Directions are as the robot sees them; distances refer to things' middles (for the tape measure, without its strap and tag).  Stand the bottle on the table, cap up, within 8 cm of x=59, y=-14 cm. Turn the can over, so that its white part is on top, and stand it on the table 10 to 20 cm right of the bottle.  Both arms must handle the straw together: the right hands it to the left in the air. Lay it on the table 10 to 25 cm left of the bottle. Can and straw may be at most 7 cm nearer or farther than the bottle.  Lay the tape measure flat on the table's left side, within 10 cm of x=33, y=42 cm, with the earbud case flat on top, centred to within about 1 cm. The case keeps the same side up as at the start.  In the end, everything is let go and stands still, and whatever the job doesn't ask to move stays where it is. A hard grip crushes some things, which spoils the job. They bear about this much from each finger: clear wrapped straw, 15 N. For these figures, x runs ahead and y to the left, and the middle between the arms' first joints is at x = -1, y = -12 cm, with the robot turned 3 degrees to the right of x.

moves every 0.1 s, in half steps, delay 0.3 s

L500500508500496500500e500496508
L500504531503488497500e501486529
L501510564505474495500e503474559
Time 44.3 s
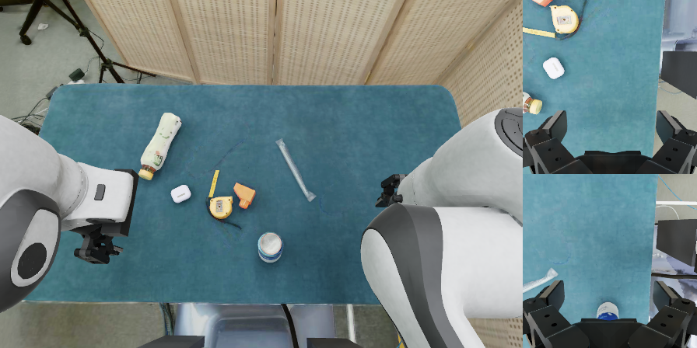C567 R555636280500600497502497400085e559549164 L434635279501600500501500400085e433550161

L498518594506462492500e504464594
L494526618506454490500e501462620
L490536631507446488500e499468635
L480552640507438488500e496478648
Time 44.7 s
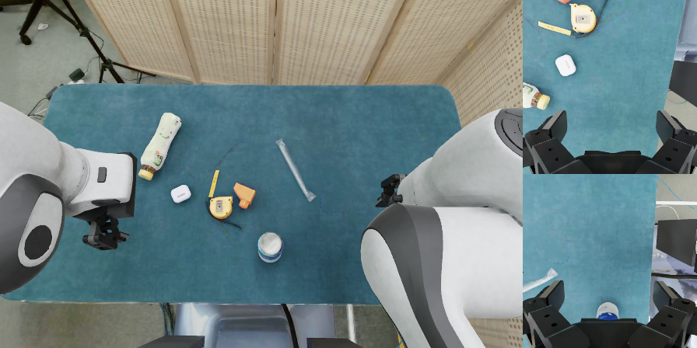C567 R555636280500600497502497400085e559549164 L434636288503600503515503401085e433547169

L472568644507436488500e493492653
L465578640507436488500e489508654
L458586629507436488500e486522649
L454590614508438490500e486532632
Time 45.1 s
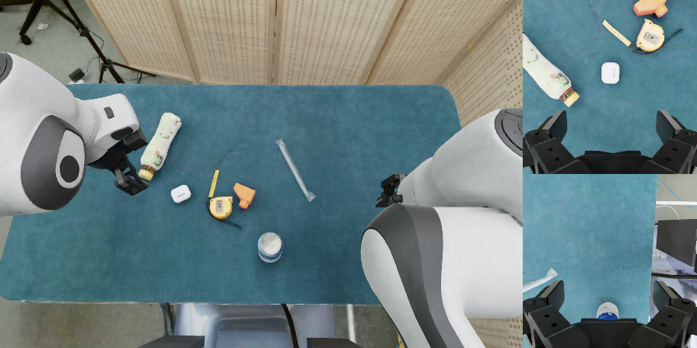C567 R555636280500600497502497400085e559549164 L431645315509599511556505417085e433542196

L455588595506446490500e485538616
L460578573504456493500e486538595
L468558552503466495500e487532568
L483532529503480497500e493520535
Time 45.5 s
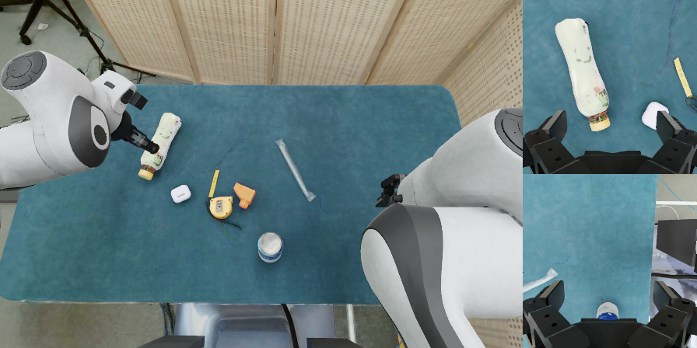C567 R555636280500600497502497400085e559549164 L422664340509597521588502452085e431546225

L496510509501494498500e497506511
hold
hold
hold
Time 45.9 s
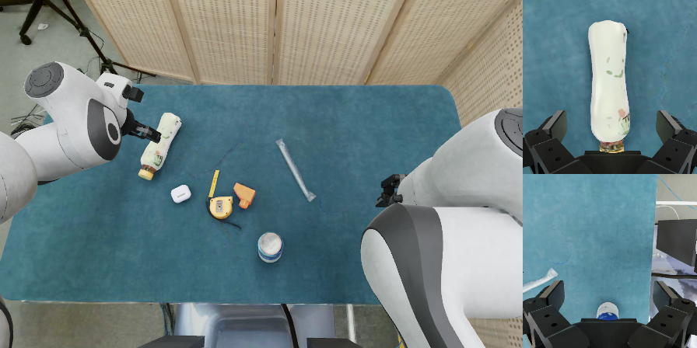C567 R555636280500600497502497400085e559549164 L417674350508597525596500471085e428552238

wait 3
L501512502
L499526504
L499548511
L500560515
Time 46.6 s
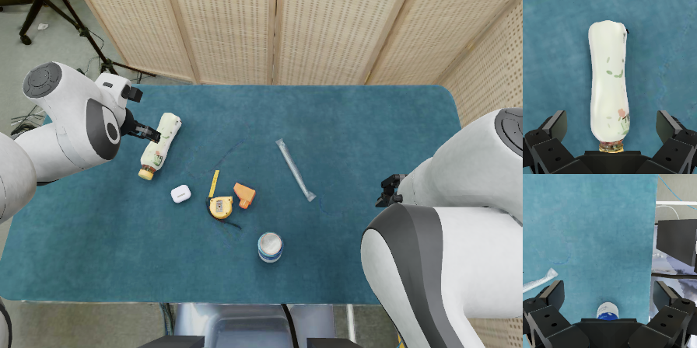C567 R555636280500600497502497400085e559549164 L417674349508597525596499471085e428553238

L502564516
L503562518500498500500
L503558518
L503558520
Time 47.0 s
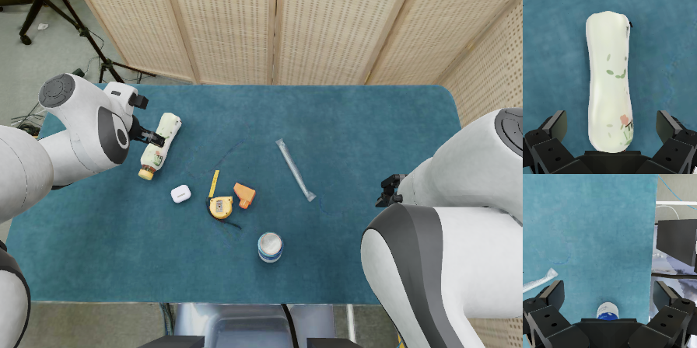C567 R555636280500600497502497400085e559549164 L417684351508597524596499471085e428556244

L505548517
L502540514
L501522510
L500514506
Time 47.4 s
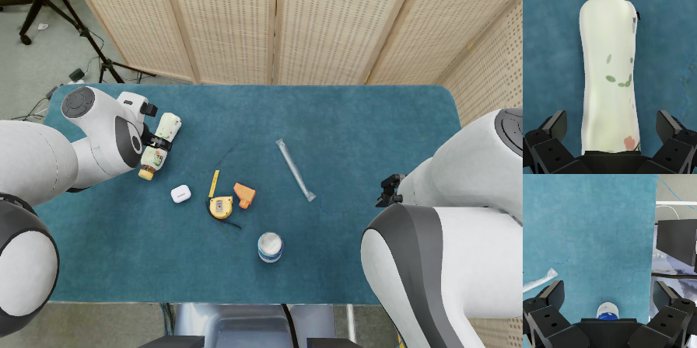C567 R555636280500600497502497400085e559549164 L418697354508597524596499472085e427563252

L501506504502500501460
L501504502502500501460
L501502502500500500460
L501502502500500500460
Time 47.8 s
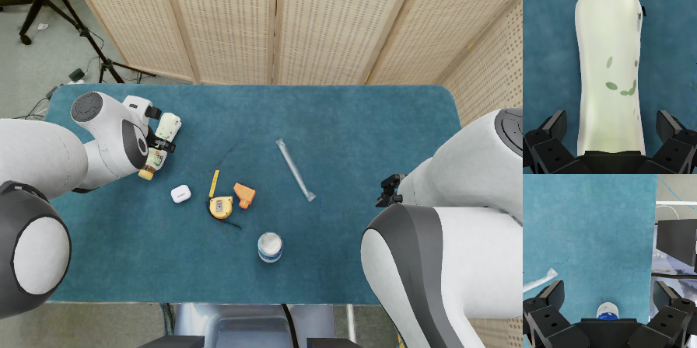C567 R555636280500600497502497400085e559549164 L418702355508597524596499472083e426566256

L499502502500500500460
L500504500500500500460
L500486500500500500460
L500470500500500500460
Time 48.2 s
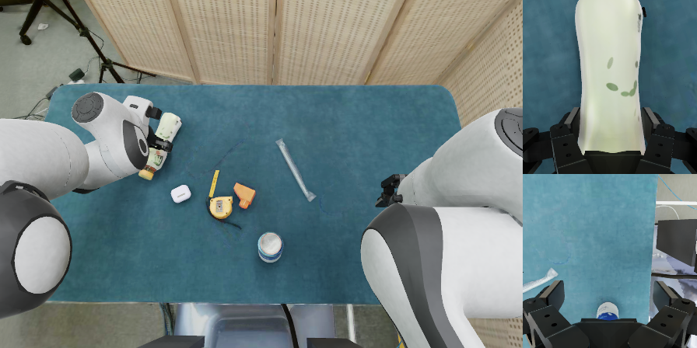C567 R555636280500600497502497400085e559549164 L418702356508597525596499472056e426566256

L500434500
L499408502
L500418500
L499444498
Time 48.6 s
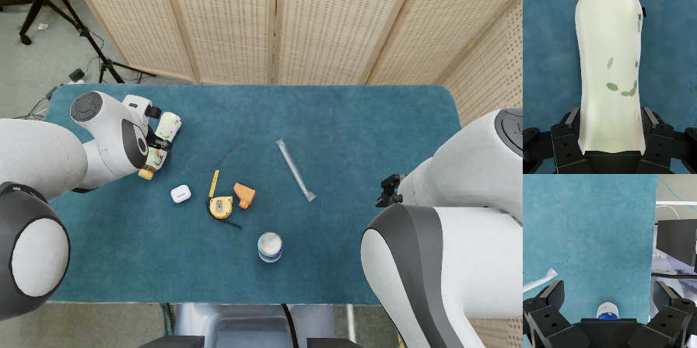C567 R555636280500600497502497400085e559549164 L418699355508597525596499472055e426565255

L499480498
L498488501
L498492501
L499492502
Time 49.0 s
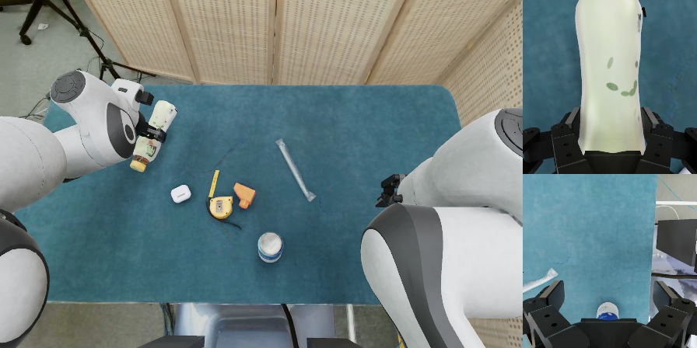C567 R555636280500600497502497400085e559549164 L418686356508597525596499472055e428559248

L499490502
L499490502
L500492500
hold
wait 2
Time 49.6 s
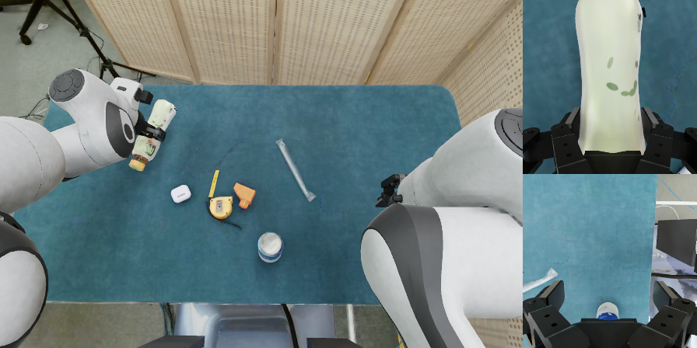C567 R555636280500600497502497400085e559549164 L418685356508597525596499472055e428559247

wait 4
L510500499495496497490
L520498499490490492490
L537492500480484489490
L546488502476480486490
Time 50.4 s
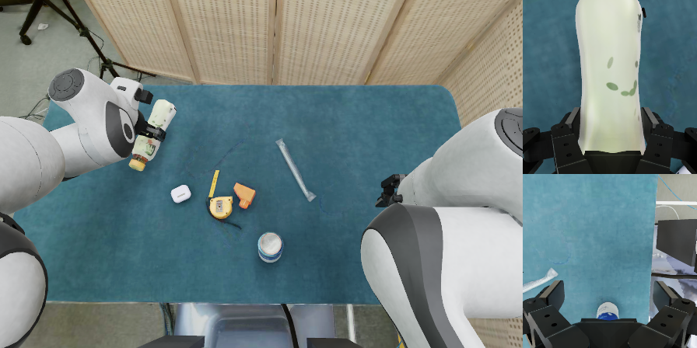C567 R555636280500600497502497400085e559549164 L418685355508597524596499473055e428558247

L550488501473480483490
L550488501473480483490
L548488500473478483490
L550486501473478484490
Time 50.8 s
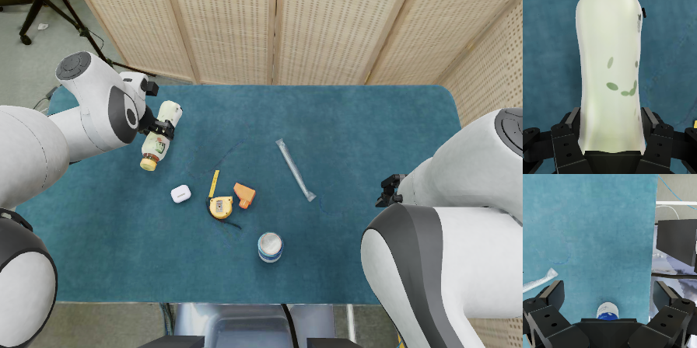C567 R555636280500600497502497400085e559549164 L427683355514598512598487486055e430559248

L552484501474480482490
L550484501474480482490
L548484502474478482490
L550484501473478483490
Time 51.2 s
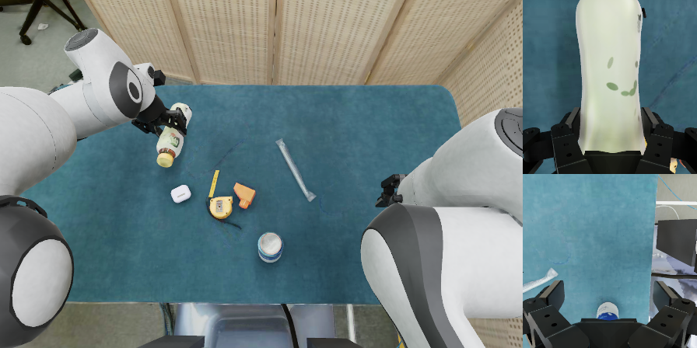C567 R555636280500600497502497400085e559549164 L437680354525597496597475506055e431562252

L552484501472478481490
L552484501474478480490
L550484501474480482490
L551484499474480482490
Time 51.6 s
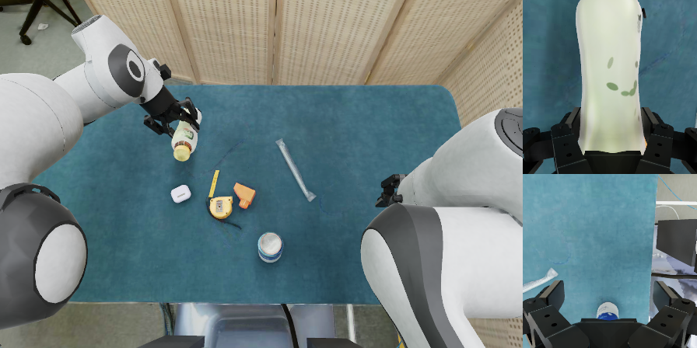C567 R555636280500600497502497400085e559549164 L448676353538591483590467528055e431566256

L554484500473478483490
L552486501474478480490
L551488499474478480490
L552488501474478480490
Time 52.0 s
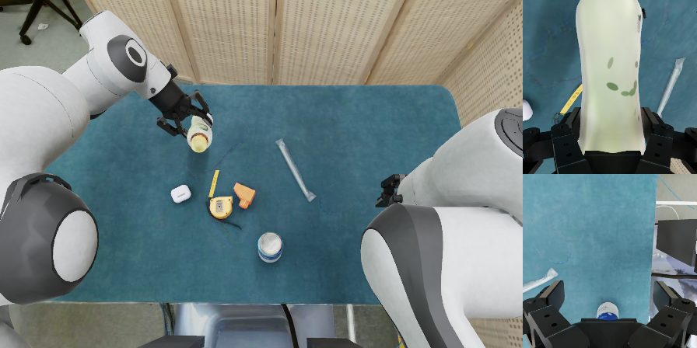C567 R555636280500600497502497400085e559549164 L458673353552581474580464548055e430571261

L554490500474478480490
L554490502474478480490
L554492500474478482490
L554494500474480482490
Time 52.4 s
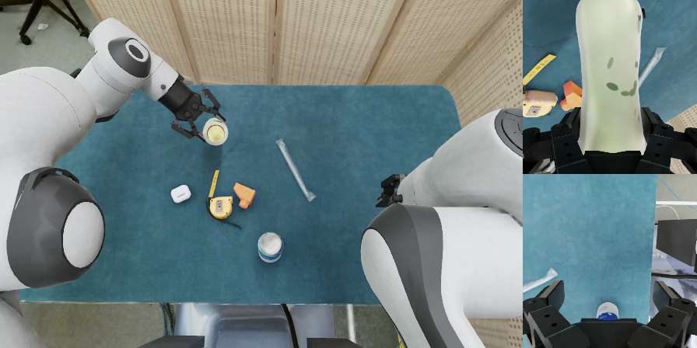C567 R555636280500600497502497400085e559549164 L469671352566568469566466568055e429576264

L554498500474478480490
L554502500474478480490
L549508499474478480490
L546506500476478481490
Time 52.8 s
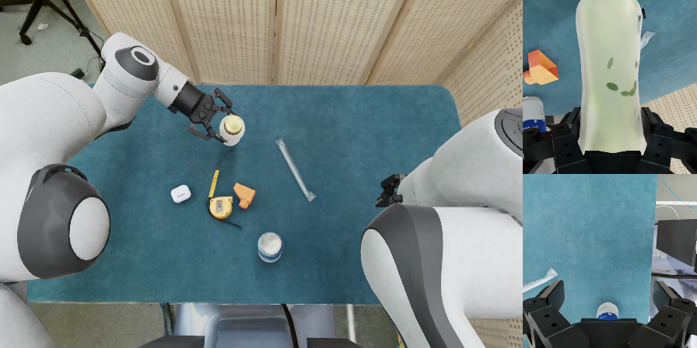C567 R555636280500600497502497400085e559549164 L480670352578554470550474583055e428579266

L532504502486486487490
L521506501489490490490
L521502503487490489490
L523508502487488489490
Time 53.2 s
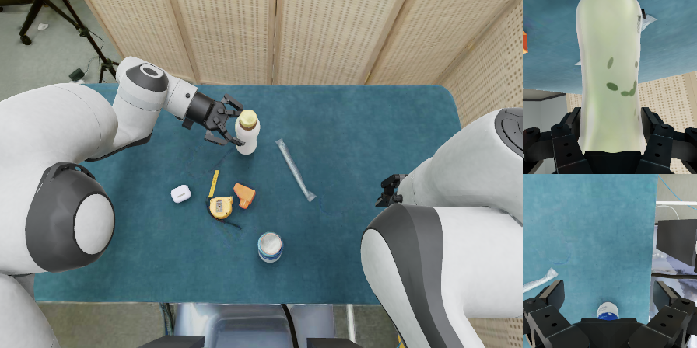C567 R555636280500600497502497400085e559549164 L490672352588539474534485593055e428583268

L519510501491490490490
L513500503494492491490
L513498501494494491490
L513504501492494494490
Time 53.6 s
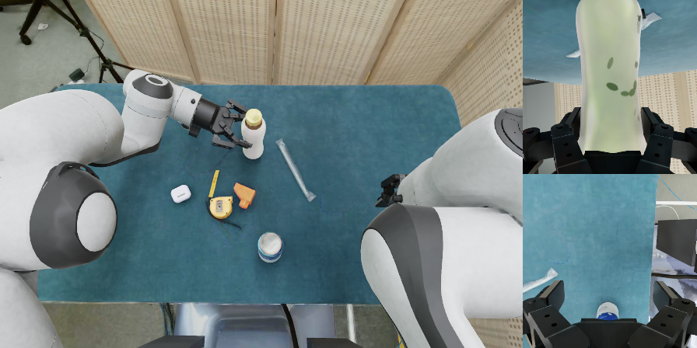C567 R555636280500600497502497400085e559549164 L494675352592533477527491596055e428584269

L515506502492492492490
L511502503494494493490
L504498501497496495490
L501494502
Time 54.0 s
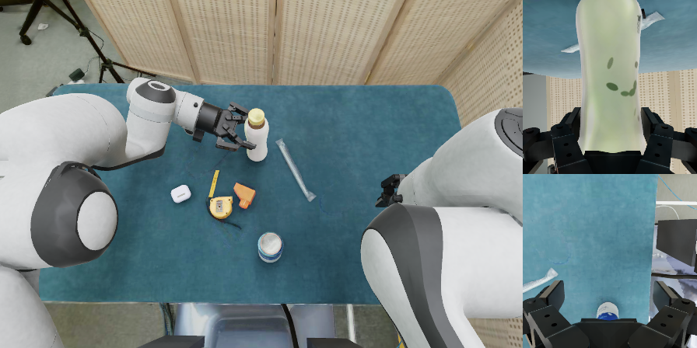C567 R555636280500600497502497400085e559549164 L496676352594529480522495597055e427585270

L501494502
L502494501
L502494499
hold
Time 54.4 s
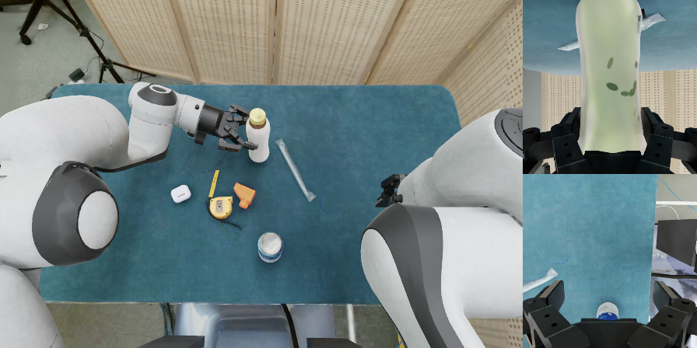C567 R555636280500600497502497400085e559549164 L497676352594527481520497598055e427586270

hold
hold
L502504499
L500512500
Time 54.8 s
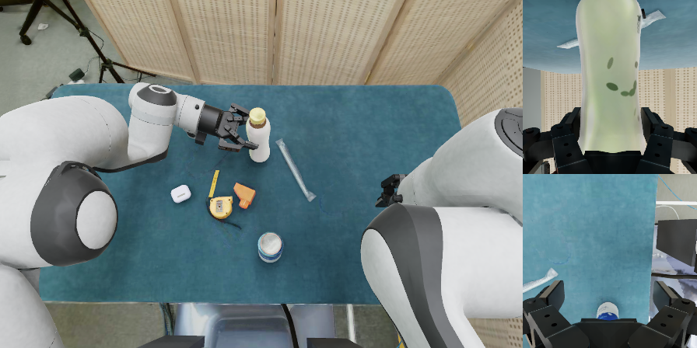C567 R555636280500600497502497400085e559549164 L497676352595526482520497598055e427586270

L501514502
L501512502
L501508502
L501508502
L501512502
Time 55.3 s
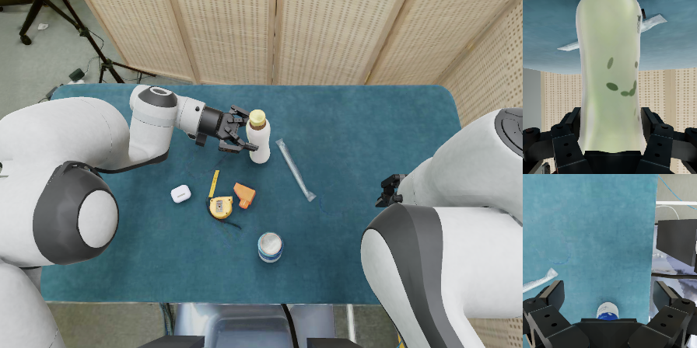C567 R555636280500600497502497400085e559549164 L497678352595526482520497598055e427587271

L501512502
L501510502
L501510502
L501512502
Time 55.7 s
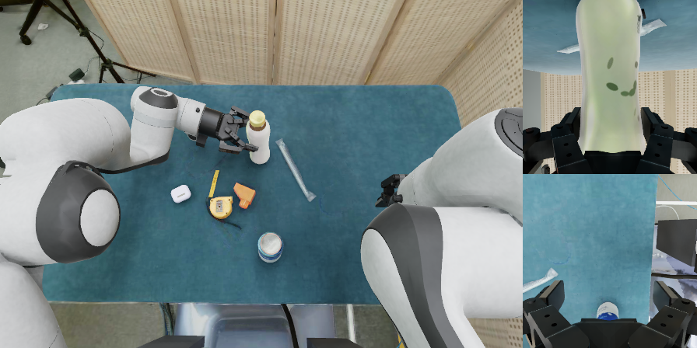C567 R555636280500600497502497400085e559549164 L497679352595526482520497598055e427588271

L501516502
L500520500
L500500500
L500500500500500500490
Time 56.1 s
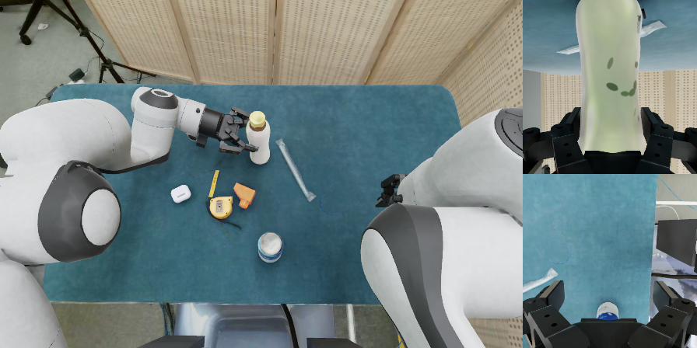C567 R555636280500600497502497400085e559549164 L497679352595525482520497598055e427588271

hold
hold
hold
hold
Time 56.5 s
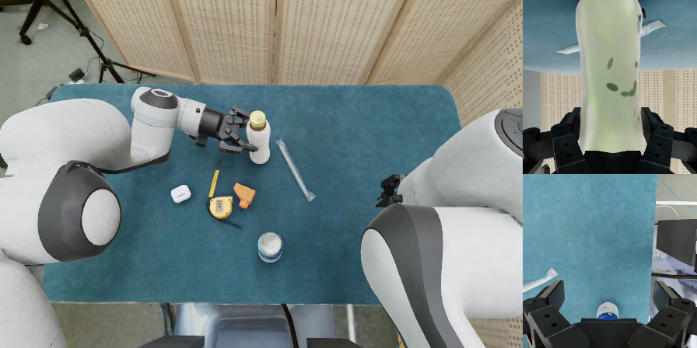C567 R555636280500600497502497400085e559549164 L497679352595525482520497598055e427588271

hold
L500502500500500500530
L500500500500500500530
L500500500500500500530
L498504501501500502522
L486502502501500502514
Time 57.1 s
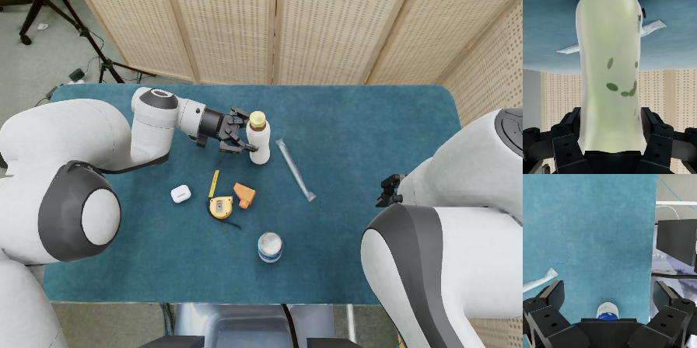C567 R555636280500600497502497400085e559549164 L497679352595524481520497598059e427589272

L472498503500500500506
L448488508
L435484511
L439486496502502508500
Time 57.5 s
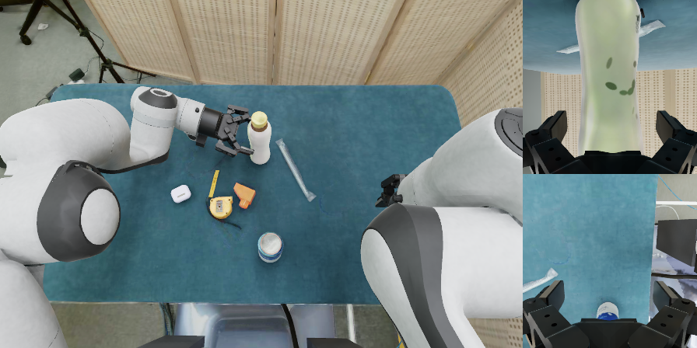C567 R555636280500600497502497400085e559549164 L496679353595525482520497598085e426589271

L448490477504504515500
L462492452506504523500
L464492441509504525500
L469496432509504527500
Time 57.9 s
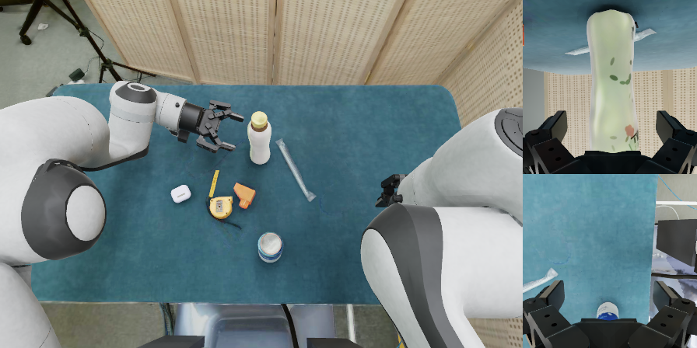C567 R555636280500600497502497400085e559549164 L483676353594527481520497598085e422586270

L474498433509504527500
L479496431509504527500
L481494430509504527500
L485496429509502527500
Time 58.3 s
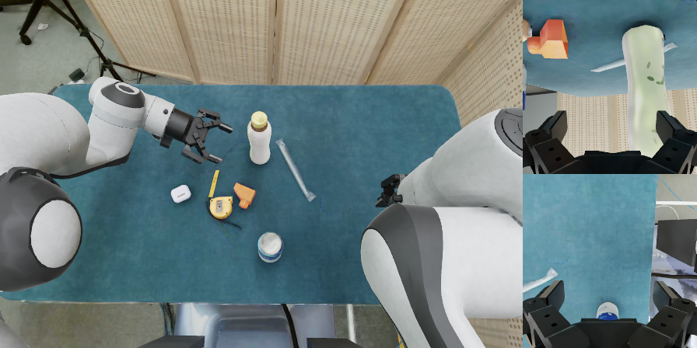C567 R555636280500600497502497400085e559549164 L475675342587545480524495597085e424572260

L490494430509502527500
L497494428509504527500
L502492429507504527500
L506492430507504527500
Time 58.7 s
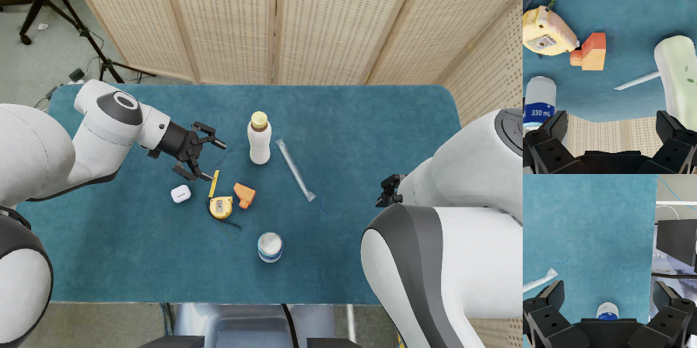C567 R555636280500600497502497400085e559549164 L472673328576562481528494596085e429559247

L510492431509504527500
L517492433509502527500
L521494432509502527500
L527494437510504528500
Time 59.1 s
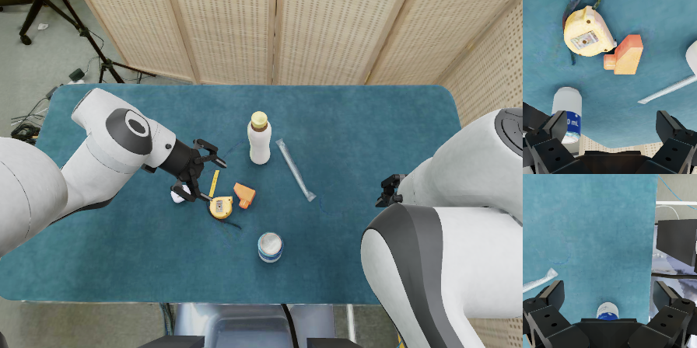C567 R555636280500600497502497400085e559549164 L473672313563576483533494594085e434549231

L531492440509504527500
L537490445509504527500
L539492446509502527500
L543494451509502527500
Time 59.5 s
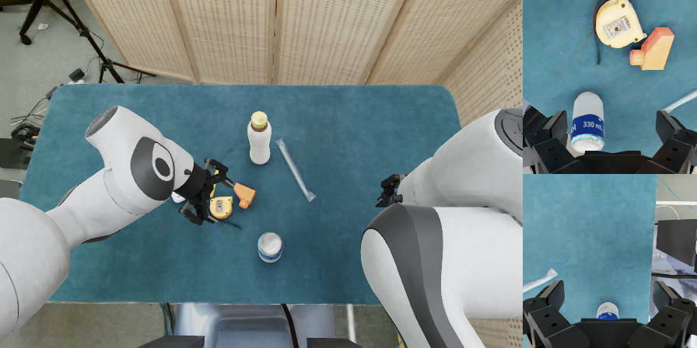C567 R555636280500600497502497400085e559549164 L478670300546588487537494593085e437544215

L547494452509504527500
L549492460507504527500
L547492467507502525500
L530496482506500515500
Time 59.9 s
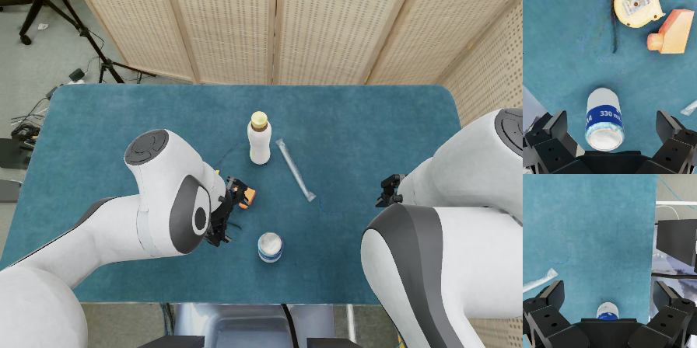C567 R555636280500600497502497400085e559549164 L487669289529595492541496591085e439542202

L524498487506502513500
L520498490506502513500
L530496488504502514500
L524496489503500510500
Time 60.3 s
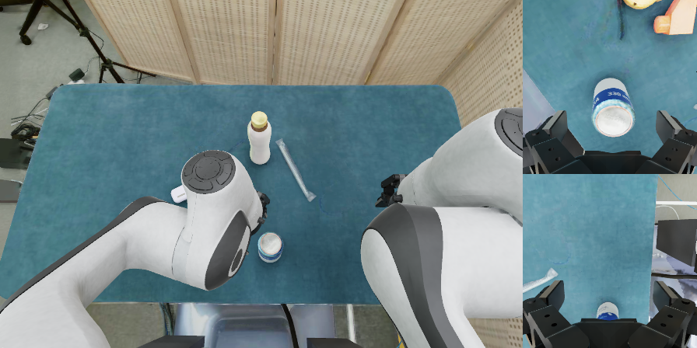C567 R555636280500600497502497400085e559549164 L496667283514599496543498590085e442542196

L513500494502500508500
L512500497502500506500
L514500496502500506500
L512498499502502506500
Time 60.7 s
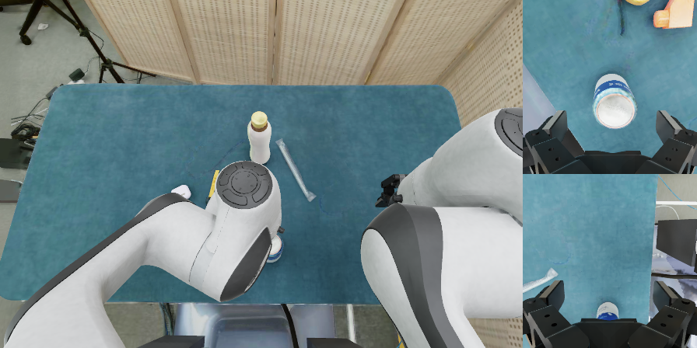C567 R555636280500600497502497400085e559549164 L501667280506600498544499590085e443542196

L514498496502502506500
L512498497502500506500
L506500498
hold
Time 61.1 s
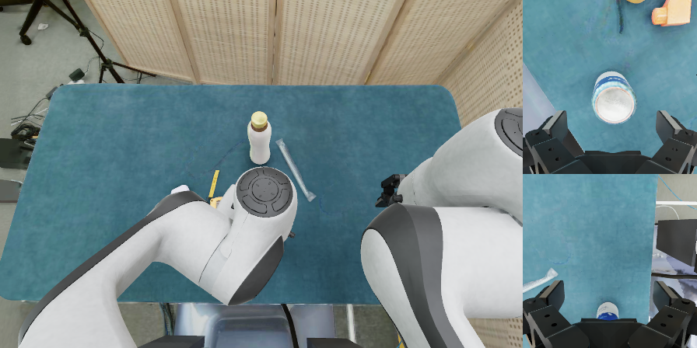C567 R555636280500600497502497400085e559549164 L503667279502600500545499589085e444542197

hold
hold
hold
hold
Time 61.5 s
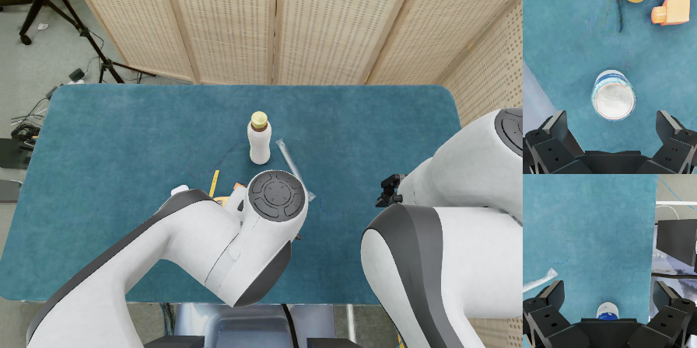C567 R555636280500600497502497400085e559549164 L504666279500600501545500589085e444542197

L501514502
L502526501
L503548505
L502558506
L502564506
L501564504
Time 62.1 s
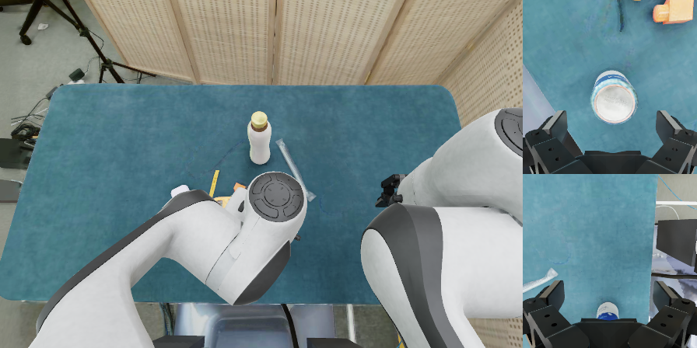C567 R555636280500600497502497400085e559549164 L505670279500600500545500589085e445543201

L501552504
L501542502
L501524502
L501514502
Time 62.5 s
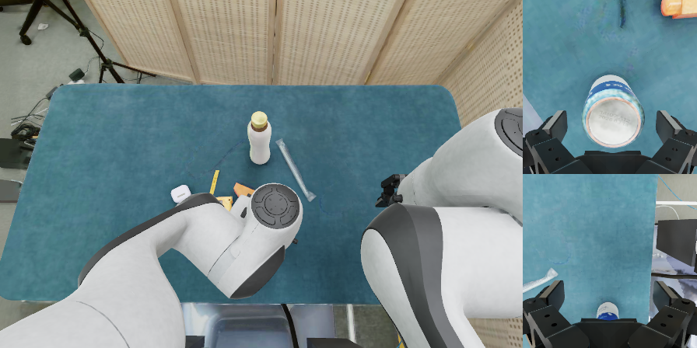C567 R555636280500600497502497400085e559549164 L505683279500600500545500589085e447544212

L499504502500500500460
L499502502500500500460
L501502502500500500460
L501502502500500500460
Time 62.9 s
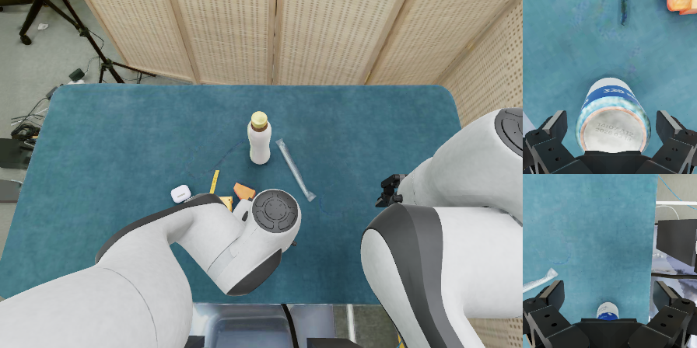C567 R555636280500600497502497400085e559549164 L505688280500600500545500589083e447545218

L501502502500500500460
L501502502502500499460
L501492502502500499460
L500480500500500500460
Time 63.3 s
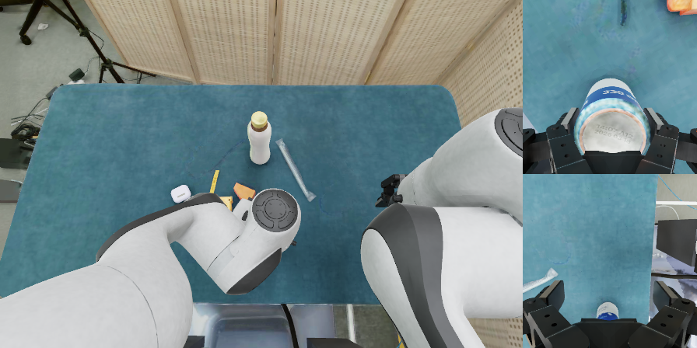C567 R555636280500600497502497400085e559549164 L505688280500600500545500589061e447545218

L500454500
L500432500
L502440499
L501462496
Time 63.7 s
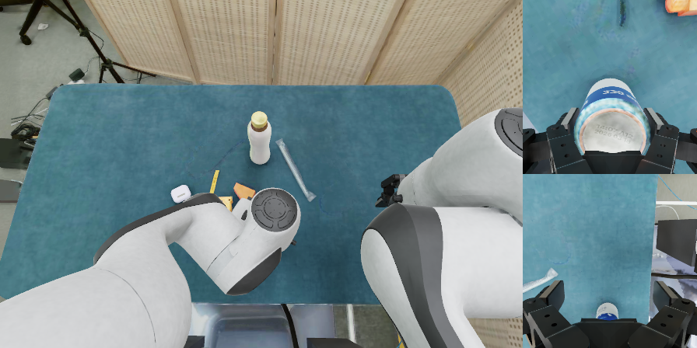C567 R555636280500600497502497400085e559549164 L505686280500600500545500589061e447545216

L501488498
L502494499
L500494500
L500494500
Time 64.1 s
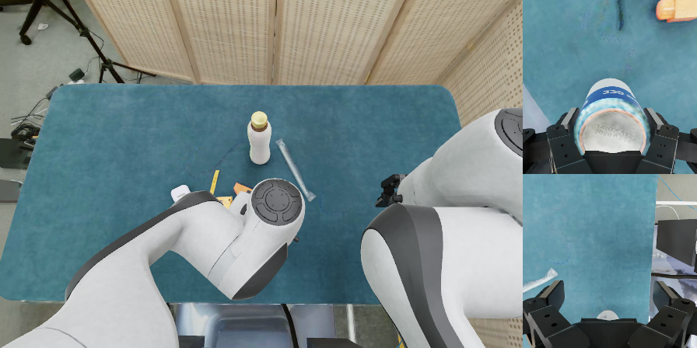C567 R555636280500600497502497400085e559549164 L505677280500600500545500589061e446543207

L500496500
hold
hold
hold
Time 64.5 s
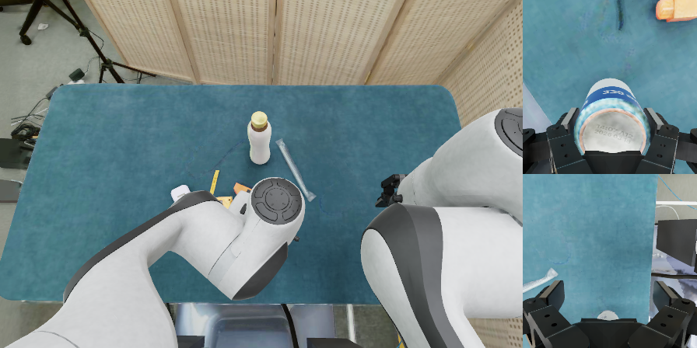C567 R555636280500600497502497400085e559549164 L505676280500600500545500589061e446543206

R495504505500500508500 L501496504500498492490
R490506509500500515500 L502494508498496484490
R484512519499500527500 L500488515495494474490
R480514524499498535500 L500484516494492469490
R478514527500498539500 L501480520494490462490
R480514524500500537500 L500482516493492465490
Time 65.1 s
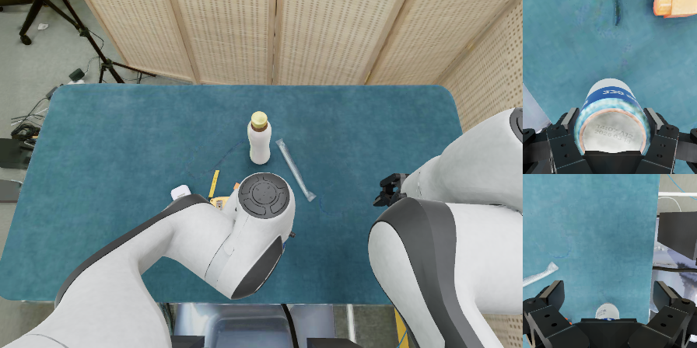C567 R554637281492600497502497400085e560549165 L505675281508600499543498590061e445543205

R475514523500500537500 L502484516493492465490
R476514527500498537500 L505482517493492465490
R479514528500498537500 L504480522494490462490
R478512527500500537500 L501482520493490465490
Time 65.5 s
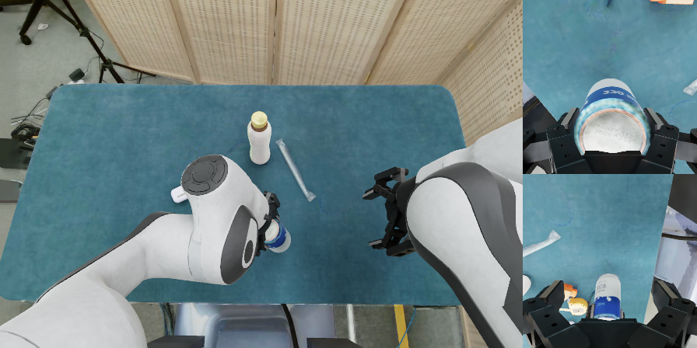C567 R549640285466594497503498400085e564546173 L505671285532595495535493593061e443542205

R478512525500500539500 L502482522493492465490
R480512524500498539500 L504482522493492465490
R480512526500498537500 L502482522493490465490
R479512528500500537500 L501484520493490465490
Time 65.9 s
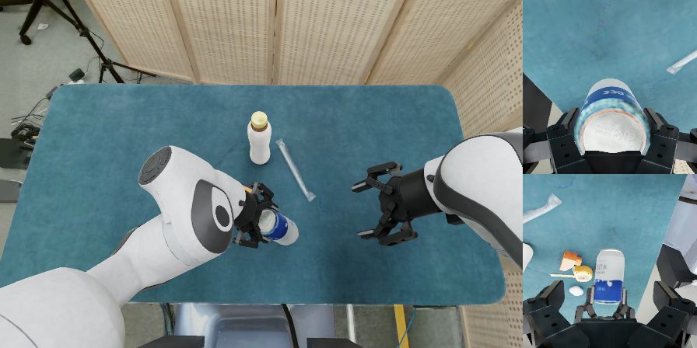C567 R545642290442581496504498400085e568544184 L506667289556583493526490596061e441542207

R478512527500500537500 L501482520493492465490
R480514526500498537500 L500482523493492465490
R481512528500498537500 L499482521493492465490
R481512528500500539500 L499482521493490465490
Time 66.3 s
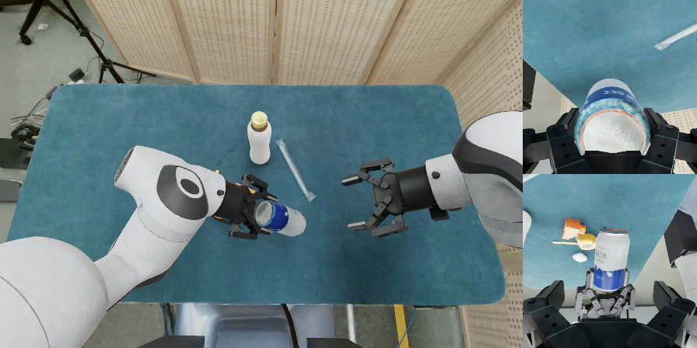C567 R540644295421562496505499400085e569543198 L506663293576565494517489598061e440543212

R482514526500500539500 L499484521493490465490
R482514526500500537500 L499482521493490465490
R483512527500500537500 L499482521493492465490
R483510527502500537500 L499482521493492465490
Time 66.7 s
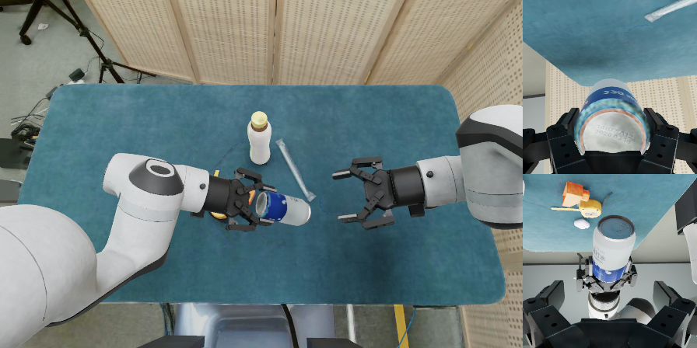C567 R535647299407537495505500400085e565545218 L506659298590543497508491599061e438545220

R480512524501500533500 L499482521493492465490
R473512522500498529500 L499482521493490465490
R460504513501498518500 L500486515493492473490
R458502505500500506500 L500492508495496483490
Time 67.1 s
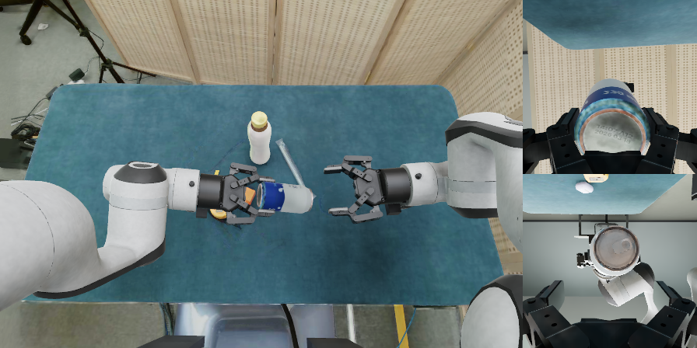C567 R531649304401511495505501400085e561552238 L506654302598518501499496600061e436548229

R463498500 L501494504497498490490
R469498500 L499496502498500494490
R475502500
R479502499
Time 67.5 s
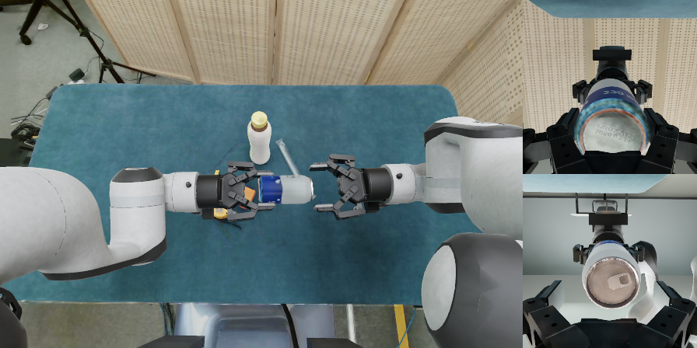C567 R524650306400500494506501400085e559557246 L506652305600502506494499600061e434551236

R482500501
R485500500
R490500501
R489500499
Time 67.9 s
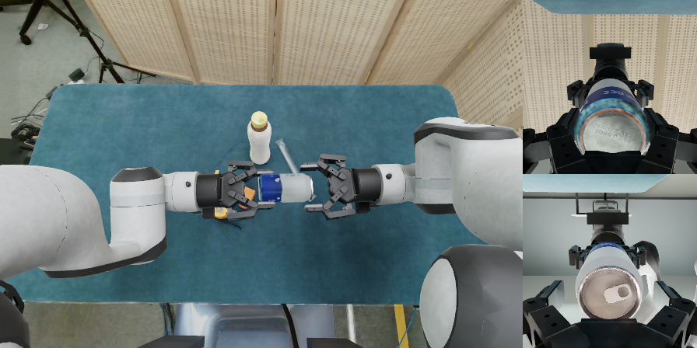C567 R519650306400500494506501400085e558556244 L506651306600500506494500600061e434551237

R488500501
R488502501500500500460
R492502500500500500460
R498502501500502500460
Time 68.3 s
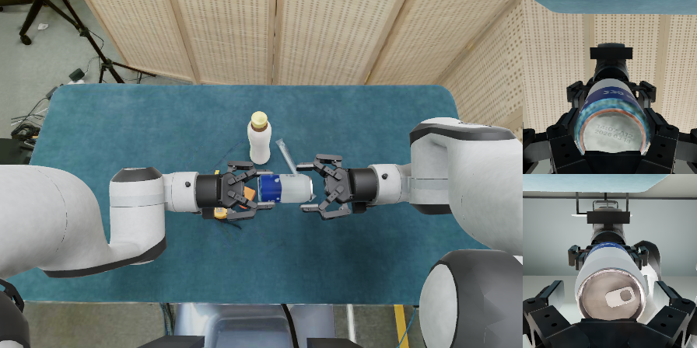C567 R517650306400500494506501400085e557555244 L506652306600500506494500600061e434552237

R500502500500502500460
R500500500500500500460
R499500502502500499460
R499500502502500499460
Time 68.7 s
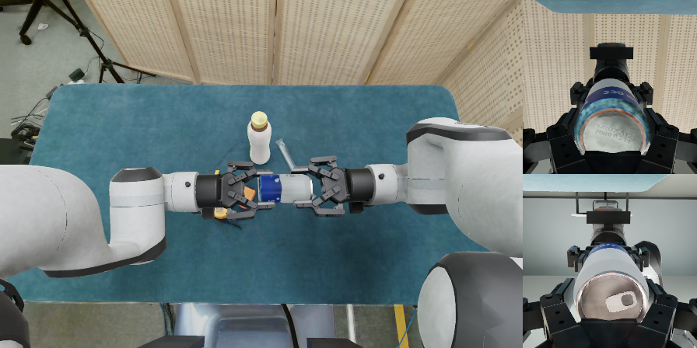C567 R515650305400500494506501400063e557555244 L506652306600500506494500600061e434552237

R498500501500500500460
hold
hold
L503500497500500500524
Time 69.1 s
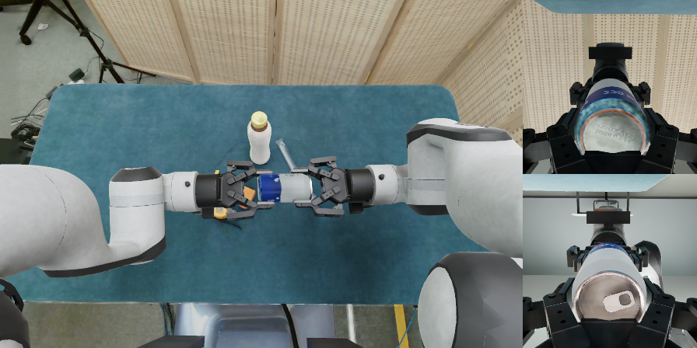C567 R515650305400500494506501400061e557555244 L506652306600500506494500600061e434552237

L503500497500500500524
L503498497500500500524
L499502502501498502518
R514496505500500500490 L481504505501498502510
R524498506499500498490 L469502500
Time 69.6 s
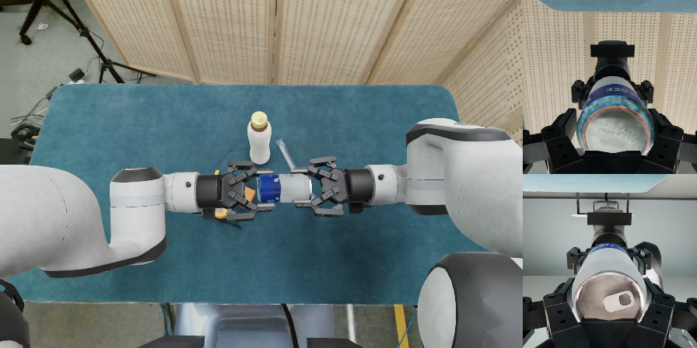C567 R515651305400501494506502400061e557555244 L507651305600499505495500600071e434552237

R530508521500502484490 L450502499501502502500
R527516532499502473490 L442502499502502506500
R518518543498502463490 L453502504507508517492
R511514543498502463490 L471500508509514525492
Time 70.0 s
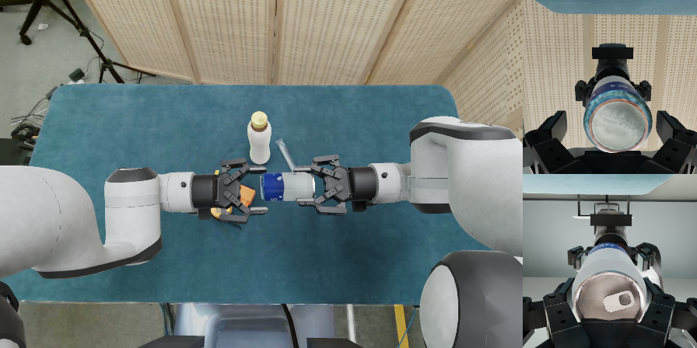C567 R518651307400503495505502400061e557555243 L502651305600500506494500600085e433551236

R514522544498502461490 L485502514511518532488
R513520542498502463490 L483506515511518532493
R516520545498502463490 L479508514509516533488
R514520544498504463490 L479506514511516532493
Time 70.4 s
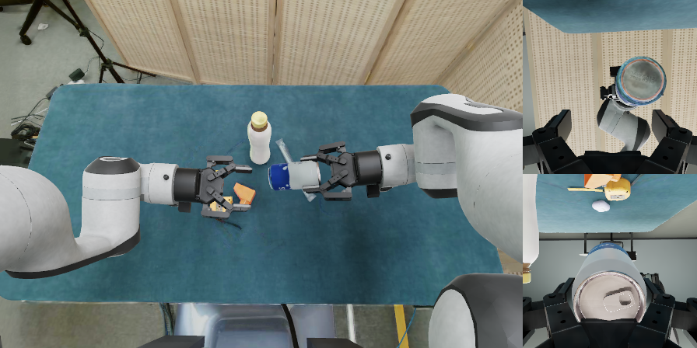C567 R522655316404528497503500400061e557552239 L494652306599513499502495600076e431550233

R516520543498504461490 L481504513511516534488
R516520543498502461490 L483504513511516532493
R516518543498502461490 L481506513511518532488
R516520545498504463490 L479506514511518532493
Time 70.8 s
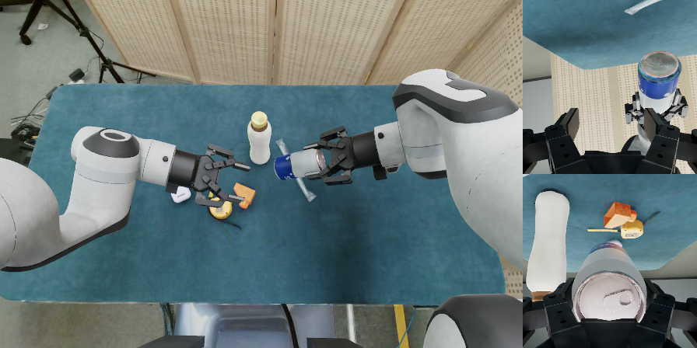C567 R525660326415553499500499400061e554551237 L490653309592537489516489598062e433548229

R517524547498504461490 L479504516511516532487
R517522547498502461490 L481504513511516532493
R517520549498502461490 L481506513511516534489
R519520547498504461490 L479506516511516534494
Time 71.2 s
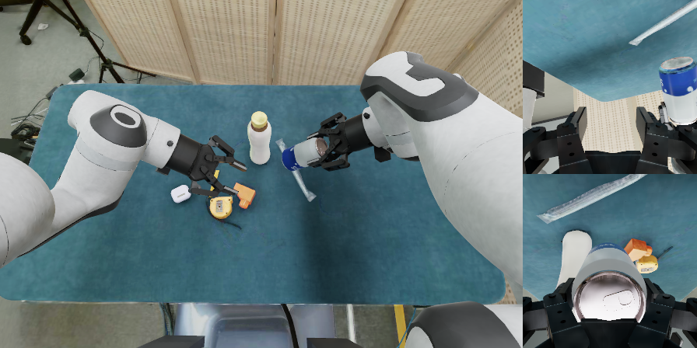C567 R528665335433575500497498400061e551552238 L486654311579559482532486594047e434547226

R521522546498504461490 L479502516511516532495
R519520547500502461490 L479504514511516532500
R519518549500502461490 L479504516511516532500
R521518548498504461490 L481504515511516534500
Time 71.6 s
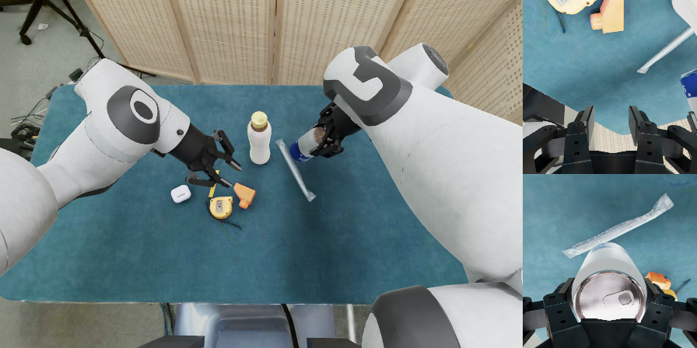C567 R531670345457590501494498400061e545555242 L482655314560577479546488588035e436546224

R521518548498504461490 L479504516511516534500
R520518544498502463490 L479504516511516532500
R512510528500500477490 L486502510507510519500
R507516512499500490490 L491500506505504509500
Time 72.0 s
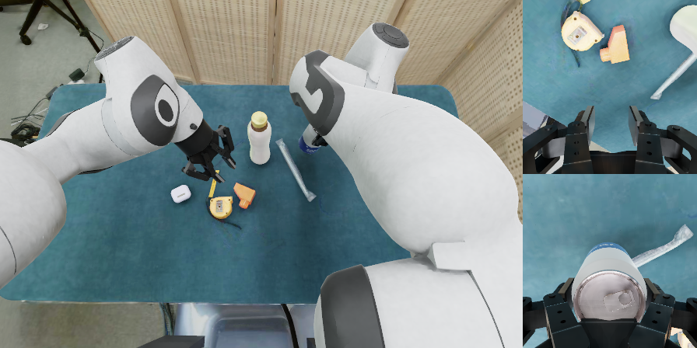C567 R535674355483599501491499400061e537561247 L478656317537591480559494580034e437546223

R510520506498500494490 L491502506502504508500
R510526508500500494490 L493502506502504508500
R503522510500500494490 L497500505502502506500
R502510506 L497502503501502504500
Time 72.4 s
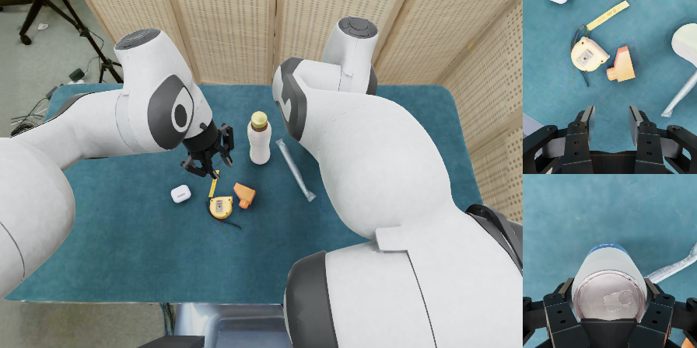C567 R536678359497600500491500400061e532566251 L475657318524595482565498576034e438546223

R503506505 L497502503
R503508503
R503514503
R501516504
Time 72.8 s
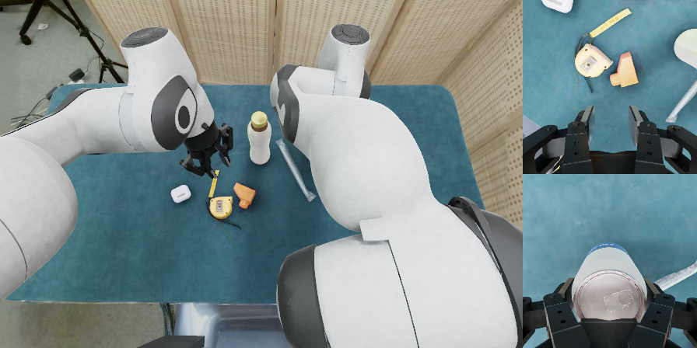C567 R537682360500600500490500400061e530569253 L474657319520596482566500575034e438546223

R501512504
R501504504
hold
hold
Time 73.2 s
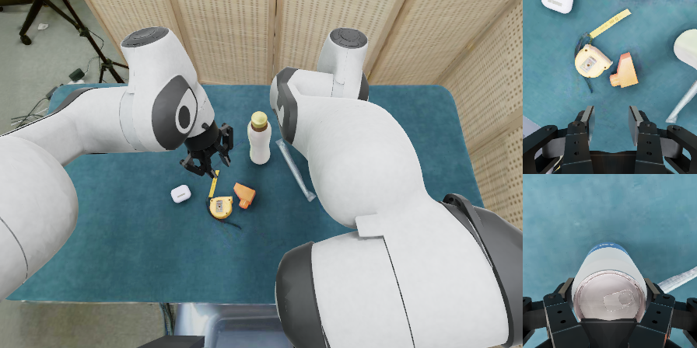C567 R537685360500600499490499401060e530570254 L474657319520596482566500575034e438546223

hold
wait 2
R500506500
R500512500
R502514499
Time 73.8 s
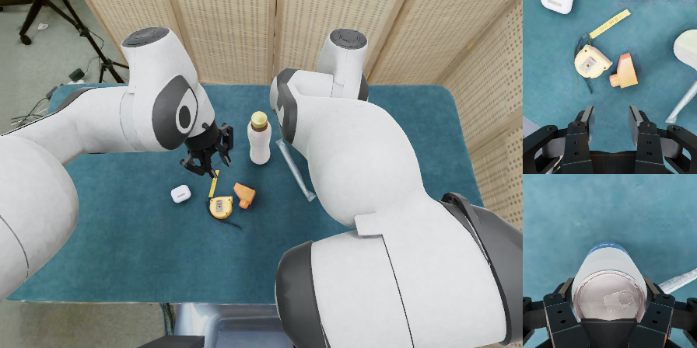C567 R537685361500600500490499400060e530570254 L474657319520596483566500575034e438546224

R502512501
R500508500
R500510500
R500510500
R500510500
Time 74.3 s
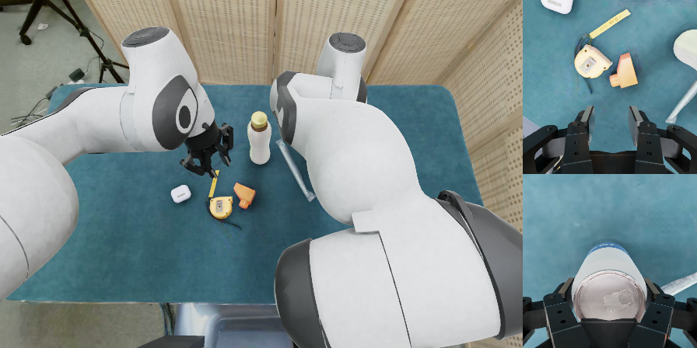C567 R537688361500600500490500400060e530571255 L474657319520597483566500575034e438546224

R500510500
R500510500
R502512499
R502510499
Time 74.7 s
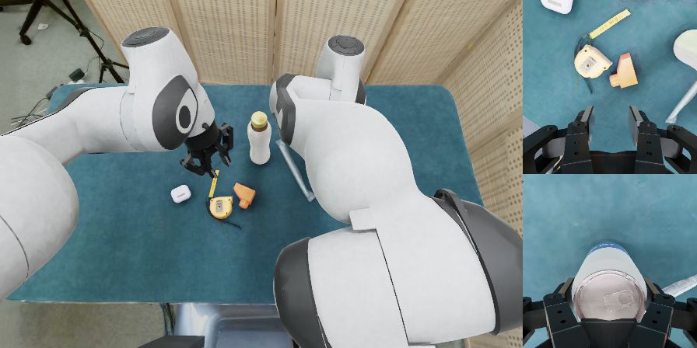C567 R537689361500600499490499400060e530572255 L474657319520597483566500575034e438546224

R500500500
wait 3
R500500500500500500524
R500500500500500500524
R500500500500500500524
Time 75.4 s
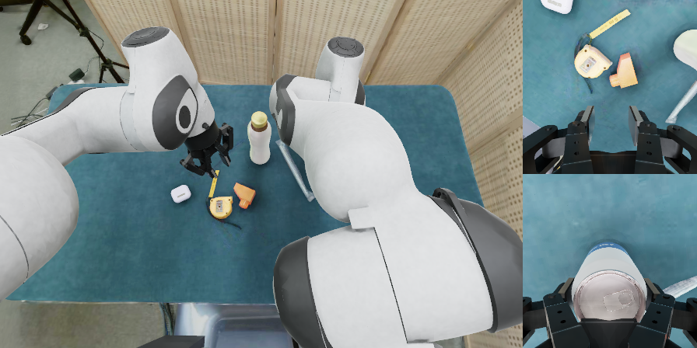C567 R537690361500600500490500400061e530572256 L474657319520597483566500575034e438546224

R502500499500500500518
R501482498500500500510
R501464498
R502434493500504500500
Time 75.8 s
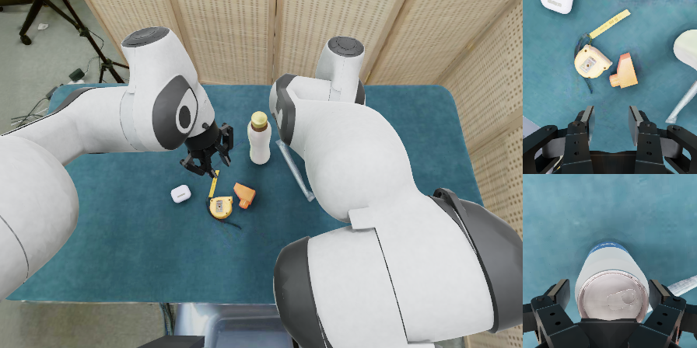C567 R537690361500600500490500400079e530572255 L474657319520597483566500575034e438546224

R508420490498508501500
R518434474501518502489
R529458461503528503489
R533490444505532505482
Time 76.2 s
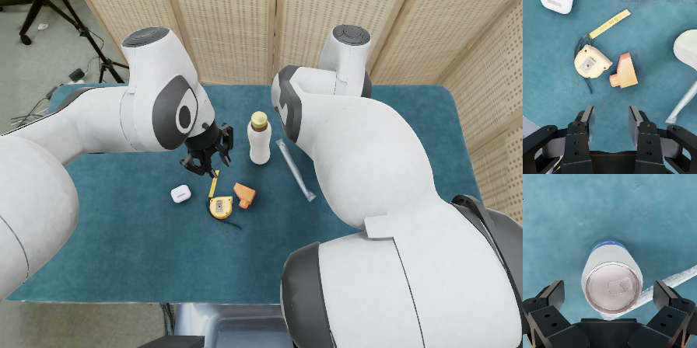C567 R537680361499600500489500401085e532568252 L474657319520597483566500575034e438546224

R523502440505534505490
R511518441506536507480
R504530445506536507489
R497542449506534507480
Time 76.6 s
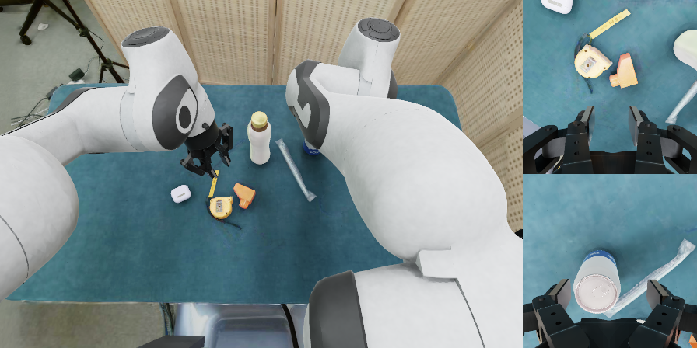C567 R543672353496600503468502405069e536559244 L474657319520597483566500575034e438546224

R490544453503534505488
R481544460504534507482
R478546463506536507489
R470544465506536507490
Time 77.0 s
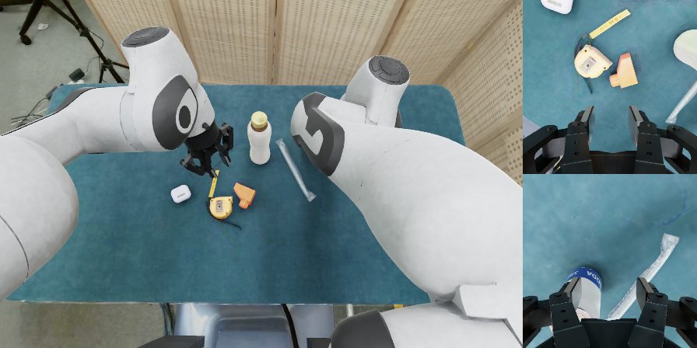C567 R543679342493599508444502417050e538554238 L474657319520597483566500575034e438546224

R469540469505532505500
R477524483503520503500
R482518488502516501500
R483516490503518503500
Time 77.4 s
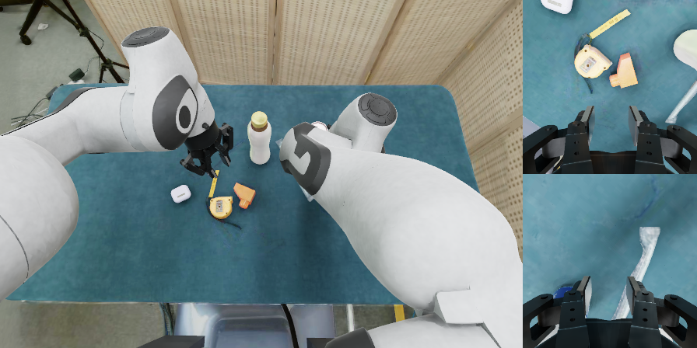C567 R538688335491599513424502434034e536554236 L474657319520597483566500575034e438546224

R478518487503516503500
R482518488502512501500
R488510495502510501500
R494504500502506499500
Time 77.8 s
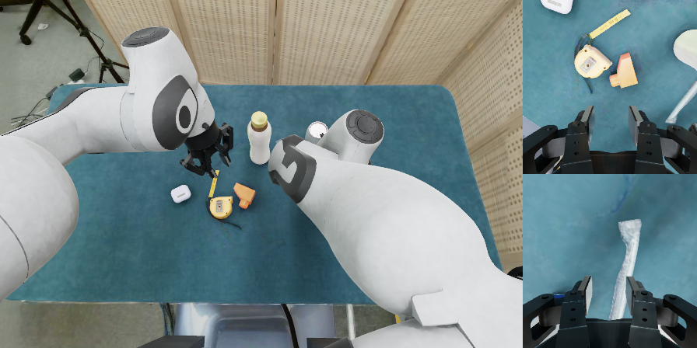C567 R534692332491598516417501445034e534555236 L474657319520597483566500575034e438546224

R495506495500506500500
R493508496500508500500
R490508494501508502500
R486508495502508501500
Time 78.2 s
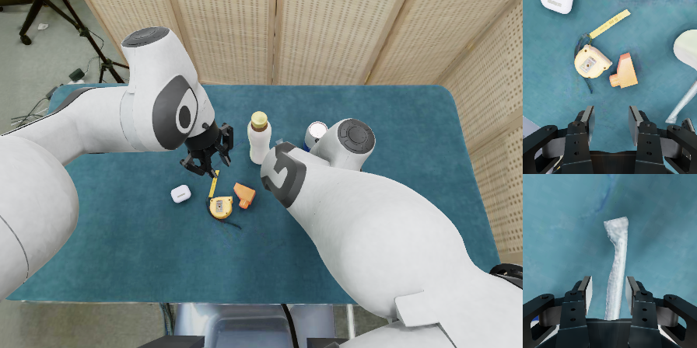C567 R531693331491598518413501450034e532555236 L474657319520597483566500575034e438546224

R493506498502506499500
R499504498
hold
hold
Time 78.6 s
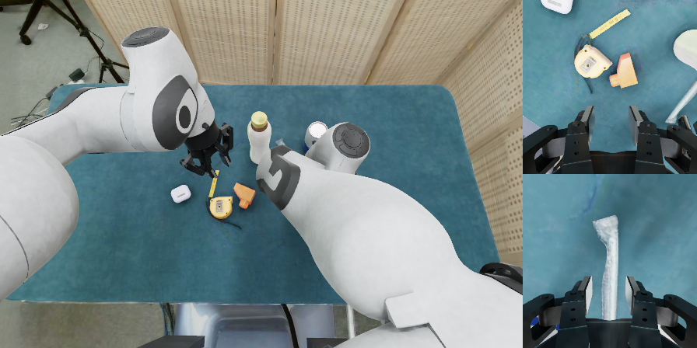C567 R529694330491598519411500455034e531556236 L474657319520597483566500575034e438546224

hold
hold
hold
hold
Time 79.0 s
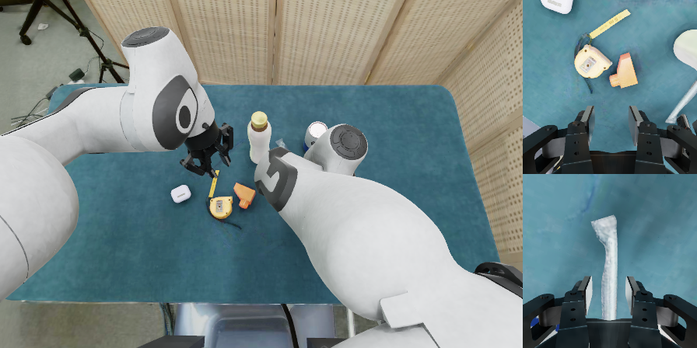C567 R529695330491598519411501455034e531556236 L474657319520597483566500575034e438546224

hold
R499506502
R499512502
R497514505
R497514505
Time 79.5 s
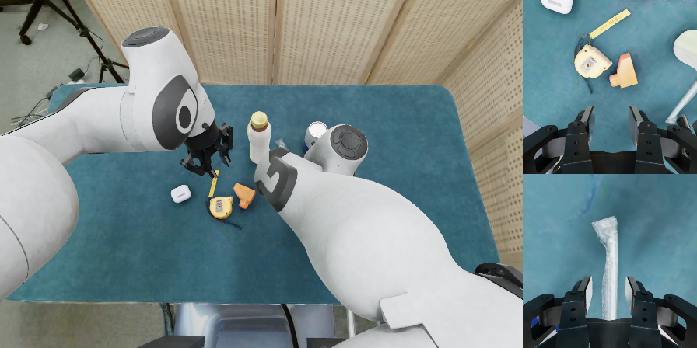C567 R529695330491598519411501455034e531556236 L474657319520597483566500575034e438546224

R497512505
R497512505501498502500
R497512505
R497514505
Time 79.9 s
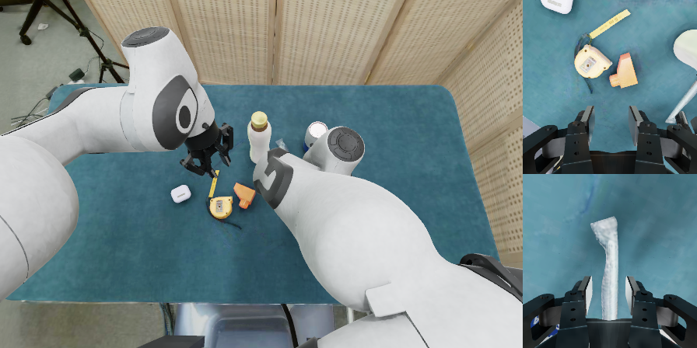C567 R529698330492598519410501456034e529557237 L474657319520597483566500575034e438546224

R497512505
R497514505500498500500
R498512507
R497512505
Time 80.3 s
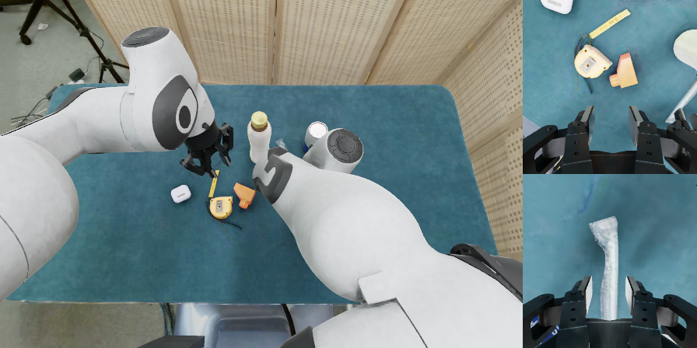C567 R528700330491598519411500455034e529559239 L474657319520597483566500575034e438546224

R498512507
R496512507
R498508507
R497506503
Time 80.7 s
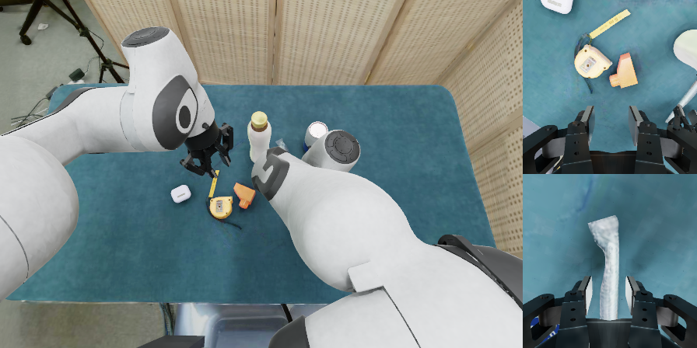C567 R528703331491598518411501454034e528561241 L474657319520597483566500575034e438546224

R498506501
R501508502
R501508502
R499508502
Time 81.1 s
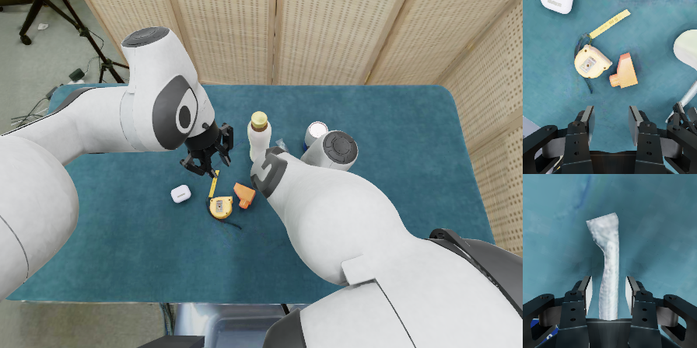C567 R528704332491598518411501454034e527562242 L474657319520597483566500575034e438546224

R497508503
R499508502
R499508504
R499506502
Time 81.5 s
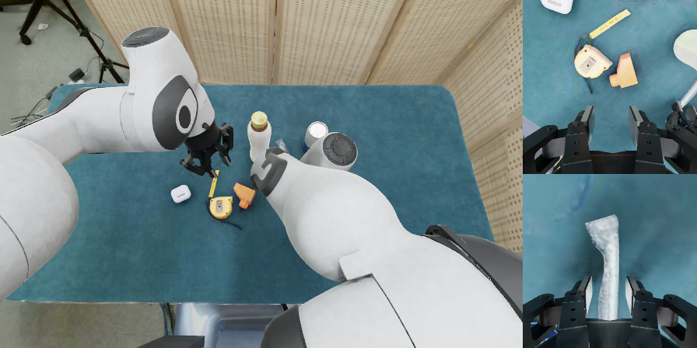C567 R528706331491598518411501454034e527562243 L474657319520597483566500575034e438546224

R501508502
R499508502
R500500500
hold
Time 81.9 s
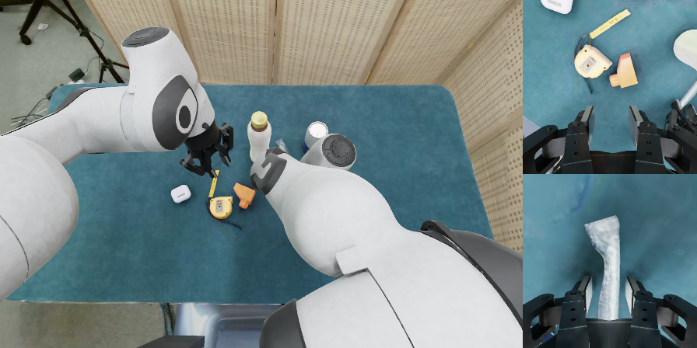C567 R528707332491598518411501454034e527563244 L474657319520597483566500575034e438546224

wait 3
R500498500
R500498500500500500479
R500498500500500500479
R502498499500500500482
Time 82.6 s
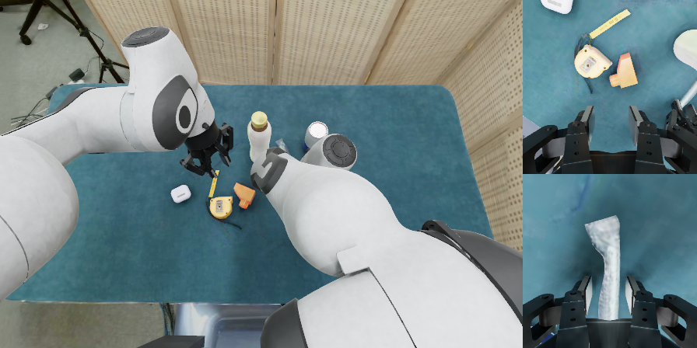C567 R528707332491598519411500454034e527563244 L474657319520597483566500575034e438546224

R500498500500500500491
R502482499
R500464500
R497432497
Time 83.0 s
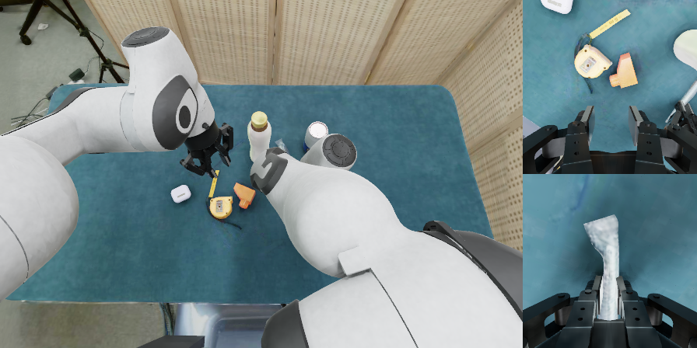C567 R528707332491598519411500454013e527563244 L474657319520597483566500575034e438546224

R497418497
R499446496
R499486496
R501510498
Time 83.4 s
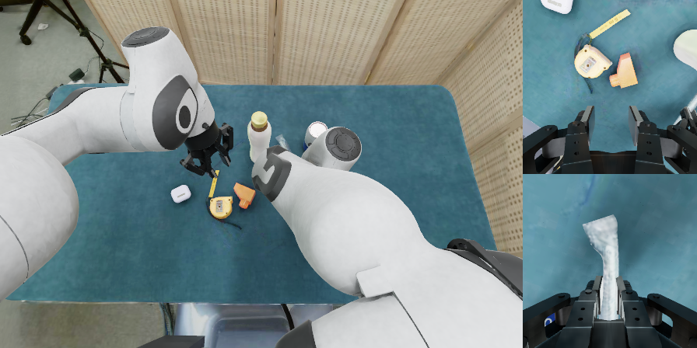C567 R528698332491598519411501454013e529559240 L474657319520597483566500575034e438546224

R496504501
R494496502
R496498501
hold
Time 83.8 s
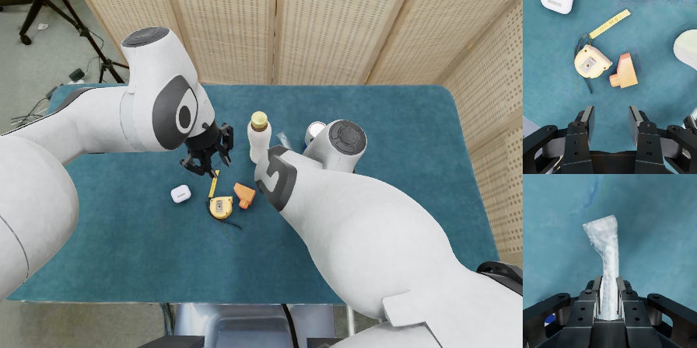C567 R528694331492598519411501454013e531556236 L474657319520597483566500575034e438546224

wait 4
R505496488
R510490477500498500500
R519482456500494500500
R524476444500492500500
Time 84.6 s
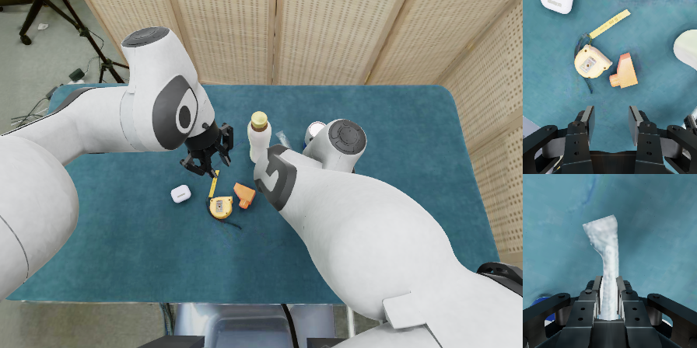C567 R528693331491598519411501454013e532555235 L474657319520597483566500575034e438546224

R527476437500492500500
R523476438500492500500
R519476439499492498500
R516474438501492498500
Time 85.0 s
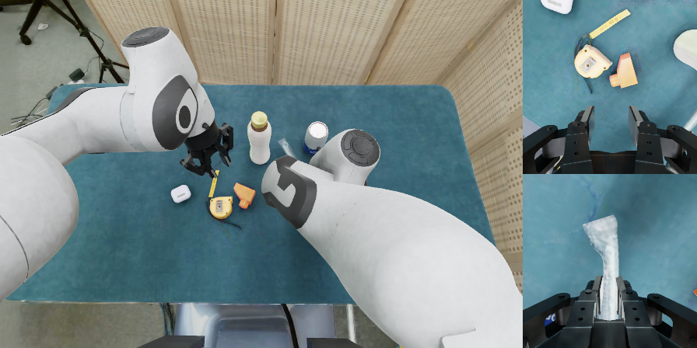C567 R531690323489598518413500450013e538550229 L474657319520597483566500575034e438546224

R512472437502494499500
R510472435500494500500
R504470439500492500500
R501468442499492498500
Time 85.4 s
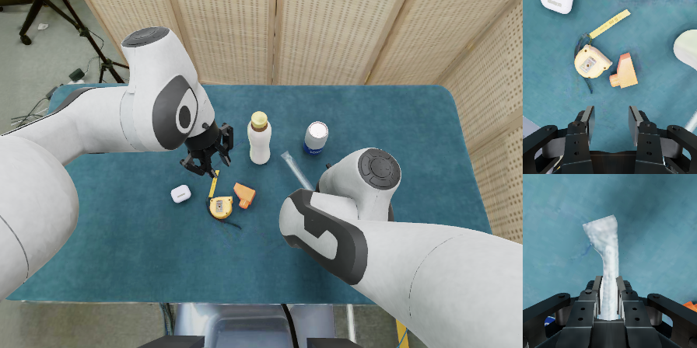C567 R535685310489598517417500445013e553545219 L474657319520597483566500575034e438546224

R485468444500494500500
R477470446502494499500
R463472456502492499500
R455474464499492498500
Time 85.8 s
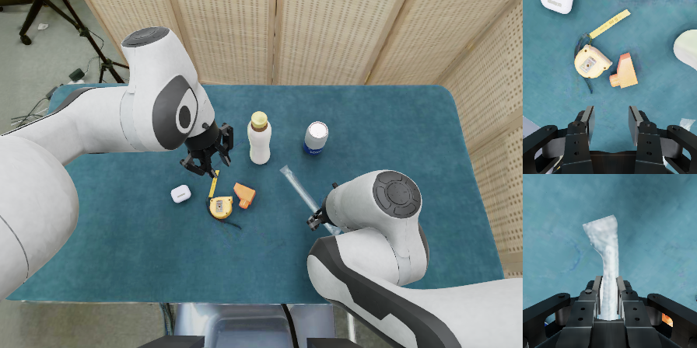C567 R535679297487598516420500440013e570543205 L474657319520597483566500575034e438546224

R444478484499494498500
R437482496499494498500
R434490507500494500500
R436494515500494500500
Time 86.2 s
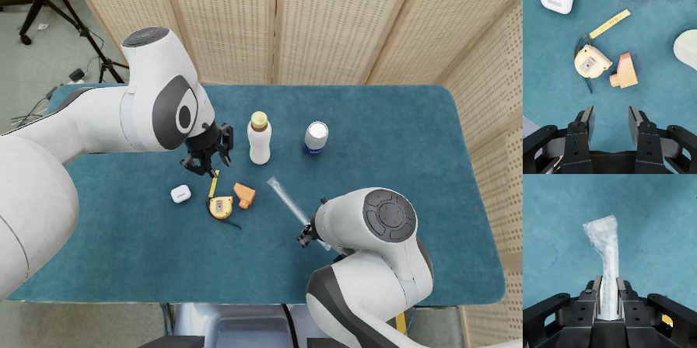C567 R527673289487598516424500436013e576544196 L474657319520597483566500575034e438546224

R438498525500492500500
R439500527500492500500
R440502533500494500500
R449502532500494500500
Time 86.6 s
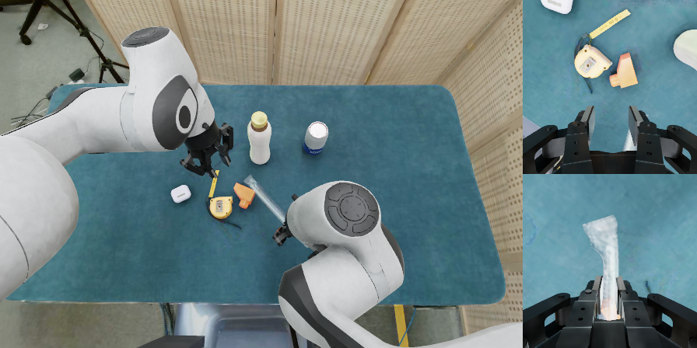C567 R513670291486598516427500432013e571543200 L474657319520597483566500575034e438546224

R466502521
R474502519500496500500
R477502516
R474504519500496500500
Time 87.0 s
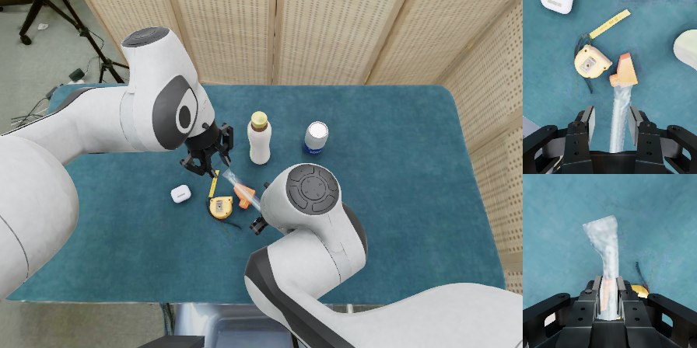C567 R502671296485598515431500428013e562542207 L474657319520597483566500575034e438546224

R479504514
R486502510
R493500506
R491502506499498498500
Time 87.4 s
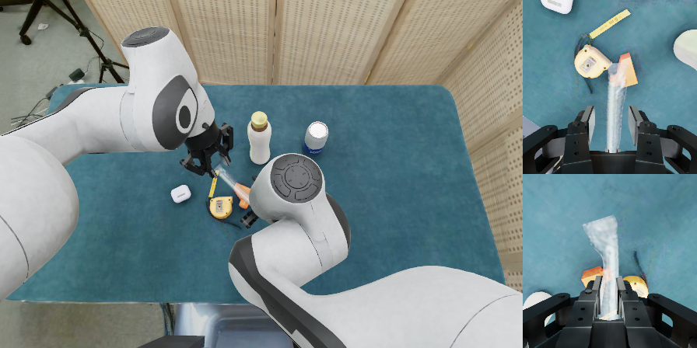C567 R497671299485598514433500426013e557542211 L474657319520597483566500575034e438546224

R490504509
R487502512
R488502509500498500500
R491502506
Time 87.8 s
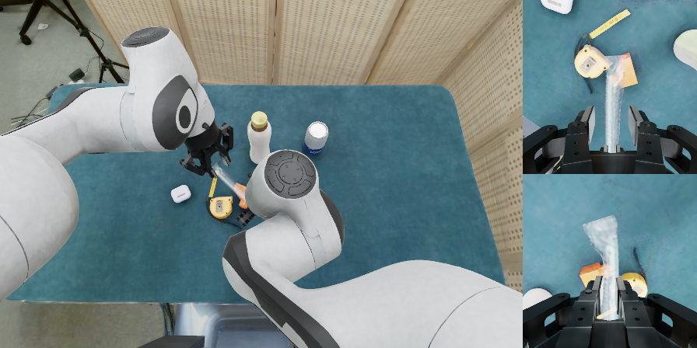C567 R495671301485598514433500426013e555543212 L474657319520597483566500575034e438546224

R495502503
hold
hold
hold
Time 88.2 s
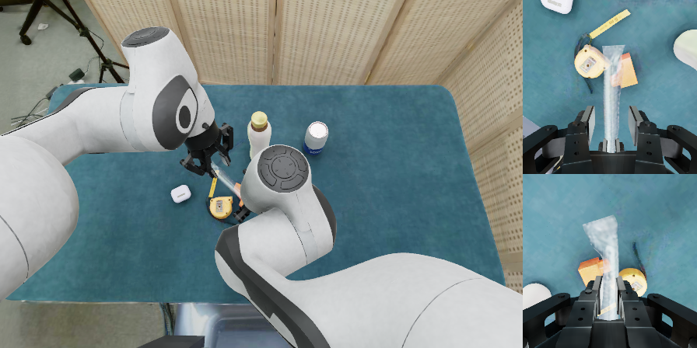C567 R493671302485598514434500425013e553543213 L474657319520597483566500575034e438546224

L503512497
L507526494
L511544493
L511548493
L509540494
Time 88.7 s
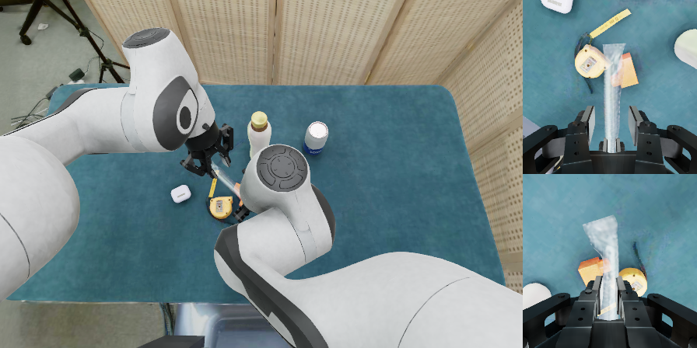C567 R492671302485598514434501425013e552543213 L475658319519596482566500575034e439546224

L505520497
L505514497
L505516497
L505522497
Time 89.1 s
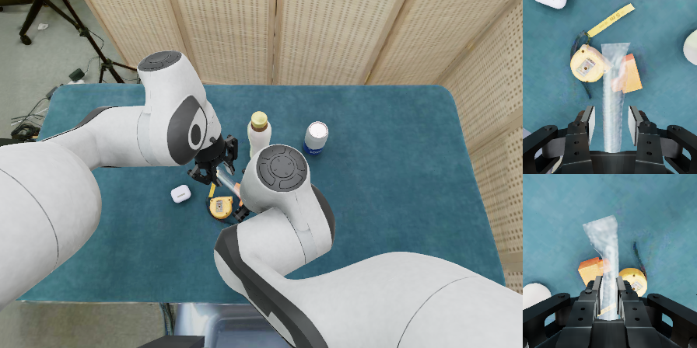C567 R492671302485598514434501425013e552543213 L476667317519597482566501575034e439547227

L506518498
L504512499
L503510497
L503512497
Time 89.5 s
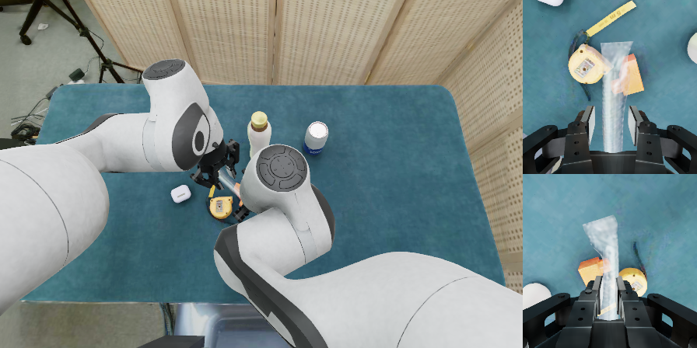C567 R492671302485598514434501425013e552543213 L477670316519597482566500575034e440548228

L506512498
L504508499502500499479
L502504499502500499479
L502502499500500500482
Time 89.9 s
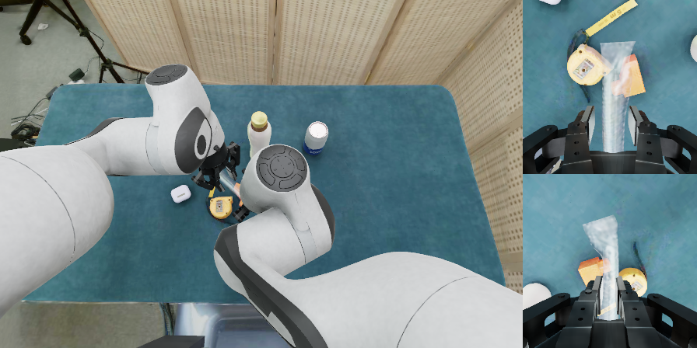C567 R492671302485598514434501425013e552543213 L477673316519597482566500575034e440548229

L502500499500500500491
hold
hold
hold
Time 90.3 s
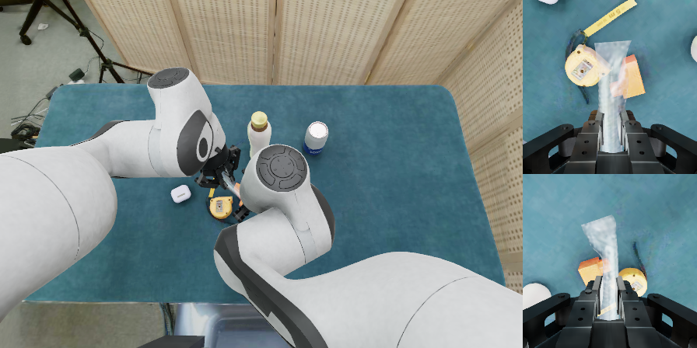C567 R492671302485598514434501425013e552543213 L478674316519597483566500575013e440548230

R500500500500500500531
R500500500500500500531
R503480497500500500529
R507460494500500500521
R523438492500500500512 L492504508
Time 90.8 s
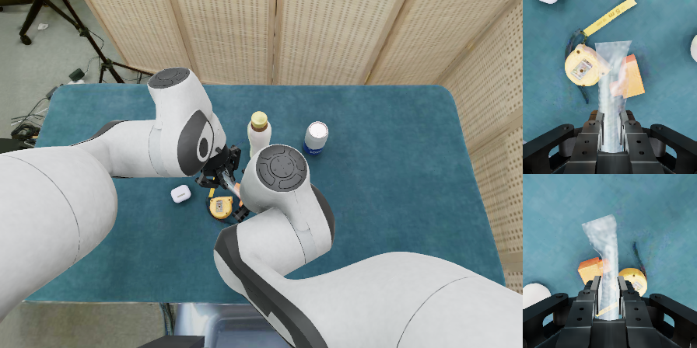C567 R492671302485598514434501425020e553543213 L478674316519597483566500575013e440548230

R537436492 L486508516500498500500
R529462494 L488508518
R534474495 L479514528500496500500
R545474498 L472518541500494500500
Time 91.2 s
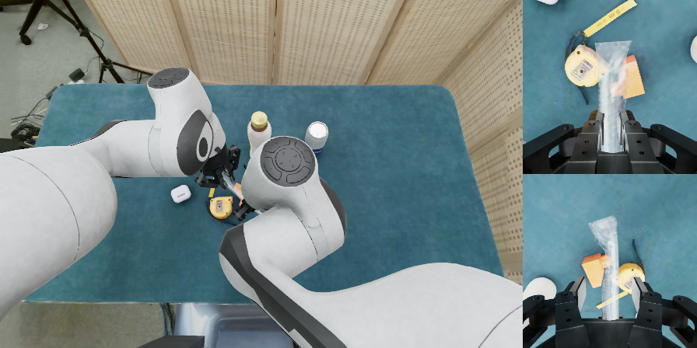C567 R495663302485598514434501425045e560542209 L477674317519597483566500575013e440549230

R562460500 L458526553500492500500
R564456497 L460526552500492500500
R557466497 L467522548500492500500
R557468497 L465522549500492500500
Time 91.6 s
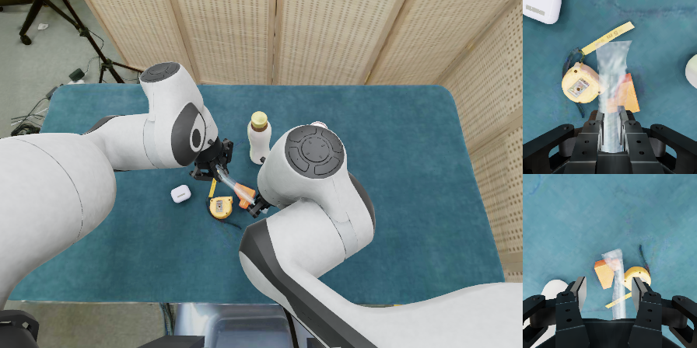C567 R503656302485598514434501425045e568542203 L472677323520597484563500578013e439551235

R560464499 L463524549500492500500
R559462497 L463524549500494500500
R545472498 L465522549500494500500
R533480499 L463522549499492498500
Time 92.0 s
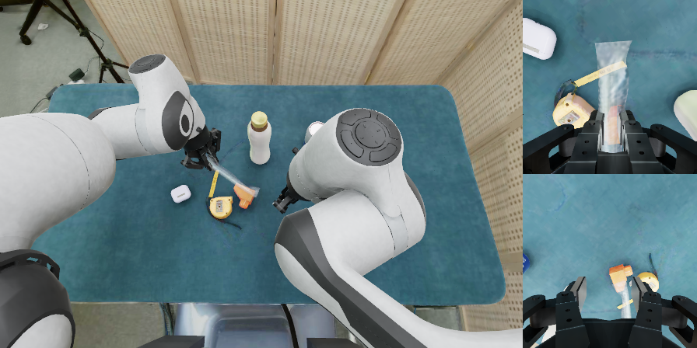C567 R515648302485598514434501425045e577544195 L464682333521597485558500582013e438556244

R514492498 L462524550499492498500
R506496498 L463524549500494500500
L468522550498494501500
L466522551498492501500
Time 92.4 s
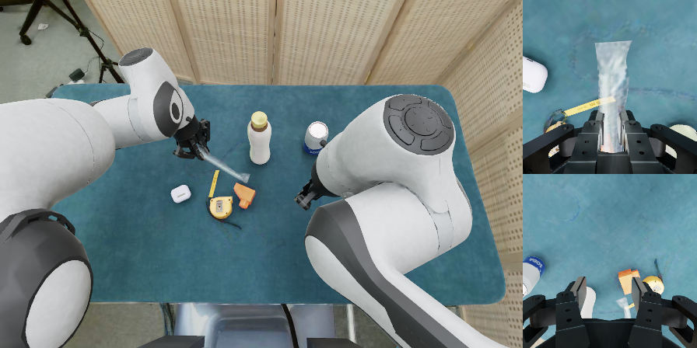C567 R524642302485598514434501425045e581545190 L456688343522597487553499585013e436562252

L463522549500492500500
L468520542500494500500
L483514527
L489516520500498500500
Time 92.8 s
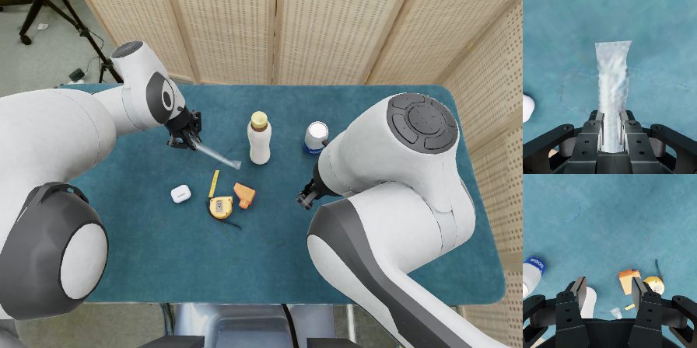C567 R524642302485598514434501425045e581546190 L448693354523597488548500588013e434569259

L491520513
L490524511500498500500
L495520512
L496510509
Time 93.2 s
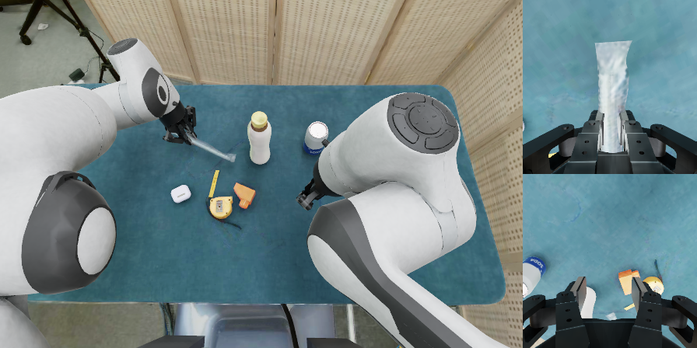C567 R524642302485598514434501425045e582546190 L444696359523597488546500589013e433575263

L499508504
L499512502
L501516502
L501516502
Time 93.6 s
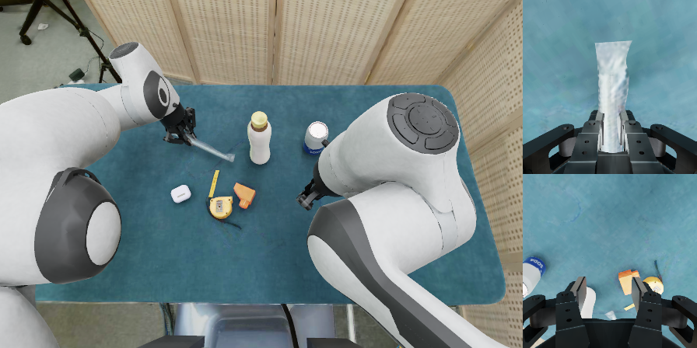C567 R524642302485598514434501425045e582546189 L443700360523597488545500589013e432578266

L501510502
hold
hold
hold
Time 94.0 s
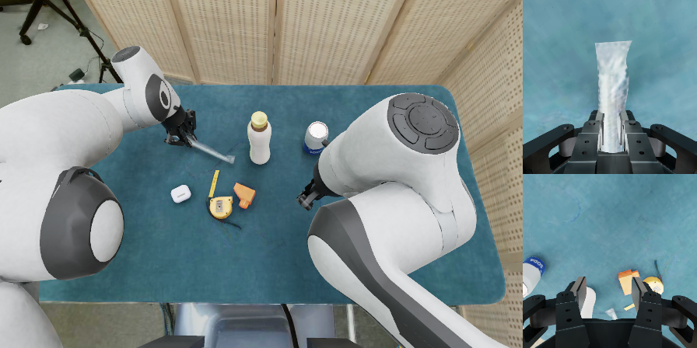C567 R524642302485598514434501425045e582546189 L443703360523597488545500589013e432579266

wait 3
L500502500
L500504500
L500506500
L500508500
L500508500
L500506500
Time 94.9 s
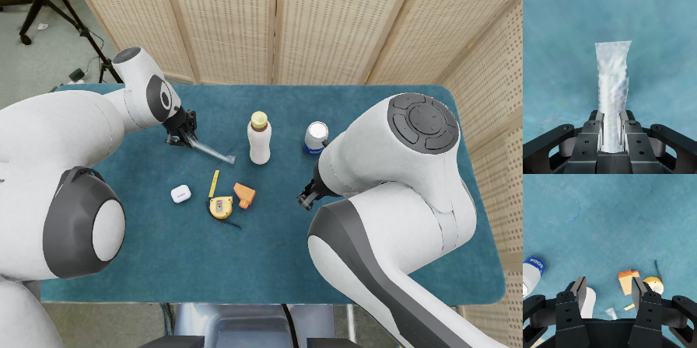C567 R524642302485598514434501425045e582546189 L443704361523597488545500589013e432579267

L500506500
L500506500
L500506500
L500506500
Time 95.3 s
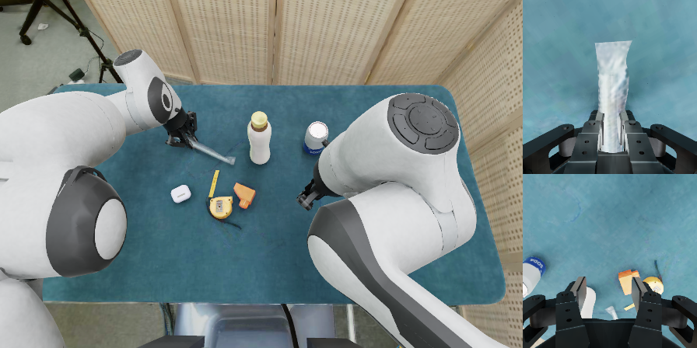C567 R524642302485598514434501425045e582546189 L443705360523597488545500589013e432580267

L501506502
L500508500
L500500500
hold
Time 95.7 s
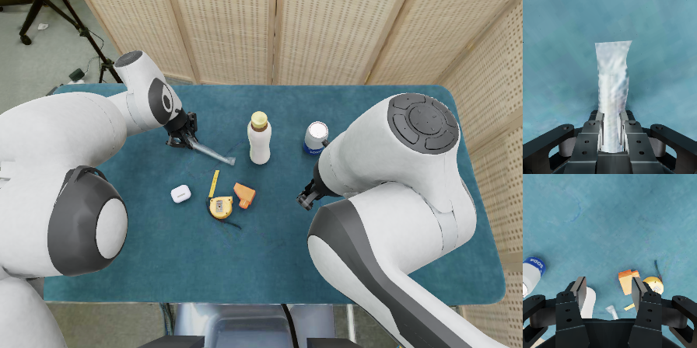C567 R524642302485598514434501425045e582546189 L443706360523597488545500589013e432581267

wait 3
L500500500500500500527
L500500500500500500527
L500482500500500500524
L500462500500500500516
L503440489500498500511
L506432478498494501500
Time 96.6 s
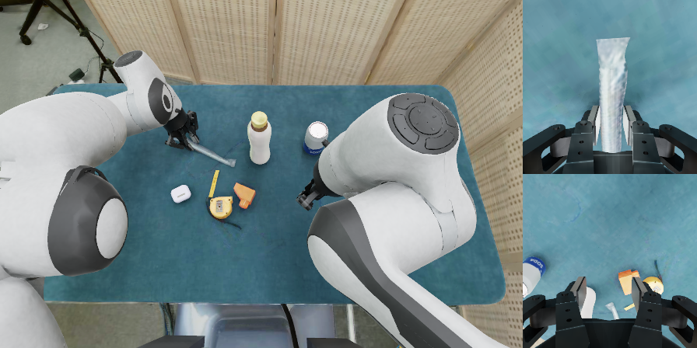C567 R524642302485598514434501425045e582546189 L443706361523597489545500589028e432580267

L515456457499488502510
L523476446501484502507
L527492437501484502512
L525488437501482502507
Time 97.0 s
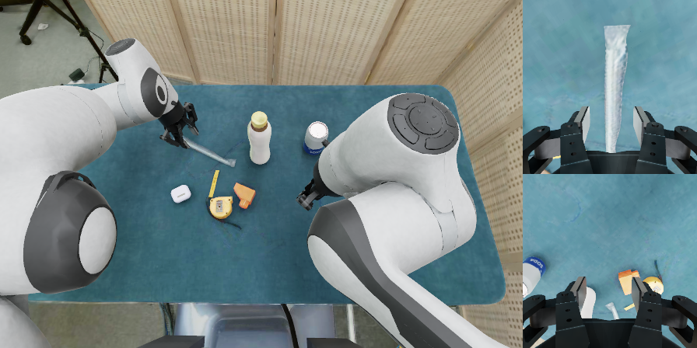C567 R524642302485598514434501425045e582546189 L444694358523597489542500591044e433573262

L522482442501482502513
L524484442502484501508
L525486439501484502513
L525486439501482502508
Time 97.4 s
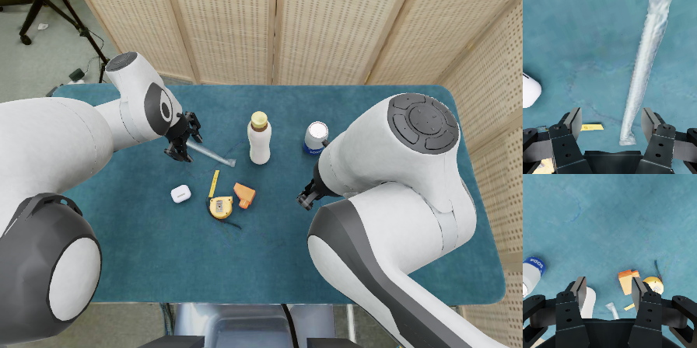C567 R524642302485598514434501425044e582546189 L450691347523597492531500595059e436564253

L523484440501482502513
L523486440501482502508
L523486440501482502509
L526484441501484502500
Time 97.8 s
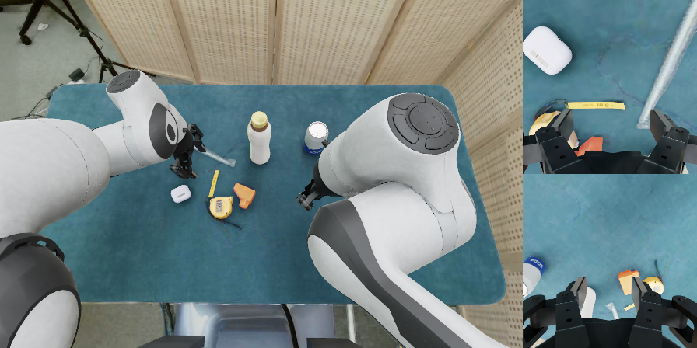C567 R524642302485598514434501425044e582546189 L455688335523597496518500598075e438556244

L524484442501484502500
L521486447501484502500
L515492465502490501500
L513494472500492500500
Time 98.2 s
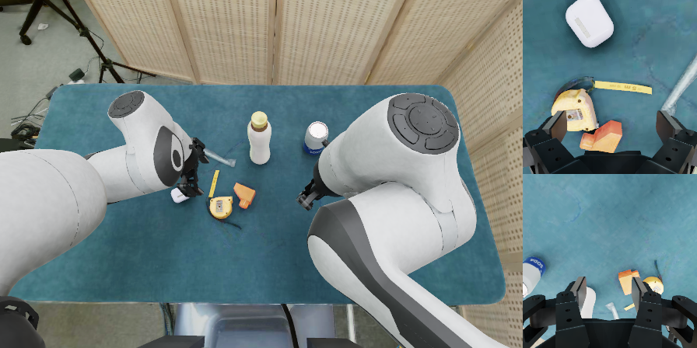C567 R524642302485598514434501425044e582546189 L460686323522598498505500600085e439550234

L512494474500492500500
L511492472500492500500
L510492477501494502500
L507496481500496500500
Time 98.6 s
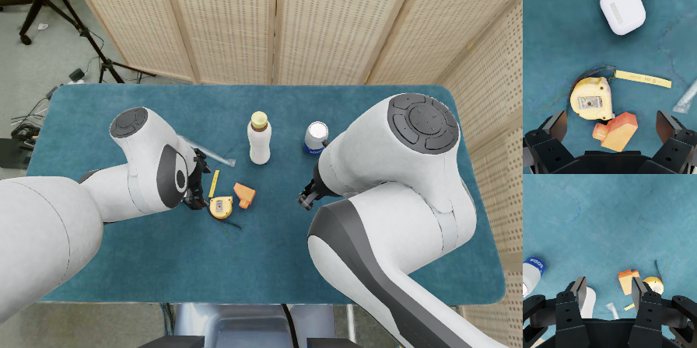C567 R524642302485598514434501425044e582546189 L463684315521598501497500600085e439547227

L504498491
L504496491500496500500
L505496488
L508496485501496502500
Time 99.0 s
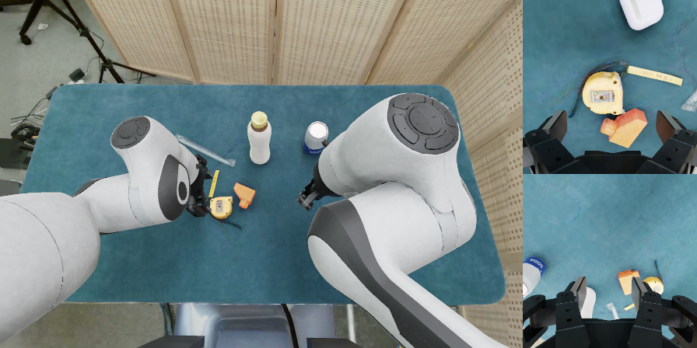C567 R524642302485598514434501425044e582546189 L465683311521598502493500600085e439546223

L506496484
L504496491
L501496496
hold
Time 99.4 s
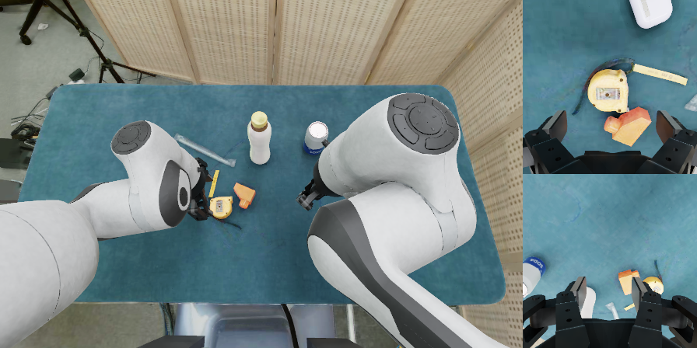C567 R524642302485598514434501425044e582546189 L466682309521598502490500600085e439545221

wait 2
L499512498
L499524498
L502550501500504500500
L503562503
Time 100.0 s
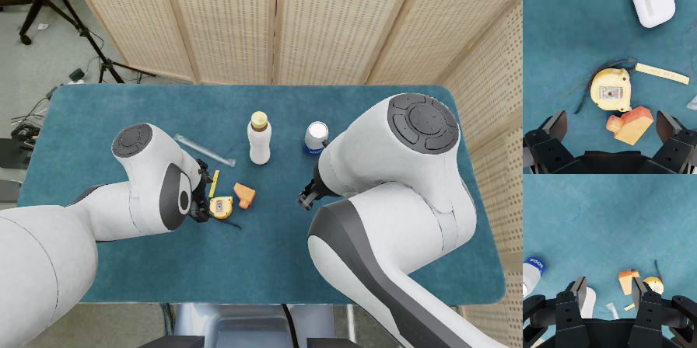C567 R524642302485598514434501425044e582546189 L466682308520598503490499600085e439545221

L509566504
L512562505
L514550505
L509542504
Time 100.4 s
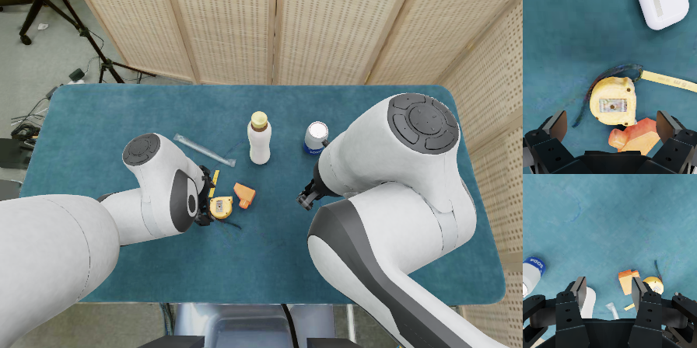C567 R524642302485598514434501425044e582546189 L466692308520598502492500600085e441548228

L505524503
L505514503
L503506503499502498460
L502506501499502498460
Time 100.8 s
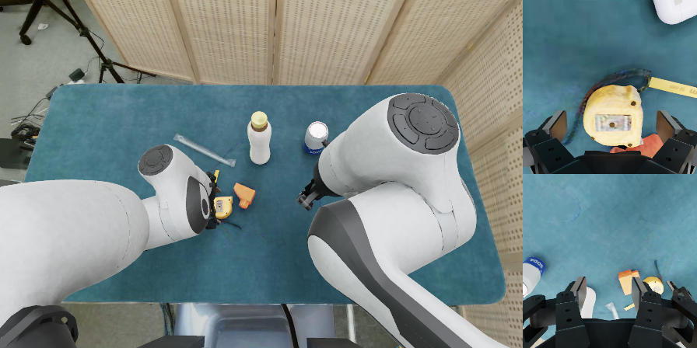C567 R524642302485598514434501425044e582546189 L468702308520598502492500600085e444552237

L500504500500500500460
L502504499500500500460
L502492499500500500460
L500480500500500500460
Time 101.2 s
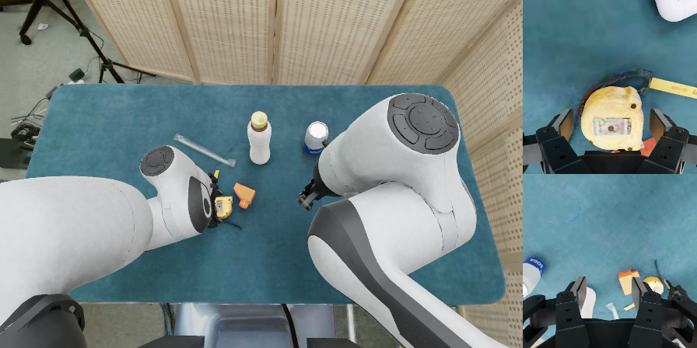C567 R524642302485598514434501425044e582546189 L469704308520598502493500600069e444553238

L500456500500500500460
L499438498500500500460
L499432496
L499434496
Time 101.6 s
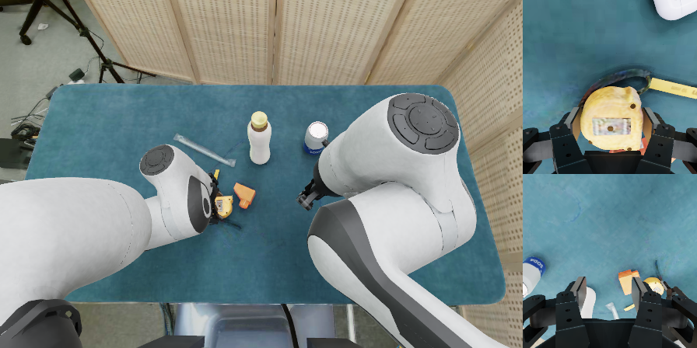C567 R524642302485598514434501425044e582546189 L469701309520598502492500600057e443552236

L499454498
L499468498
L499490498
L500496500
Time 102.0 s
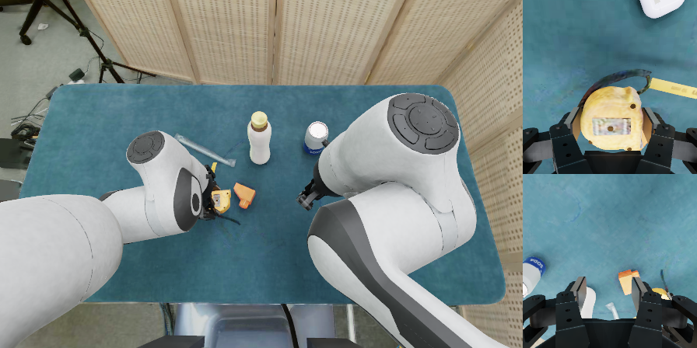C567 R524642302485598514434501425044e582546189 L469688309521598502492499600057e441547226

hold
hold
L473498507500494500490e494500500
L401500518500476500490e479498499
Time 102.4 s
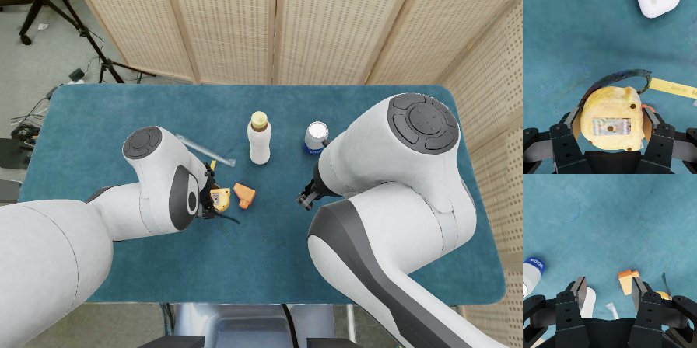C567 R524642302485598514434501425044e582546189 L469685308520598502493500600057e439546223

L304500526501454502490e460496496
L226500505501438502490e444496490
L197498465500428500490e439494479
L199500419500424500490e442494470
L226500383502426499490e449496466
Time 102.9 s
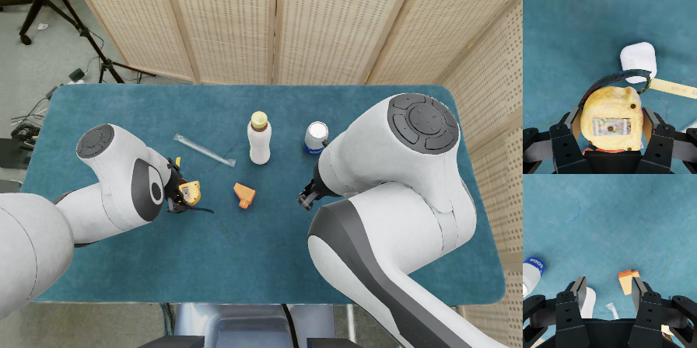C567 R524642302485598514434501425044e582546189 L440686312519598507467500594057e434546223

L278500367502436499490e461496463
L344500380502450499490e473496468
L416500425500470500490e487498481
L475500478500490500490e497500495
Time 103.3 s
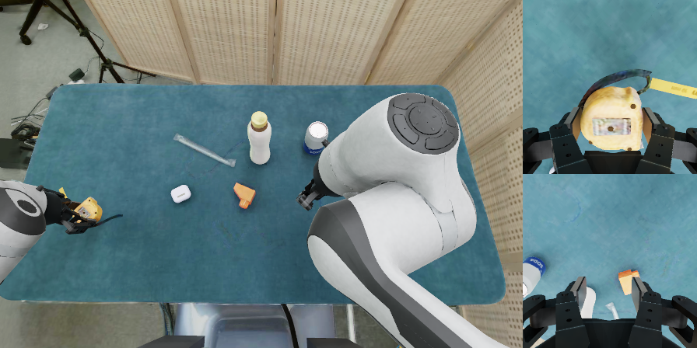C567 R524642302485598514434501425044e582546189 L378686293512598516421500561057e422545217

L503498505
L503498505
hold
hold
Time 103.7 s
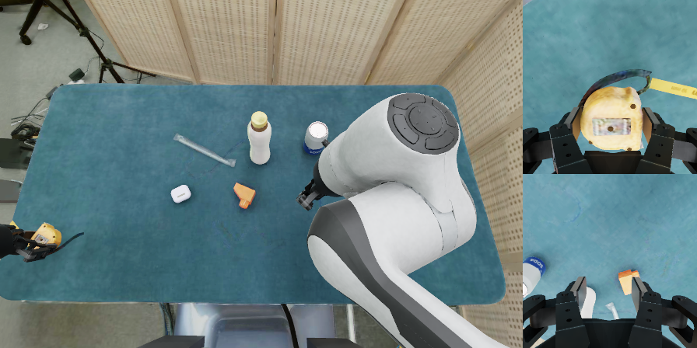C567 R524642302485598514434501425044e582546189 L362686280509598518411500546057e419544213

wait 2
L500512500
L500524500
L500544500
L501550504
L500540506
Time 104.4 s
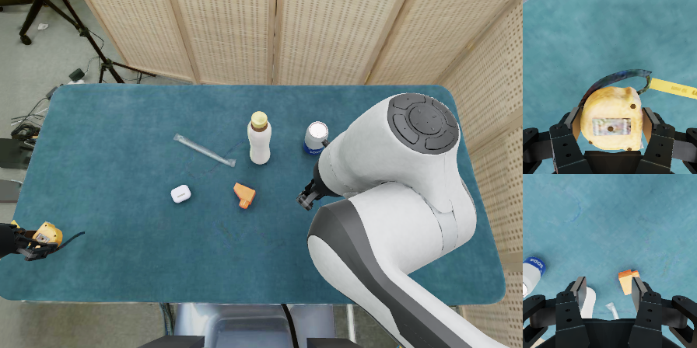C567 R524642302485598514434501425044e582546189 L362687280509598518411500546057e418545215

L499530504
L499524502
L500526500
L499522502
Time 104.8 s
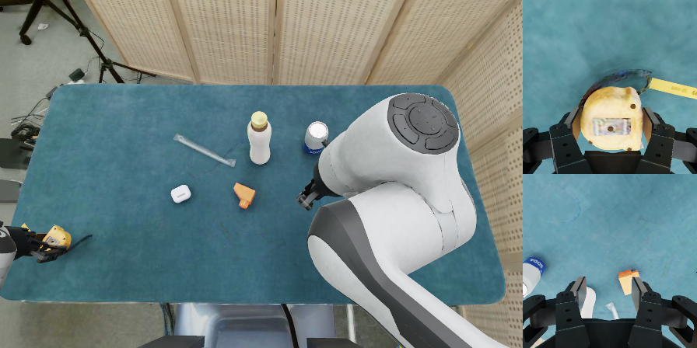C567 R524642302485598514434501425044e582546189 L362696280509598518411500546057e414548222

L499514504
L499512502
L501514502
L501516502
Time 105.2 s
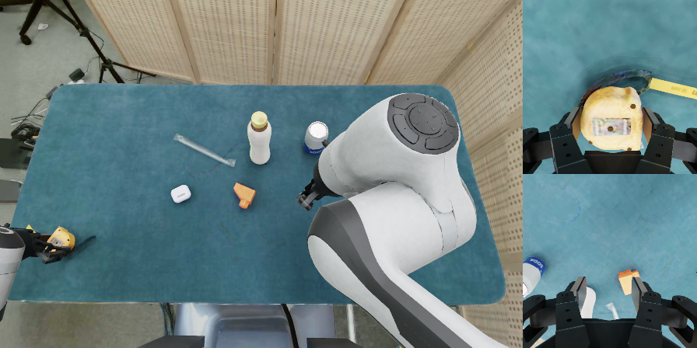C567 R524642302485598514434501425044e582546189 L362700280509598518411500546057e412549226

L501514502
L499510502
L499506502
hold
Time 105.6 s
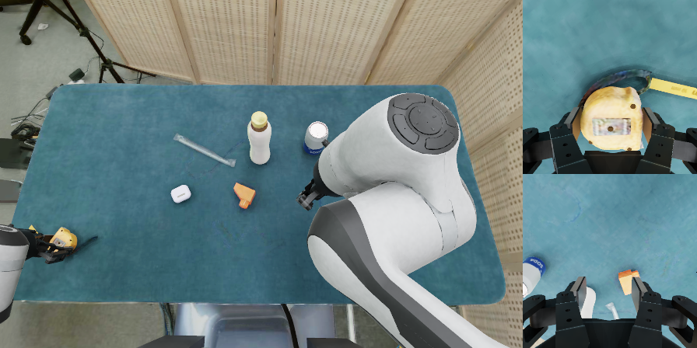C567 R524642302485598514434501425044e582546189 L362702280509598518411500546057e411551228

hold
hold
L500502500500500500528
L500502500500500500528
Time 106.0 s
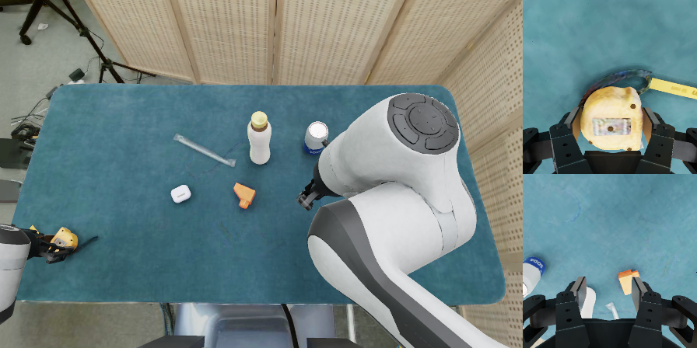C567 R524642302485598514434501425044e582546189 L362703280509598518411500546057e410551228

L500500500500500500528
L500500500500500500521
L498476494500500500513
L497452490500500500505
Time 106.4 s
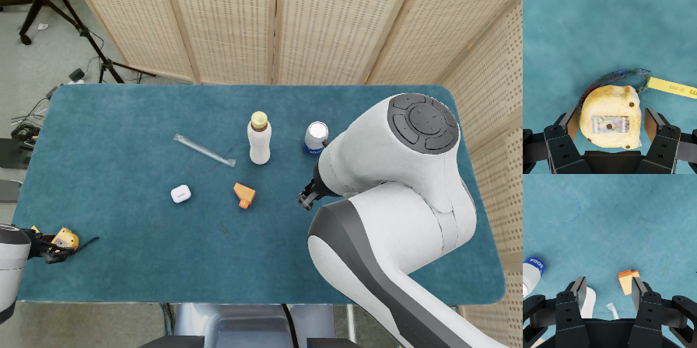C567 R524642302485598514434501425044e582546189 L362703280509598518411500546068e410551228

L496434485
L498436484
L499468490
L503492497
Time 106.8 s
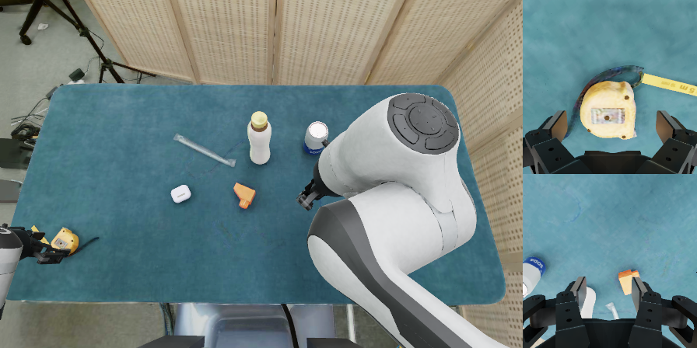C567 R524642302485598514434501425044e582546189 L361697279508598519411499546085e413549224

L504508499
hold
hold
hold
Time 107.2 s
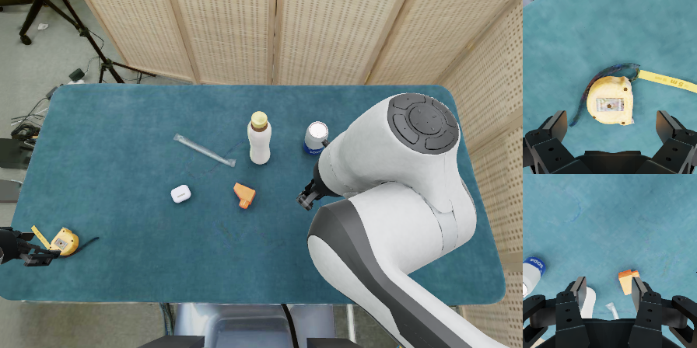C567 R524642302485598514434501425044e582546189 L361691278509598518411500546085e416546217

hold
hold
L524496527500508500500e507500504
L592488595500526500500e523500517
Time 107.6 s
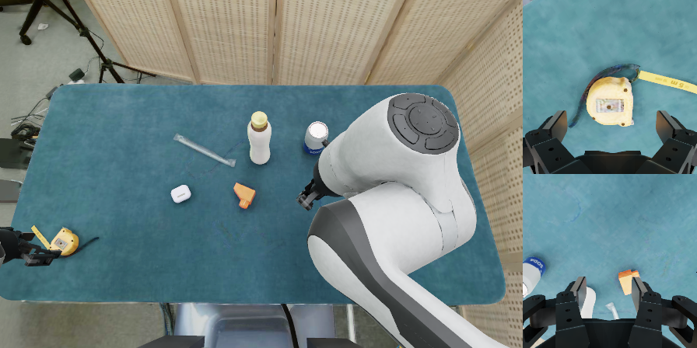C567 R524642302485598514434501425044e582546189 L361691278509598518411499546085e416546218

L686476670500546500500e543500530
L769470691500558500500e559502534
L797470650500560500500e561502527
L763476587500550500500e552502515
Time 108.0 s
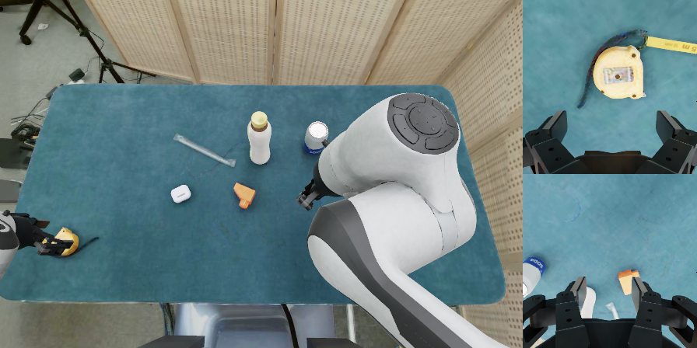C567 R524642302485598514434501425044e582546189 L374689290512598517419499558085e420546219

L668484540498530501500e531502508
L556496510498510501500e509502504
L489502499
L487504499
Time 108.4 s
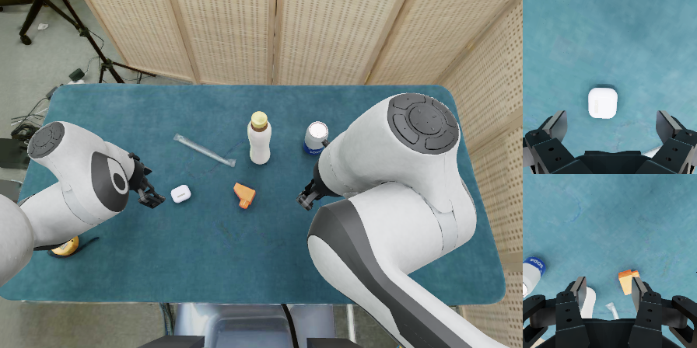C567 R524642302485598514434501425044e582546189 L432683317518598512448499586085e431546224

L504502501
L505500503
hold
hold
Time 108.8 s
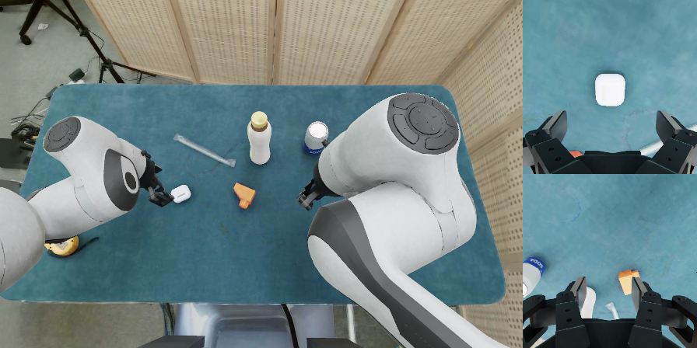C567 R524642302485598514434501425044e582546189 L435683318518598510450500587085e432546224

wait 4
L500514500
L500526500
L504548501
L507560502
L510566506
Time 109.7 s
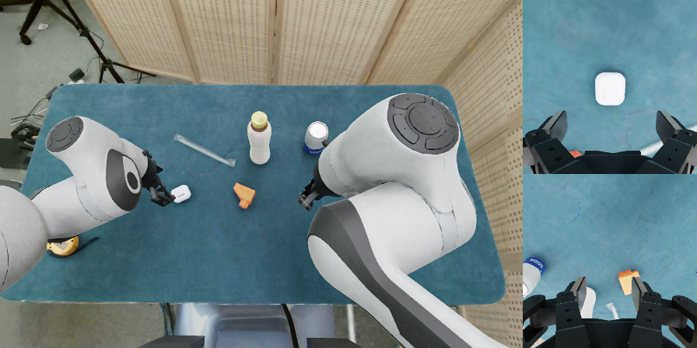C567 R524642302485598514434501425044e582546189 L435684318517598510450500587085e432547226

L510564508502502499500
L510548508
L508538506
L503524505
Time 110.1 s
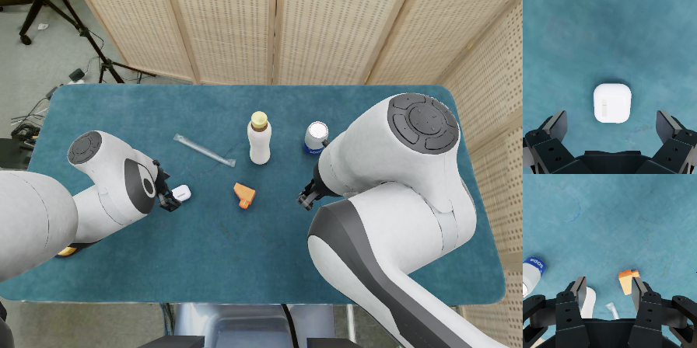C567 R524642302485598514434501425044e582546189 L437697318517598510451500587085e433551235

L501516504
L501506502500500500460
L501500502500500500460
L502500501500500500460
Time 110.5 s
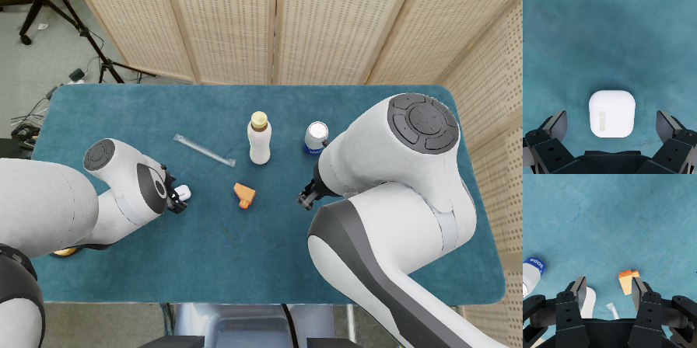C567 R524642302485598514434501425044e582546189 L438705319518598510451500587085e432555242

L502502499500500500460
L501502498500500500460
L500502500500500500460
L500490500500500500460
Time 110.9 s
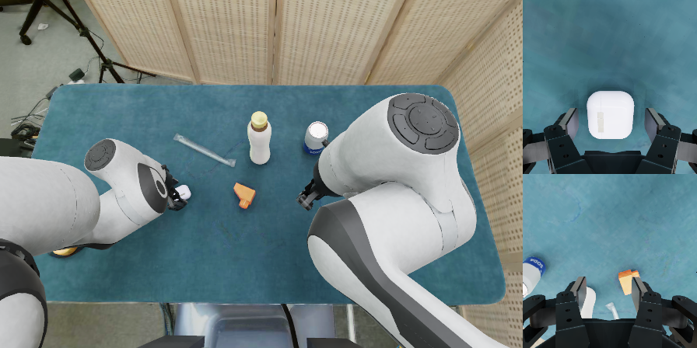C567 R524642302485598514434501425044e582546189 L438705319518598511451499587060e432555243

L500480500500500500460
L499454498500500500460
L499438496500500500460
L499432496
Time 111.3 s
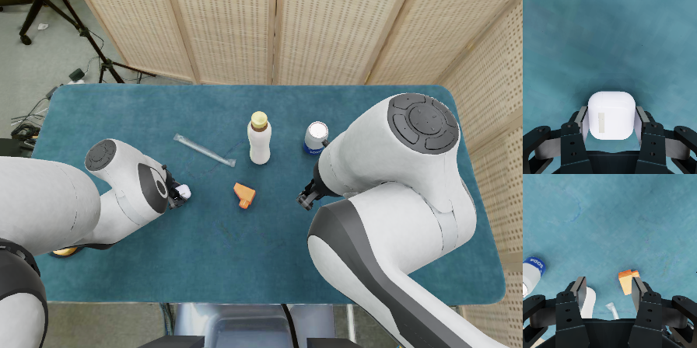C567 R524642302485598514434501425044e582546189 L438704320518598511451499587043e432555242

L499436496
L499454496
L499466496
L499488496
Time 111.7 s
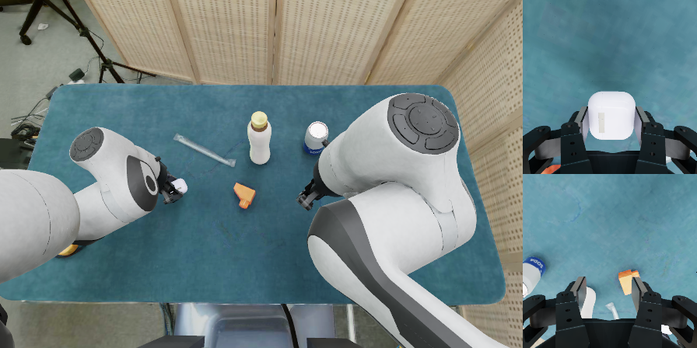C567 R524642302485598514434501425044e582546189 L438692320518598511451499587043e433550233

hold
hold
hold
hold
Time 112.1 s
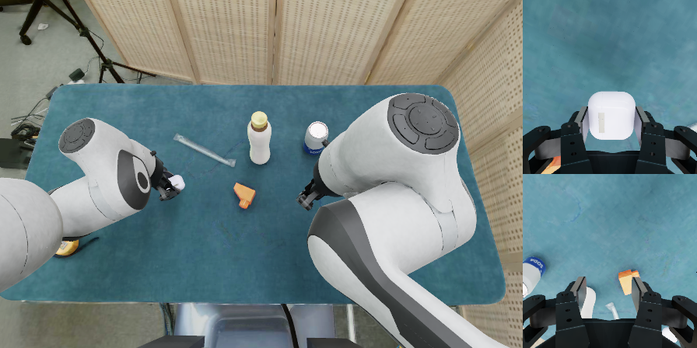C567 R524642302485598514434501425044e582546189 L438686320518598511451499587043e433547228

hold
L488500493498498501490
L476500488500496500490
L454498475500492500490
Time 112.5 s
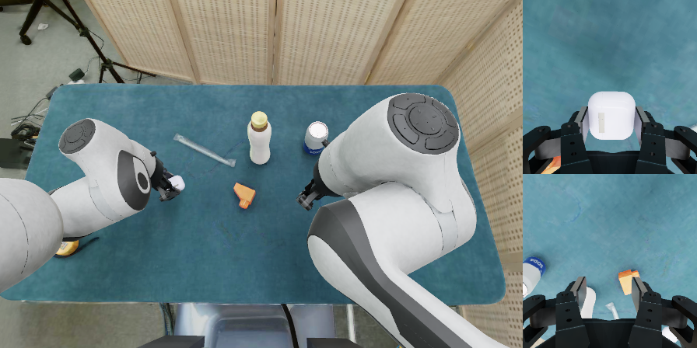C567 R524642302485598514434501425044e582546189 L438687319518598511451499587043e433547228

L444496467500490500490
L439496465500490500490
L442498468500490500490
L444498469499488498490
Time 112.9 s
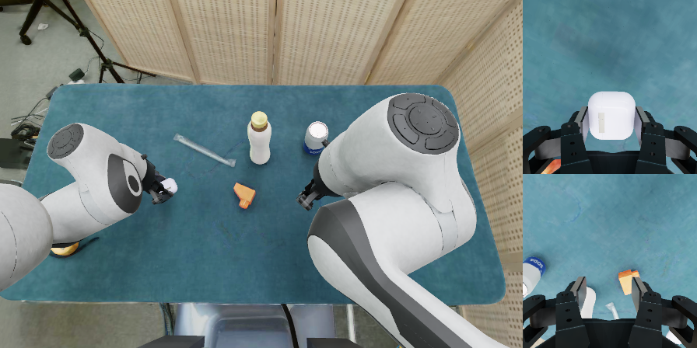C567 R524642302485598514434501425044e582546189 L432687316517598511447499585043e432547226

L442498468501488498490
L442498468502490499490
L441498466500490500490
L444498467500488500490
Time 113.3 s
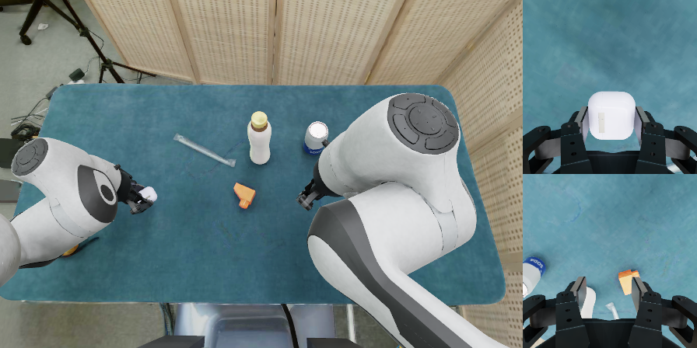C567 R524642302485598514434501425044e582546189 L419687310516598512439500580043e430545222

L442496468500488500490
L442498468500490500490
L442498468500490500490
L442498468500490500490
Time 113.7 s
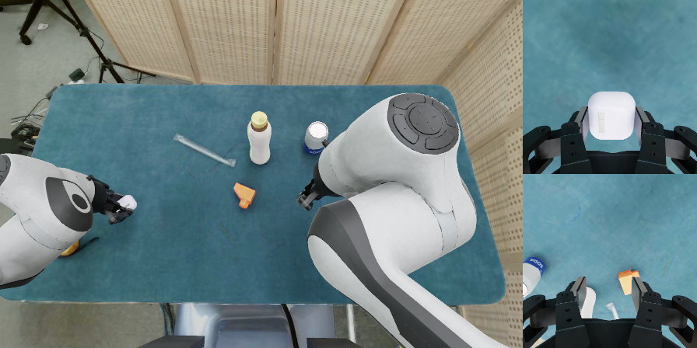C567 R524642302485598514434501425044e582546189 L406686303515598514433500574043e427544218

L442498468500490500490
L442498468499490498490
L442498468499488498490
L442498468500488500490
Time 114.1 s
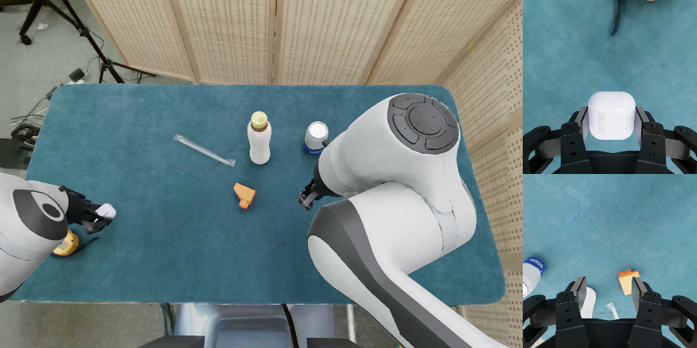C567 R524642302485598514434501425044e582546189 L393686297513598515427499568043e425544216

L442498468500490500490
L442498468500490500490
L447498471500490500490
L467500484
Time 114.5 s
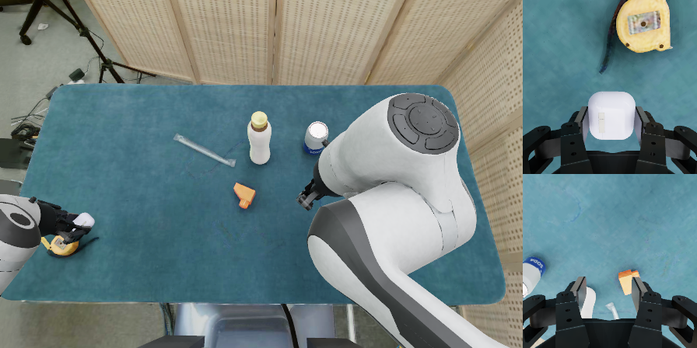C567 R524642302485598514434501425044e582546189 L381686290512598516421500561043e423544214

L476500488499496498490
L474500488499496498490
L469500485500494500490
L478500487
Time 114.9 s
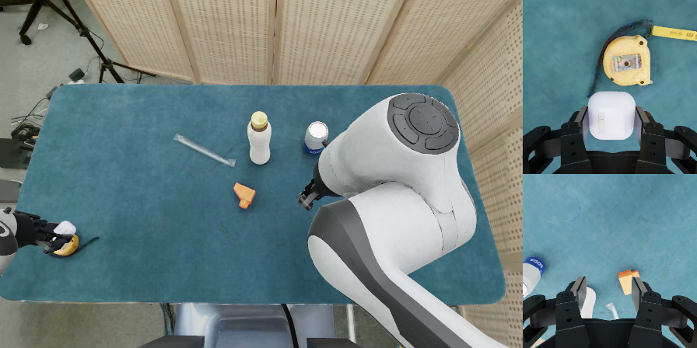C567 R524642302485598514434501425044e582546189 L371686285511598517417499556043e421544213

L486500493500498500490
L486500493
L485500492500498500490
L488500493
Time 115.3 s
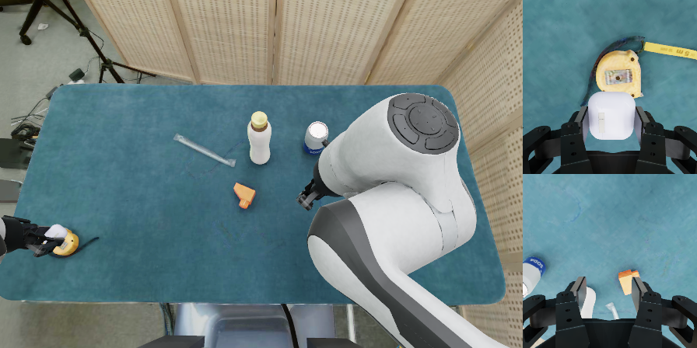C567 R524642302485598514434501425044e582546189 L366686283510598517415499553043e420544213

L486500493500496500490
L488500495
L493502498
hold
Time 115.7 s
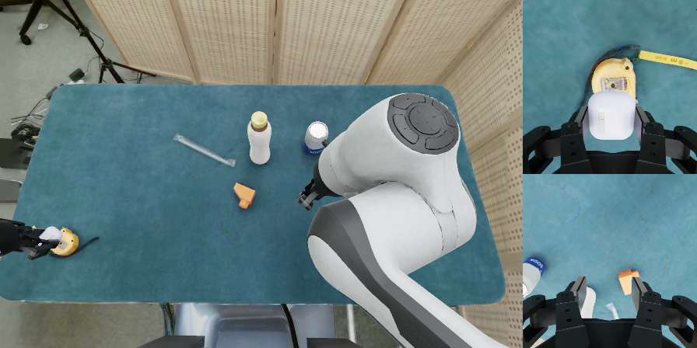C567 R524642302485598514434501425044e582546189 L364686281510598518414499552043e419544213

hold
hold
hold
L500510500
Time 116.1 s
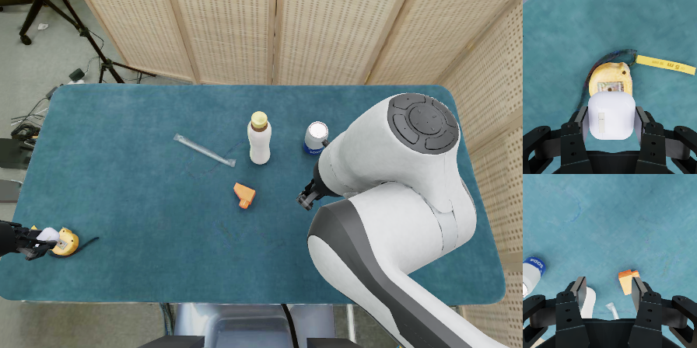C567 R524642302485598514434501425044e582546189 L362686281510598518414499551043e419545214

L500520500
L500532500
L501530502
L501526502
L499518502
L499512502
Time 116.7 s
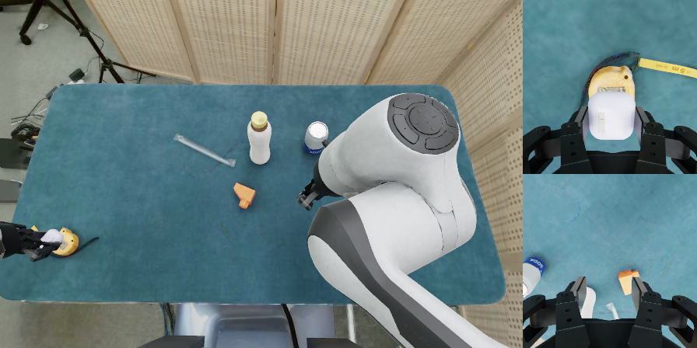C567 R524642302485598514434501425044e582546189 L363690280510598517414500551043e417546218

L498510501
L500512500
L500516500
L498512501
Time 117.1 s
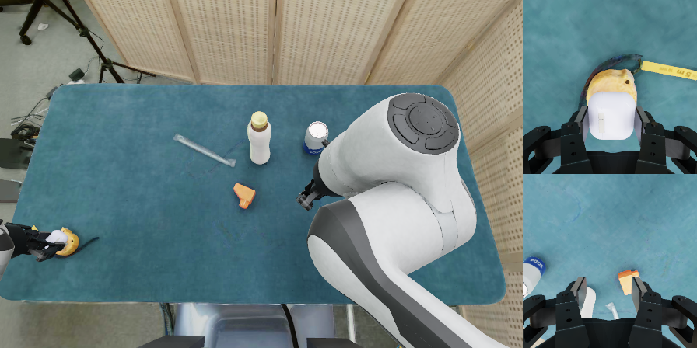C567 R524642302485598514434501425044e582546189 L363694281510598518414500551043e416547222

L498508501
L498504501
L500504500
hold
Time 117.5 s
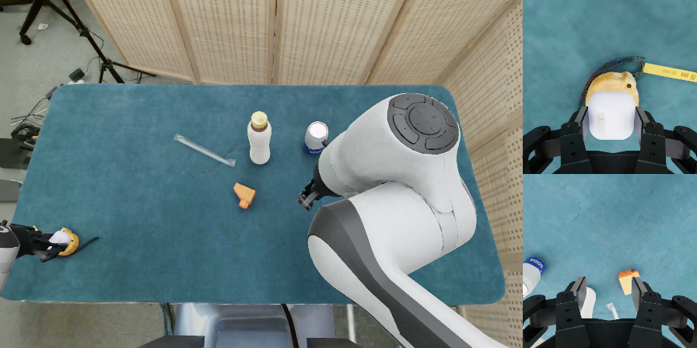C567 R524642302485598514434501425044e582546189 L363696281510598517414500551043e415548224

hold
hold
hold
L500500500500500500524
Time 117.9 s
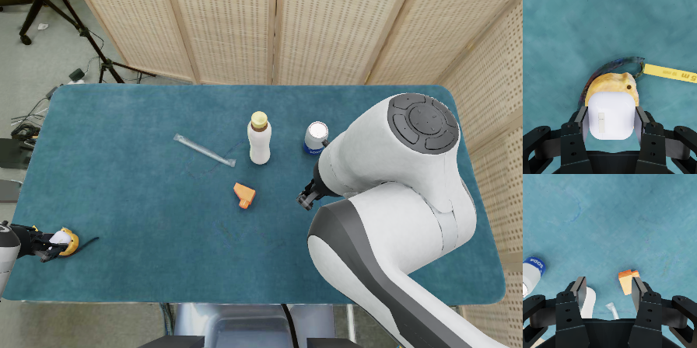C567 R524642302485598514434501425044e582546189 L363697281510598518414500551043e415548225

L500500500500500500524
L500500500500500500524
L500500500500500500517
L500470500500500500509
L500440500
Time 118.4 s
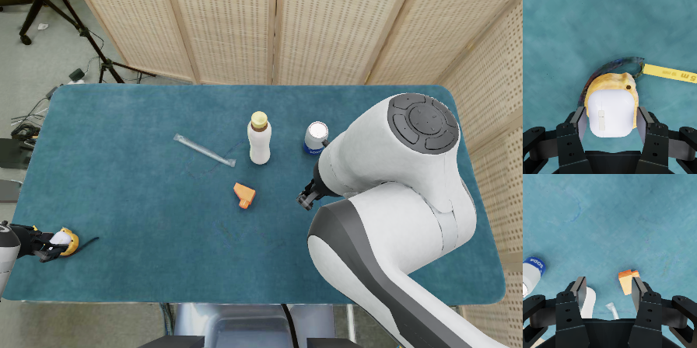C567 R524642302485598514434501425044e582546189 L363697281510598518414499551053e415548224

L501408498
L504404493
L503416495
L503428497
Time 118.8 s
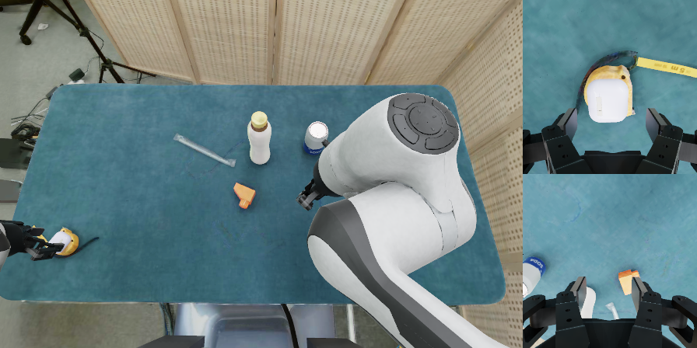C567 R524642302485598514434501425044e582546189 L362689281509598518414499551066e417546218

L501464496
L501490496
L501508498
L502504499
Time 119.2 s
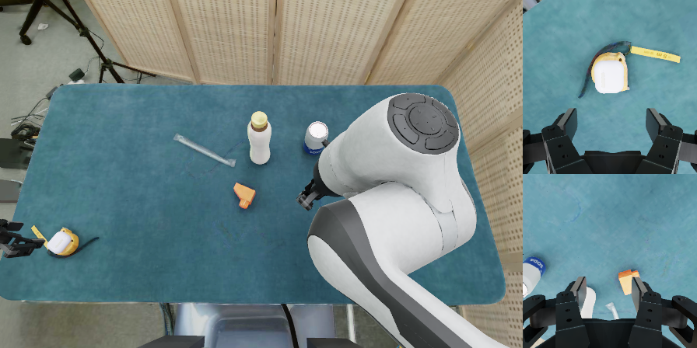C567 R524642302485598514434501425044e582546189 L362672281510598518414499551066e423542202

hold
hold
hold
hold
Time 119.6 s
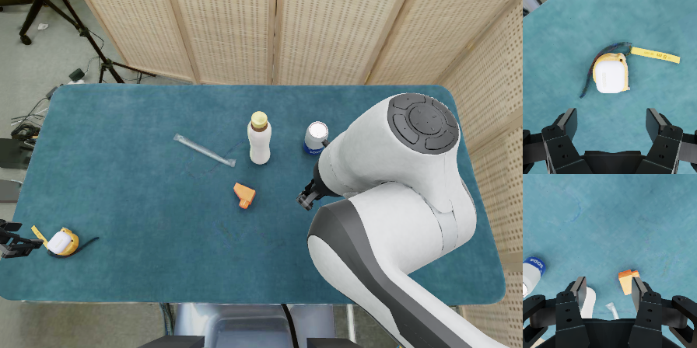C567 R524642302485598514434501425044e582546189 L362672281510598518414499551066e423542202

hold
hold
hold
hold
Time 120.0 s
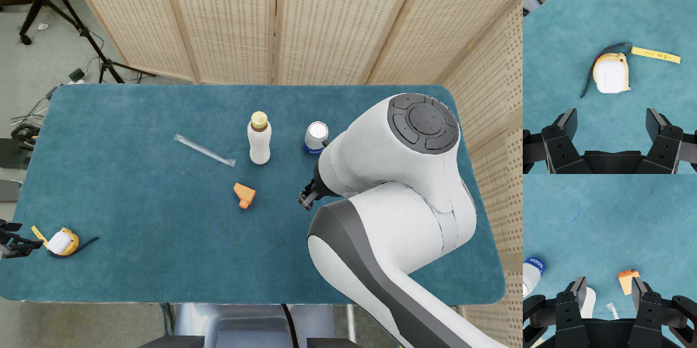C567 R524642302485598514434501425044e582546189 L363672281510598518414499551066e424542201

hold
hold
hold
hold
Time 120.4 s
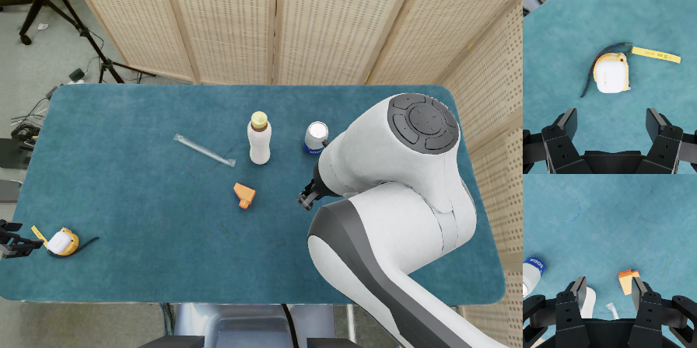C567 R524642302485598514434501425044e582546189 L363672281510598518414499551066e424542201

hold
hold
hold
hold
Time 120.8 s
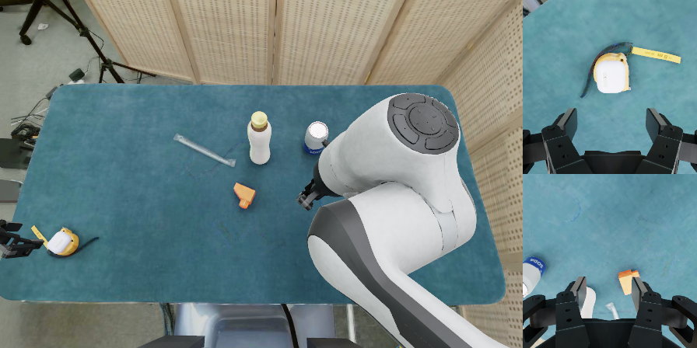C567 R524642302485598514434501425044e582546189 L363672281510598518414499551066e424542201

done
